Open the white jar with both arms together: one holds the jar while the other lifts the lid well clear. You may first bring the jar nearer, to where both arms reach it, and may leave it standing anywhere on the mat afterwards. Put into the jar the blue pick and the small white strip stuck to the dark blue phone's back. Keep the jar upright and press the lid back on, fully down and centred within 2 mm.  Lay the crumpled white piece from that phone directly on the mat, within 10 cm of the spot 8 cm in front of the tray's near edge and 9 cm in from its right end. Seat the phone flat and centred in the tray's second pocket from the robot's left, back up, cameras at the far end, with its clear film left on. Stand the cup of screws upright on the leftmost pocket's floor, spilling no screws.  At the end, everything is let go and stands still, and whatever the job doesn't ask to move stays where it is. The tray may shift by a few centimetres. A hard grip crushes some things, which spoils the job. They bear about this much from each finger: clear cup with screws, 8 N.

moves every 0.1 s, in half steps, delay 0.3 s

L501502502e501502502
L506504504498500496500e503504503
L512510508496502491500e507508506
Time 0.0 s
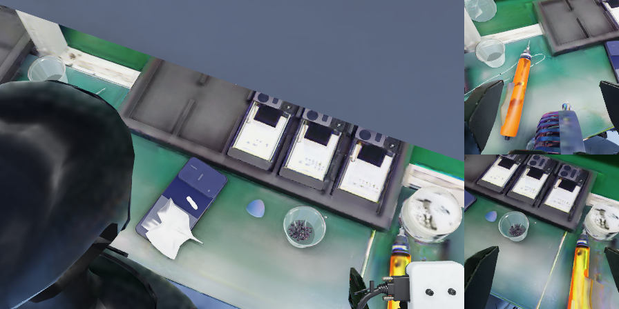C566 R544638278498562578600503501082e521634218 L417642329557558558573496432082e396639272

L521518513495502487500e511514511
L529524518495504483500e516520513
L539530521494506479500e520522518
L551534524490508476500e522524523
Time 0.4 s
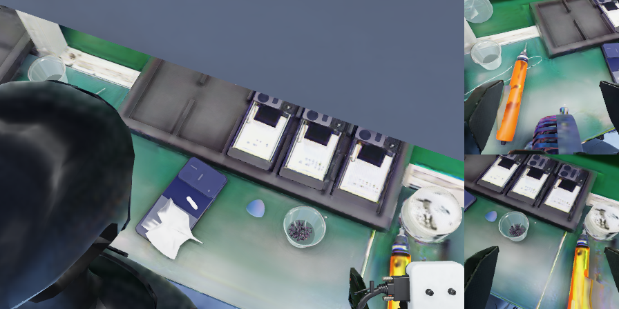C566 R544638278498562578600503501082e521634218 L419643330560557557572492431082e397640273

L564536525488512475500e527526528
L577540525487514473500e531526533
L590542524485518474500e536528535
L605540520485522474500e542526539
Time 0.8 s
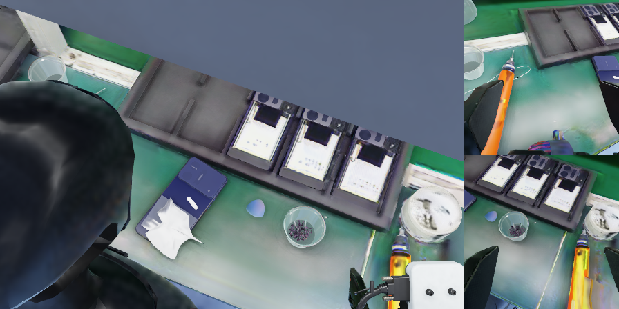C566 R544638278498562578600503501082e521634218 L426648334568550553569480430082e401645276

L621536515484526476500e545524542
L634534506485530478500e551520544
L646528497486534482500e553516545
L655522484486538486500e558512547
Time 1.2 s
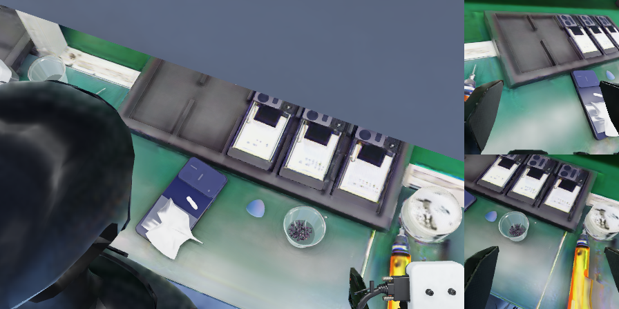C566 R544638278498562578600503501082e521634218 L445655340582541539555461426082e409650284

L661516471490540491500e561508549
L661512456491544495500e562502546
L658508442496546500500e564498545
L652506429500546504500e566492544
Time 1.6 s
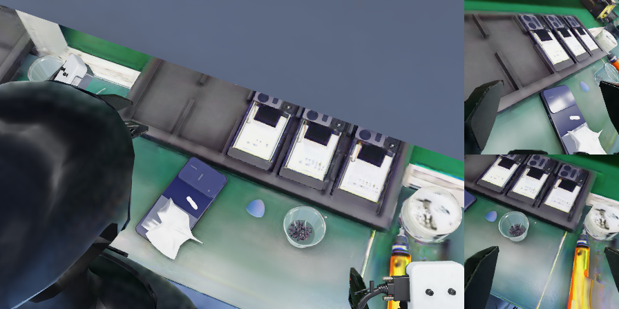C566 R544638278498562578600503501082e521634218 L468659339591535521537451421082e418652291

L642506418506546510500e566488540
L628508411512546514500e566482535
L614510408518544517500e566478534
L597514409523542519500e562474529
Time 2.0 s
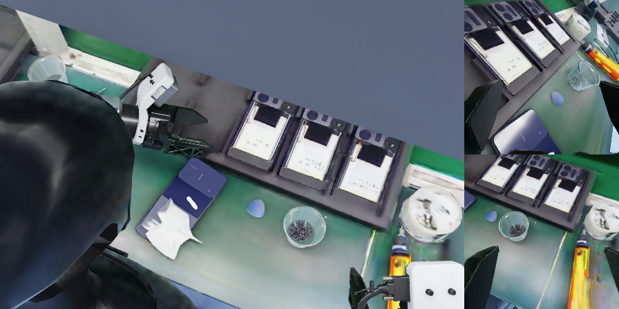C566 R544638278498562578600503501082e521634218 L495661330593537496517449416082e429652299

L581518413525540520500e559472528
L566520419530538520500e557470522
L553524429532534519500e553468519
L541526442535530518500e547470515
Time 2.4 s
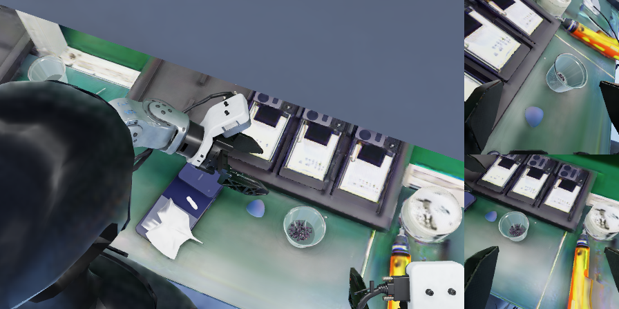C566 R544638278498562578600503501082e521634218 L513664316584549479500460408082e440648305

L532524452535526518500e544470512
L526522463534522514500e541470509
L520518475533518512500e533474508
L515516483530516509500e528476506
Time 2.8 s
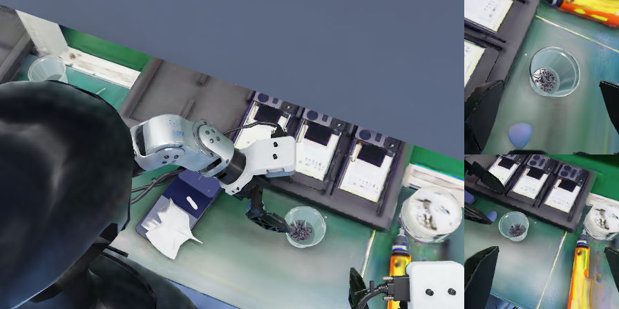C566 R544638278498562578600503501082e521634218 L522670305572565474487477404082e449643309

L514508488525514507500e525480503
L511502491519510503500e519484503
L511496495513506501500e513488501
L510490498507504497500e507492501
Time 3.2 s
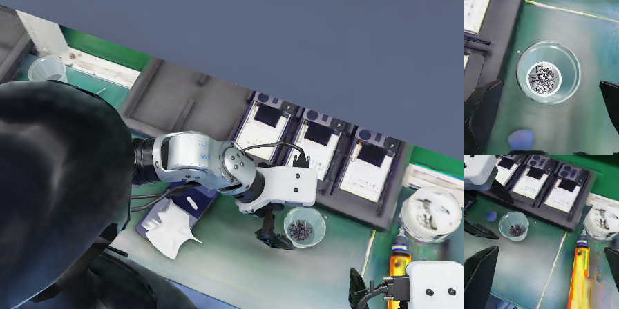C566 R544638278498562578600503501082e521634218 L524675301562576480478493403082e454639310

L511488500505504496500
L511486500504504494500
L509484501504502494500
L510484503502502495500
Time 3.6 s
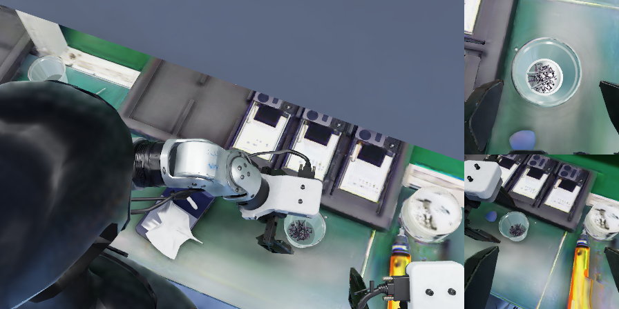C566 R544638278498562578600503501082e521634218 L524676301560578483475497403082e456638310

L508486499
L506492500
L504496500
L503496501
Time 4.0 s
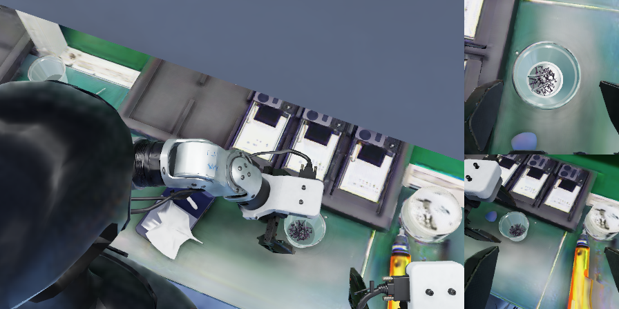C566 R544638278498562578600503501082e521634218 L525675301561578483474499403082e456638310

hold
hold
hold
hold
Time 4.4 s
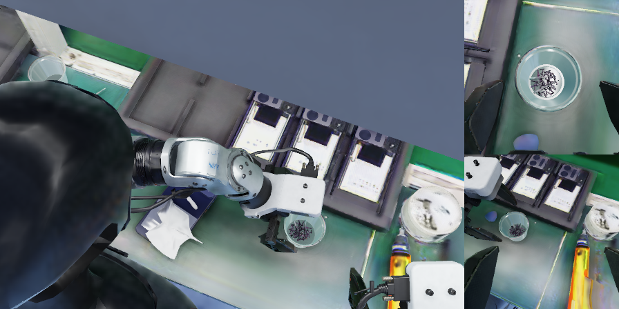C566 R544638278498562578600503501082e521634218 L525675301561577483474499403082e456637310

L506508500e505502496
L516526496e511504489
L522542495e517504482
L516544498e515504483
L506528500e507504491
L500516500
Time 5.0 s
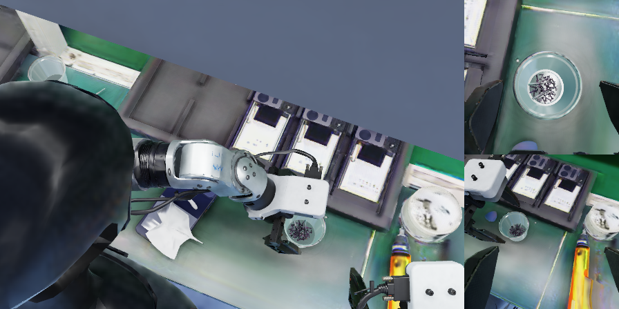C566 R544638278498562578600503501082e521634218 L527676300562577482474499403082e457637309

L498508496
L497508497
L497506497
L497506497
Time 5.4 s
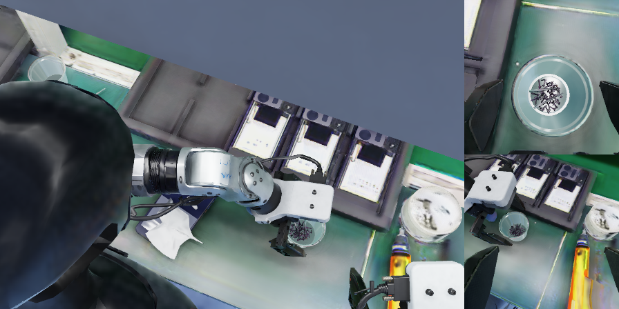C566 R544638278498562578600503501082e521634218 L529680300562577483474499403082e459638308

L497504497
L499504498
hold
hold
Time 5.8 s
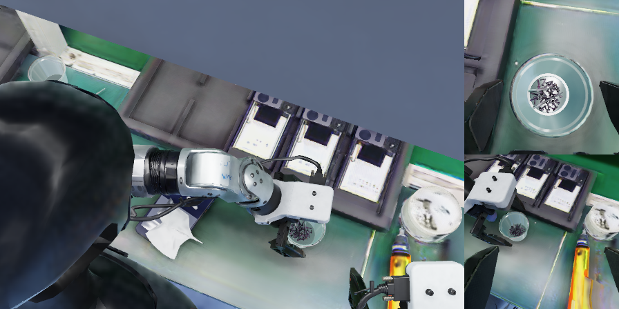C566 R544638278498562578600503501082e521634218 L529680300562577483474499403082e459638308

hold
hold
hold
hold
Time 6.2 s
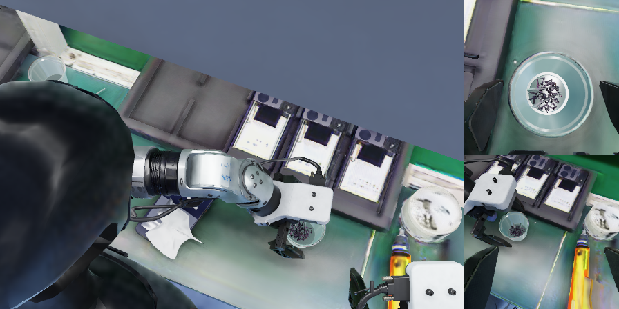C566 R544638278498562578600503501082e521634218 L529681300561577483474499403082e459638307

hold
L500500500500500500495
L500500500500500500495
L500500500500500500495
L500500500502500499495
L500500500502500499495
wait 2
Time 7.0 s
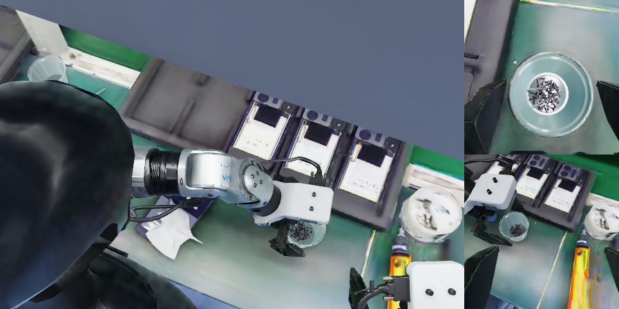C566 R544638278497562578600503501082e521634218 L529681300561577483474499403076e459638307

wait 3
L498500501
L498500501501500502495
L498500501499500503495
L498500501499500503495
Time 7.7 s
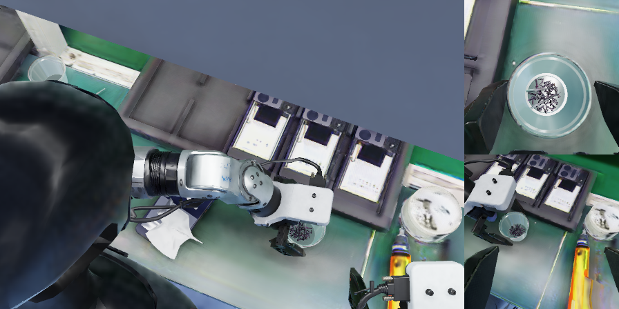C566 R544638278497562578600503501082e521634218 L529681300561577483474499404073e459638307

hold
L503496501500500500495
hold
hold
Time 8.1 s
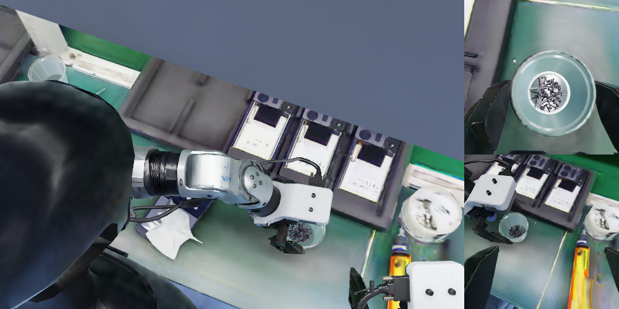C566 R544638278497562578600503501082e521634218 L529681300561578483474499403066e459638307

hold
L500466500
L500434500
L500412496
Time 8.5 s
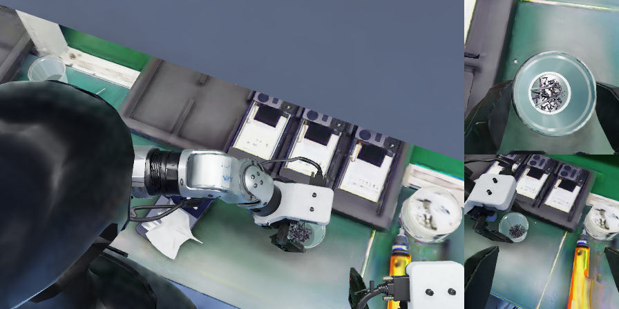C566 R544638278497562578600503501082e521634218 L529681300561578483474500403064e459637308

L497412497
L497446497
L497476497
L497496499
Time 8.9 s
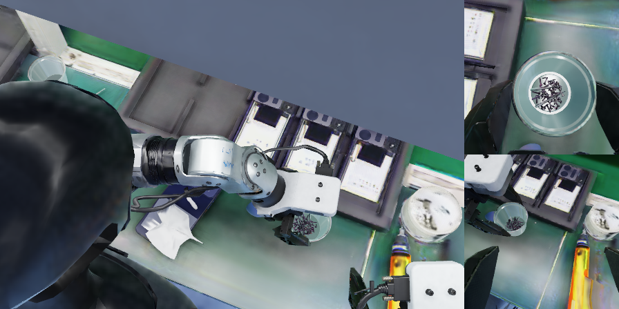C566 R544638278497562578600503501082e521634218 L529669300561578484474500404064e460634309

hold
hold
hold
L498502512499496498500e494502502
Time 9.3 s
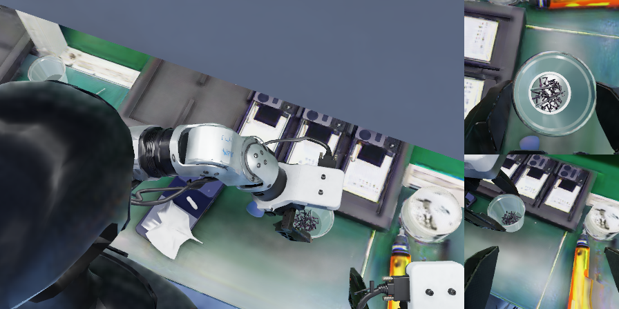C566 R544638278497562578600503501082e521634218 L529665300560578483474499404064e462632310

L490510543496488502500e482502514
L475520586492478501500e465502525
L457528628490468502500e448500536
L433530664489460500500e431498541
L408524682493456499500e420492542
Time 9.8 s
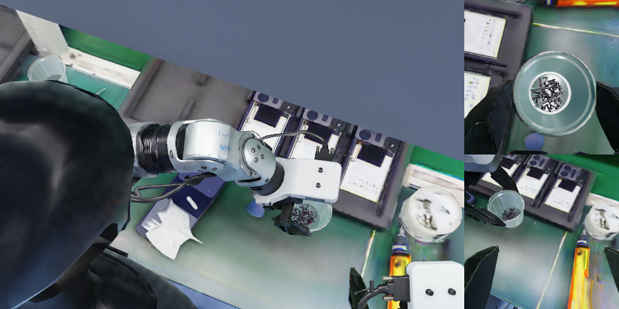C566 R544638278497562578600503501082e521634218 L527666306561578485479497402064e458632313

L382516691497456497500e411486536
L362502684500458496500e408480529
L347490671505460496500e411476519
L345480644507464497500e418474512
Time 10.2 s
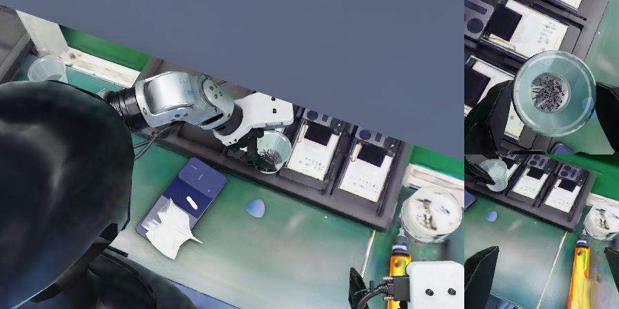C566 R544638278497562578600503501082e521634218 L513671334562578496503492400064e447631319

L356474613510472498500e429474505
L381474583509478501500e444478501
L422480552506486500500e467484498
L460492525504494500500e484494498
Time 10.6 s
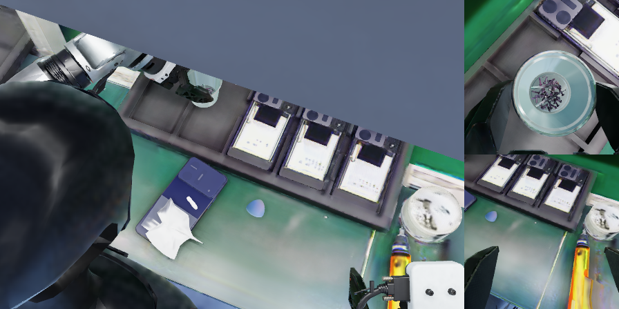C566 R544638278497562578600503501082e521634218 L486669363562577514528495404064e431627323

L483498511
L490500506
L490500506
L490500506
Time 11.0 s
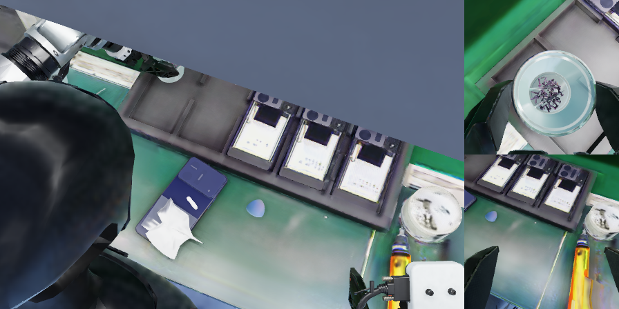C566 R544638278497562578600503501082e521634218 L474666371561576521535498406064e425624323

L489500505
L493500503
L496500502
hold
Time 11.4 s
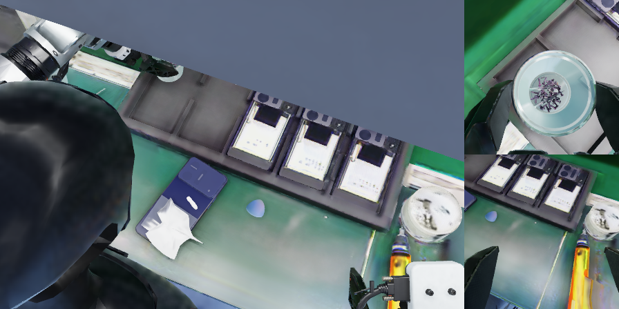C566 R544638278497562578600503501082e521634218 L474666372561576521535498406064e425624323

hold
L502514504e506504500
L503544507e518516497
L502572506e528528495
L499570503e524526495
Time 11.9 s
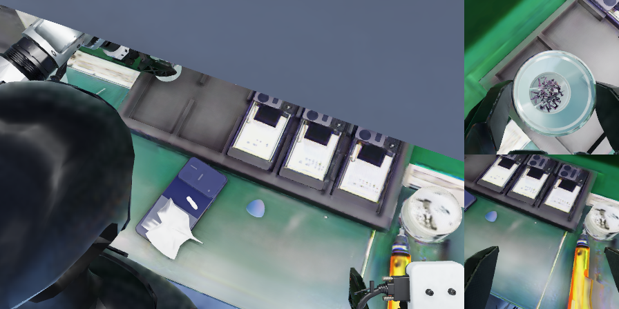C566 R544638278497562578600503501082e521634218 L473666372561576521535498406064e425625323

L494538502e514512497
L496514502
L499506498
L499504498
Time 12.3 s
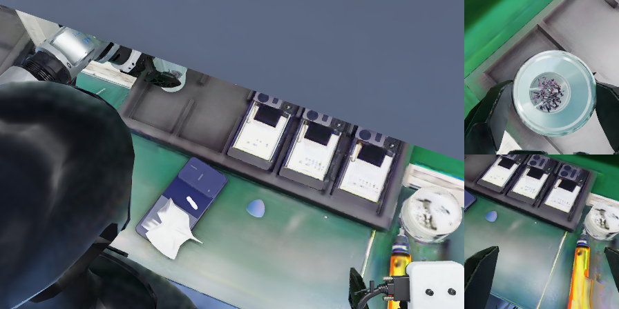C566 R544638278497562578600503501082e521634218 L474676373561576522536498407064e428628322

L499504498
L499504498
hold
hold
hold
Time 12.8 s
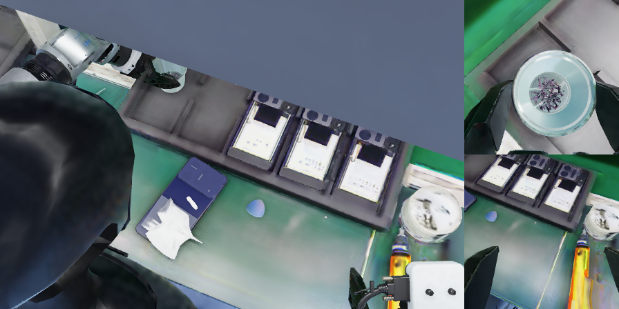C566 R544638278497562578600503501082e521634218 L474677373561576522535498407064e428628322

hold
L502500499500500500519
L500500500500500500519
L502500499498500501510
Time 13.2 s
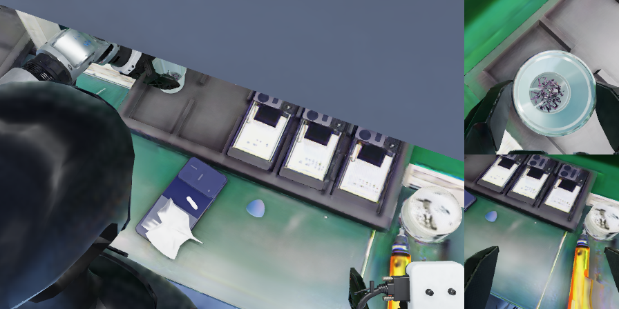C566 R544638278497562578600503501082e521634218 L473677373561576522535498406064e428628322

hold
hold
hold
L488452496
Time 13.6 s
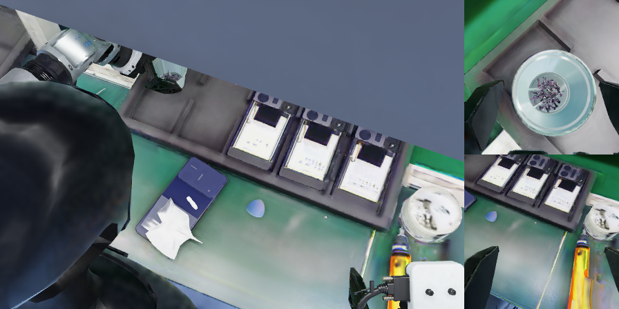C566 R544638278497562578600503501082e521634218 L473677372561577521535498406081e428628322

L474406494
L485420491
L505464487498502494500
L511494491498502494500
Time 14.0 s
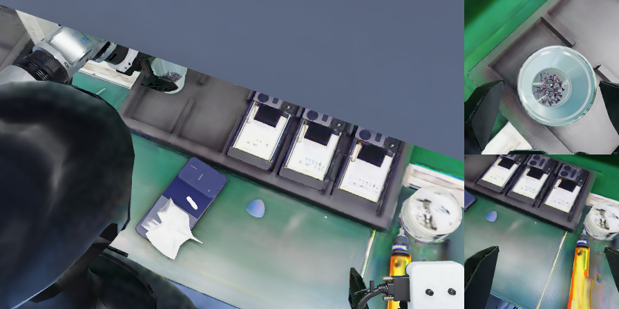C566 R544638278497562578600503501082e521634218 L471673373559578522536500407081e427627322

L504496498
hold
hold
hold
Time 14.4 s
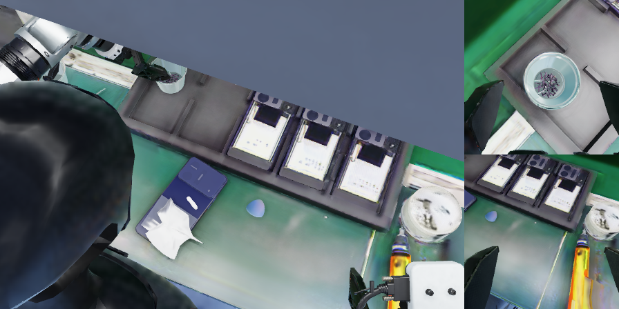C566 R544638278497562578600503501082e521634218 L470666372560577522535500406081e422624322

hold
R503500501e500500500
R506502504502502499500e501502502
R512504508504506498500e500504504
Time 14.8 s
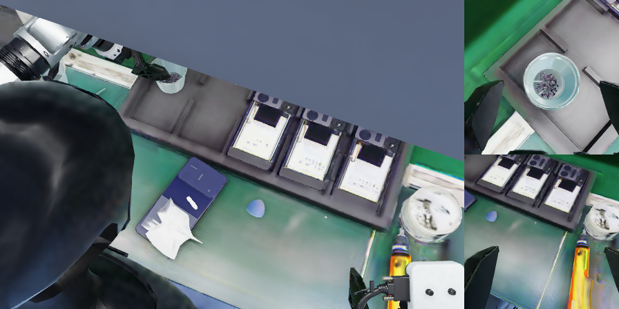C566 R544638278497562578600503501082e521634218 L470666372560577522535499406081e422624322

R518506512506508498500e499508507
R521508515506510498500e499508509
R527510519508512499500e500510511
R533514523510516498500e498512512
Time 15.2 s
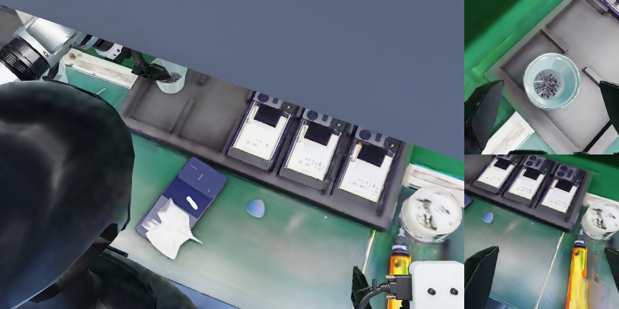C566 R546639279500561579600503498082e521634219 L470666372560577522535499406081e422624322

R537516526510518498500e497514514
R539518527510520498500e498516516
R543518530512522497500e499516518
R543522532512524497500e498518520
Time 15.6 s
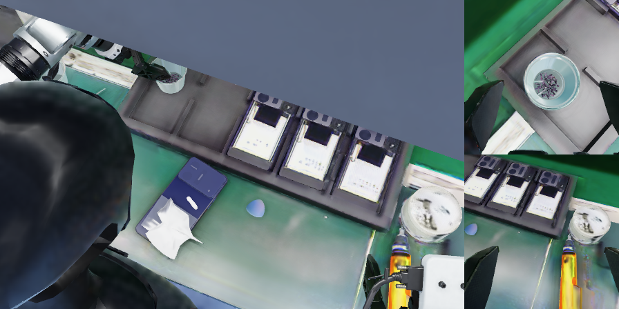C566 R551641282508557581599501489082e521636220 L470666372560577522535499406081e422624322

R543522532512526497500e498518522
R543524532510528498500e496518523
R542528533511528500500e497518525
R540530533509530501500e498518527
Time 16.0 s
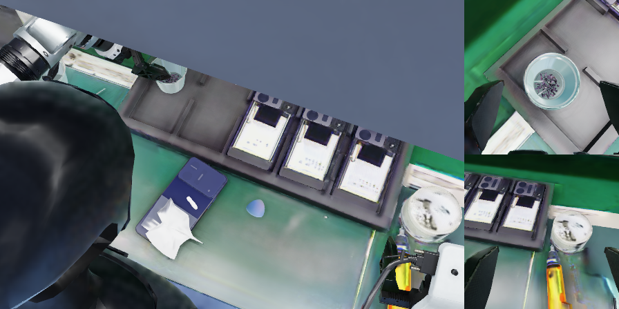C566 R560645287522552583597501474082e520639224 L470666372560577522535499406081e422624322

R538532534509532501500e496518528
R533532534507532501500e497516529
R528534532506532504500e495516530
R523536530506532504500e495516530
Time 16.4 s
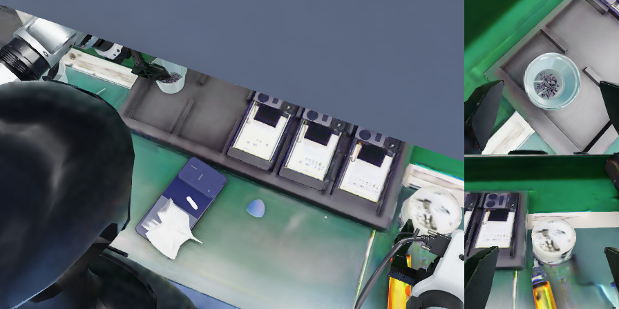C566 R568650292538548579589502455082e520643228 L470666372560577522535499406081e422624322

R518538527504532505500e492514529
R513538527502530504500e495514530
R507534527500530504500e496512532
R501534523498528505500e495510530
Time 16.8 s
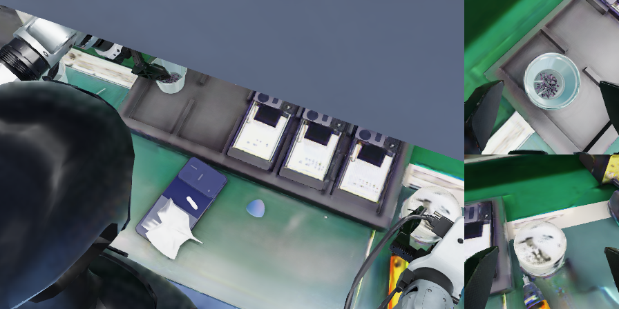C566 R574658296554547570578505437082e519646233 L470666372560577522535499406081e422624322

R496534521497528508500e495510530
R492532518496526506500e494508528
R488530518496524506500e494508528
R485526517495522504500e494506526
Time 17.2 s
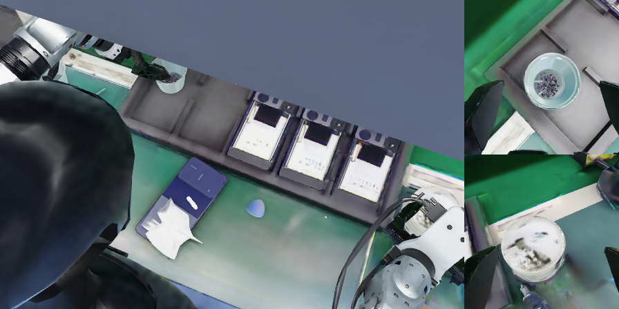C566 R576666299566551555561505421082e517648239 L470666372560577522535499406081e422624322

R483522518495518504500e495506526
R481518517493516505500e495504524
R482514514495514504500e496504523
R482510514497512503500e497502519
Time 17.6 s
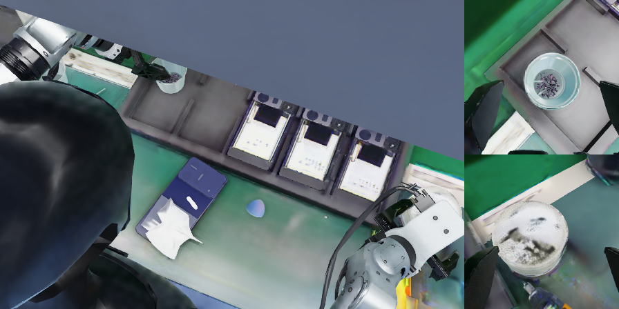C566 R575672299572555543549503413082e516649243 L470666372560577522535499406081e422624322

R484506513496508502500e498502516
R487502516498504501500e499502513
R489498515e500500511
R492494516e499500507
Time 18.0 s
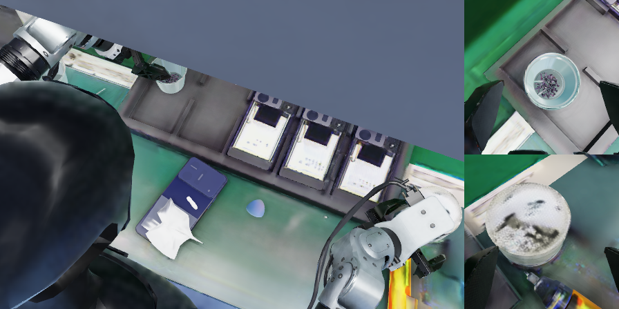C566 R573676299574559532540499408082e515650246 L470666372560577522535499406081e422624322

R493490516
R495490515
R495488515
R495488515
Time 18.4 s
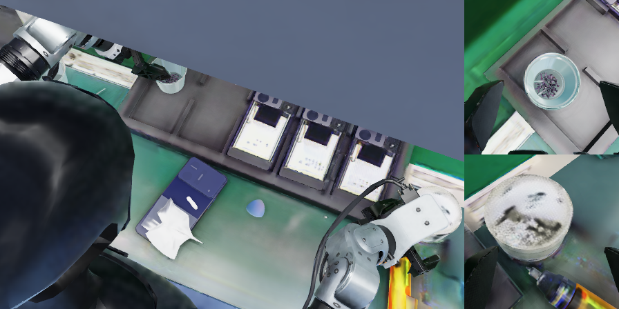C566 R572678299574561529538498407082e515650247 L470666372560577522535499406081e422624322

R495490513
R497494510
R498496505
R499498503
hold
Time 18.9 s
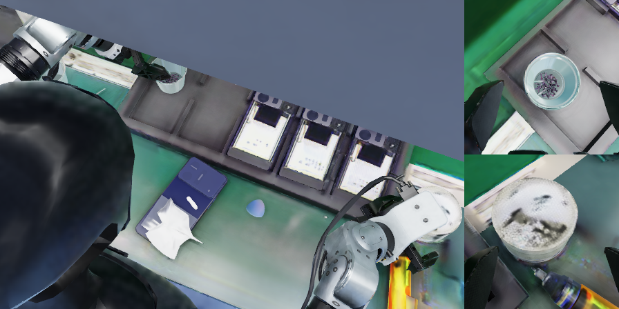C566 R571677301574560530539499408082e515650247 L470666372560577522535499406081e422624322

hold
hold
hold
R501496508e500500511
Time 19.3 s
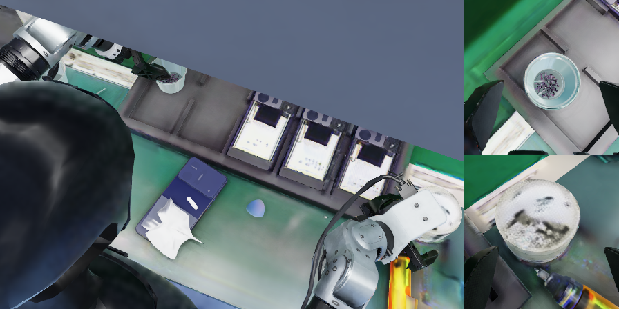C566 R571676301574560531539499408082e515650248 L470666372560577522535499406081e422624322

R504492520e502500525
R506490521e503498529
R509498505496504500500e502498516
R507504495
R505506491
R504504494
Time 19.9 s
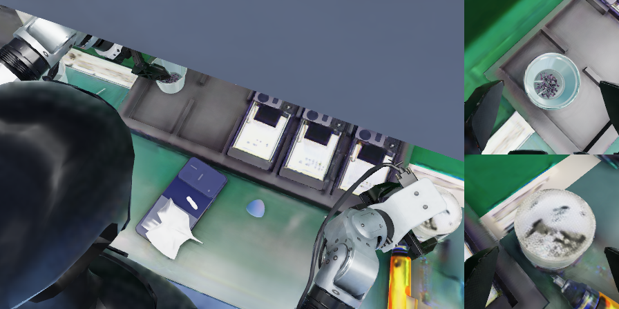C566 R571674306573559533540502408082e515650251 L470666372560577522535499406081e422624322

R504502494
R504502494
R503502497
R503500497
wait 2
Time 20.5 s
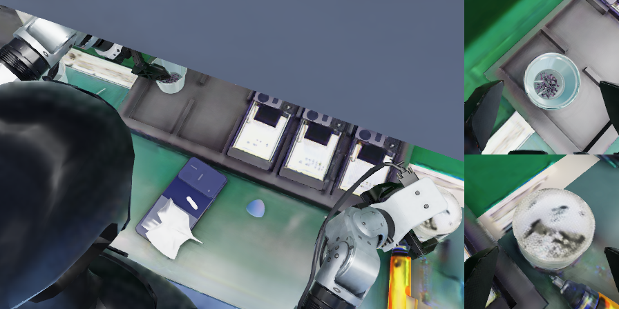C566 R571675305573560531539501408082e516650251 L470666372560577522535499406081e422624322

hold
hold
hold
hold
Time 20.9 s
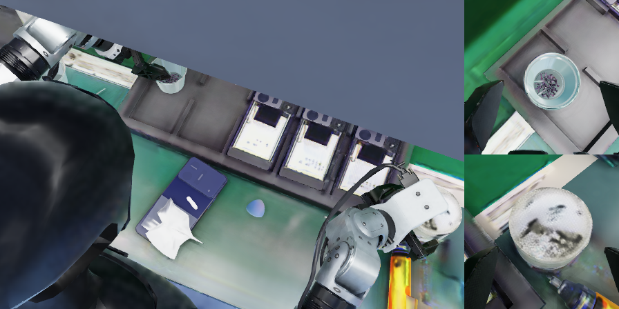C566 R572675305574560531538500408082e516650252 L470666372560577522535499406081e422624322

R503504503e501500502
R514514507e507496508
R529530512e512494514
R536540513e517490521
R537544511e518488523
R533538508e517490519
R523528504e512492513
R511516500e505496507
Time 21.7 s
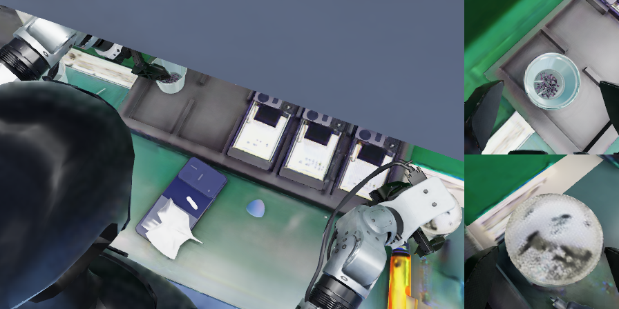C566 R577679307574560531538500408082e518649254 L470666372560577522535499406081e422624322

R504508498
hold
hold
hold
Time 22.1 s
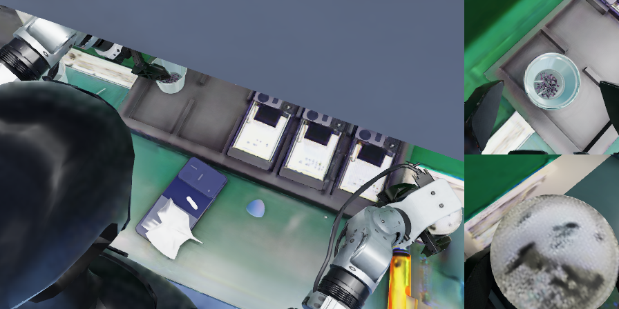C566 R580683308574560531538500408082e520647256 L470666372560577522535499406081e422624322

hold
R500500500500500500493
R500500500500500500493
R500500500500500500486
R500500500500500500493
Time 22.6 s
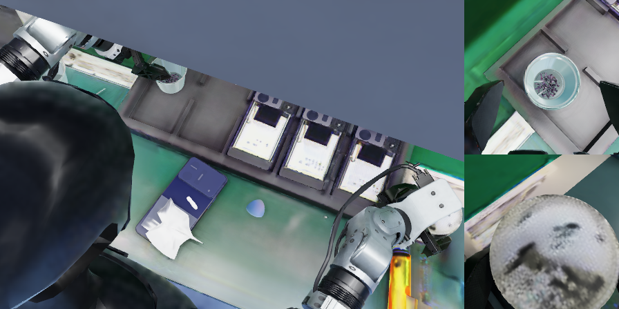C566 R580683308574560531538500408081e520647256 L470666372560577522535499406081e422624322

R500500500500500500493
R496494502500500500493
R492486501
R487450505
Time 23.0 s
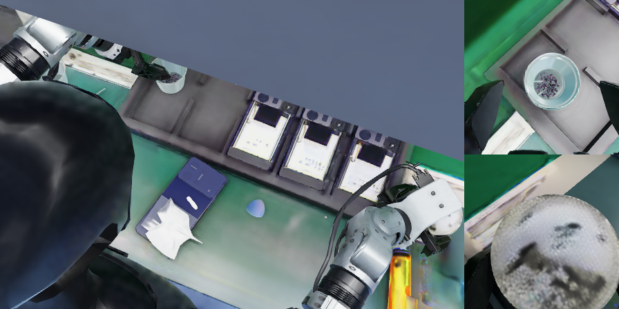C566 R580683308574560531538500408080e520647256 L470666372560577522535499406081e422624322

R486418508
R480400510
R480394510
R483430507
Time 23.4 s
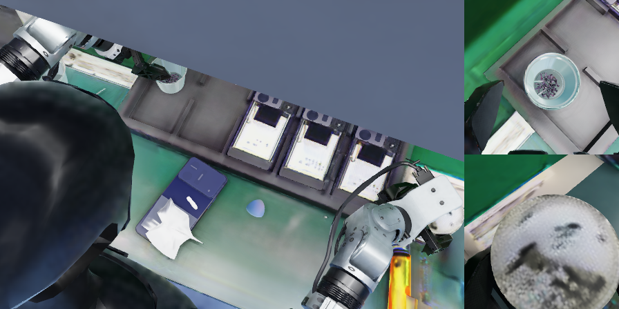C566 R580679308575560529538498407080e520647256 L470666372560577522535499406081e422624322

R490468502
R496494502
R497496503
R498498505
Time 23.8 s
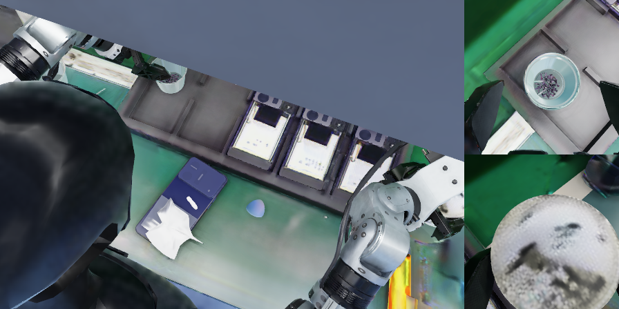C566 R577664309575560530538499407080e521646258 L470666372560577522535499406081e422624322

R498498505
R497496503
R499496503
hold
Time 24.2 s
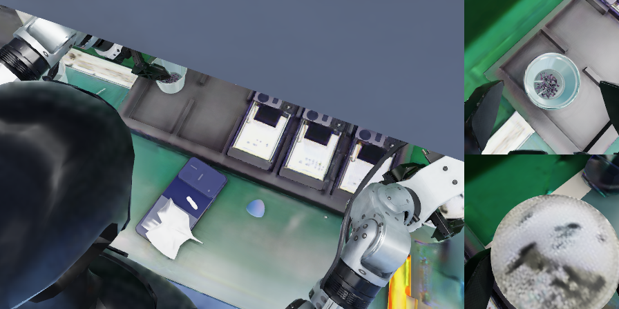C566 R577664309574560530538499407080e521646258 L470666372560577522535499406081e422624322

hold
hold
R501498502499498498490e501500497
R504494505501496493490e503500492
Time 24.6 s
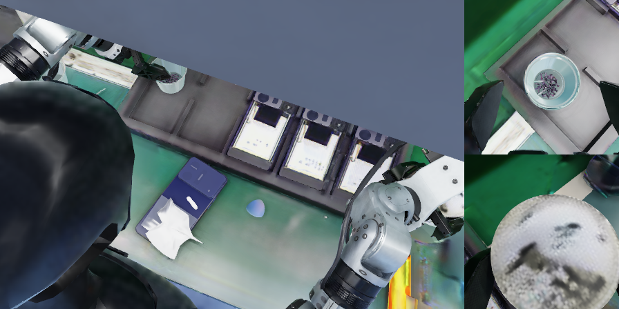C566 R577663309574560531538499408080e521646258 L470666372560577522535499406081e422624322

R507486512505488487490e508498484
R509478518508482482490e513496473
R510468524509474475490e517494467
R502464532509466470490e518492460
R489466537508456467490e520488453
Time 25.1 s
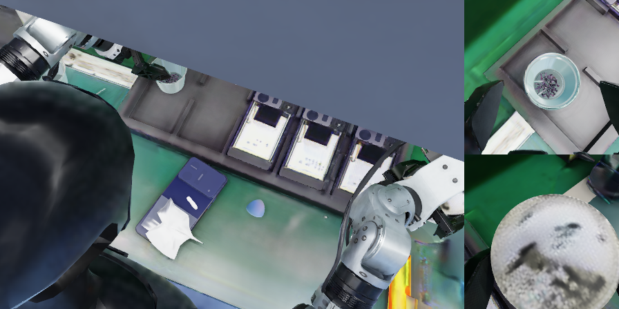C566 R577662310575556535543500410080e523646256 L470666372560577522535499406081e422624322

R471470544506446467490e523484450
R448478547504436468490e522480448
R423490544499426470490e521476446
R400508535494418474490e518470445
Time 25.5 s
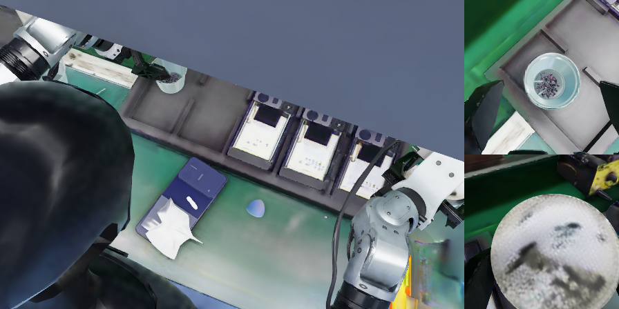C566 R577657315572542555562495422080e526644249 L470666372560577522535499406081e422624322

R376526520490412480490e517466447
R359542499484408487490e516462450
R345554475481406495490e514460455
R341560449477408501490e514460460
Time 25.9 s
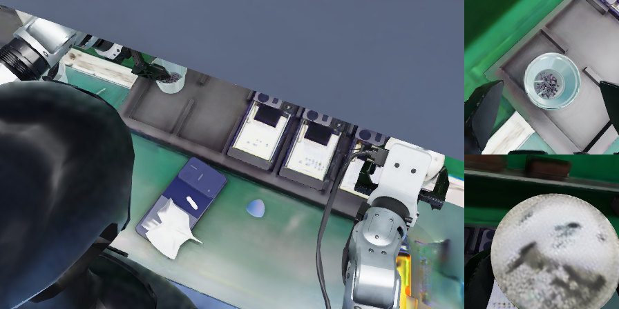C566 R559659322540536585592481465080e531637238 L470666372560577522535499406081e422624322

R344562426474412506490e509460464
R354556407472418511490e509462470
R369548396473428513490e507464475
R390536394476438514490e504468479
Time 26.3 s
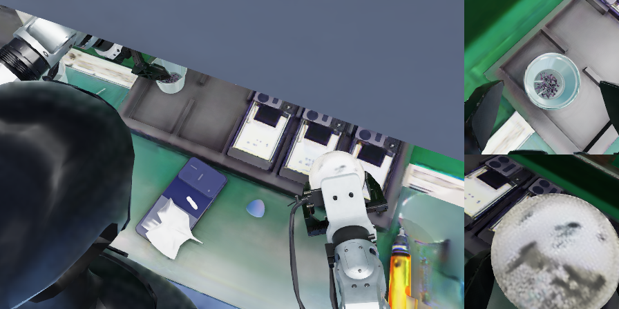C566 R534668316495547588597480517080e533631231 L470666372560577522535499406081e422624322

R410526403478448515490e504474483
R436516423484462513490e502480488
R460508449490476508490e501488493
R482506473495490504490e500494494
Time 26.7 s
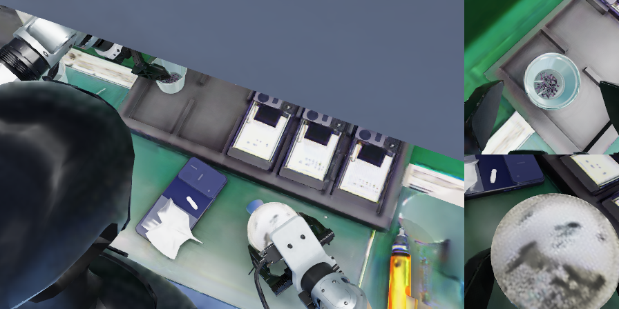C566 R512676297455558568581495558080e535624227 L470666372560577522535499406081e422624322

R495504487
R501504493
R503504492
R504504494
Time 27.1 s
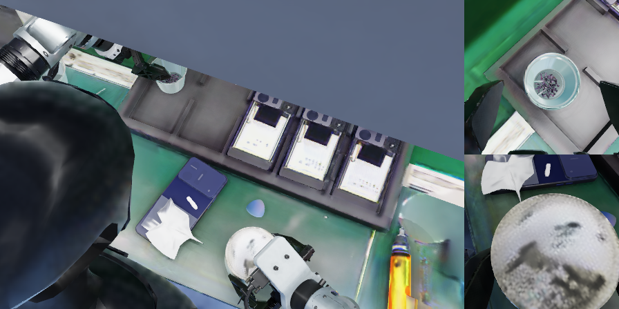C566 R505677290443559558572502569080e535622226 L470666372560577522535499406081e422624322

R502504495
R503502497
R504502498
hold
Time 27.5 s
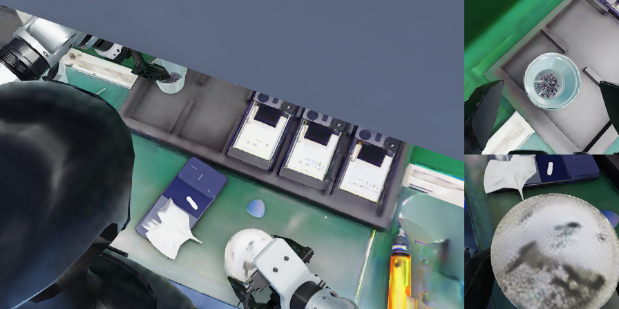C566 R505677289443559557572503569080e535622226 L470666372560577522535499406081e422624322

hold
hold
hold
hold
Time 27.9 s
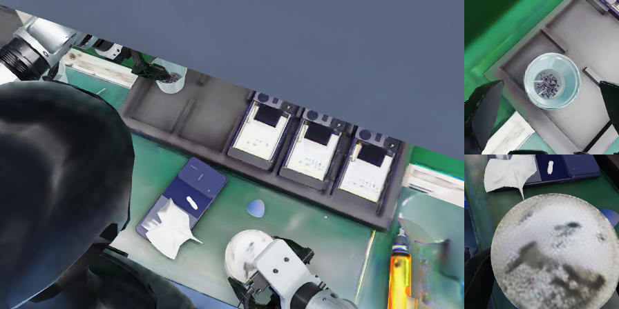C566 R505678289443559557572502569080e535622225 L470666372560577522535499406081e422624322

hold
R500512500e496508502
R502530499e491524504
R498540496e489530505
R500528494e493518503
R500514494
R498504496
hold
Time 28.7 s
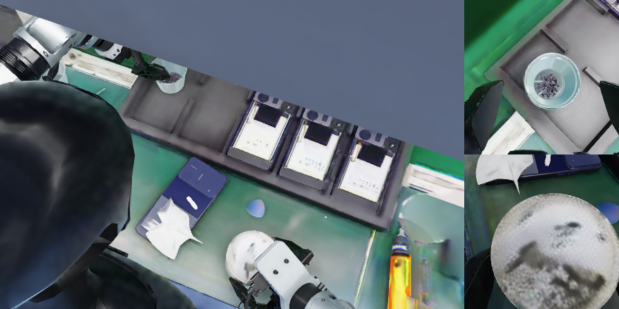C566 R505682290444559558573502569080e534626226 L470666372560577522535499406081e422624322

hold
hold
L511504491501506502500e502502499
L541518462505526502500e506508498
L582538416509554501500e512518497
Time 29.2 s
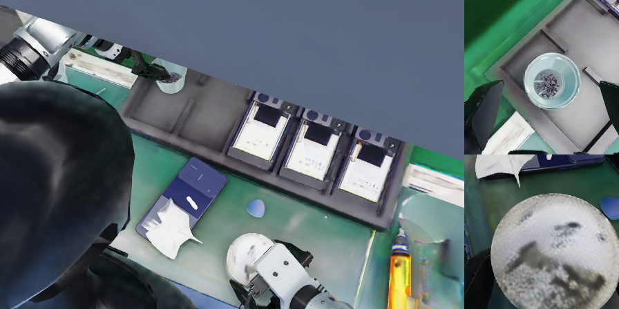C566 R505683289444559558573502569080e533626226 L470666372560577522535499406081e422624322

L617554359509582496500e517528495
L631560302504600490500e522532491
L617554253497608482500e521534489
L587540227488606475500e521534487
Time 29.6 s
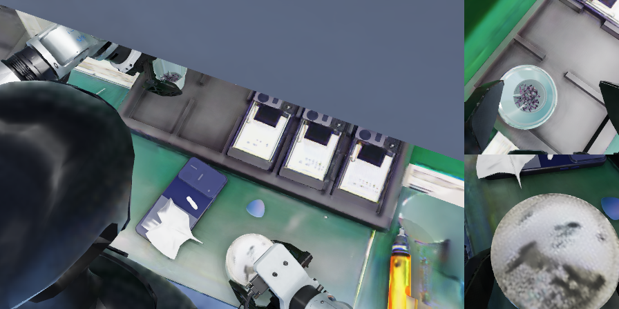C566 R505683289443559557572502569080e533626226 L479670363563576511516502401081e423626322

L552518230478596472500e518530486
L522500268475578476500e517524489
L504492341480552482500e511516491
L497494419487526490500e505510496
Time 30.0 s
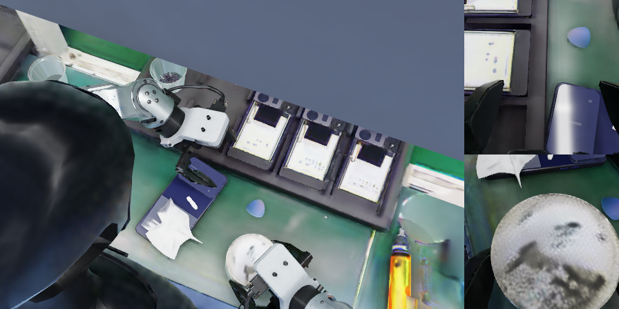C566 R505683289443559557572502569080e533626226 L499679316564567462448501414081e427632320

L497498467494508496500
L500498485
L500498489
L501500491
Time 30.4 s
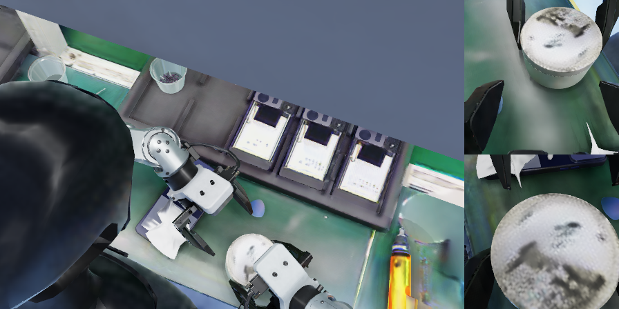C566 R505683289443559557572502569080e533626226 L499678298559559444431499427081e428634319

L499500492
L500500494
L500500496
hold
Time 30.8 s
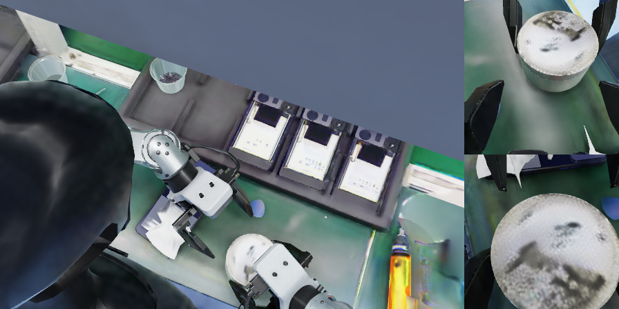C566 R505683289443559557572502569080e533626226 L500678297559558444431500428081e428634319

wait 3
L517502482e516506498
L546502449e543516493
L552502438e552518490
L531500464e532510493
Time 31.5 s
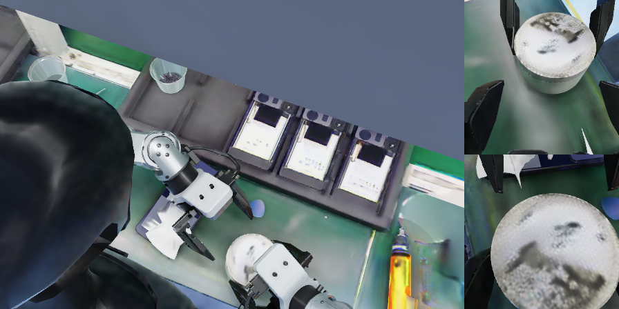C566 R505683289443559557572502569080e533626226 L500678296559558443431499428081e429635318

L509498490
L502496499
hold
L502496499
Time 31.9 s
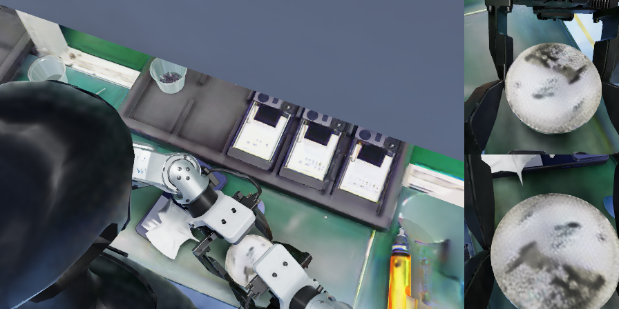C566 R505683289443560557572503569080e533626226 L507679288559558443431499427081e435637317

L503496501
L502496499
hold
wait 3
L503500501500502500479
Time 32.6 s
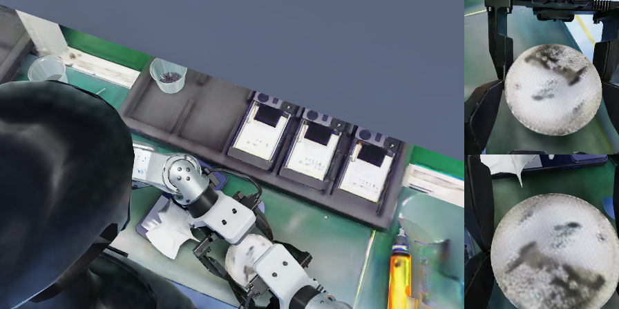C566 R505683289443559557572502569080e533626226 L507678288559558444431499427081e435637317

L503500501500502500479
L501500502500500500482
L499502503500498500482
L500500500500500500482
L499486498
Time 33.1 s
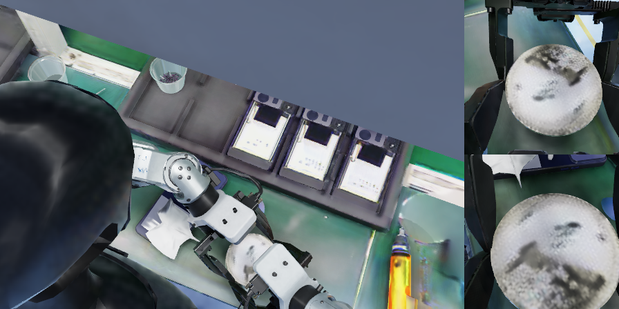C566 R505683289443559557572502569080e533626226 L507678288559558443431499428080e436637317

L500474500
L495434504
R503506497 L492398506
R507514491492502497490 L496412500494502496490
R517532478484504492490 L507438486492504490490
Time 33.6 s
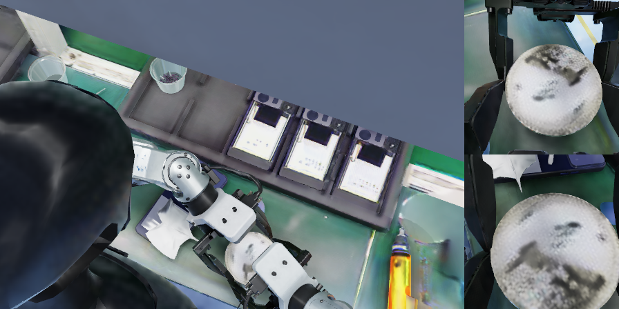C566 R504681290442557559572501570080e533626226 L506677289558560445431499427080e435636318

R524542473479506491490 L513462488495504487490
hold
hold
hold
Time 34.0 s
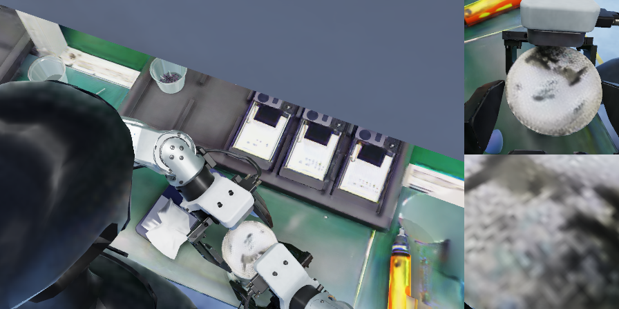C566 R505683289444560557573502569080e533626226 L506664289558558443430499428080e434631321

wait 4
L496502506e496498502
L487510521499494503490e482492503
L471522540498488505490e463484504
L451534559494480507490e446474505
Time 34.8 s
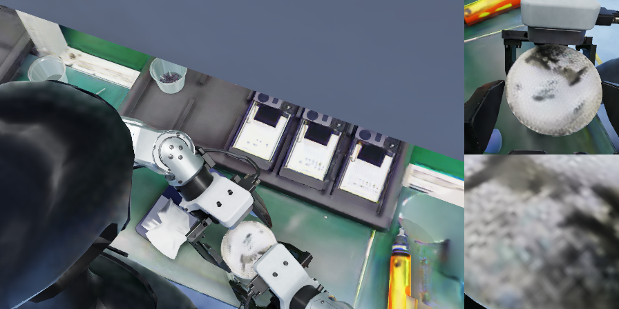C566 R505683289443559557572502569080e533626226 L505665289559558443431499428080e433630321

L435534574493472505490e431466500
L423530588493464503490e424458494
L413522594494458502490e423454486
L403514600497452499490e424450477
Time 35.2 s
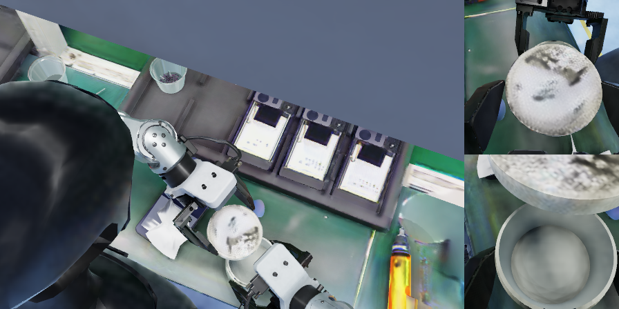C566 R505683289443559557572502569080e533626226 L499669298562559448439495421080e426627322

L398502600500450496490e430450471
L399494591504452494490e439452467
L409488578507456495490e451458466
L423488560507464495490e464468471
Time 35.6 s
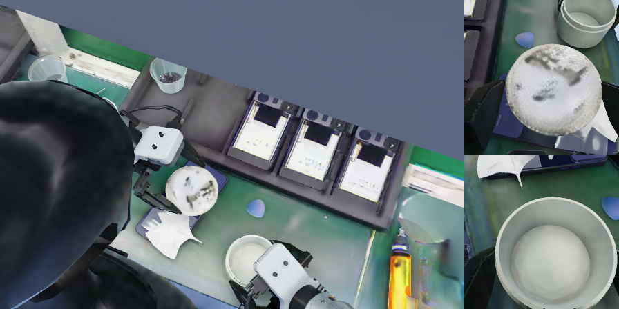C566 R505683289443559557572502569080e533626226 L482672317573559467463493407080e412619319

L449490538505478496490e479480480
L475498517502490499490e490490491
L490502506
L493504503
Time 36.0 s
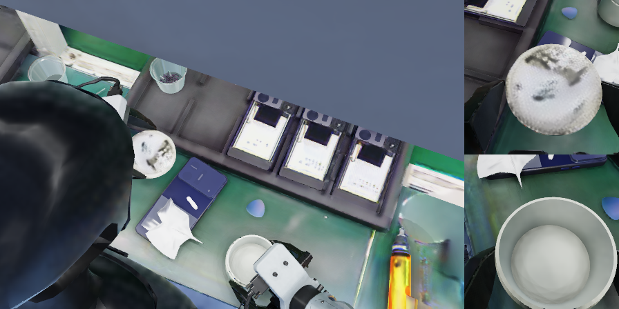C566 R505683289443559557572502569080e533626226 L466670330581558489487498401080e403612314

L493504503
L493504503
L494502502
L497502503
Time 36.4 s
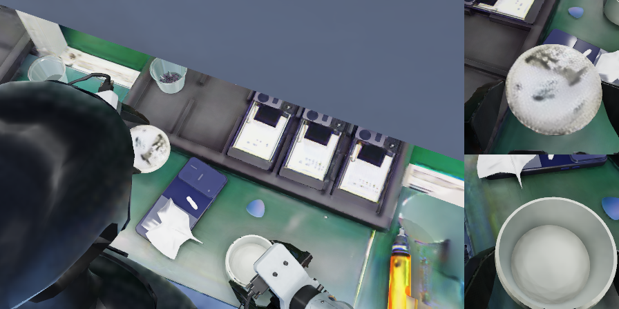C566 R505683289443559557572502569080e533626226 L465670331581557491490499401080e402611313

hold
hold
hold
hold
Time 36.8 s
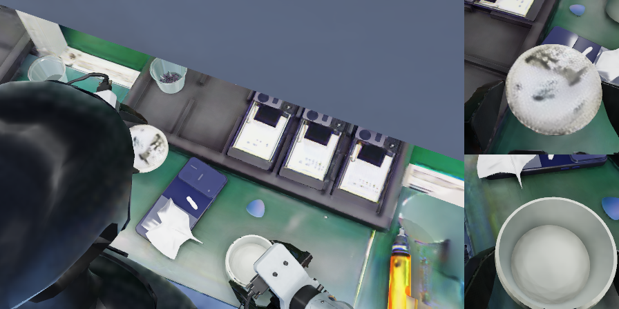C566 R505683289443559557572502569080e533626226 L464670331581558492491499400080e402610313

hold
R500500500500500500514
hold
hold
hold
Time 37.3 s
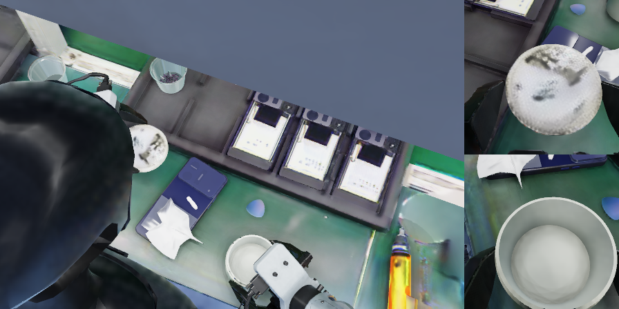C566 R505683289443559557572502569080e533626226 L464670332581558492491499400080e402611313

hold
hold
R514460488
R526418474
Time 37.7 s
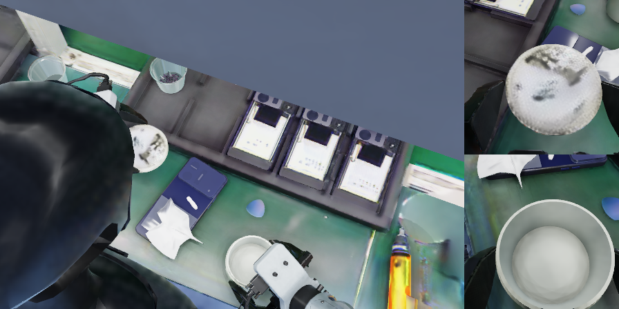C566 R505683289443559557572502569081e534625226 L464670332581558492491499400080e402611313

R514380488503500501493
R496364517509502505493
R486406525510502504486
R489448526511502506486
R498478520510502503486
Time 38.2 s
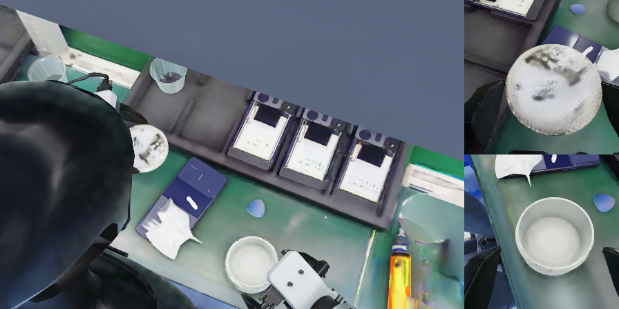C566 R509671283444563554571503570078e537611224 L464670332581558492491499400080e402611313

R501492508503502501486
R500496504501502502486
R500498504501502502486
R501498502500502500486
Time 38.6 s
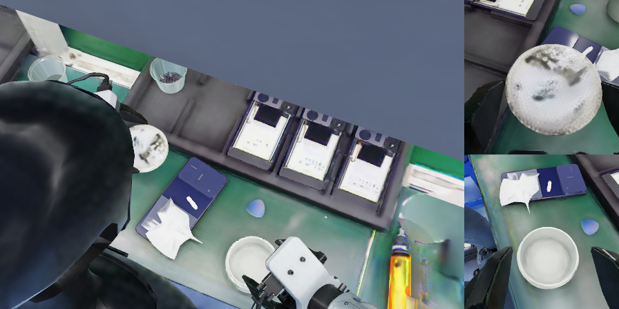C566 R508662286443560556571502570058e538602227 L464670331581558492491499400080e402611313

R500500500498500501486
R500500500500500500486
R501500502500500500486
R501502497498500501489
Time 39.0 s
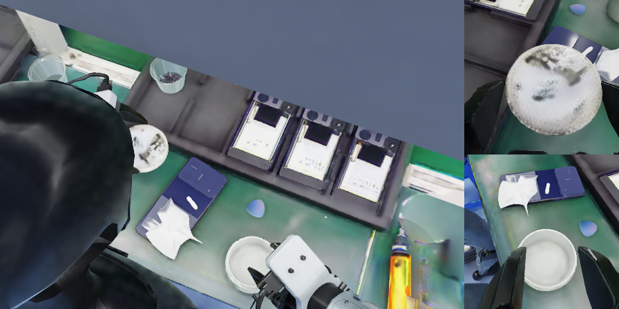C566 R508662286444560557572502569034e538602227 L464670332581558492491499400080e402611313

R501502497500500500494
hold
hold
hold
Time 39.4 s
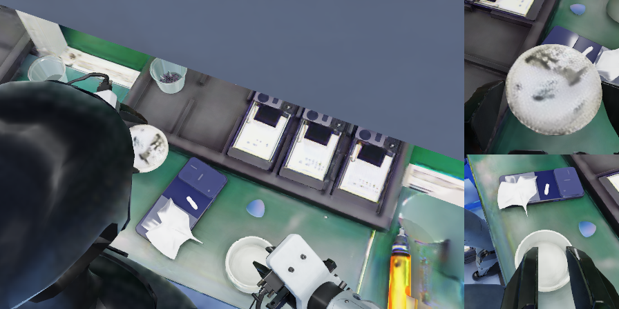C566 R508662286443559557572502569020e538602227 L464670332581558492491499400080e402611313

hold
R503502503499502498500e500500500
R512504513500510500500e500506500
R524506527500522500500e501516497
R537510539501534502500e500524496
R549518545500544504500e499534498
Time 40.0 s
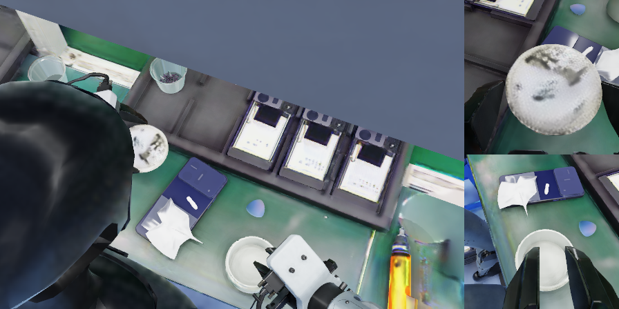C566 R508662287444559558573501569019e538602227 L464670332581558492491499400080e402611313

R553524550499550507500e501542502
R552532552494554511500e501548508
R545540551488554513500e502554516
R530548548482550518500e502558525
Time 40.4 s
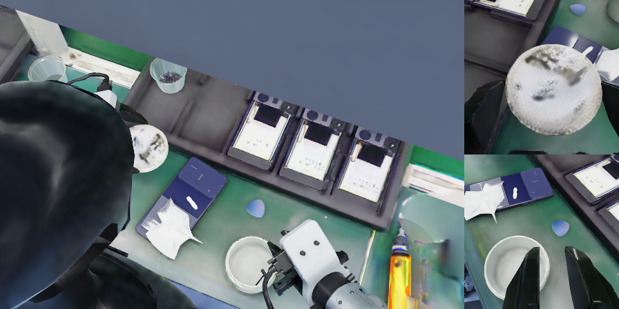C566 R515663295456557569585501553019e538607226 L464670332581558492491499400080e402611313

R510554546476544521500e502562536
R485558543472534522500e501560549
R459558538467522520500e500556563
R435556531462510518500e498550574
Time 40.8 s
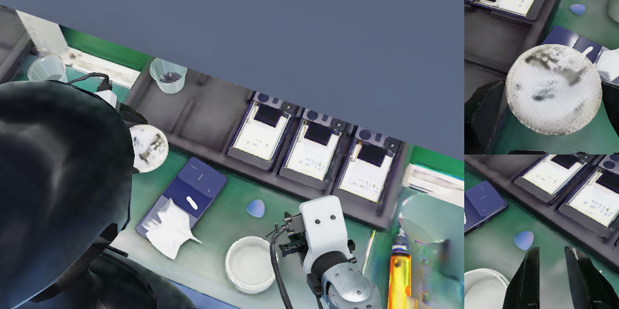C566 R521669306475557578597510524019e539618230 L464670332581558492491499400080e402611313

R414550522459496510500e494542585
R401540512458484504500e490532591
R396530499462472496500e487520594
R400520489464464487500e482510594
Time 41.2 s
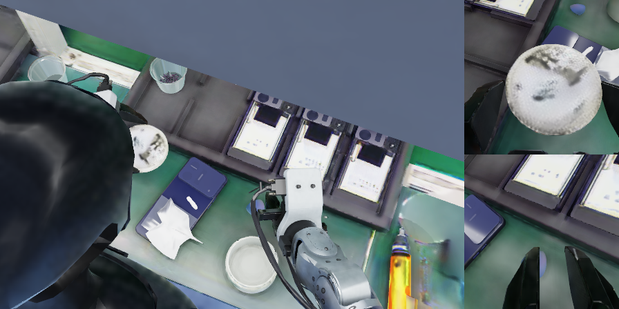C566 R513677315477567571597524509019e538628242 L464670332581558492491499400080e402611313

R412512480468456479500e478500593
R425504475474454474500e475492588
R443500472479454470500e474484578
R459496474485456469500e474480569
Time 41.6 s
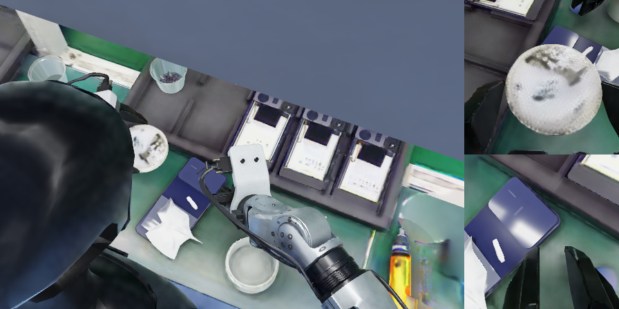C566 R495681318469580551595523521019e535632259 L464670332581558492491499400080e402611313

R473492476490458470500e475478560
R484492483493464473500e478480548
R488492487497472477500e482484535
R495494493498484486500e488488522
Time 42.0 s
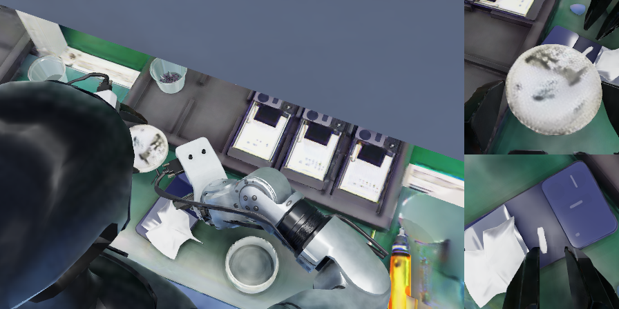C566 R484680314472590534589510545019e531630273 L464670332581558492491499400080e402611313

R497494499500492494500e496492510
R499492503
R498492505
R496490506
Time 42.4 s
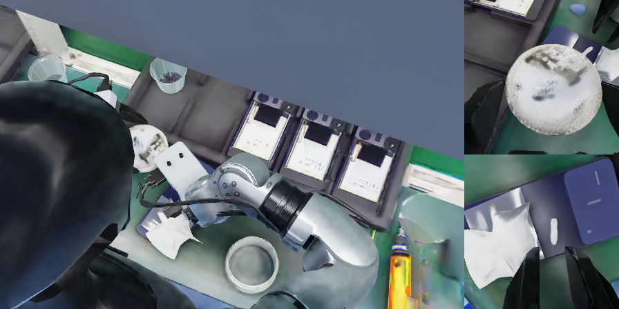C566 R482680311479594527582501558019e528628279 L464670332581558492491499400080e402611313

R496490506
R495492504
R497494503
R497496503
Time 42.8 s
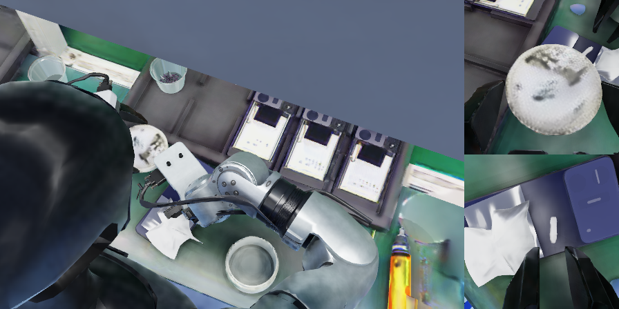C566 R483680311480594527581501558019e528627279 L464670332581558492491499400080e402611313

hold
hold
hold
hold
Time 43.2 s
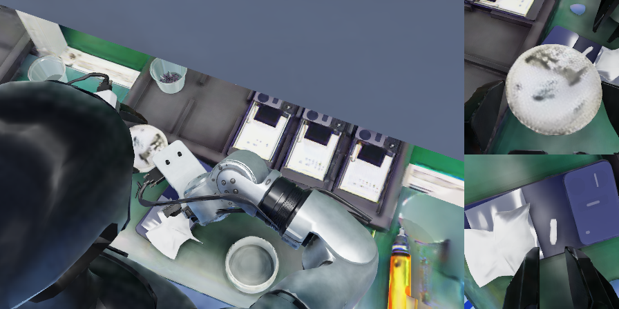C566 R482679312479594527581501558019e528627280 L464670332581558492491499400080e402611313

R500510504e497504499
R496532512e489514500
R499554520502498499500e482522499
R505554517e484520498
R512532513e493512499
R509514505
R505508502
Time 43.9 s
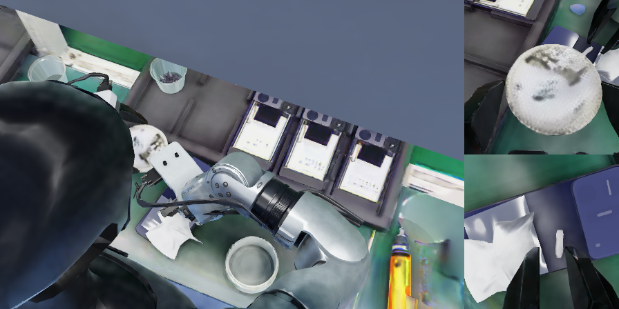C566 R480684313477594527580503560019e526629280 L464670332581558492491499400080e402611313

R504506500
R504504500
R504504500
R504504500
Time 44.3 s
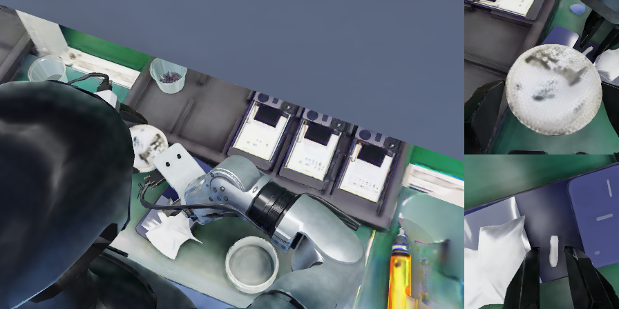C566 R481687314478594527580502560019e525630280 L464670332581558492491499400080e402611313

R502504499
hold
hold
hold
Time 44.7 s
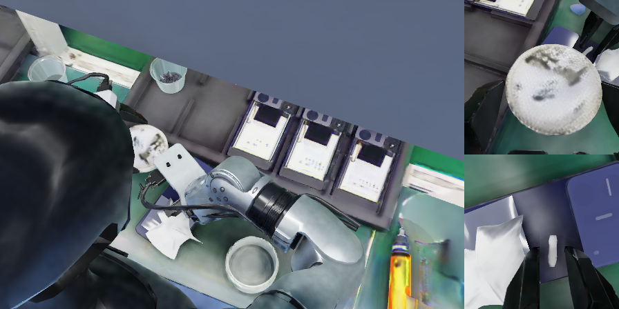C566 R481687314478594528580501560019e525630280 L464670332581558492491499400080e402611313

R502502499499500498482
R500502500499500498482
R498500496498498501494
hold
hold
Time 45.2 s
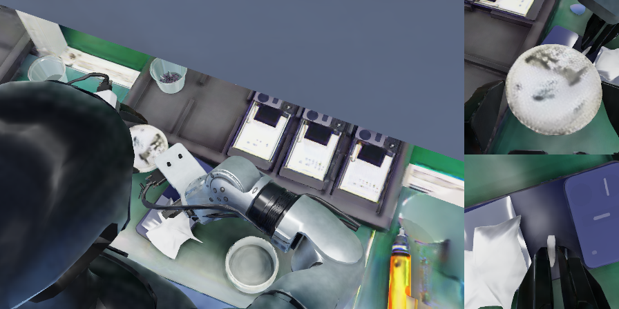C566 R482687315479594528580500559005e525630280 L464670332581558492491499400080e402611313

hold
R504466500503500503498
R508434503509500505498
R512420508516500513498
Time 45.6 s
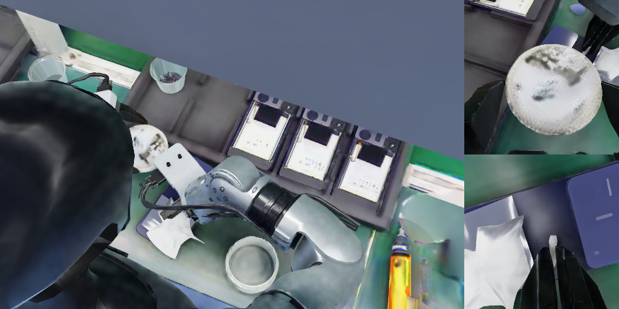C566 R481687315478594528580501560004e526630280 L464670332581558492491499400080e402611313

R507426512524498521498
R511434515527498524498
R510434520531496524498
R504452516524496516498
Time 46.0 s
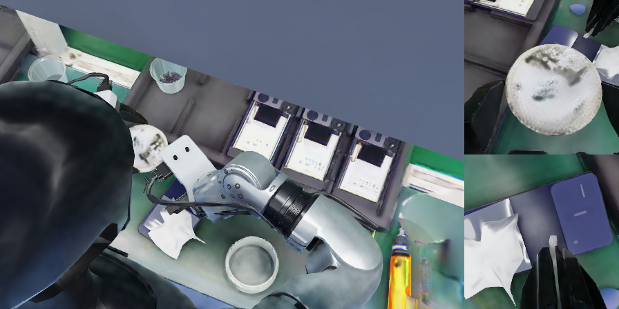C566 R485679315476591533581500559004e530627277 L464670332581558492491499400080e402611313

R496472512514496507498
R490486508506498504498
R500492506
R500492506
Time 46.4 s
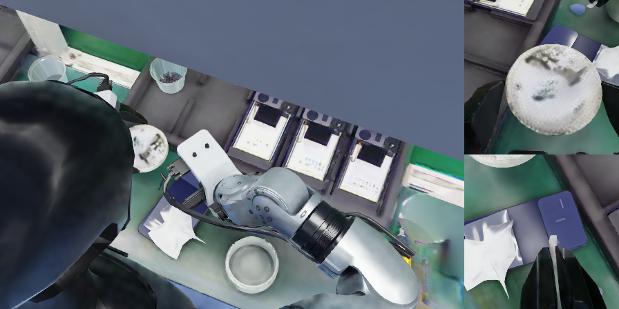C566 R487671317466583544581502559004e536624270 L464670332581558492491499400080e402611313

R500492504
R502494504
R501496502
hold
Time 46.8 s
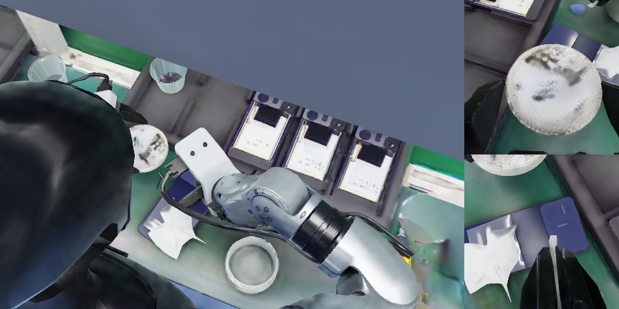C566 R486670317465582545580502559004e536624270 L464670332581558492491499400080e402611313

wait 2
R509502490497502499498e504500490
R534510462490510497498e515502463
R561520423482518492498e526500431
R576520389474520489498e530492410
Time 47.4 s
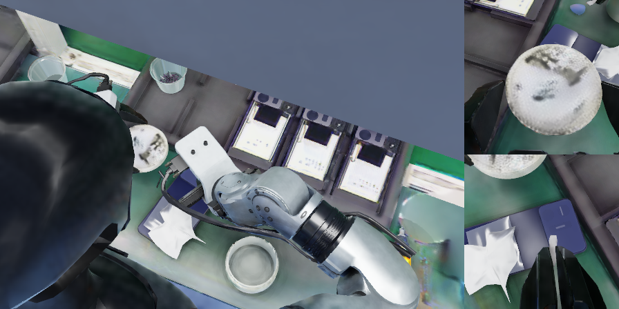C566 R487669317465582545580502559004e537624269 L464670332581558492491499400080e402611313

R570514376472514485498e525482408
R557506386475508482498e518476421
R534500419482502488498e509480449
R512498456490500496498e503490475
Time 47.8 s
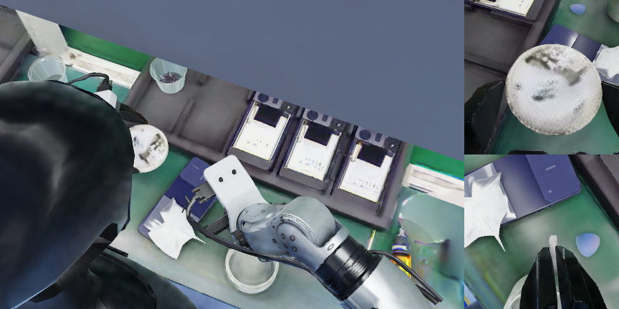C566 R499673303476589539587502549004e541623258 L464670332581558492491499400080e402611313

R501500480
R497504488
R497506488
R498506490
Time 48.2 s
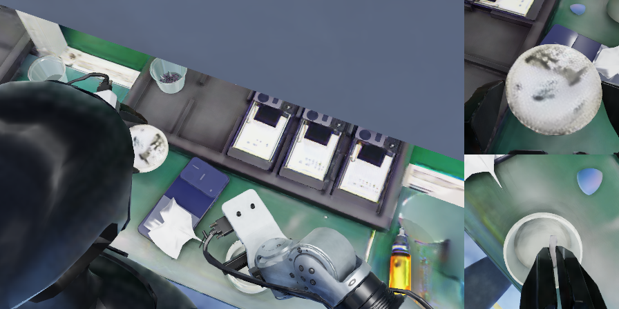C566 R506673292483593532588500547004e542620249 L464670332581558492491499400080e402611313

R498506490
R498506490
R499504492
R498502496
hold
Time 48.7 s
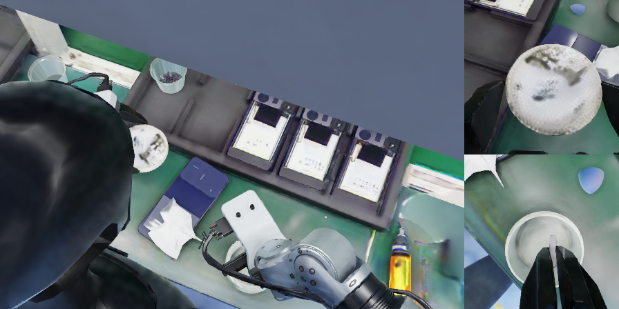C566 R505673291483593531588500547004e542620249 L464670332581558492491499400080e402611313

hold
hold
hold
R500512500
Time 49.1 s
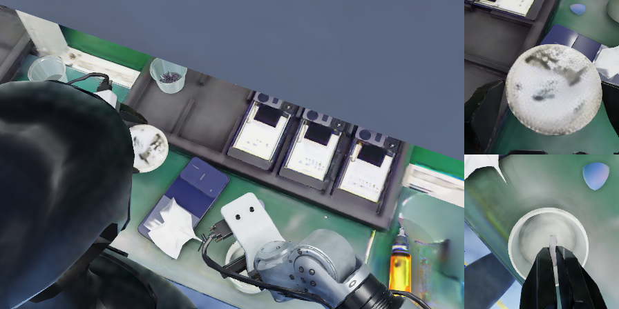C566 R505673290482594530588501547004e542620248 L464670332581558492491499400080e402611313

R500524500
R503532503
R506532504
R505534502
R503534503
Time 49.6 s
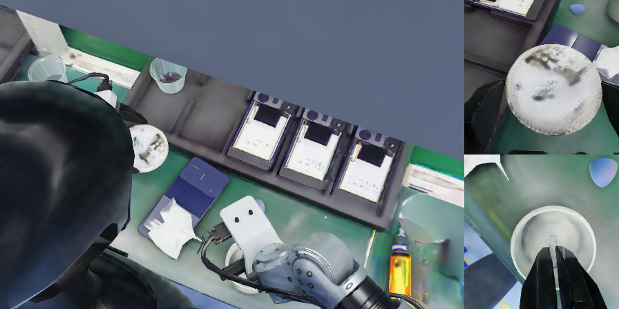C566 R505676289482594529588503547004e542622248 L464670332581558492491499400080e402611313

R503534503
R503534503
R503522503
R503510503503498497516
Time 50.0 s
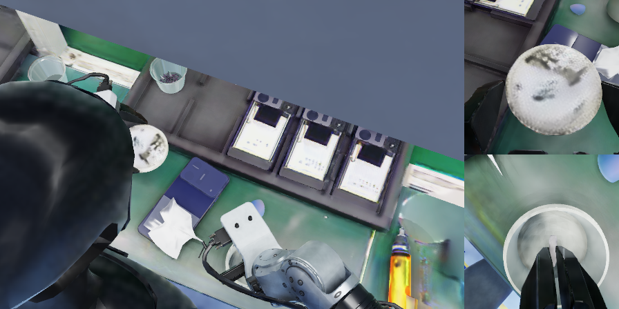C566 R505682289482594529588503547004e540625247 L464670332581558492491499400080e402611313

R503502501502498499516
R501500502502498499511
hold
hold
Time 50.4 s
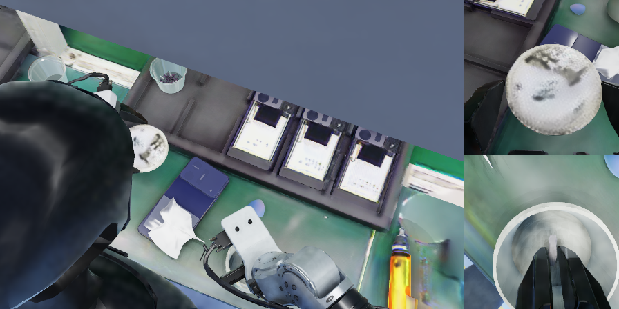C566 R505685289482594529588502547012e540627246 L464670332581558492491499400080e402611313

hold
hold
R500468500
R497436499
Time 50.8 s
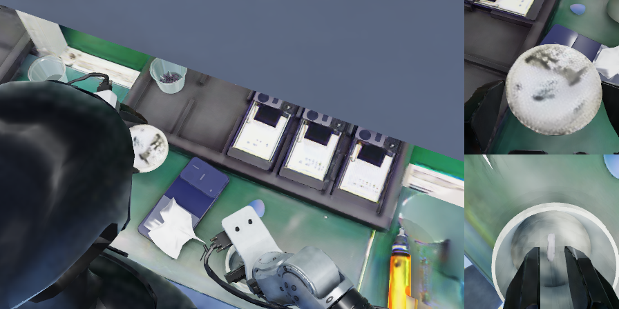C566 R505685289483594530588501547018e540627246 L464670332581558492491499400080e402611313

R495418513499500503526
R495418526498500505526
R496446517497500503514
R500474500495502504500
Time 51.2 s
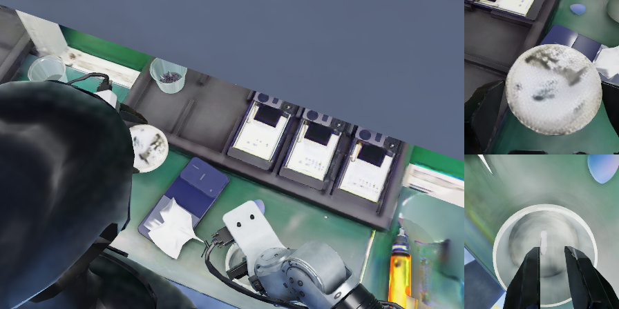C566 R506679291484594531588499547024e541624247 L464670332581558492491499400080e402611313

R498492494495502504500
R501494502
hold
hold
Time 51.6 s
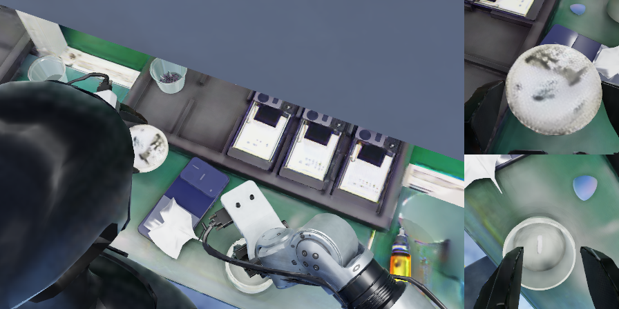C566 R506670293483594531588500548043e543620252 L464670332581558492491499400080e402611313

hold
hold
hold
hold
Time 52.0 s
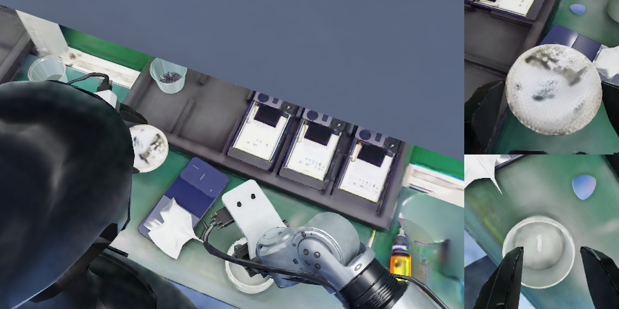C566 R506670293483594530588501548043e543619252 L464670332581558492491499400080e402611313

hold
hold
R501504508502504499500e499506503
R504518531503516503500e493518514
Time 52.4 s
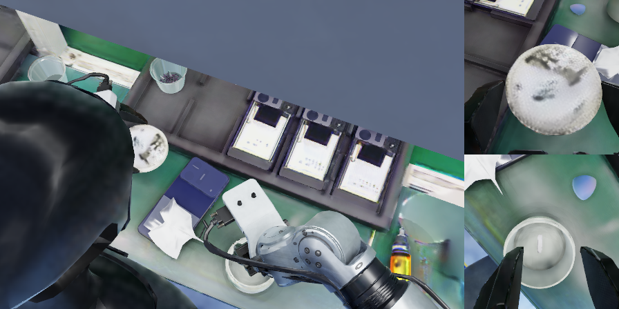C566 R506670293483594530588501547043e543620252 L464670332581558492491499400080e402611313

R508534557502528504500e487532527
R517552573501536502500e479540539
R523562571498536496500e476540542
R525562555496532491500e476534536
R521544537498522490500e482522525
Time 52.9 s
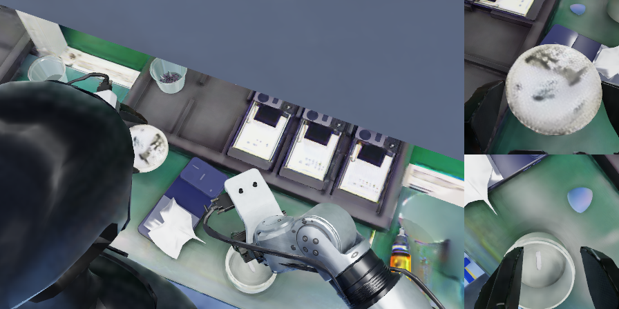C566 R505673300482593532592505538043e541623255 L464670332581558492491499400080e402611313

R518524517499512492500e491510510
R512508508502504495500
R505500507
R502498506
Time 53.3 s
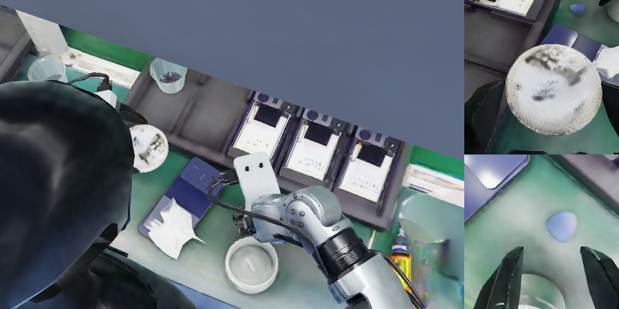C566 R507682308489594532597503522043e537629261 L464670332581558492491499400080e402611313

R503500503
hold
hold
hold
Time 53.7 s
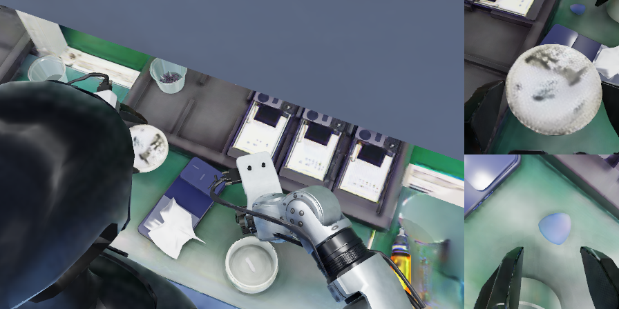C566 R508683309491594533598502521043e537629261 L464670332581558492491499400080e402611313

hold
hold
R500508504e497504503
R501528517e487512512
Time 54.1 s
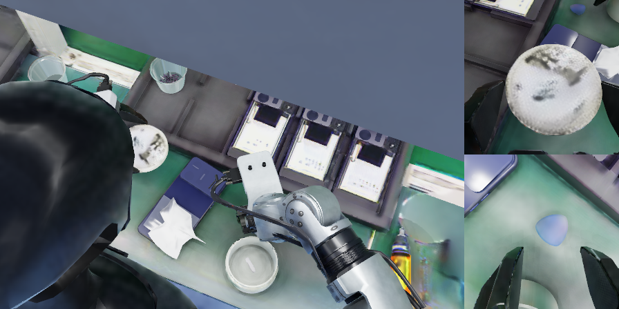C566 R509683309492594534598501521043e537630261 L464670332581558492491499400080e402611313

R502546527e482520518
R506542526e483516518
R509524516e491508510
R507508506
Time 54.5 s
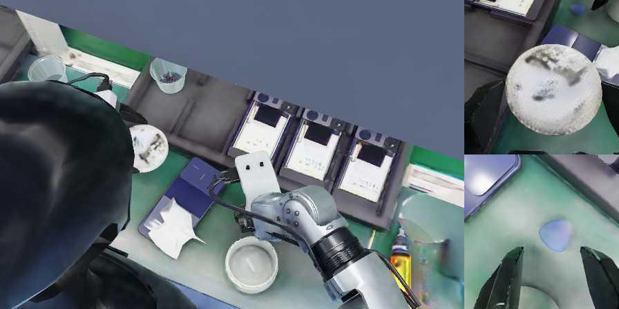C566 R508686311491594533598502522043e536631262 L464670332581558492491499400080e402611313

R506506498
R505506496
R505506496
R505506496
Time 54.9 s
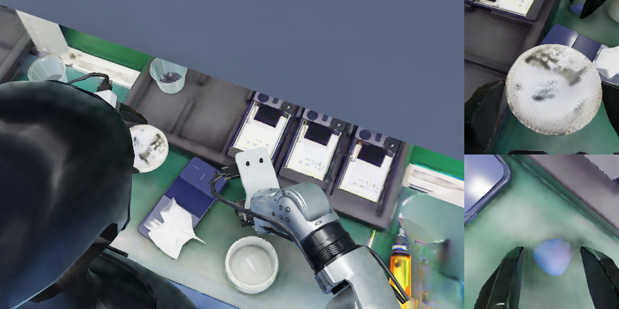C566 R508689314491593535598501522043e534632264 L464670332581558492491499400080e402611313

R505506496
R505506496
R505506496
R505506496497502499472
R505506496497502499472
R497506493496500502484
R497506493496500500488
R498506494496500500488
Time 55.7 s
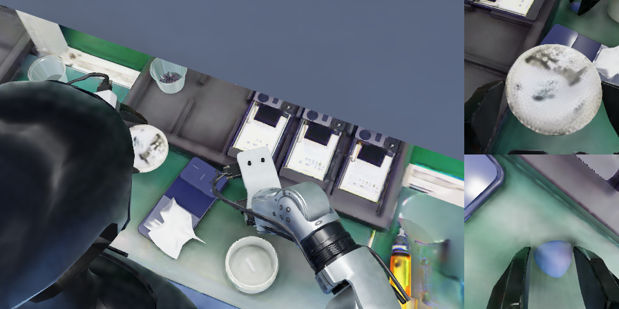C566 R509689314492593535598500521029e534632264 L464670332581558492491499400080e402611313

R500506494498500501488
R503472497503500503490
R506438500508500503490
R507422508520500507490
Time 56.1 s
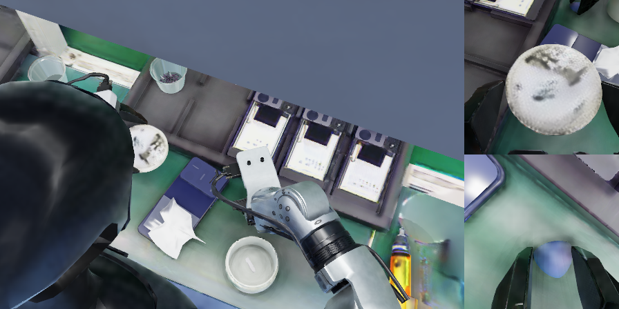C566 R509689314493593535598500521029e534632264 L464670332581558492491499400080e402611313

R509426518530500509490
R515434522536500509490
R516432528541498509490
R512450525530498505490
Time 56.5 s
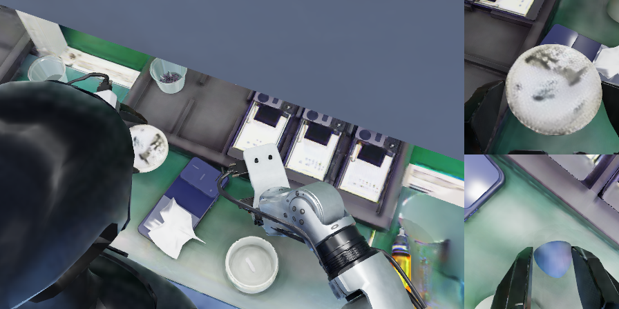C566 R511682313491592539598500521029e537629261 L464670332581558492491499400080e402611313

R505468522518498501490
R500484515509500501490
R502490510506502498490
R502490510
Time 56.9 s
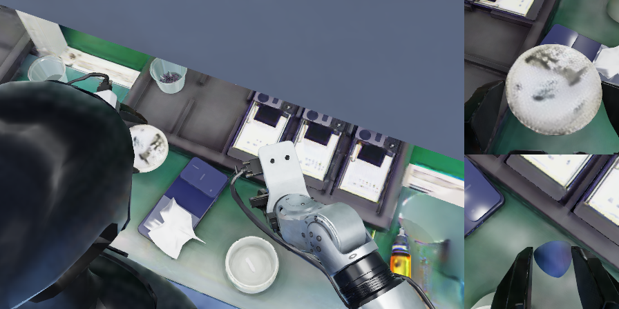C566 R514674315487584553598502521029e541625253 L464670332581558492491499400080e402611313

R503492507
R502494506
R502494504
R501496502
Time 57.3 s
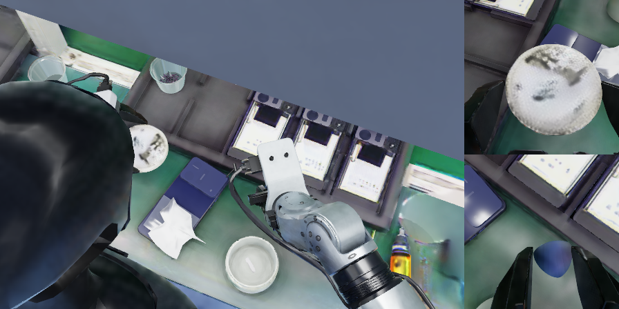C566 R513673316487583555598501521029e540625253 L464670332581558492491499400080e402611313

hold
hold
hold
R494502485496496500490e502498495
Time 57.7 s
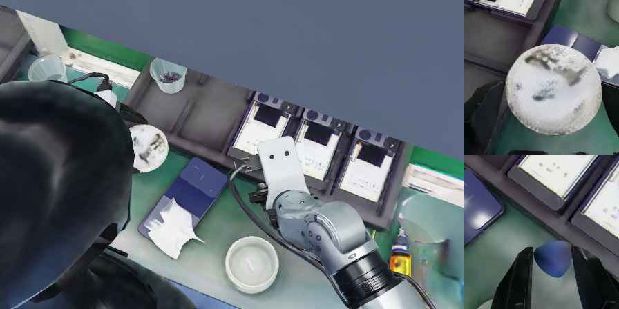C566 R514672317487582556598501521029e541625254 L464670332581558492491499400080e402611313

R478508446484486498490e503494486
R460512397472472494490e505490476
R451512364463460489490e505488470
R455506363465456488490e505488474
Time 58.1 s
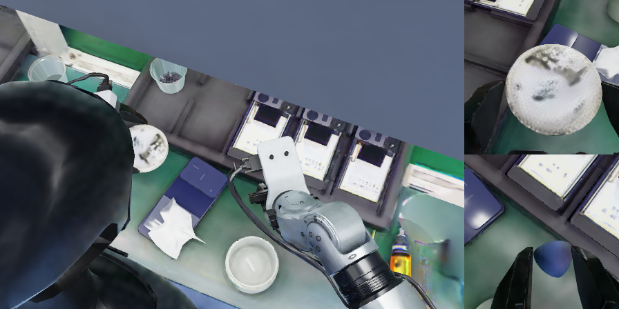C566 R513672315487583555597500522029e541625253 L464670332581558492491499400080e402611313

R468504394473466492490e503492481
R484502440483482496490e501496491
R491504473491492499490
R494504485494498500490
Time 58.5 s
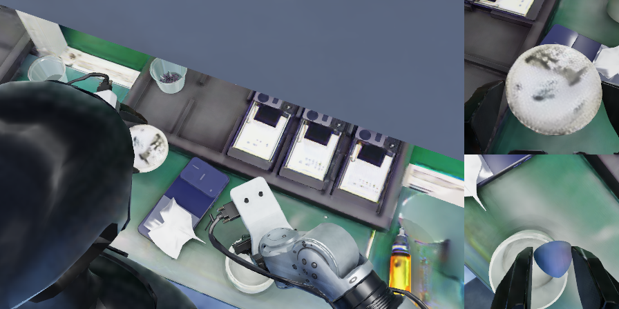C566 R507673295484592536591500542029e542623249 L464670332581558492491499400080e402611313

R496504491
R494504490
R494506490
R496506491
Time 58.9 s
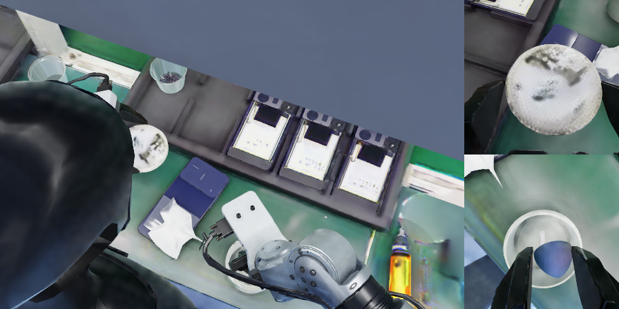C566 R506673291484593532588499547029e542622248 L464670332581558492491499400080e402611313

R498504494
R500502496
hold
hold
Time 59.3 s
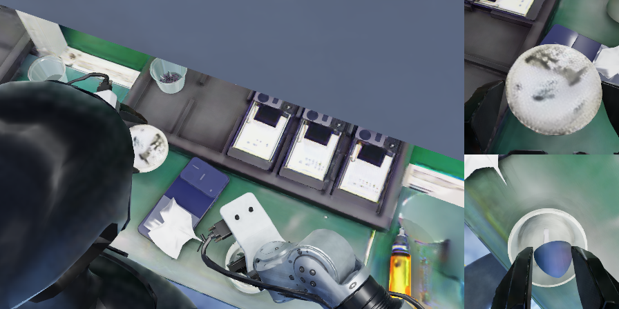C566 R505673290483594531588500547029e542622248 L464670332581558492491499400080e402611313

hold
hold
R501512502
R501524502
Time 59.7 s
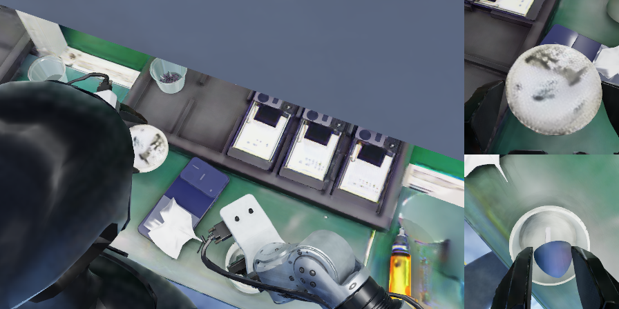C566 R505673289483594530588501547029e542623248 L464670332581558492491499400080e402611313

R504532505
R504534505
R504534505
R503534503
R503534503
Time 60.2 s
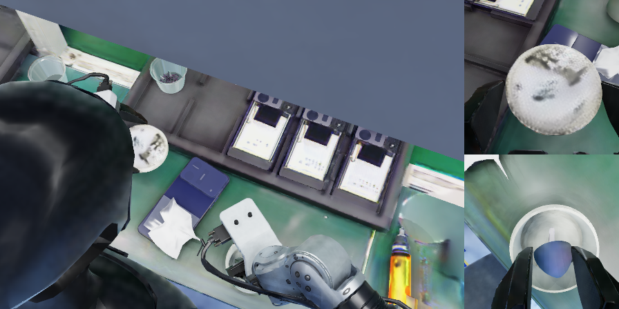C566 R505677289482594529588502547029e541625247 L464670332581558492491499400080e402611313

R502524504
R502514504502500499514
R501506502502500499510
R500502500502498499506
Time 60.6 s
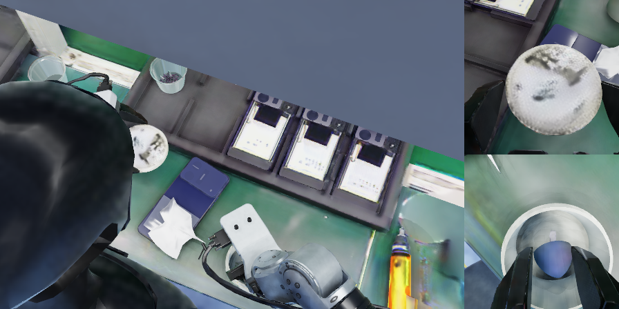C566 R505683289482594529588502547029e539628246 L464670332581558492491499400080e402611313

hold
hold
hold
R500476500
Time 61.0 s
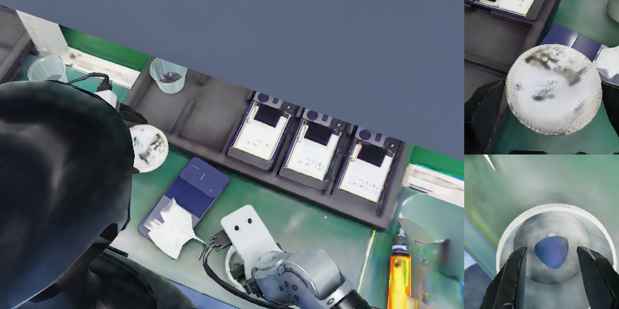C566 R505684289483594530588502547038e539628245 L464670332581558492491499400080e402611313

R500450500
R497432499499500503507
R492430497499500503507
R493452494497500503532
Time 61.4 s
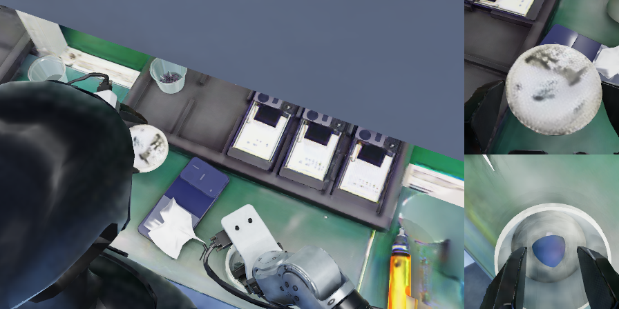C566 R506682290484594531588500547038e540627246 L464670332581558492491499400080e402611313

R491474493497500503529e510470509
R496490495497500503516e506480504
R495496498
R495500498
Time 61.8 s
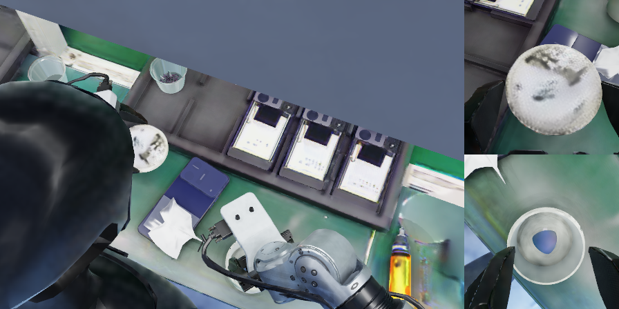C566 R506672290484594531588500547063e542622248 L464670332581558492491499400080e402611313

hold
hold
hold
hold
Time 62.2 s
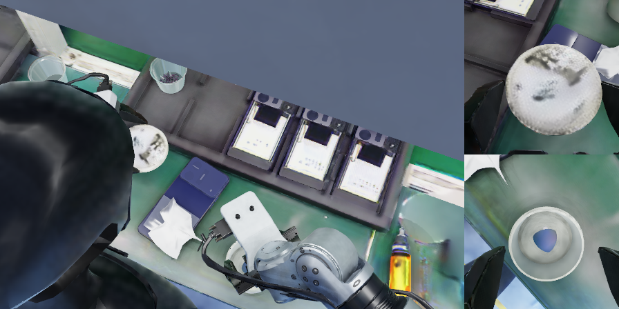C566 R505671290484594531588500547072e543620248 L464670332581558492491499400080e402611313

R493500505501502502500e499504503
R482502520507506506500e496512510
R466504538512514513500e492524518
R453506554515522515500e486534529
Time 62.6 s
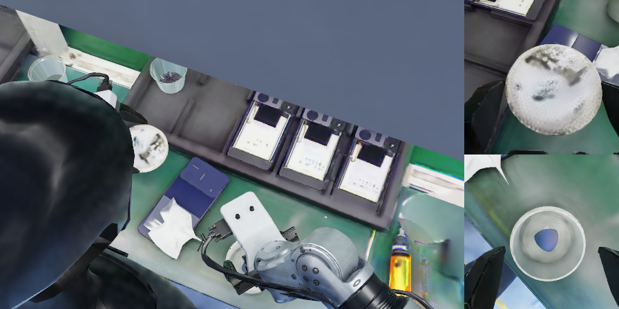C566 R505671290483594530588501547072e542620249 L464670332581558492491499400080e402611313

R444506564516528517500e480540541
R436510561512532519500e472544548
R434516555508536514500e466544553
R437520545503538507500e458542561
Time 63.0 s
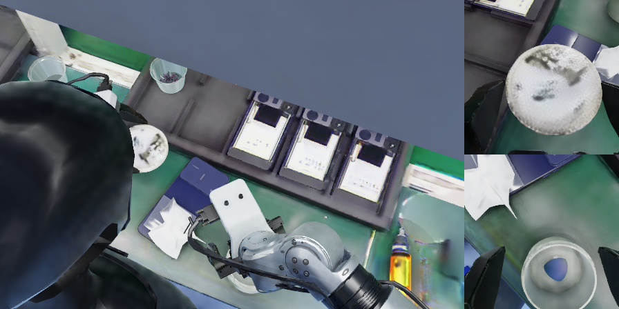C566 R498671297478589539592505540072e540625253 L464670332581558492491499400080e402611313

R439524529496536502500e453536560
R447528513491534495500e450528557
R457528500489530489500e448522554
R468526491489526485500e452516546
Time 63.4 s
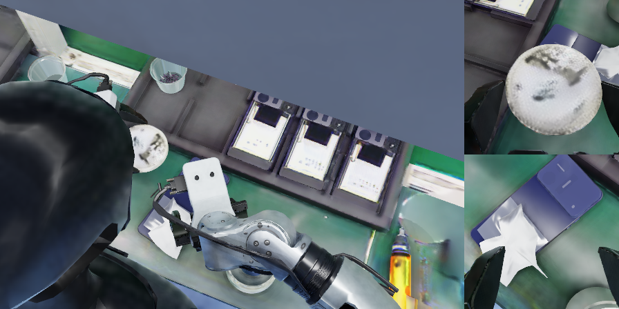C566 R485673308480585548597511521072e534633263 L464670332581558492491499400080e402611313

R477520486491522484500e457510537
R483514485494516485500e466506527
R491508489497510488500e477504518
R498504494500504494500e490502508
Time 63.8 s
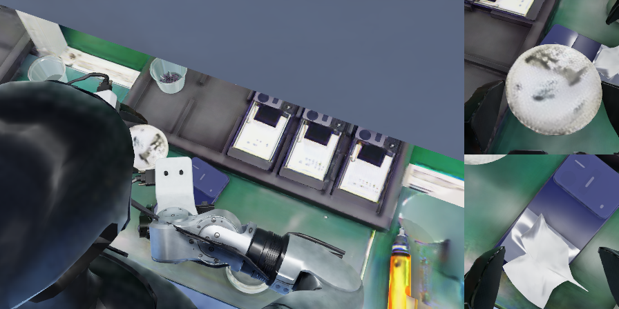C566 R477678308493588546600506503072e525637272 L464670332581558492491499400080e402611313

hold
R497496503
R497496503
R497496503
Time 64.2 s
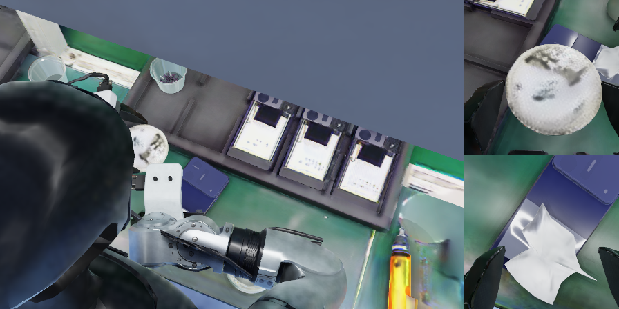C566 R476680307502590544600500497072e521638276 L464670332581558492491499400080e402611313

R498496501
R498496501
R498496501
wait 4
R501516502e500504496
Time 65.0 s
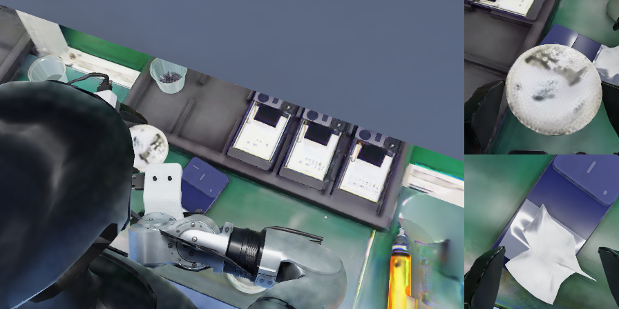C566 R476679307502590544600499498072e521638275 L464670332581558492491499400080e402611313

R504544500500502500500e498512486
R509556501e499516481
R507538501e499510487
R505516502
R503506501
R503504501
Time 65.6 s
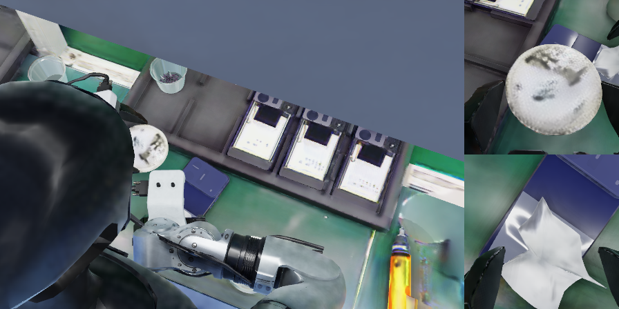C566 R476685306502590544600500497072e521639274 L464670332581558492491499400080e402611313

hold
hold
hold
hold
R503502501500502500469
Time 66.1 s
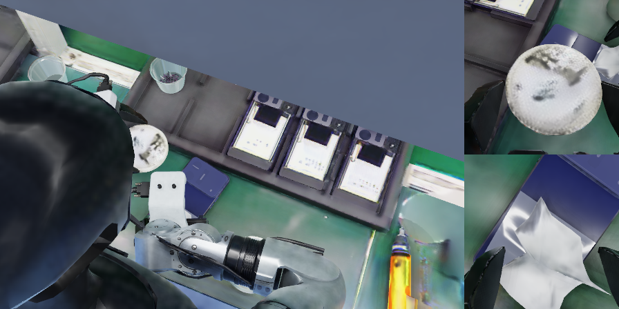C566 R476686306502590544600500497072e521640273 L464670332581558492491499400080e402611313

R503502501500502500469
R502502499499500498482
R501502497497500499493
R501502497497500499492
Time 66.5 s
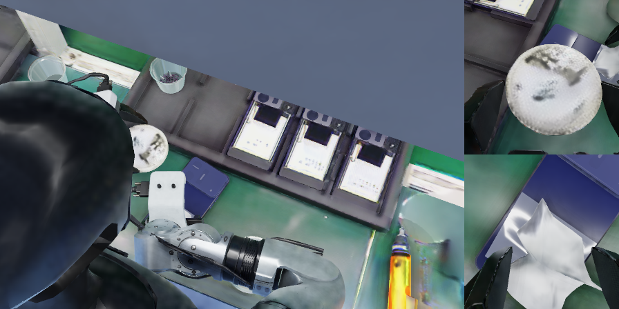C566 R476686307501589545600500497055e521640273 L464670332581558492491499400080e402611313

R501502497498500501492
R502456499
R500410500
R493420499
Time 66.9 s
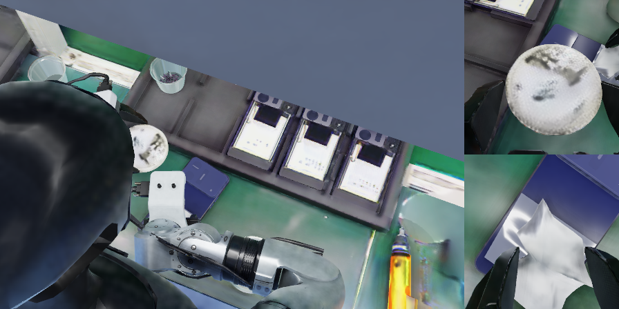C566 R476686307501589545600500497050e521639274 L464670332581558492491499400080e402611313

R489460494
R494490496
R496494500
R496494500
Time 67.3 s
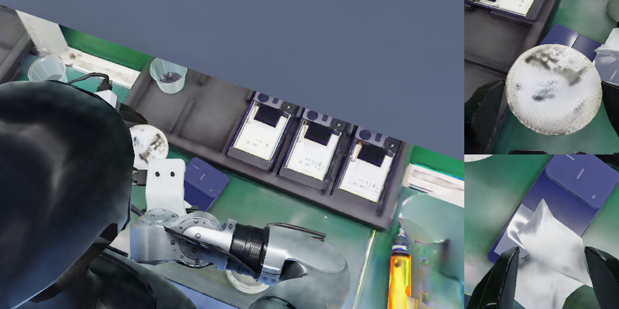C566 R477676307503589545600499496050e522637276 L464670332581558492491499400080e402611313

R496494500
R496496500
R498496501
hold
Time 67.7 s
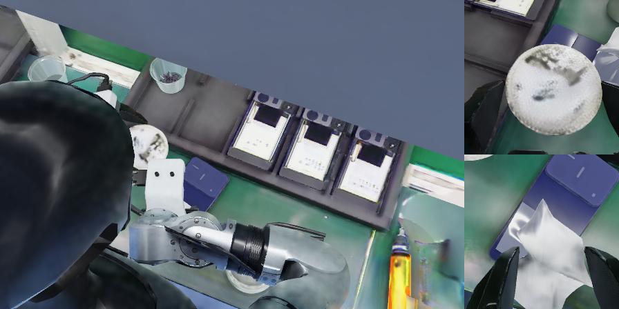C566 R477676307502590544600499496050e522637276 L464670332581558492491499400080e402611313

hold
hold
hold
R499500503e500502500
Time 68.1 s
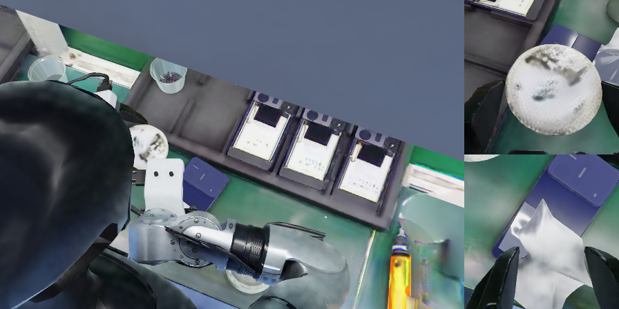C566 R477675307502590544600500496050e522637276 L464670332581558492491499400080e402611313

R500498511504500505490e504502494
R502496521506502510490e509506485
R507492532511504517490e515508474
R516488543517504519490e519510466
R529484551521504520490e524508458
R544482553524504516490e526508453
R562484550525504514490e527504446
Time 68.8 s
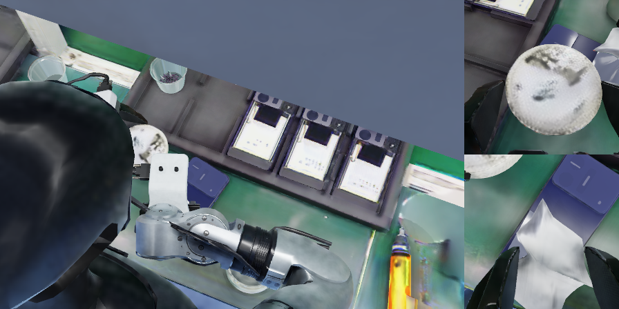C566 R476674310495588547600509495050e523638273 L464670332581558492491499400080e402611313

R578488544523504508490e528502441
R595492532520504501490e526498437
R606496517515502494490e524494436
R618502499510500487490e525488434
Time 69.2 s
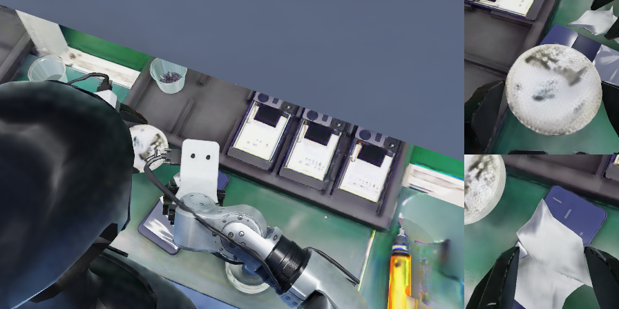C566 R484673317486581557598521494050e528639264 L464670332581558492491499400080e402611313

R624504481502500484490e523482434
R628508465495500483490e520478438
R625508451489500483490e517474441
R622506439483502481490e514472445
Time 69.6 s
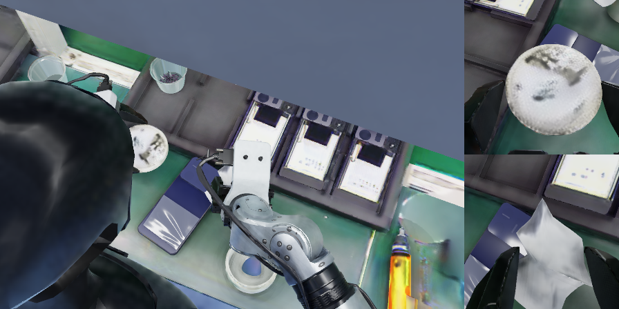C566 R502673318488577562598519495050e532638252 L464670332581558492491499400080e402611313

R611502433482504482490e512472450
R599500429481504484490e508472456
R585496433479506487490e506472463
R572492443483506490490e506476472
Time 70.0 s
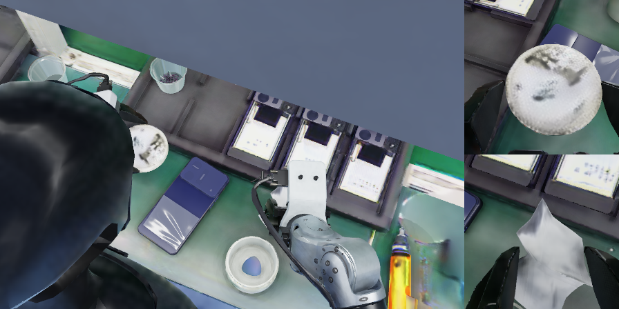C566 R522675308495582556599510494050e535633242 L464670332581558492491499400080e402611313

R555494454486506493490e504480479
R538498467491504493490e503486486
R523498482494504496490e502492495
R515500489496502495490
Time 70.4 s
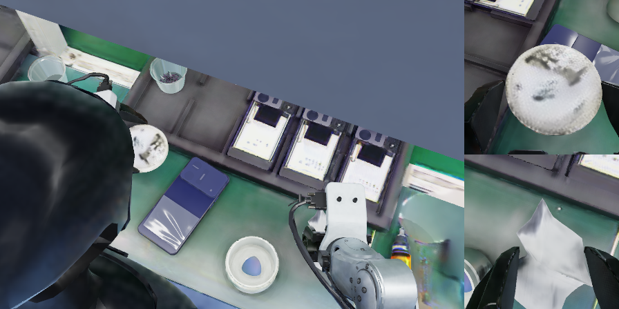C566 R535674298501588547600504492050e536629235 L464670332581558492491499400080e402611313

R510502494
R510502494
R508502494
R510502492
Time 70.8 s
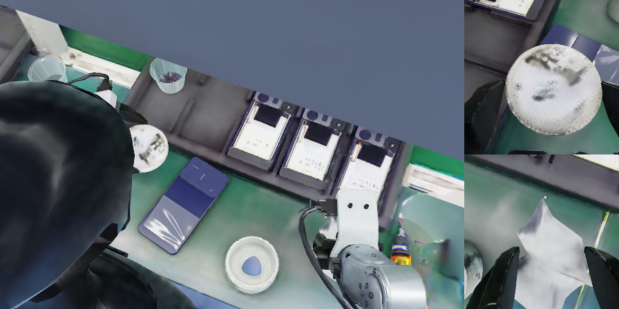C566 R538674295502589545600502491050e537628234 L464670332581558492491499400080e402611313

R506504493
R505502496
R504502498
hold
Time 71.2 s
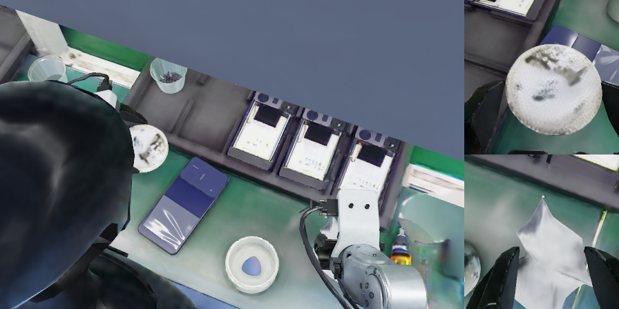C566 R538674295503589545600501491050e537628234 L464670332581558492491499400080e402611313

hold
hold
hold
R500512500
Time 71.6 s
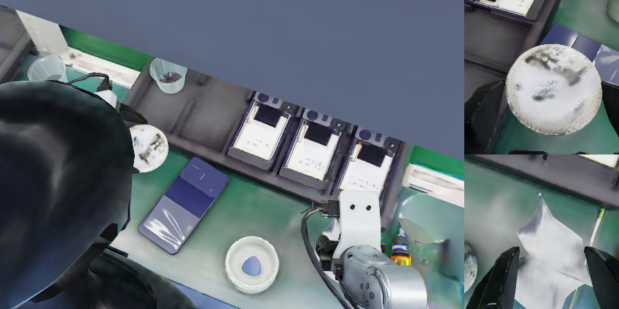C566 R539674294504590544600500490050e537628234 L464670332581558492491499400080e402611313

R500524500
R500532500
R498534501
R500530500
R500532500
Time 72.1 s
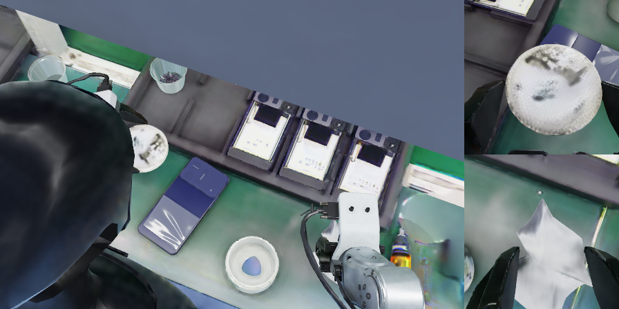C566 R539676294504590544600500490050e536628234 L464670332581558492491499400080e402611313

R498532501
R498536501
R498536501
R499532498
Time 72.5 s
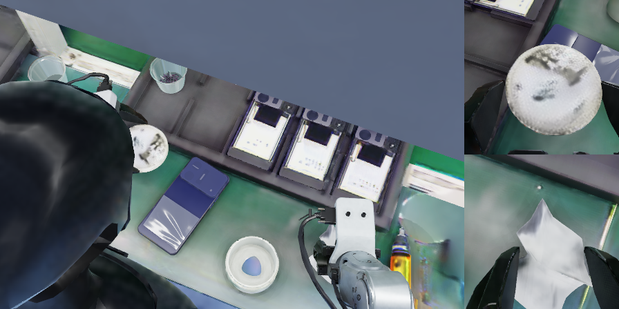C566 R539682294504590544599500490050e535630233 L464670332581558492491499400080e402611313

R497518499
R498508501
R496502502501500502518
R496502502501500502518
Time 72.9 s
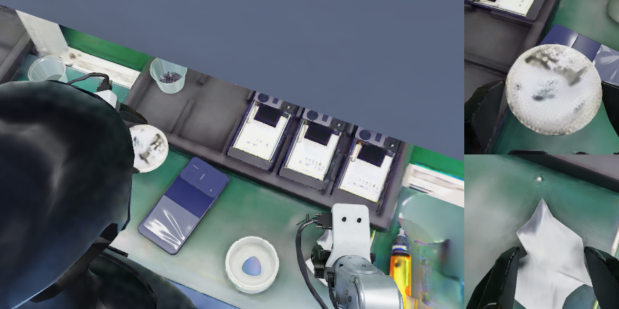C566 R539687294504590544599500490050e534631233 L464670332581558492491499400080e402611313

R496500502501500502512
hold
hold
hold
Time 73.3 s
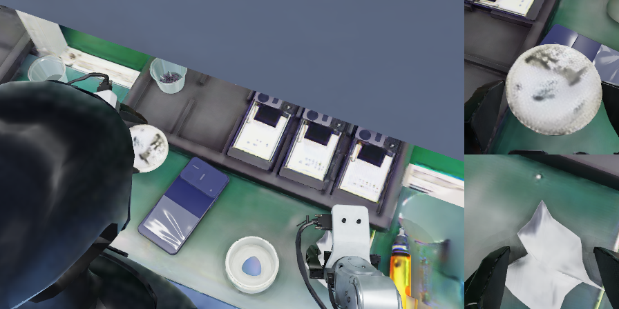C566 R539688294504590544599500490065e534632233 L464670332581558492491499400080e402611313

hold
R504458500504500500505
R509418501506500500505
R518390501517500499514
R528386504526498500512
R522422506522498500507
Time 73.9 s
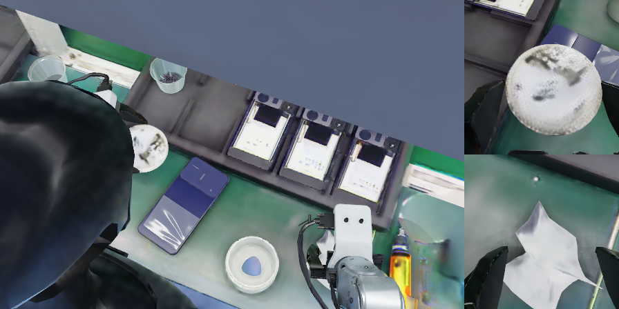C566 R540685294505589545599500490069e534630232 L464670332581558492491499400080e402611313

R511454515515498500500
R500484511507500501500
R499494503
R499496503
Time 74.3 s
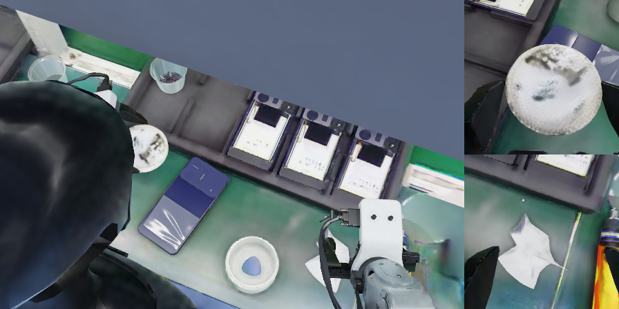C566 R544669293505585553599500490081e536623227 L464670332581558492491499400080e402611313

hold
hold
hold
hold
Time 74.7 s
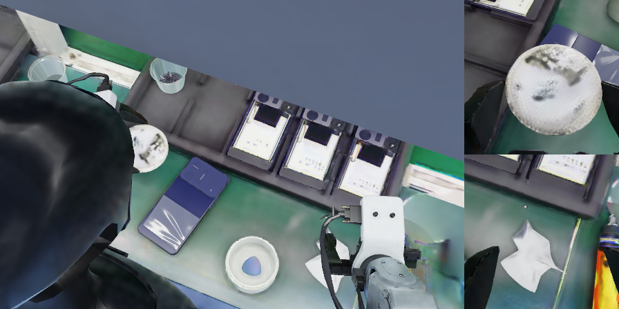C566 R544668294505584555599501490081e536623227 L464670332581558492491499400080e402611313

L510502492e503504503
L540510471497508497490e514514514
L579518435494518496490e534526529
L605520403493526494490e553536539
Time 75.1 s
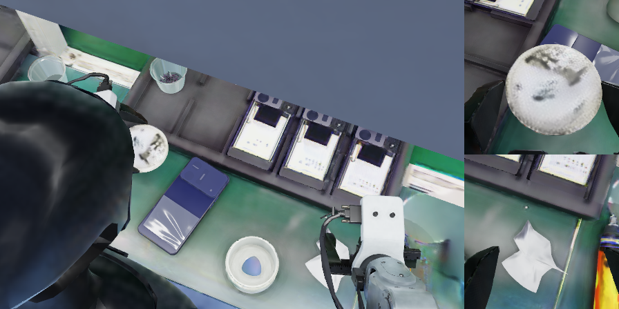C566 R544668294504583555599501490081e536623227 L464670331581558492491499400080e403611313

L608518378494532496490e565538538
L598512365498536496490e573536535
L578506369503534497490e572530529
L553500387506530498490e562520520
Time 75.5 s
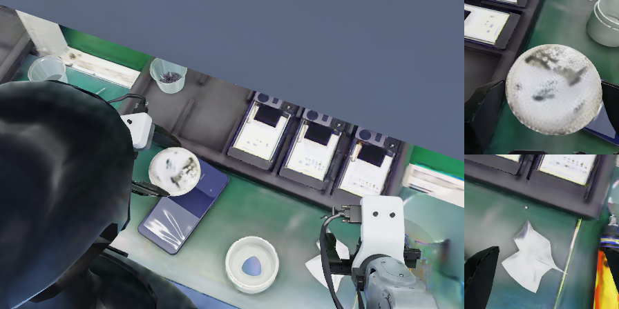C566 R544668294505583555599501490081e536623227 L480672319582554480479496402080e409615318

L527500424506520500490e541512511
L508500462504510500490e519504503
L500500485
L500498494
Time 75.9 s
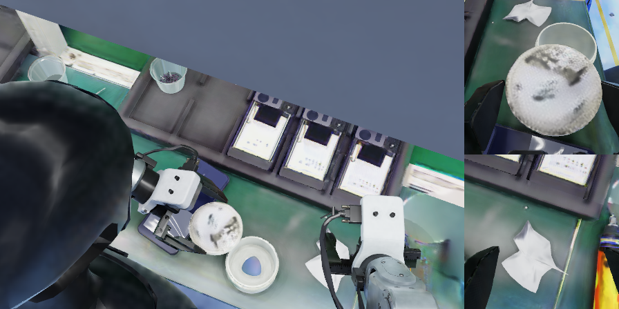C566 R544668294505583555599501490081e536623227 L494673298578552465460497408080e421621323

L500498494
L500498494
L500498494
hold
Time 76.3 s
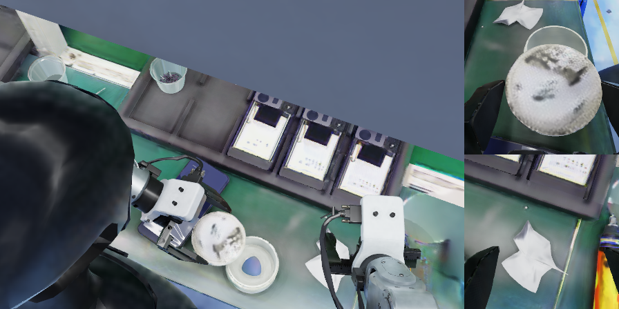C566 R544668294505583555599501490081e536622227 L494673295577552464459498409080e422621323

hold
hold
hold
L510504494499500498490
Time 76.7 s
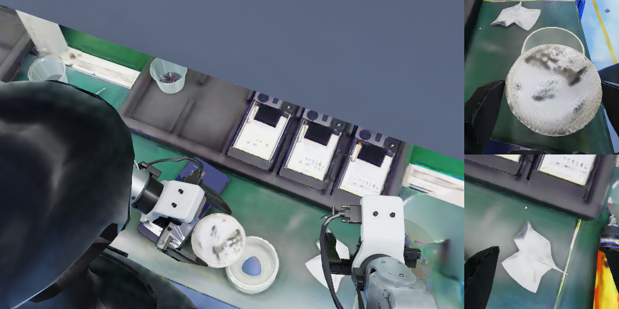C566 R544668294505583555599501490081e536622227 L494673295577552463458499409080e423621323

L521506489498500496490
L527508487498500494490
L527508491498498494490
L524504495498496494490
L522504495498496494490
L522504495
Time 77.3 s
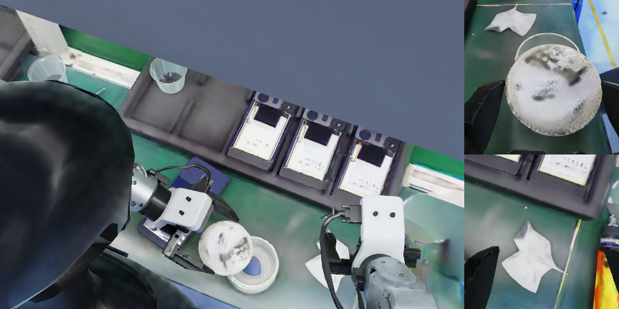C566 R544668294505583555599501490081e536622227 L498674292577551461456498410080e426624323

L522504495
L520502496498498496490
L517504495
L516504496498496496490
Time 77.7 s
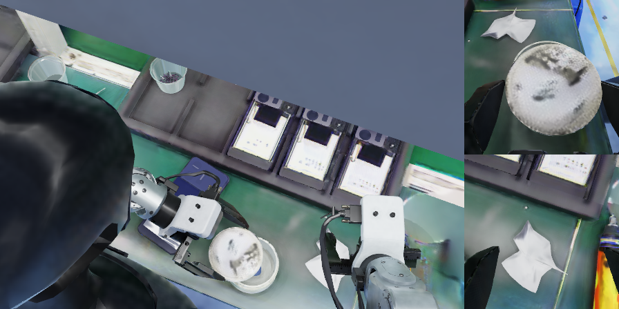C566 R544668294505583555599501490081e536622227 L501675290578549461456499410080e429627323

L514502498
L513504499
L513502499
L513502499
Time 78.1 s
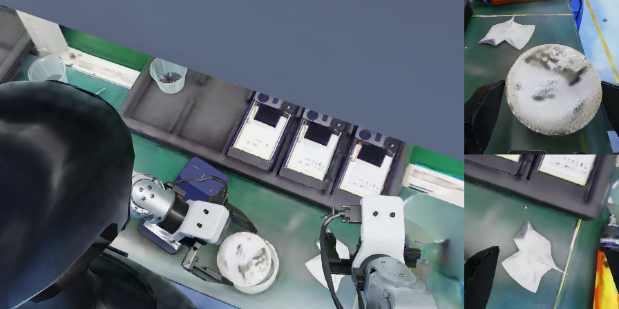C566 R544668294505583555599501490081e536622227 L504676288579547461457499410080e431629322

L511502500
L509502501
L507504501
L506504500500498504490
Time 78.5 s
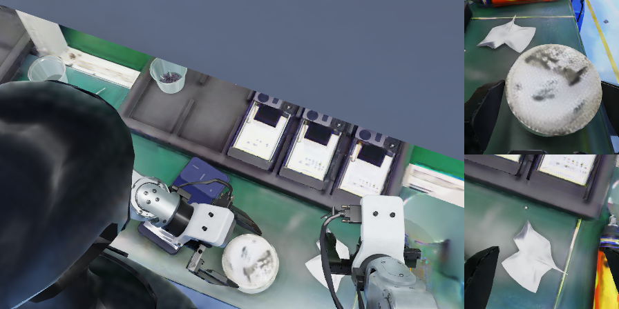C566 R544668294505583555599501490081e536622227 L506676287580547462457499410080e433630322

L506506500
L508504499500500506490
L508502499
L505506502503498507490
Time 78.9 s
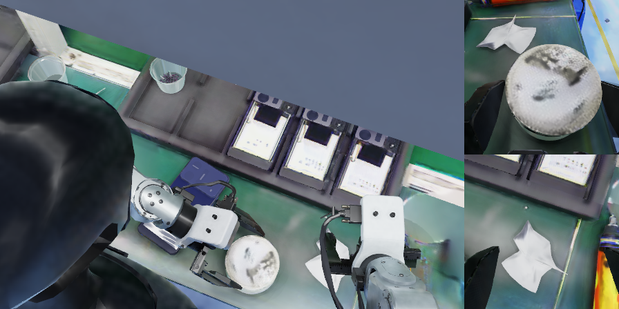C566 R544668294505583555599501490081e536622227 L507677287579548462457500410080e434630321

L503506503504498509490
L503508501505498511490
L501510502505498513490
L499514503505496513490
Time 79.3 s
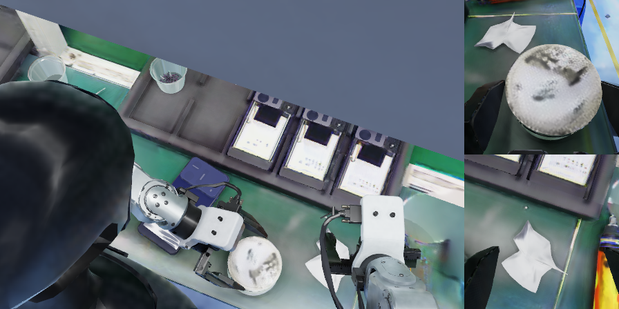C566 R544668294505583555599501490081e536622227 L508677287578550462456500410080e436630322

L499514503503498512490
L499510503501498508490
L499506503
L500504504
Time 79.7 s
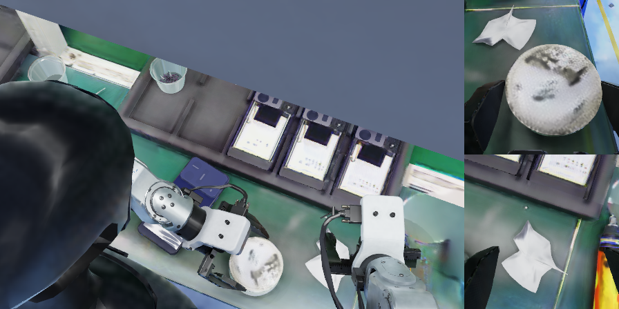C566 R544668294505583555599501490081e536622227 L508678287575556465457501410080e438628322

L499504503
L499504503
L499504503
L499504503
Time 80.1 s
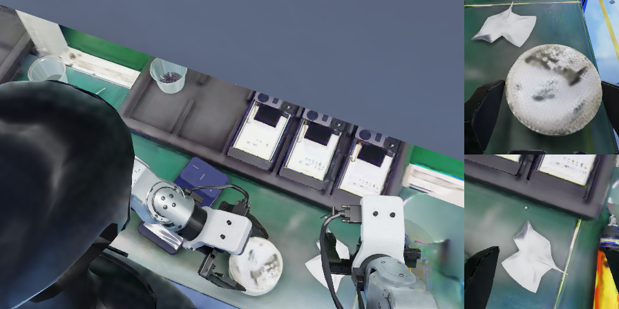C566 R544668294505583555599501490081e536622227 L508679287574557465457500410080e439628322

L500504500
L500502500499498503514
L499500503
hold
L502496499
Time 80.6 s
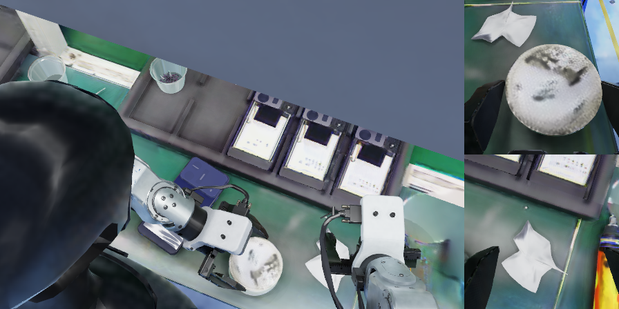C566 R544668294505583555599501490081e536622227 L508679287574558465457500410080e439628322

L490482506
L475468512
L458456519
L447452519
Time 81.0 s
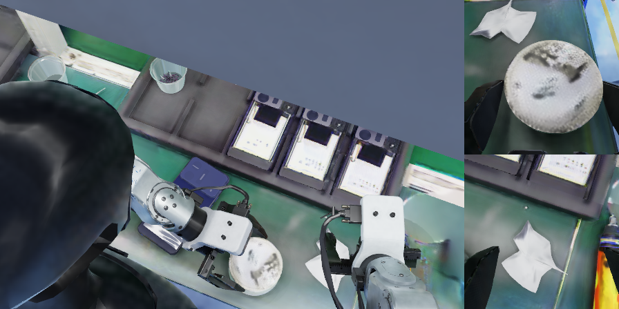C566 R544668294505583555599501490081e536622227 L508679287573559466458500409081e438627323

L464468506
L484484492497504497500
L498494490
hold
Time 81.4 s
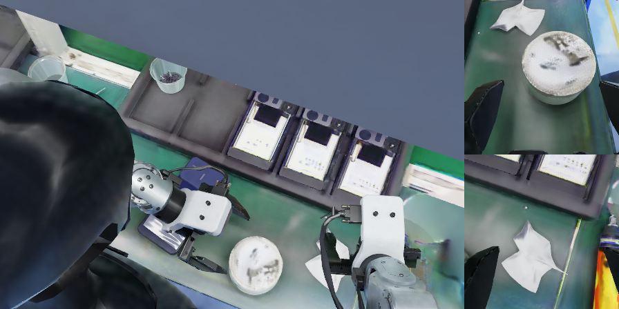C566 R544668294505583555599501490081e536622227 L500673293574559468460501408081e431622325

hold
hold
L503500501e500502500
L506498504499492498500e499504498
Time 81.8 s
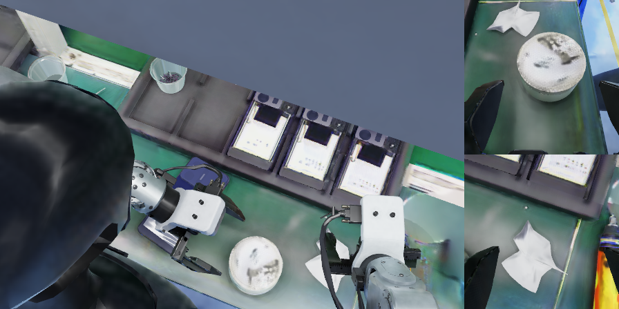C566 R544668294505583555599501490081e536622227 L499671291574558466458500409081e429620325

L512496513497484497500e499506498
L518492518495474493500e498510496
L522490523493466492500e498514496
L524490531493456492500e498516494
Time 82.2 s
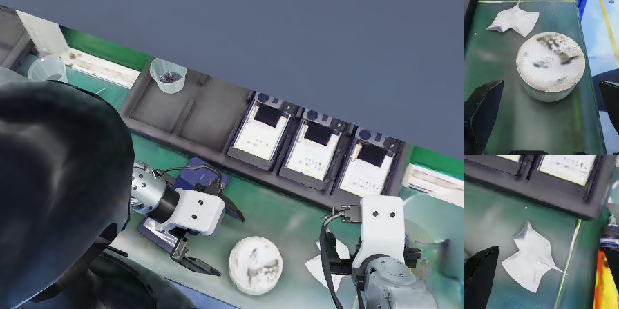C566 R544668294505583555599501490081e536622227 L499672292574558467460500409081e429621325

L520490539491450493500e498518494
L515492546491444495500e497520493
L507498553491440499500e496520491
L495504556490438502500e496522491
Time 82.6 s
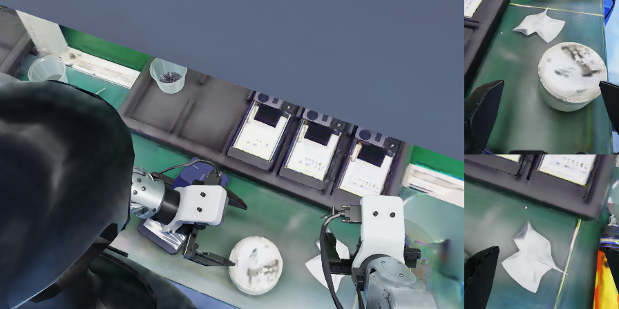C566 R544668294505583555599501490081e536622227 L503671296582554482480498402081e429623324

L483510559490436506500e494522492
L473516556489434511500e495522489
L463520552491436515500e495522489
L454524545490438517500e495520489
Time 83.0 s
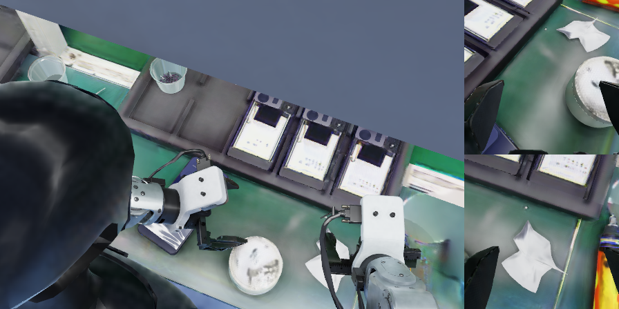C566 R544668294505583555599501490081e536622227 L503671305583554511517493402081e428627322

L444526538489442522500e495518489
L442526528489446522500e495518489
L441526520490452523500e495516489
L445522514491460521500e496514491
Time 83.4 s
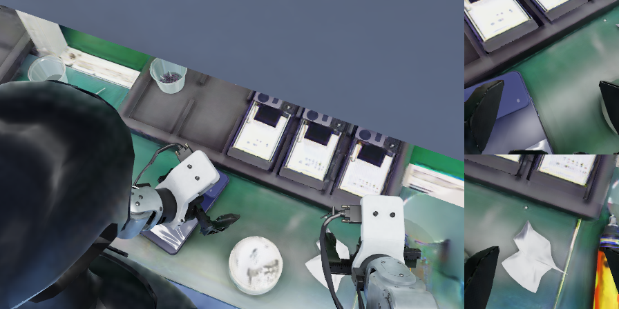C566 R544668294505583555599501490081e536622227 L495676314568563537554492416081e427631320

L452518509492466518500e497512493
L462514503495474515500e498508494
L475508502496484510500e498506496
L488504498498494505500e499502498
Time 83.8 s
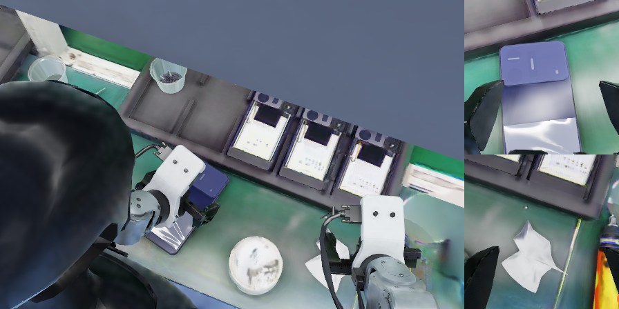C566 R544668294505583555599501490081e536622227 L485680318546573550576497435081e426634319

L495502498
L498502496
L498502496
L498502496
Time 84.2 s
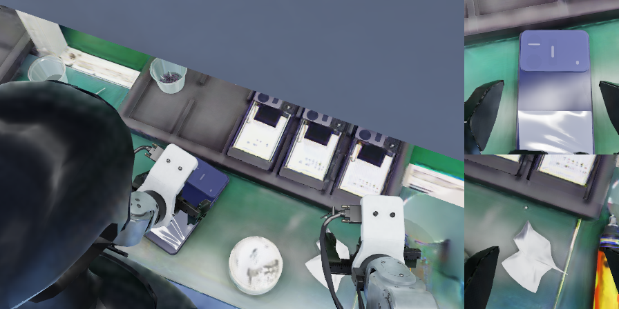C566 R544668294505583555599501490081e536622227 L481681318537576553582500442081e426635318

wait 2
L501516497e502508495
L507544497500498500500e507522486
L509552501e510526483
L505532507e506516489
L501512508
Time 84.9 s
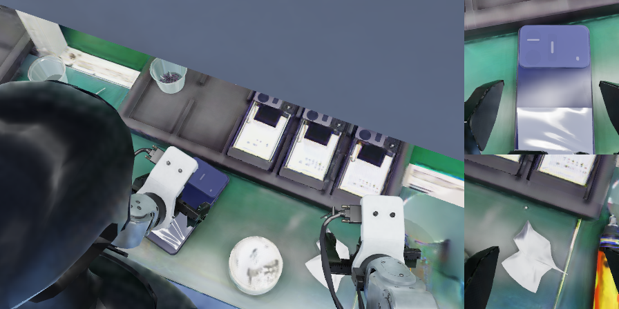C566 R544668294505583555599501490081e536622227 L481683317536577552582501442081e426636317

L500502506
L502500504
hold
hold
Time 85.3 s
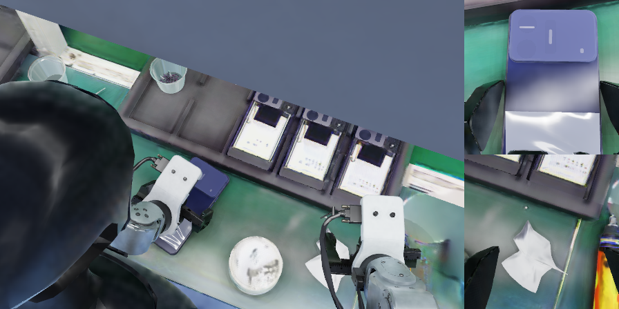C566 R544668294505583555599501490081e536622227 L482689317536577553582501443081e427639316

hold
hold
hold
hold
L500500500500500500479
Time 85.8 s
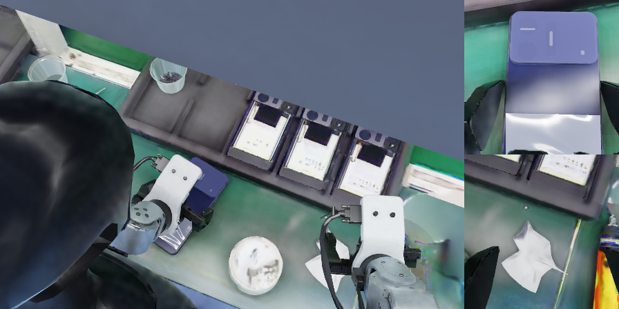C566 R544668294505583555599501490081e536622227 L482689318536577553582501443081e427639316

L500500500500500500479
L500500500500500500485
L500500500500500500484
L500500500500500500484
L499476498
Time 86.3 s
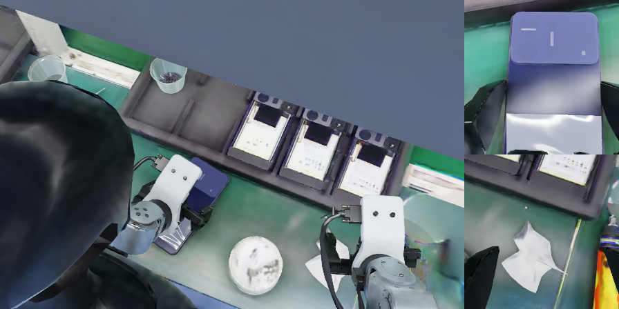C566 R544668294505583555599501490081e536622227 L482689318536577553582501443077e428638316

L499452498
L517430519499490498490
L533422543499480498490
L526448537497484499490
L511476517497492499490
L500494506
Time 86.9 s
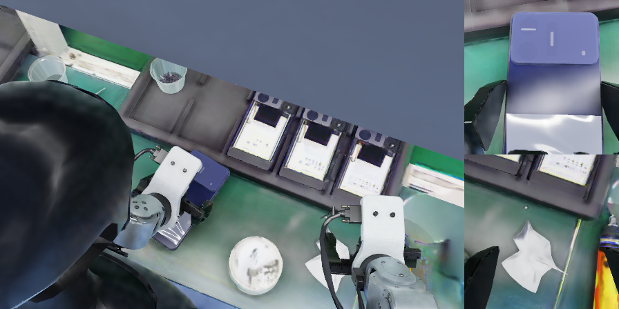C566 R544668294505583555599501490081e536622227 L483681320534576555584501446077e428636318

L504492505
L504494505
L504492505
L502494506
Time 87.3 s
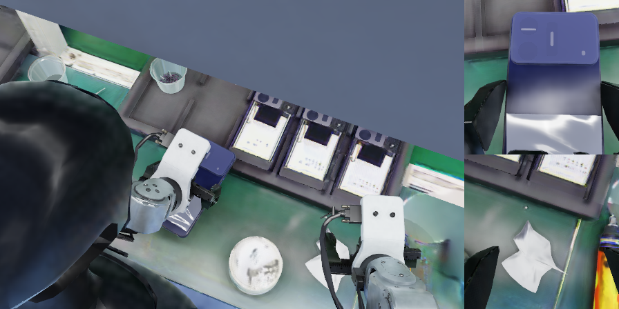C566 R544668294505583555599501490081e536622227 L485677322532577555586501449077e431633320

L502496504
hold
hold
hold
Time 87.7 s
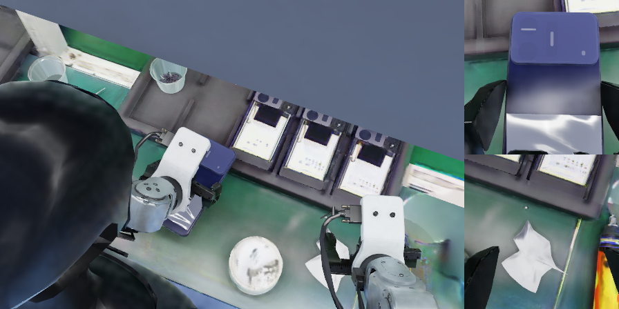C566 R544668294505583555599501490081e536622227 L485677323531577555587500450077e431633320

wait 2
L504498505e502500499
L514496518506500498490e506500500
L526494541512500497490e511500500
L538490562516500496490e513500501
L542484582519498494490e515500500
L543482595517496495490e518500501
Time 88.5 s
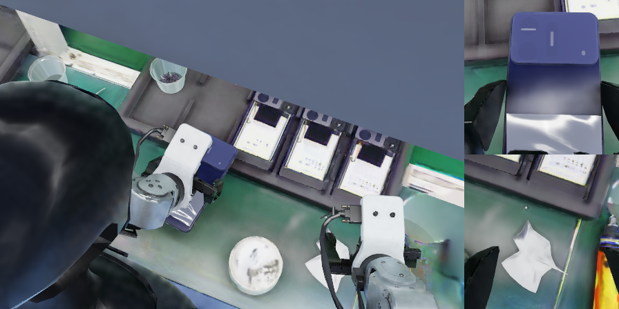C566 R544668294505583555599501490081e536622227 L487676325532576557587501450077e432633320

L535482602514494498490e520500501
L527484603511494500490e522498500
L515490600505492502490e520498501
L503498592497490503490e520496501
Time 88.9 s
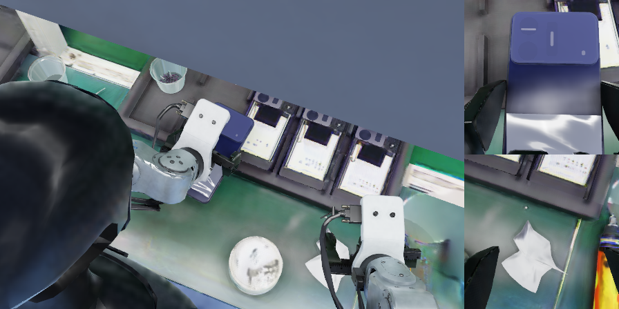C566 R544668294505583555599501490081e536622227 L494674338533570563587503451077e434633320

L495504578491490504490e520496501
L487510564486490502490e517496499
L487512547485492500490e513496501
L488510533487492501490e511496500
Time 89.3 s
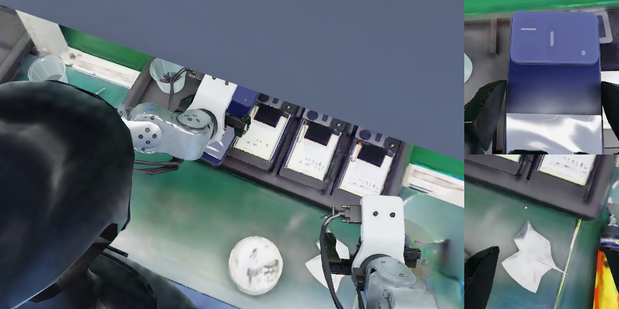C566 R544668294505583555599501490081e536622227 L497674353529570565589505455077e438633320

L493506520492496501490e509496501
L498500512e504498500
L500494506
L504492505
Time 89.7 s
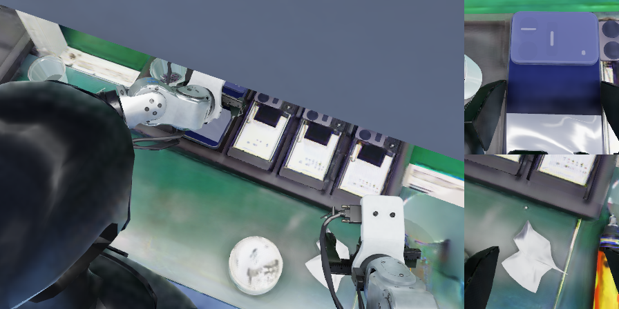C566 R544668294505583555599501490081e536622227 L494677360525577558591501459077e440633320

L503494503
L503494503
L502496504
L501496502
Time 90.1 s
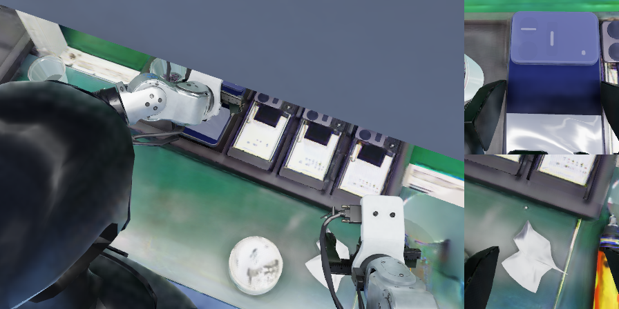C566 R544668294505583555599501490081e536622227 L494677361525577558591501459077e441633320

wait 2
L502508504499498498490e506502498
L502530510e515504494
L501538513498496501490e519506492
L495530509e511504495
L495512504
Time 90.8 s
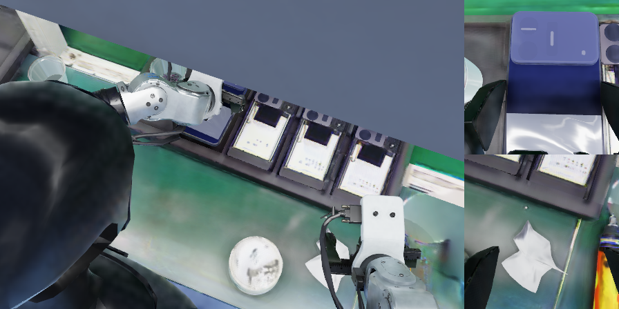C566 R544668294505583555599501490081e536622227 L495678361526577558591500459077e441633320

L496504502
L496502502
L496502502
L498504501
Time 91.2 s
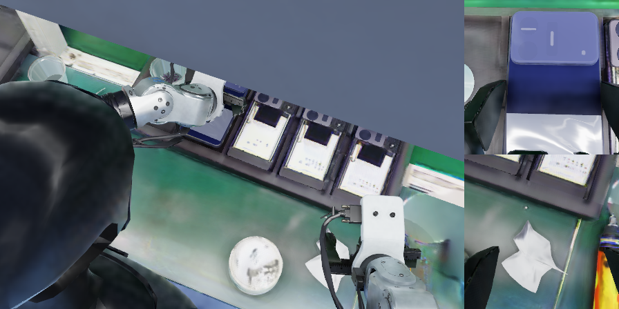C566 R544668294505583555599501490081e536622227 L495681362525578558592500460077e443633319

L497502499
hold
hold
hold
hold
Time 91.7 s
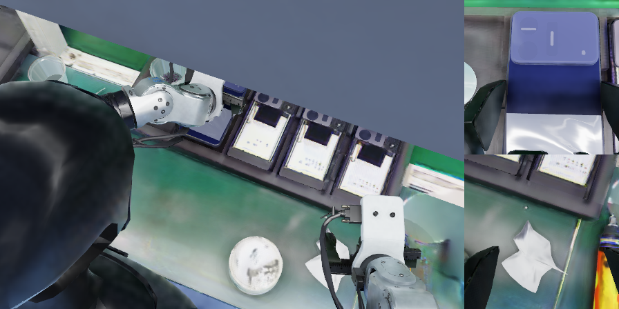C566 R544668294505583555599501490081e536622227 L494682363524578558592501461077e443633319

hold
L500508500e502502499
L500518500e507506495
L500524500e508508494
L498516501e505506496
L496508502
L496506502
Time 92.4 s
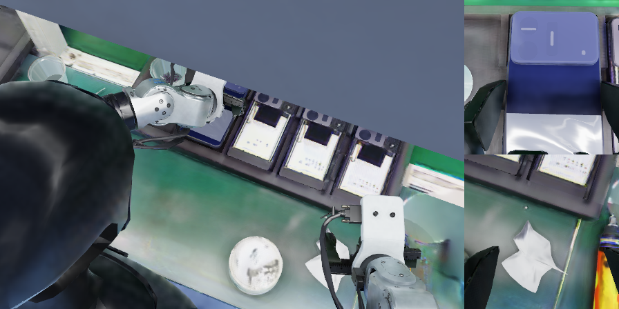C566 R544668294505583555599501490081e536622227 L495683362525578558592500460077e443634319

L496506500
L496504500
hold
hold
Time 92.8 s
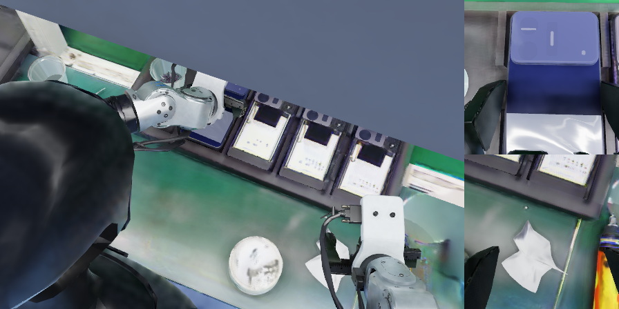C566 R544668294505583555599501490081e536622227 L495684363525577558592500460077e444634318

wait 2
L500504500
L502506499
L501506502500500500514
L500504500500500500506
L500502500500500500505
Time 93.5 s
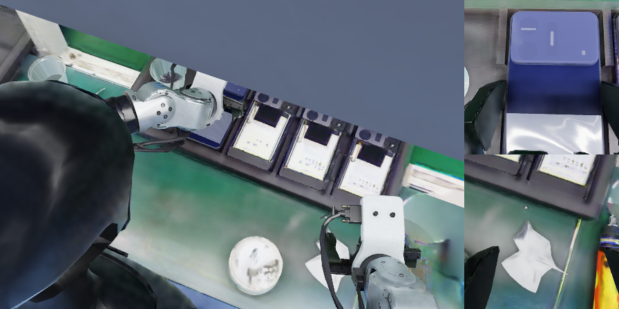C566 R544668294505583555599501490081e536622227 L495684363525578558592501460077e444634318

hold
hold
hold
L499476498
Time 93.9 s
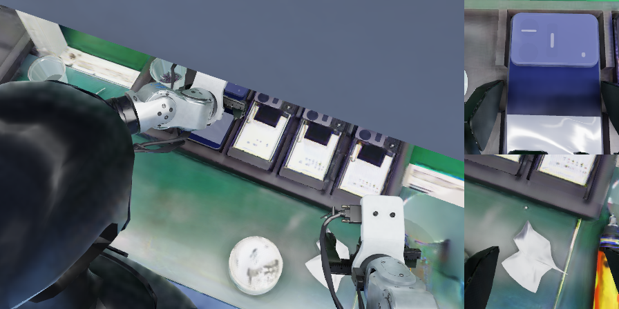C566 R544668294505583555599501490081e536622227 L495685363525577559592501460081e444634318

L498448496
L498410486
L496388476
L501422476
L506462482e497502499
L503490492e502508495
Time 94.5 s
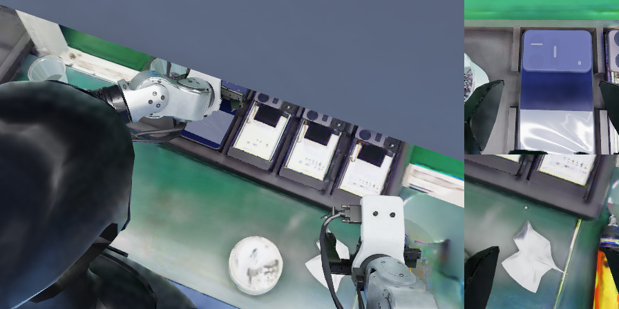C566 R544668294505583555599501490081e536622227 L493675363523577560592503461081e441632320

L502496499
L499496503
hold
hold
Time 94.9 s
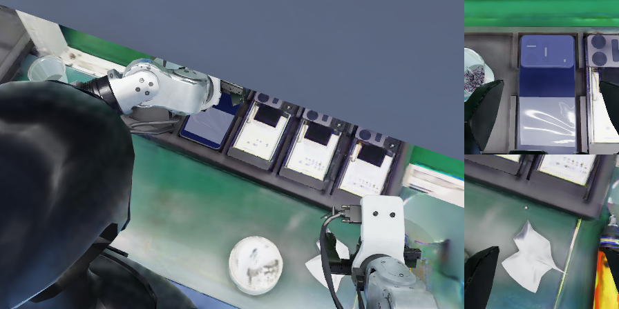C566 R544668294505583555599501490081e536622227 L494668360525577558591500459081e440631321

hold
hold
hold
hold
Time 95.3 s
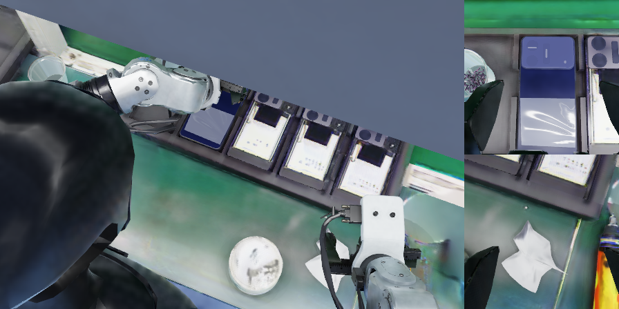C566 R544668294505583555599501490081e536622227 L494667360525577558592500460081e440631321

hold
hold
hold
hold
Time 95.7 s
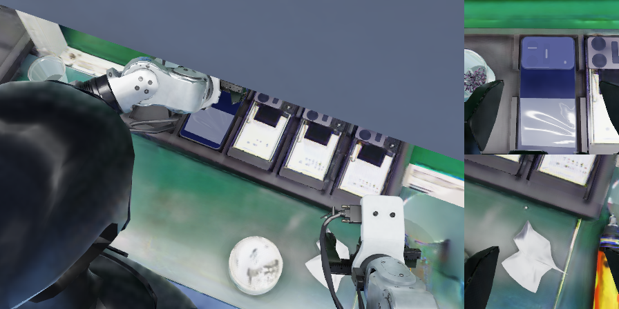C566 R544668294505583555599501490081e536622227 L494667360525577558592500460081e440631321

hold
hold
hold
hold
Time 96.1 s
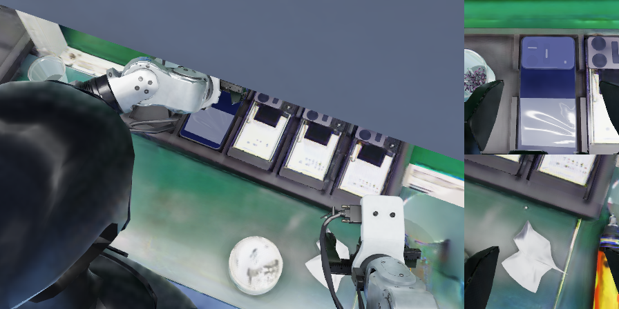C566 R544668294505583555599501490081e536622227 L494667360525577558592500460081e440631321

hold
hold
hold
hold
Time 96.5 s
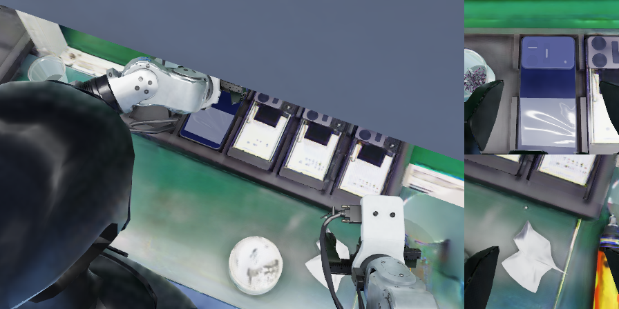C566 R544668294505583555599501490081e536622227 L494667360525577558592500460081e440631321

done
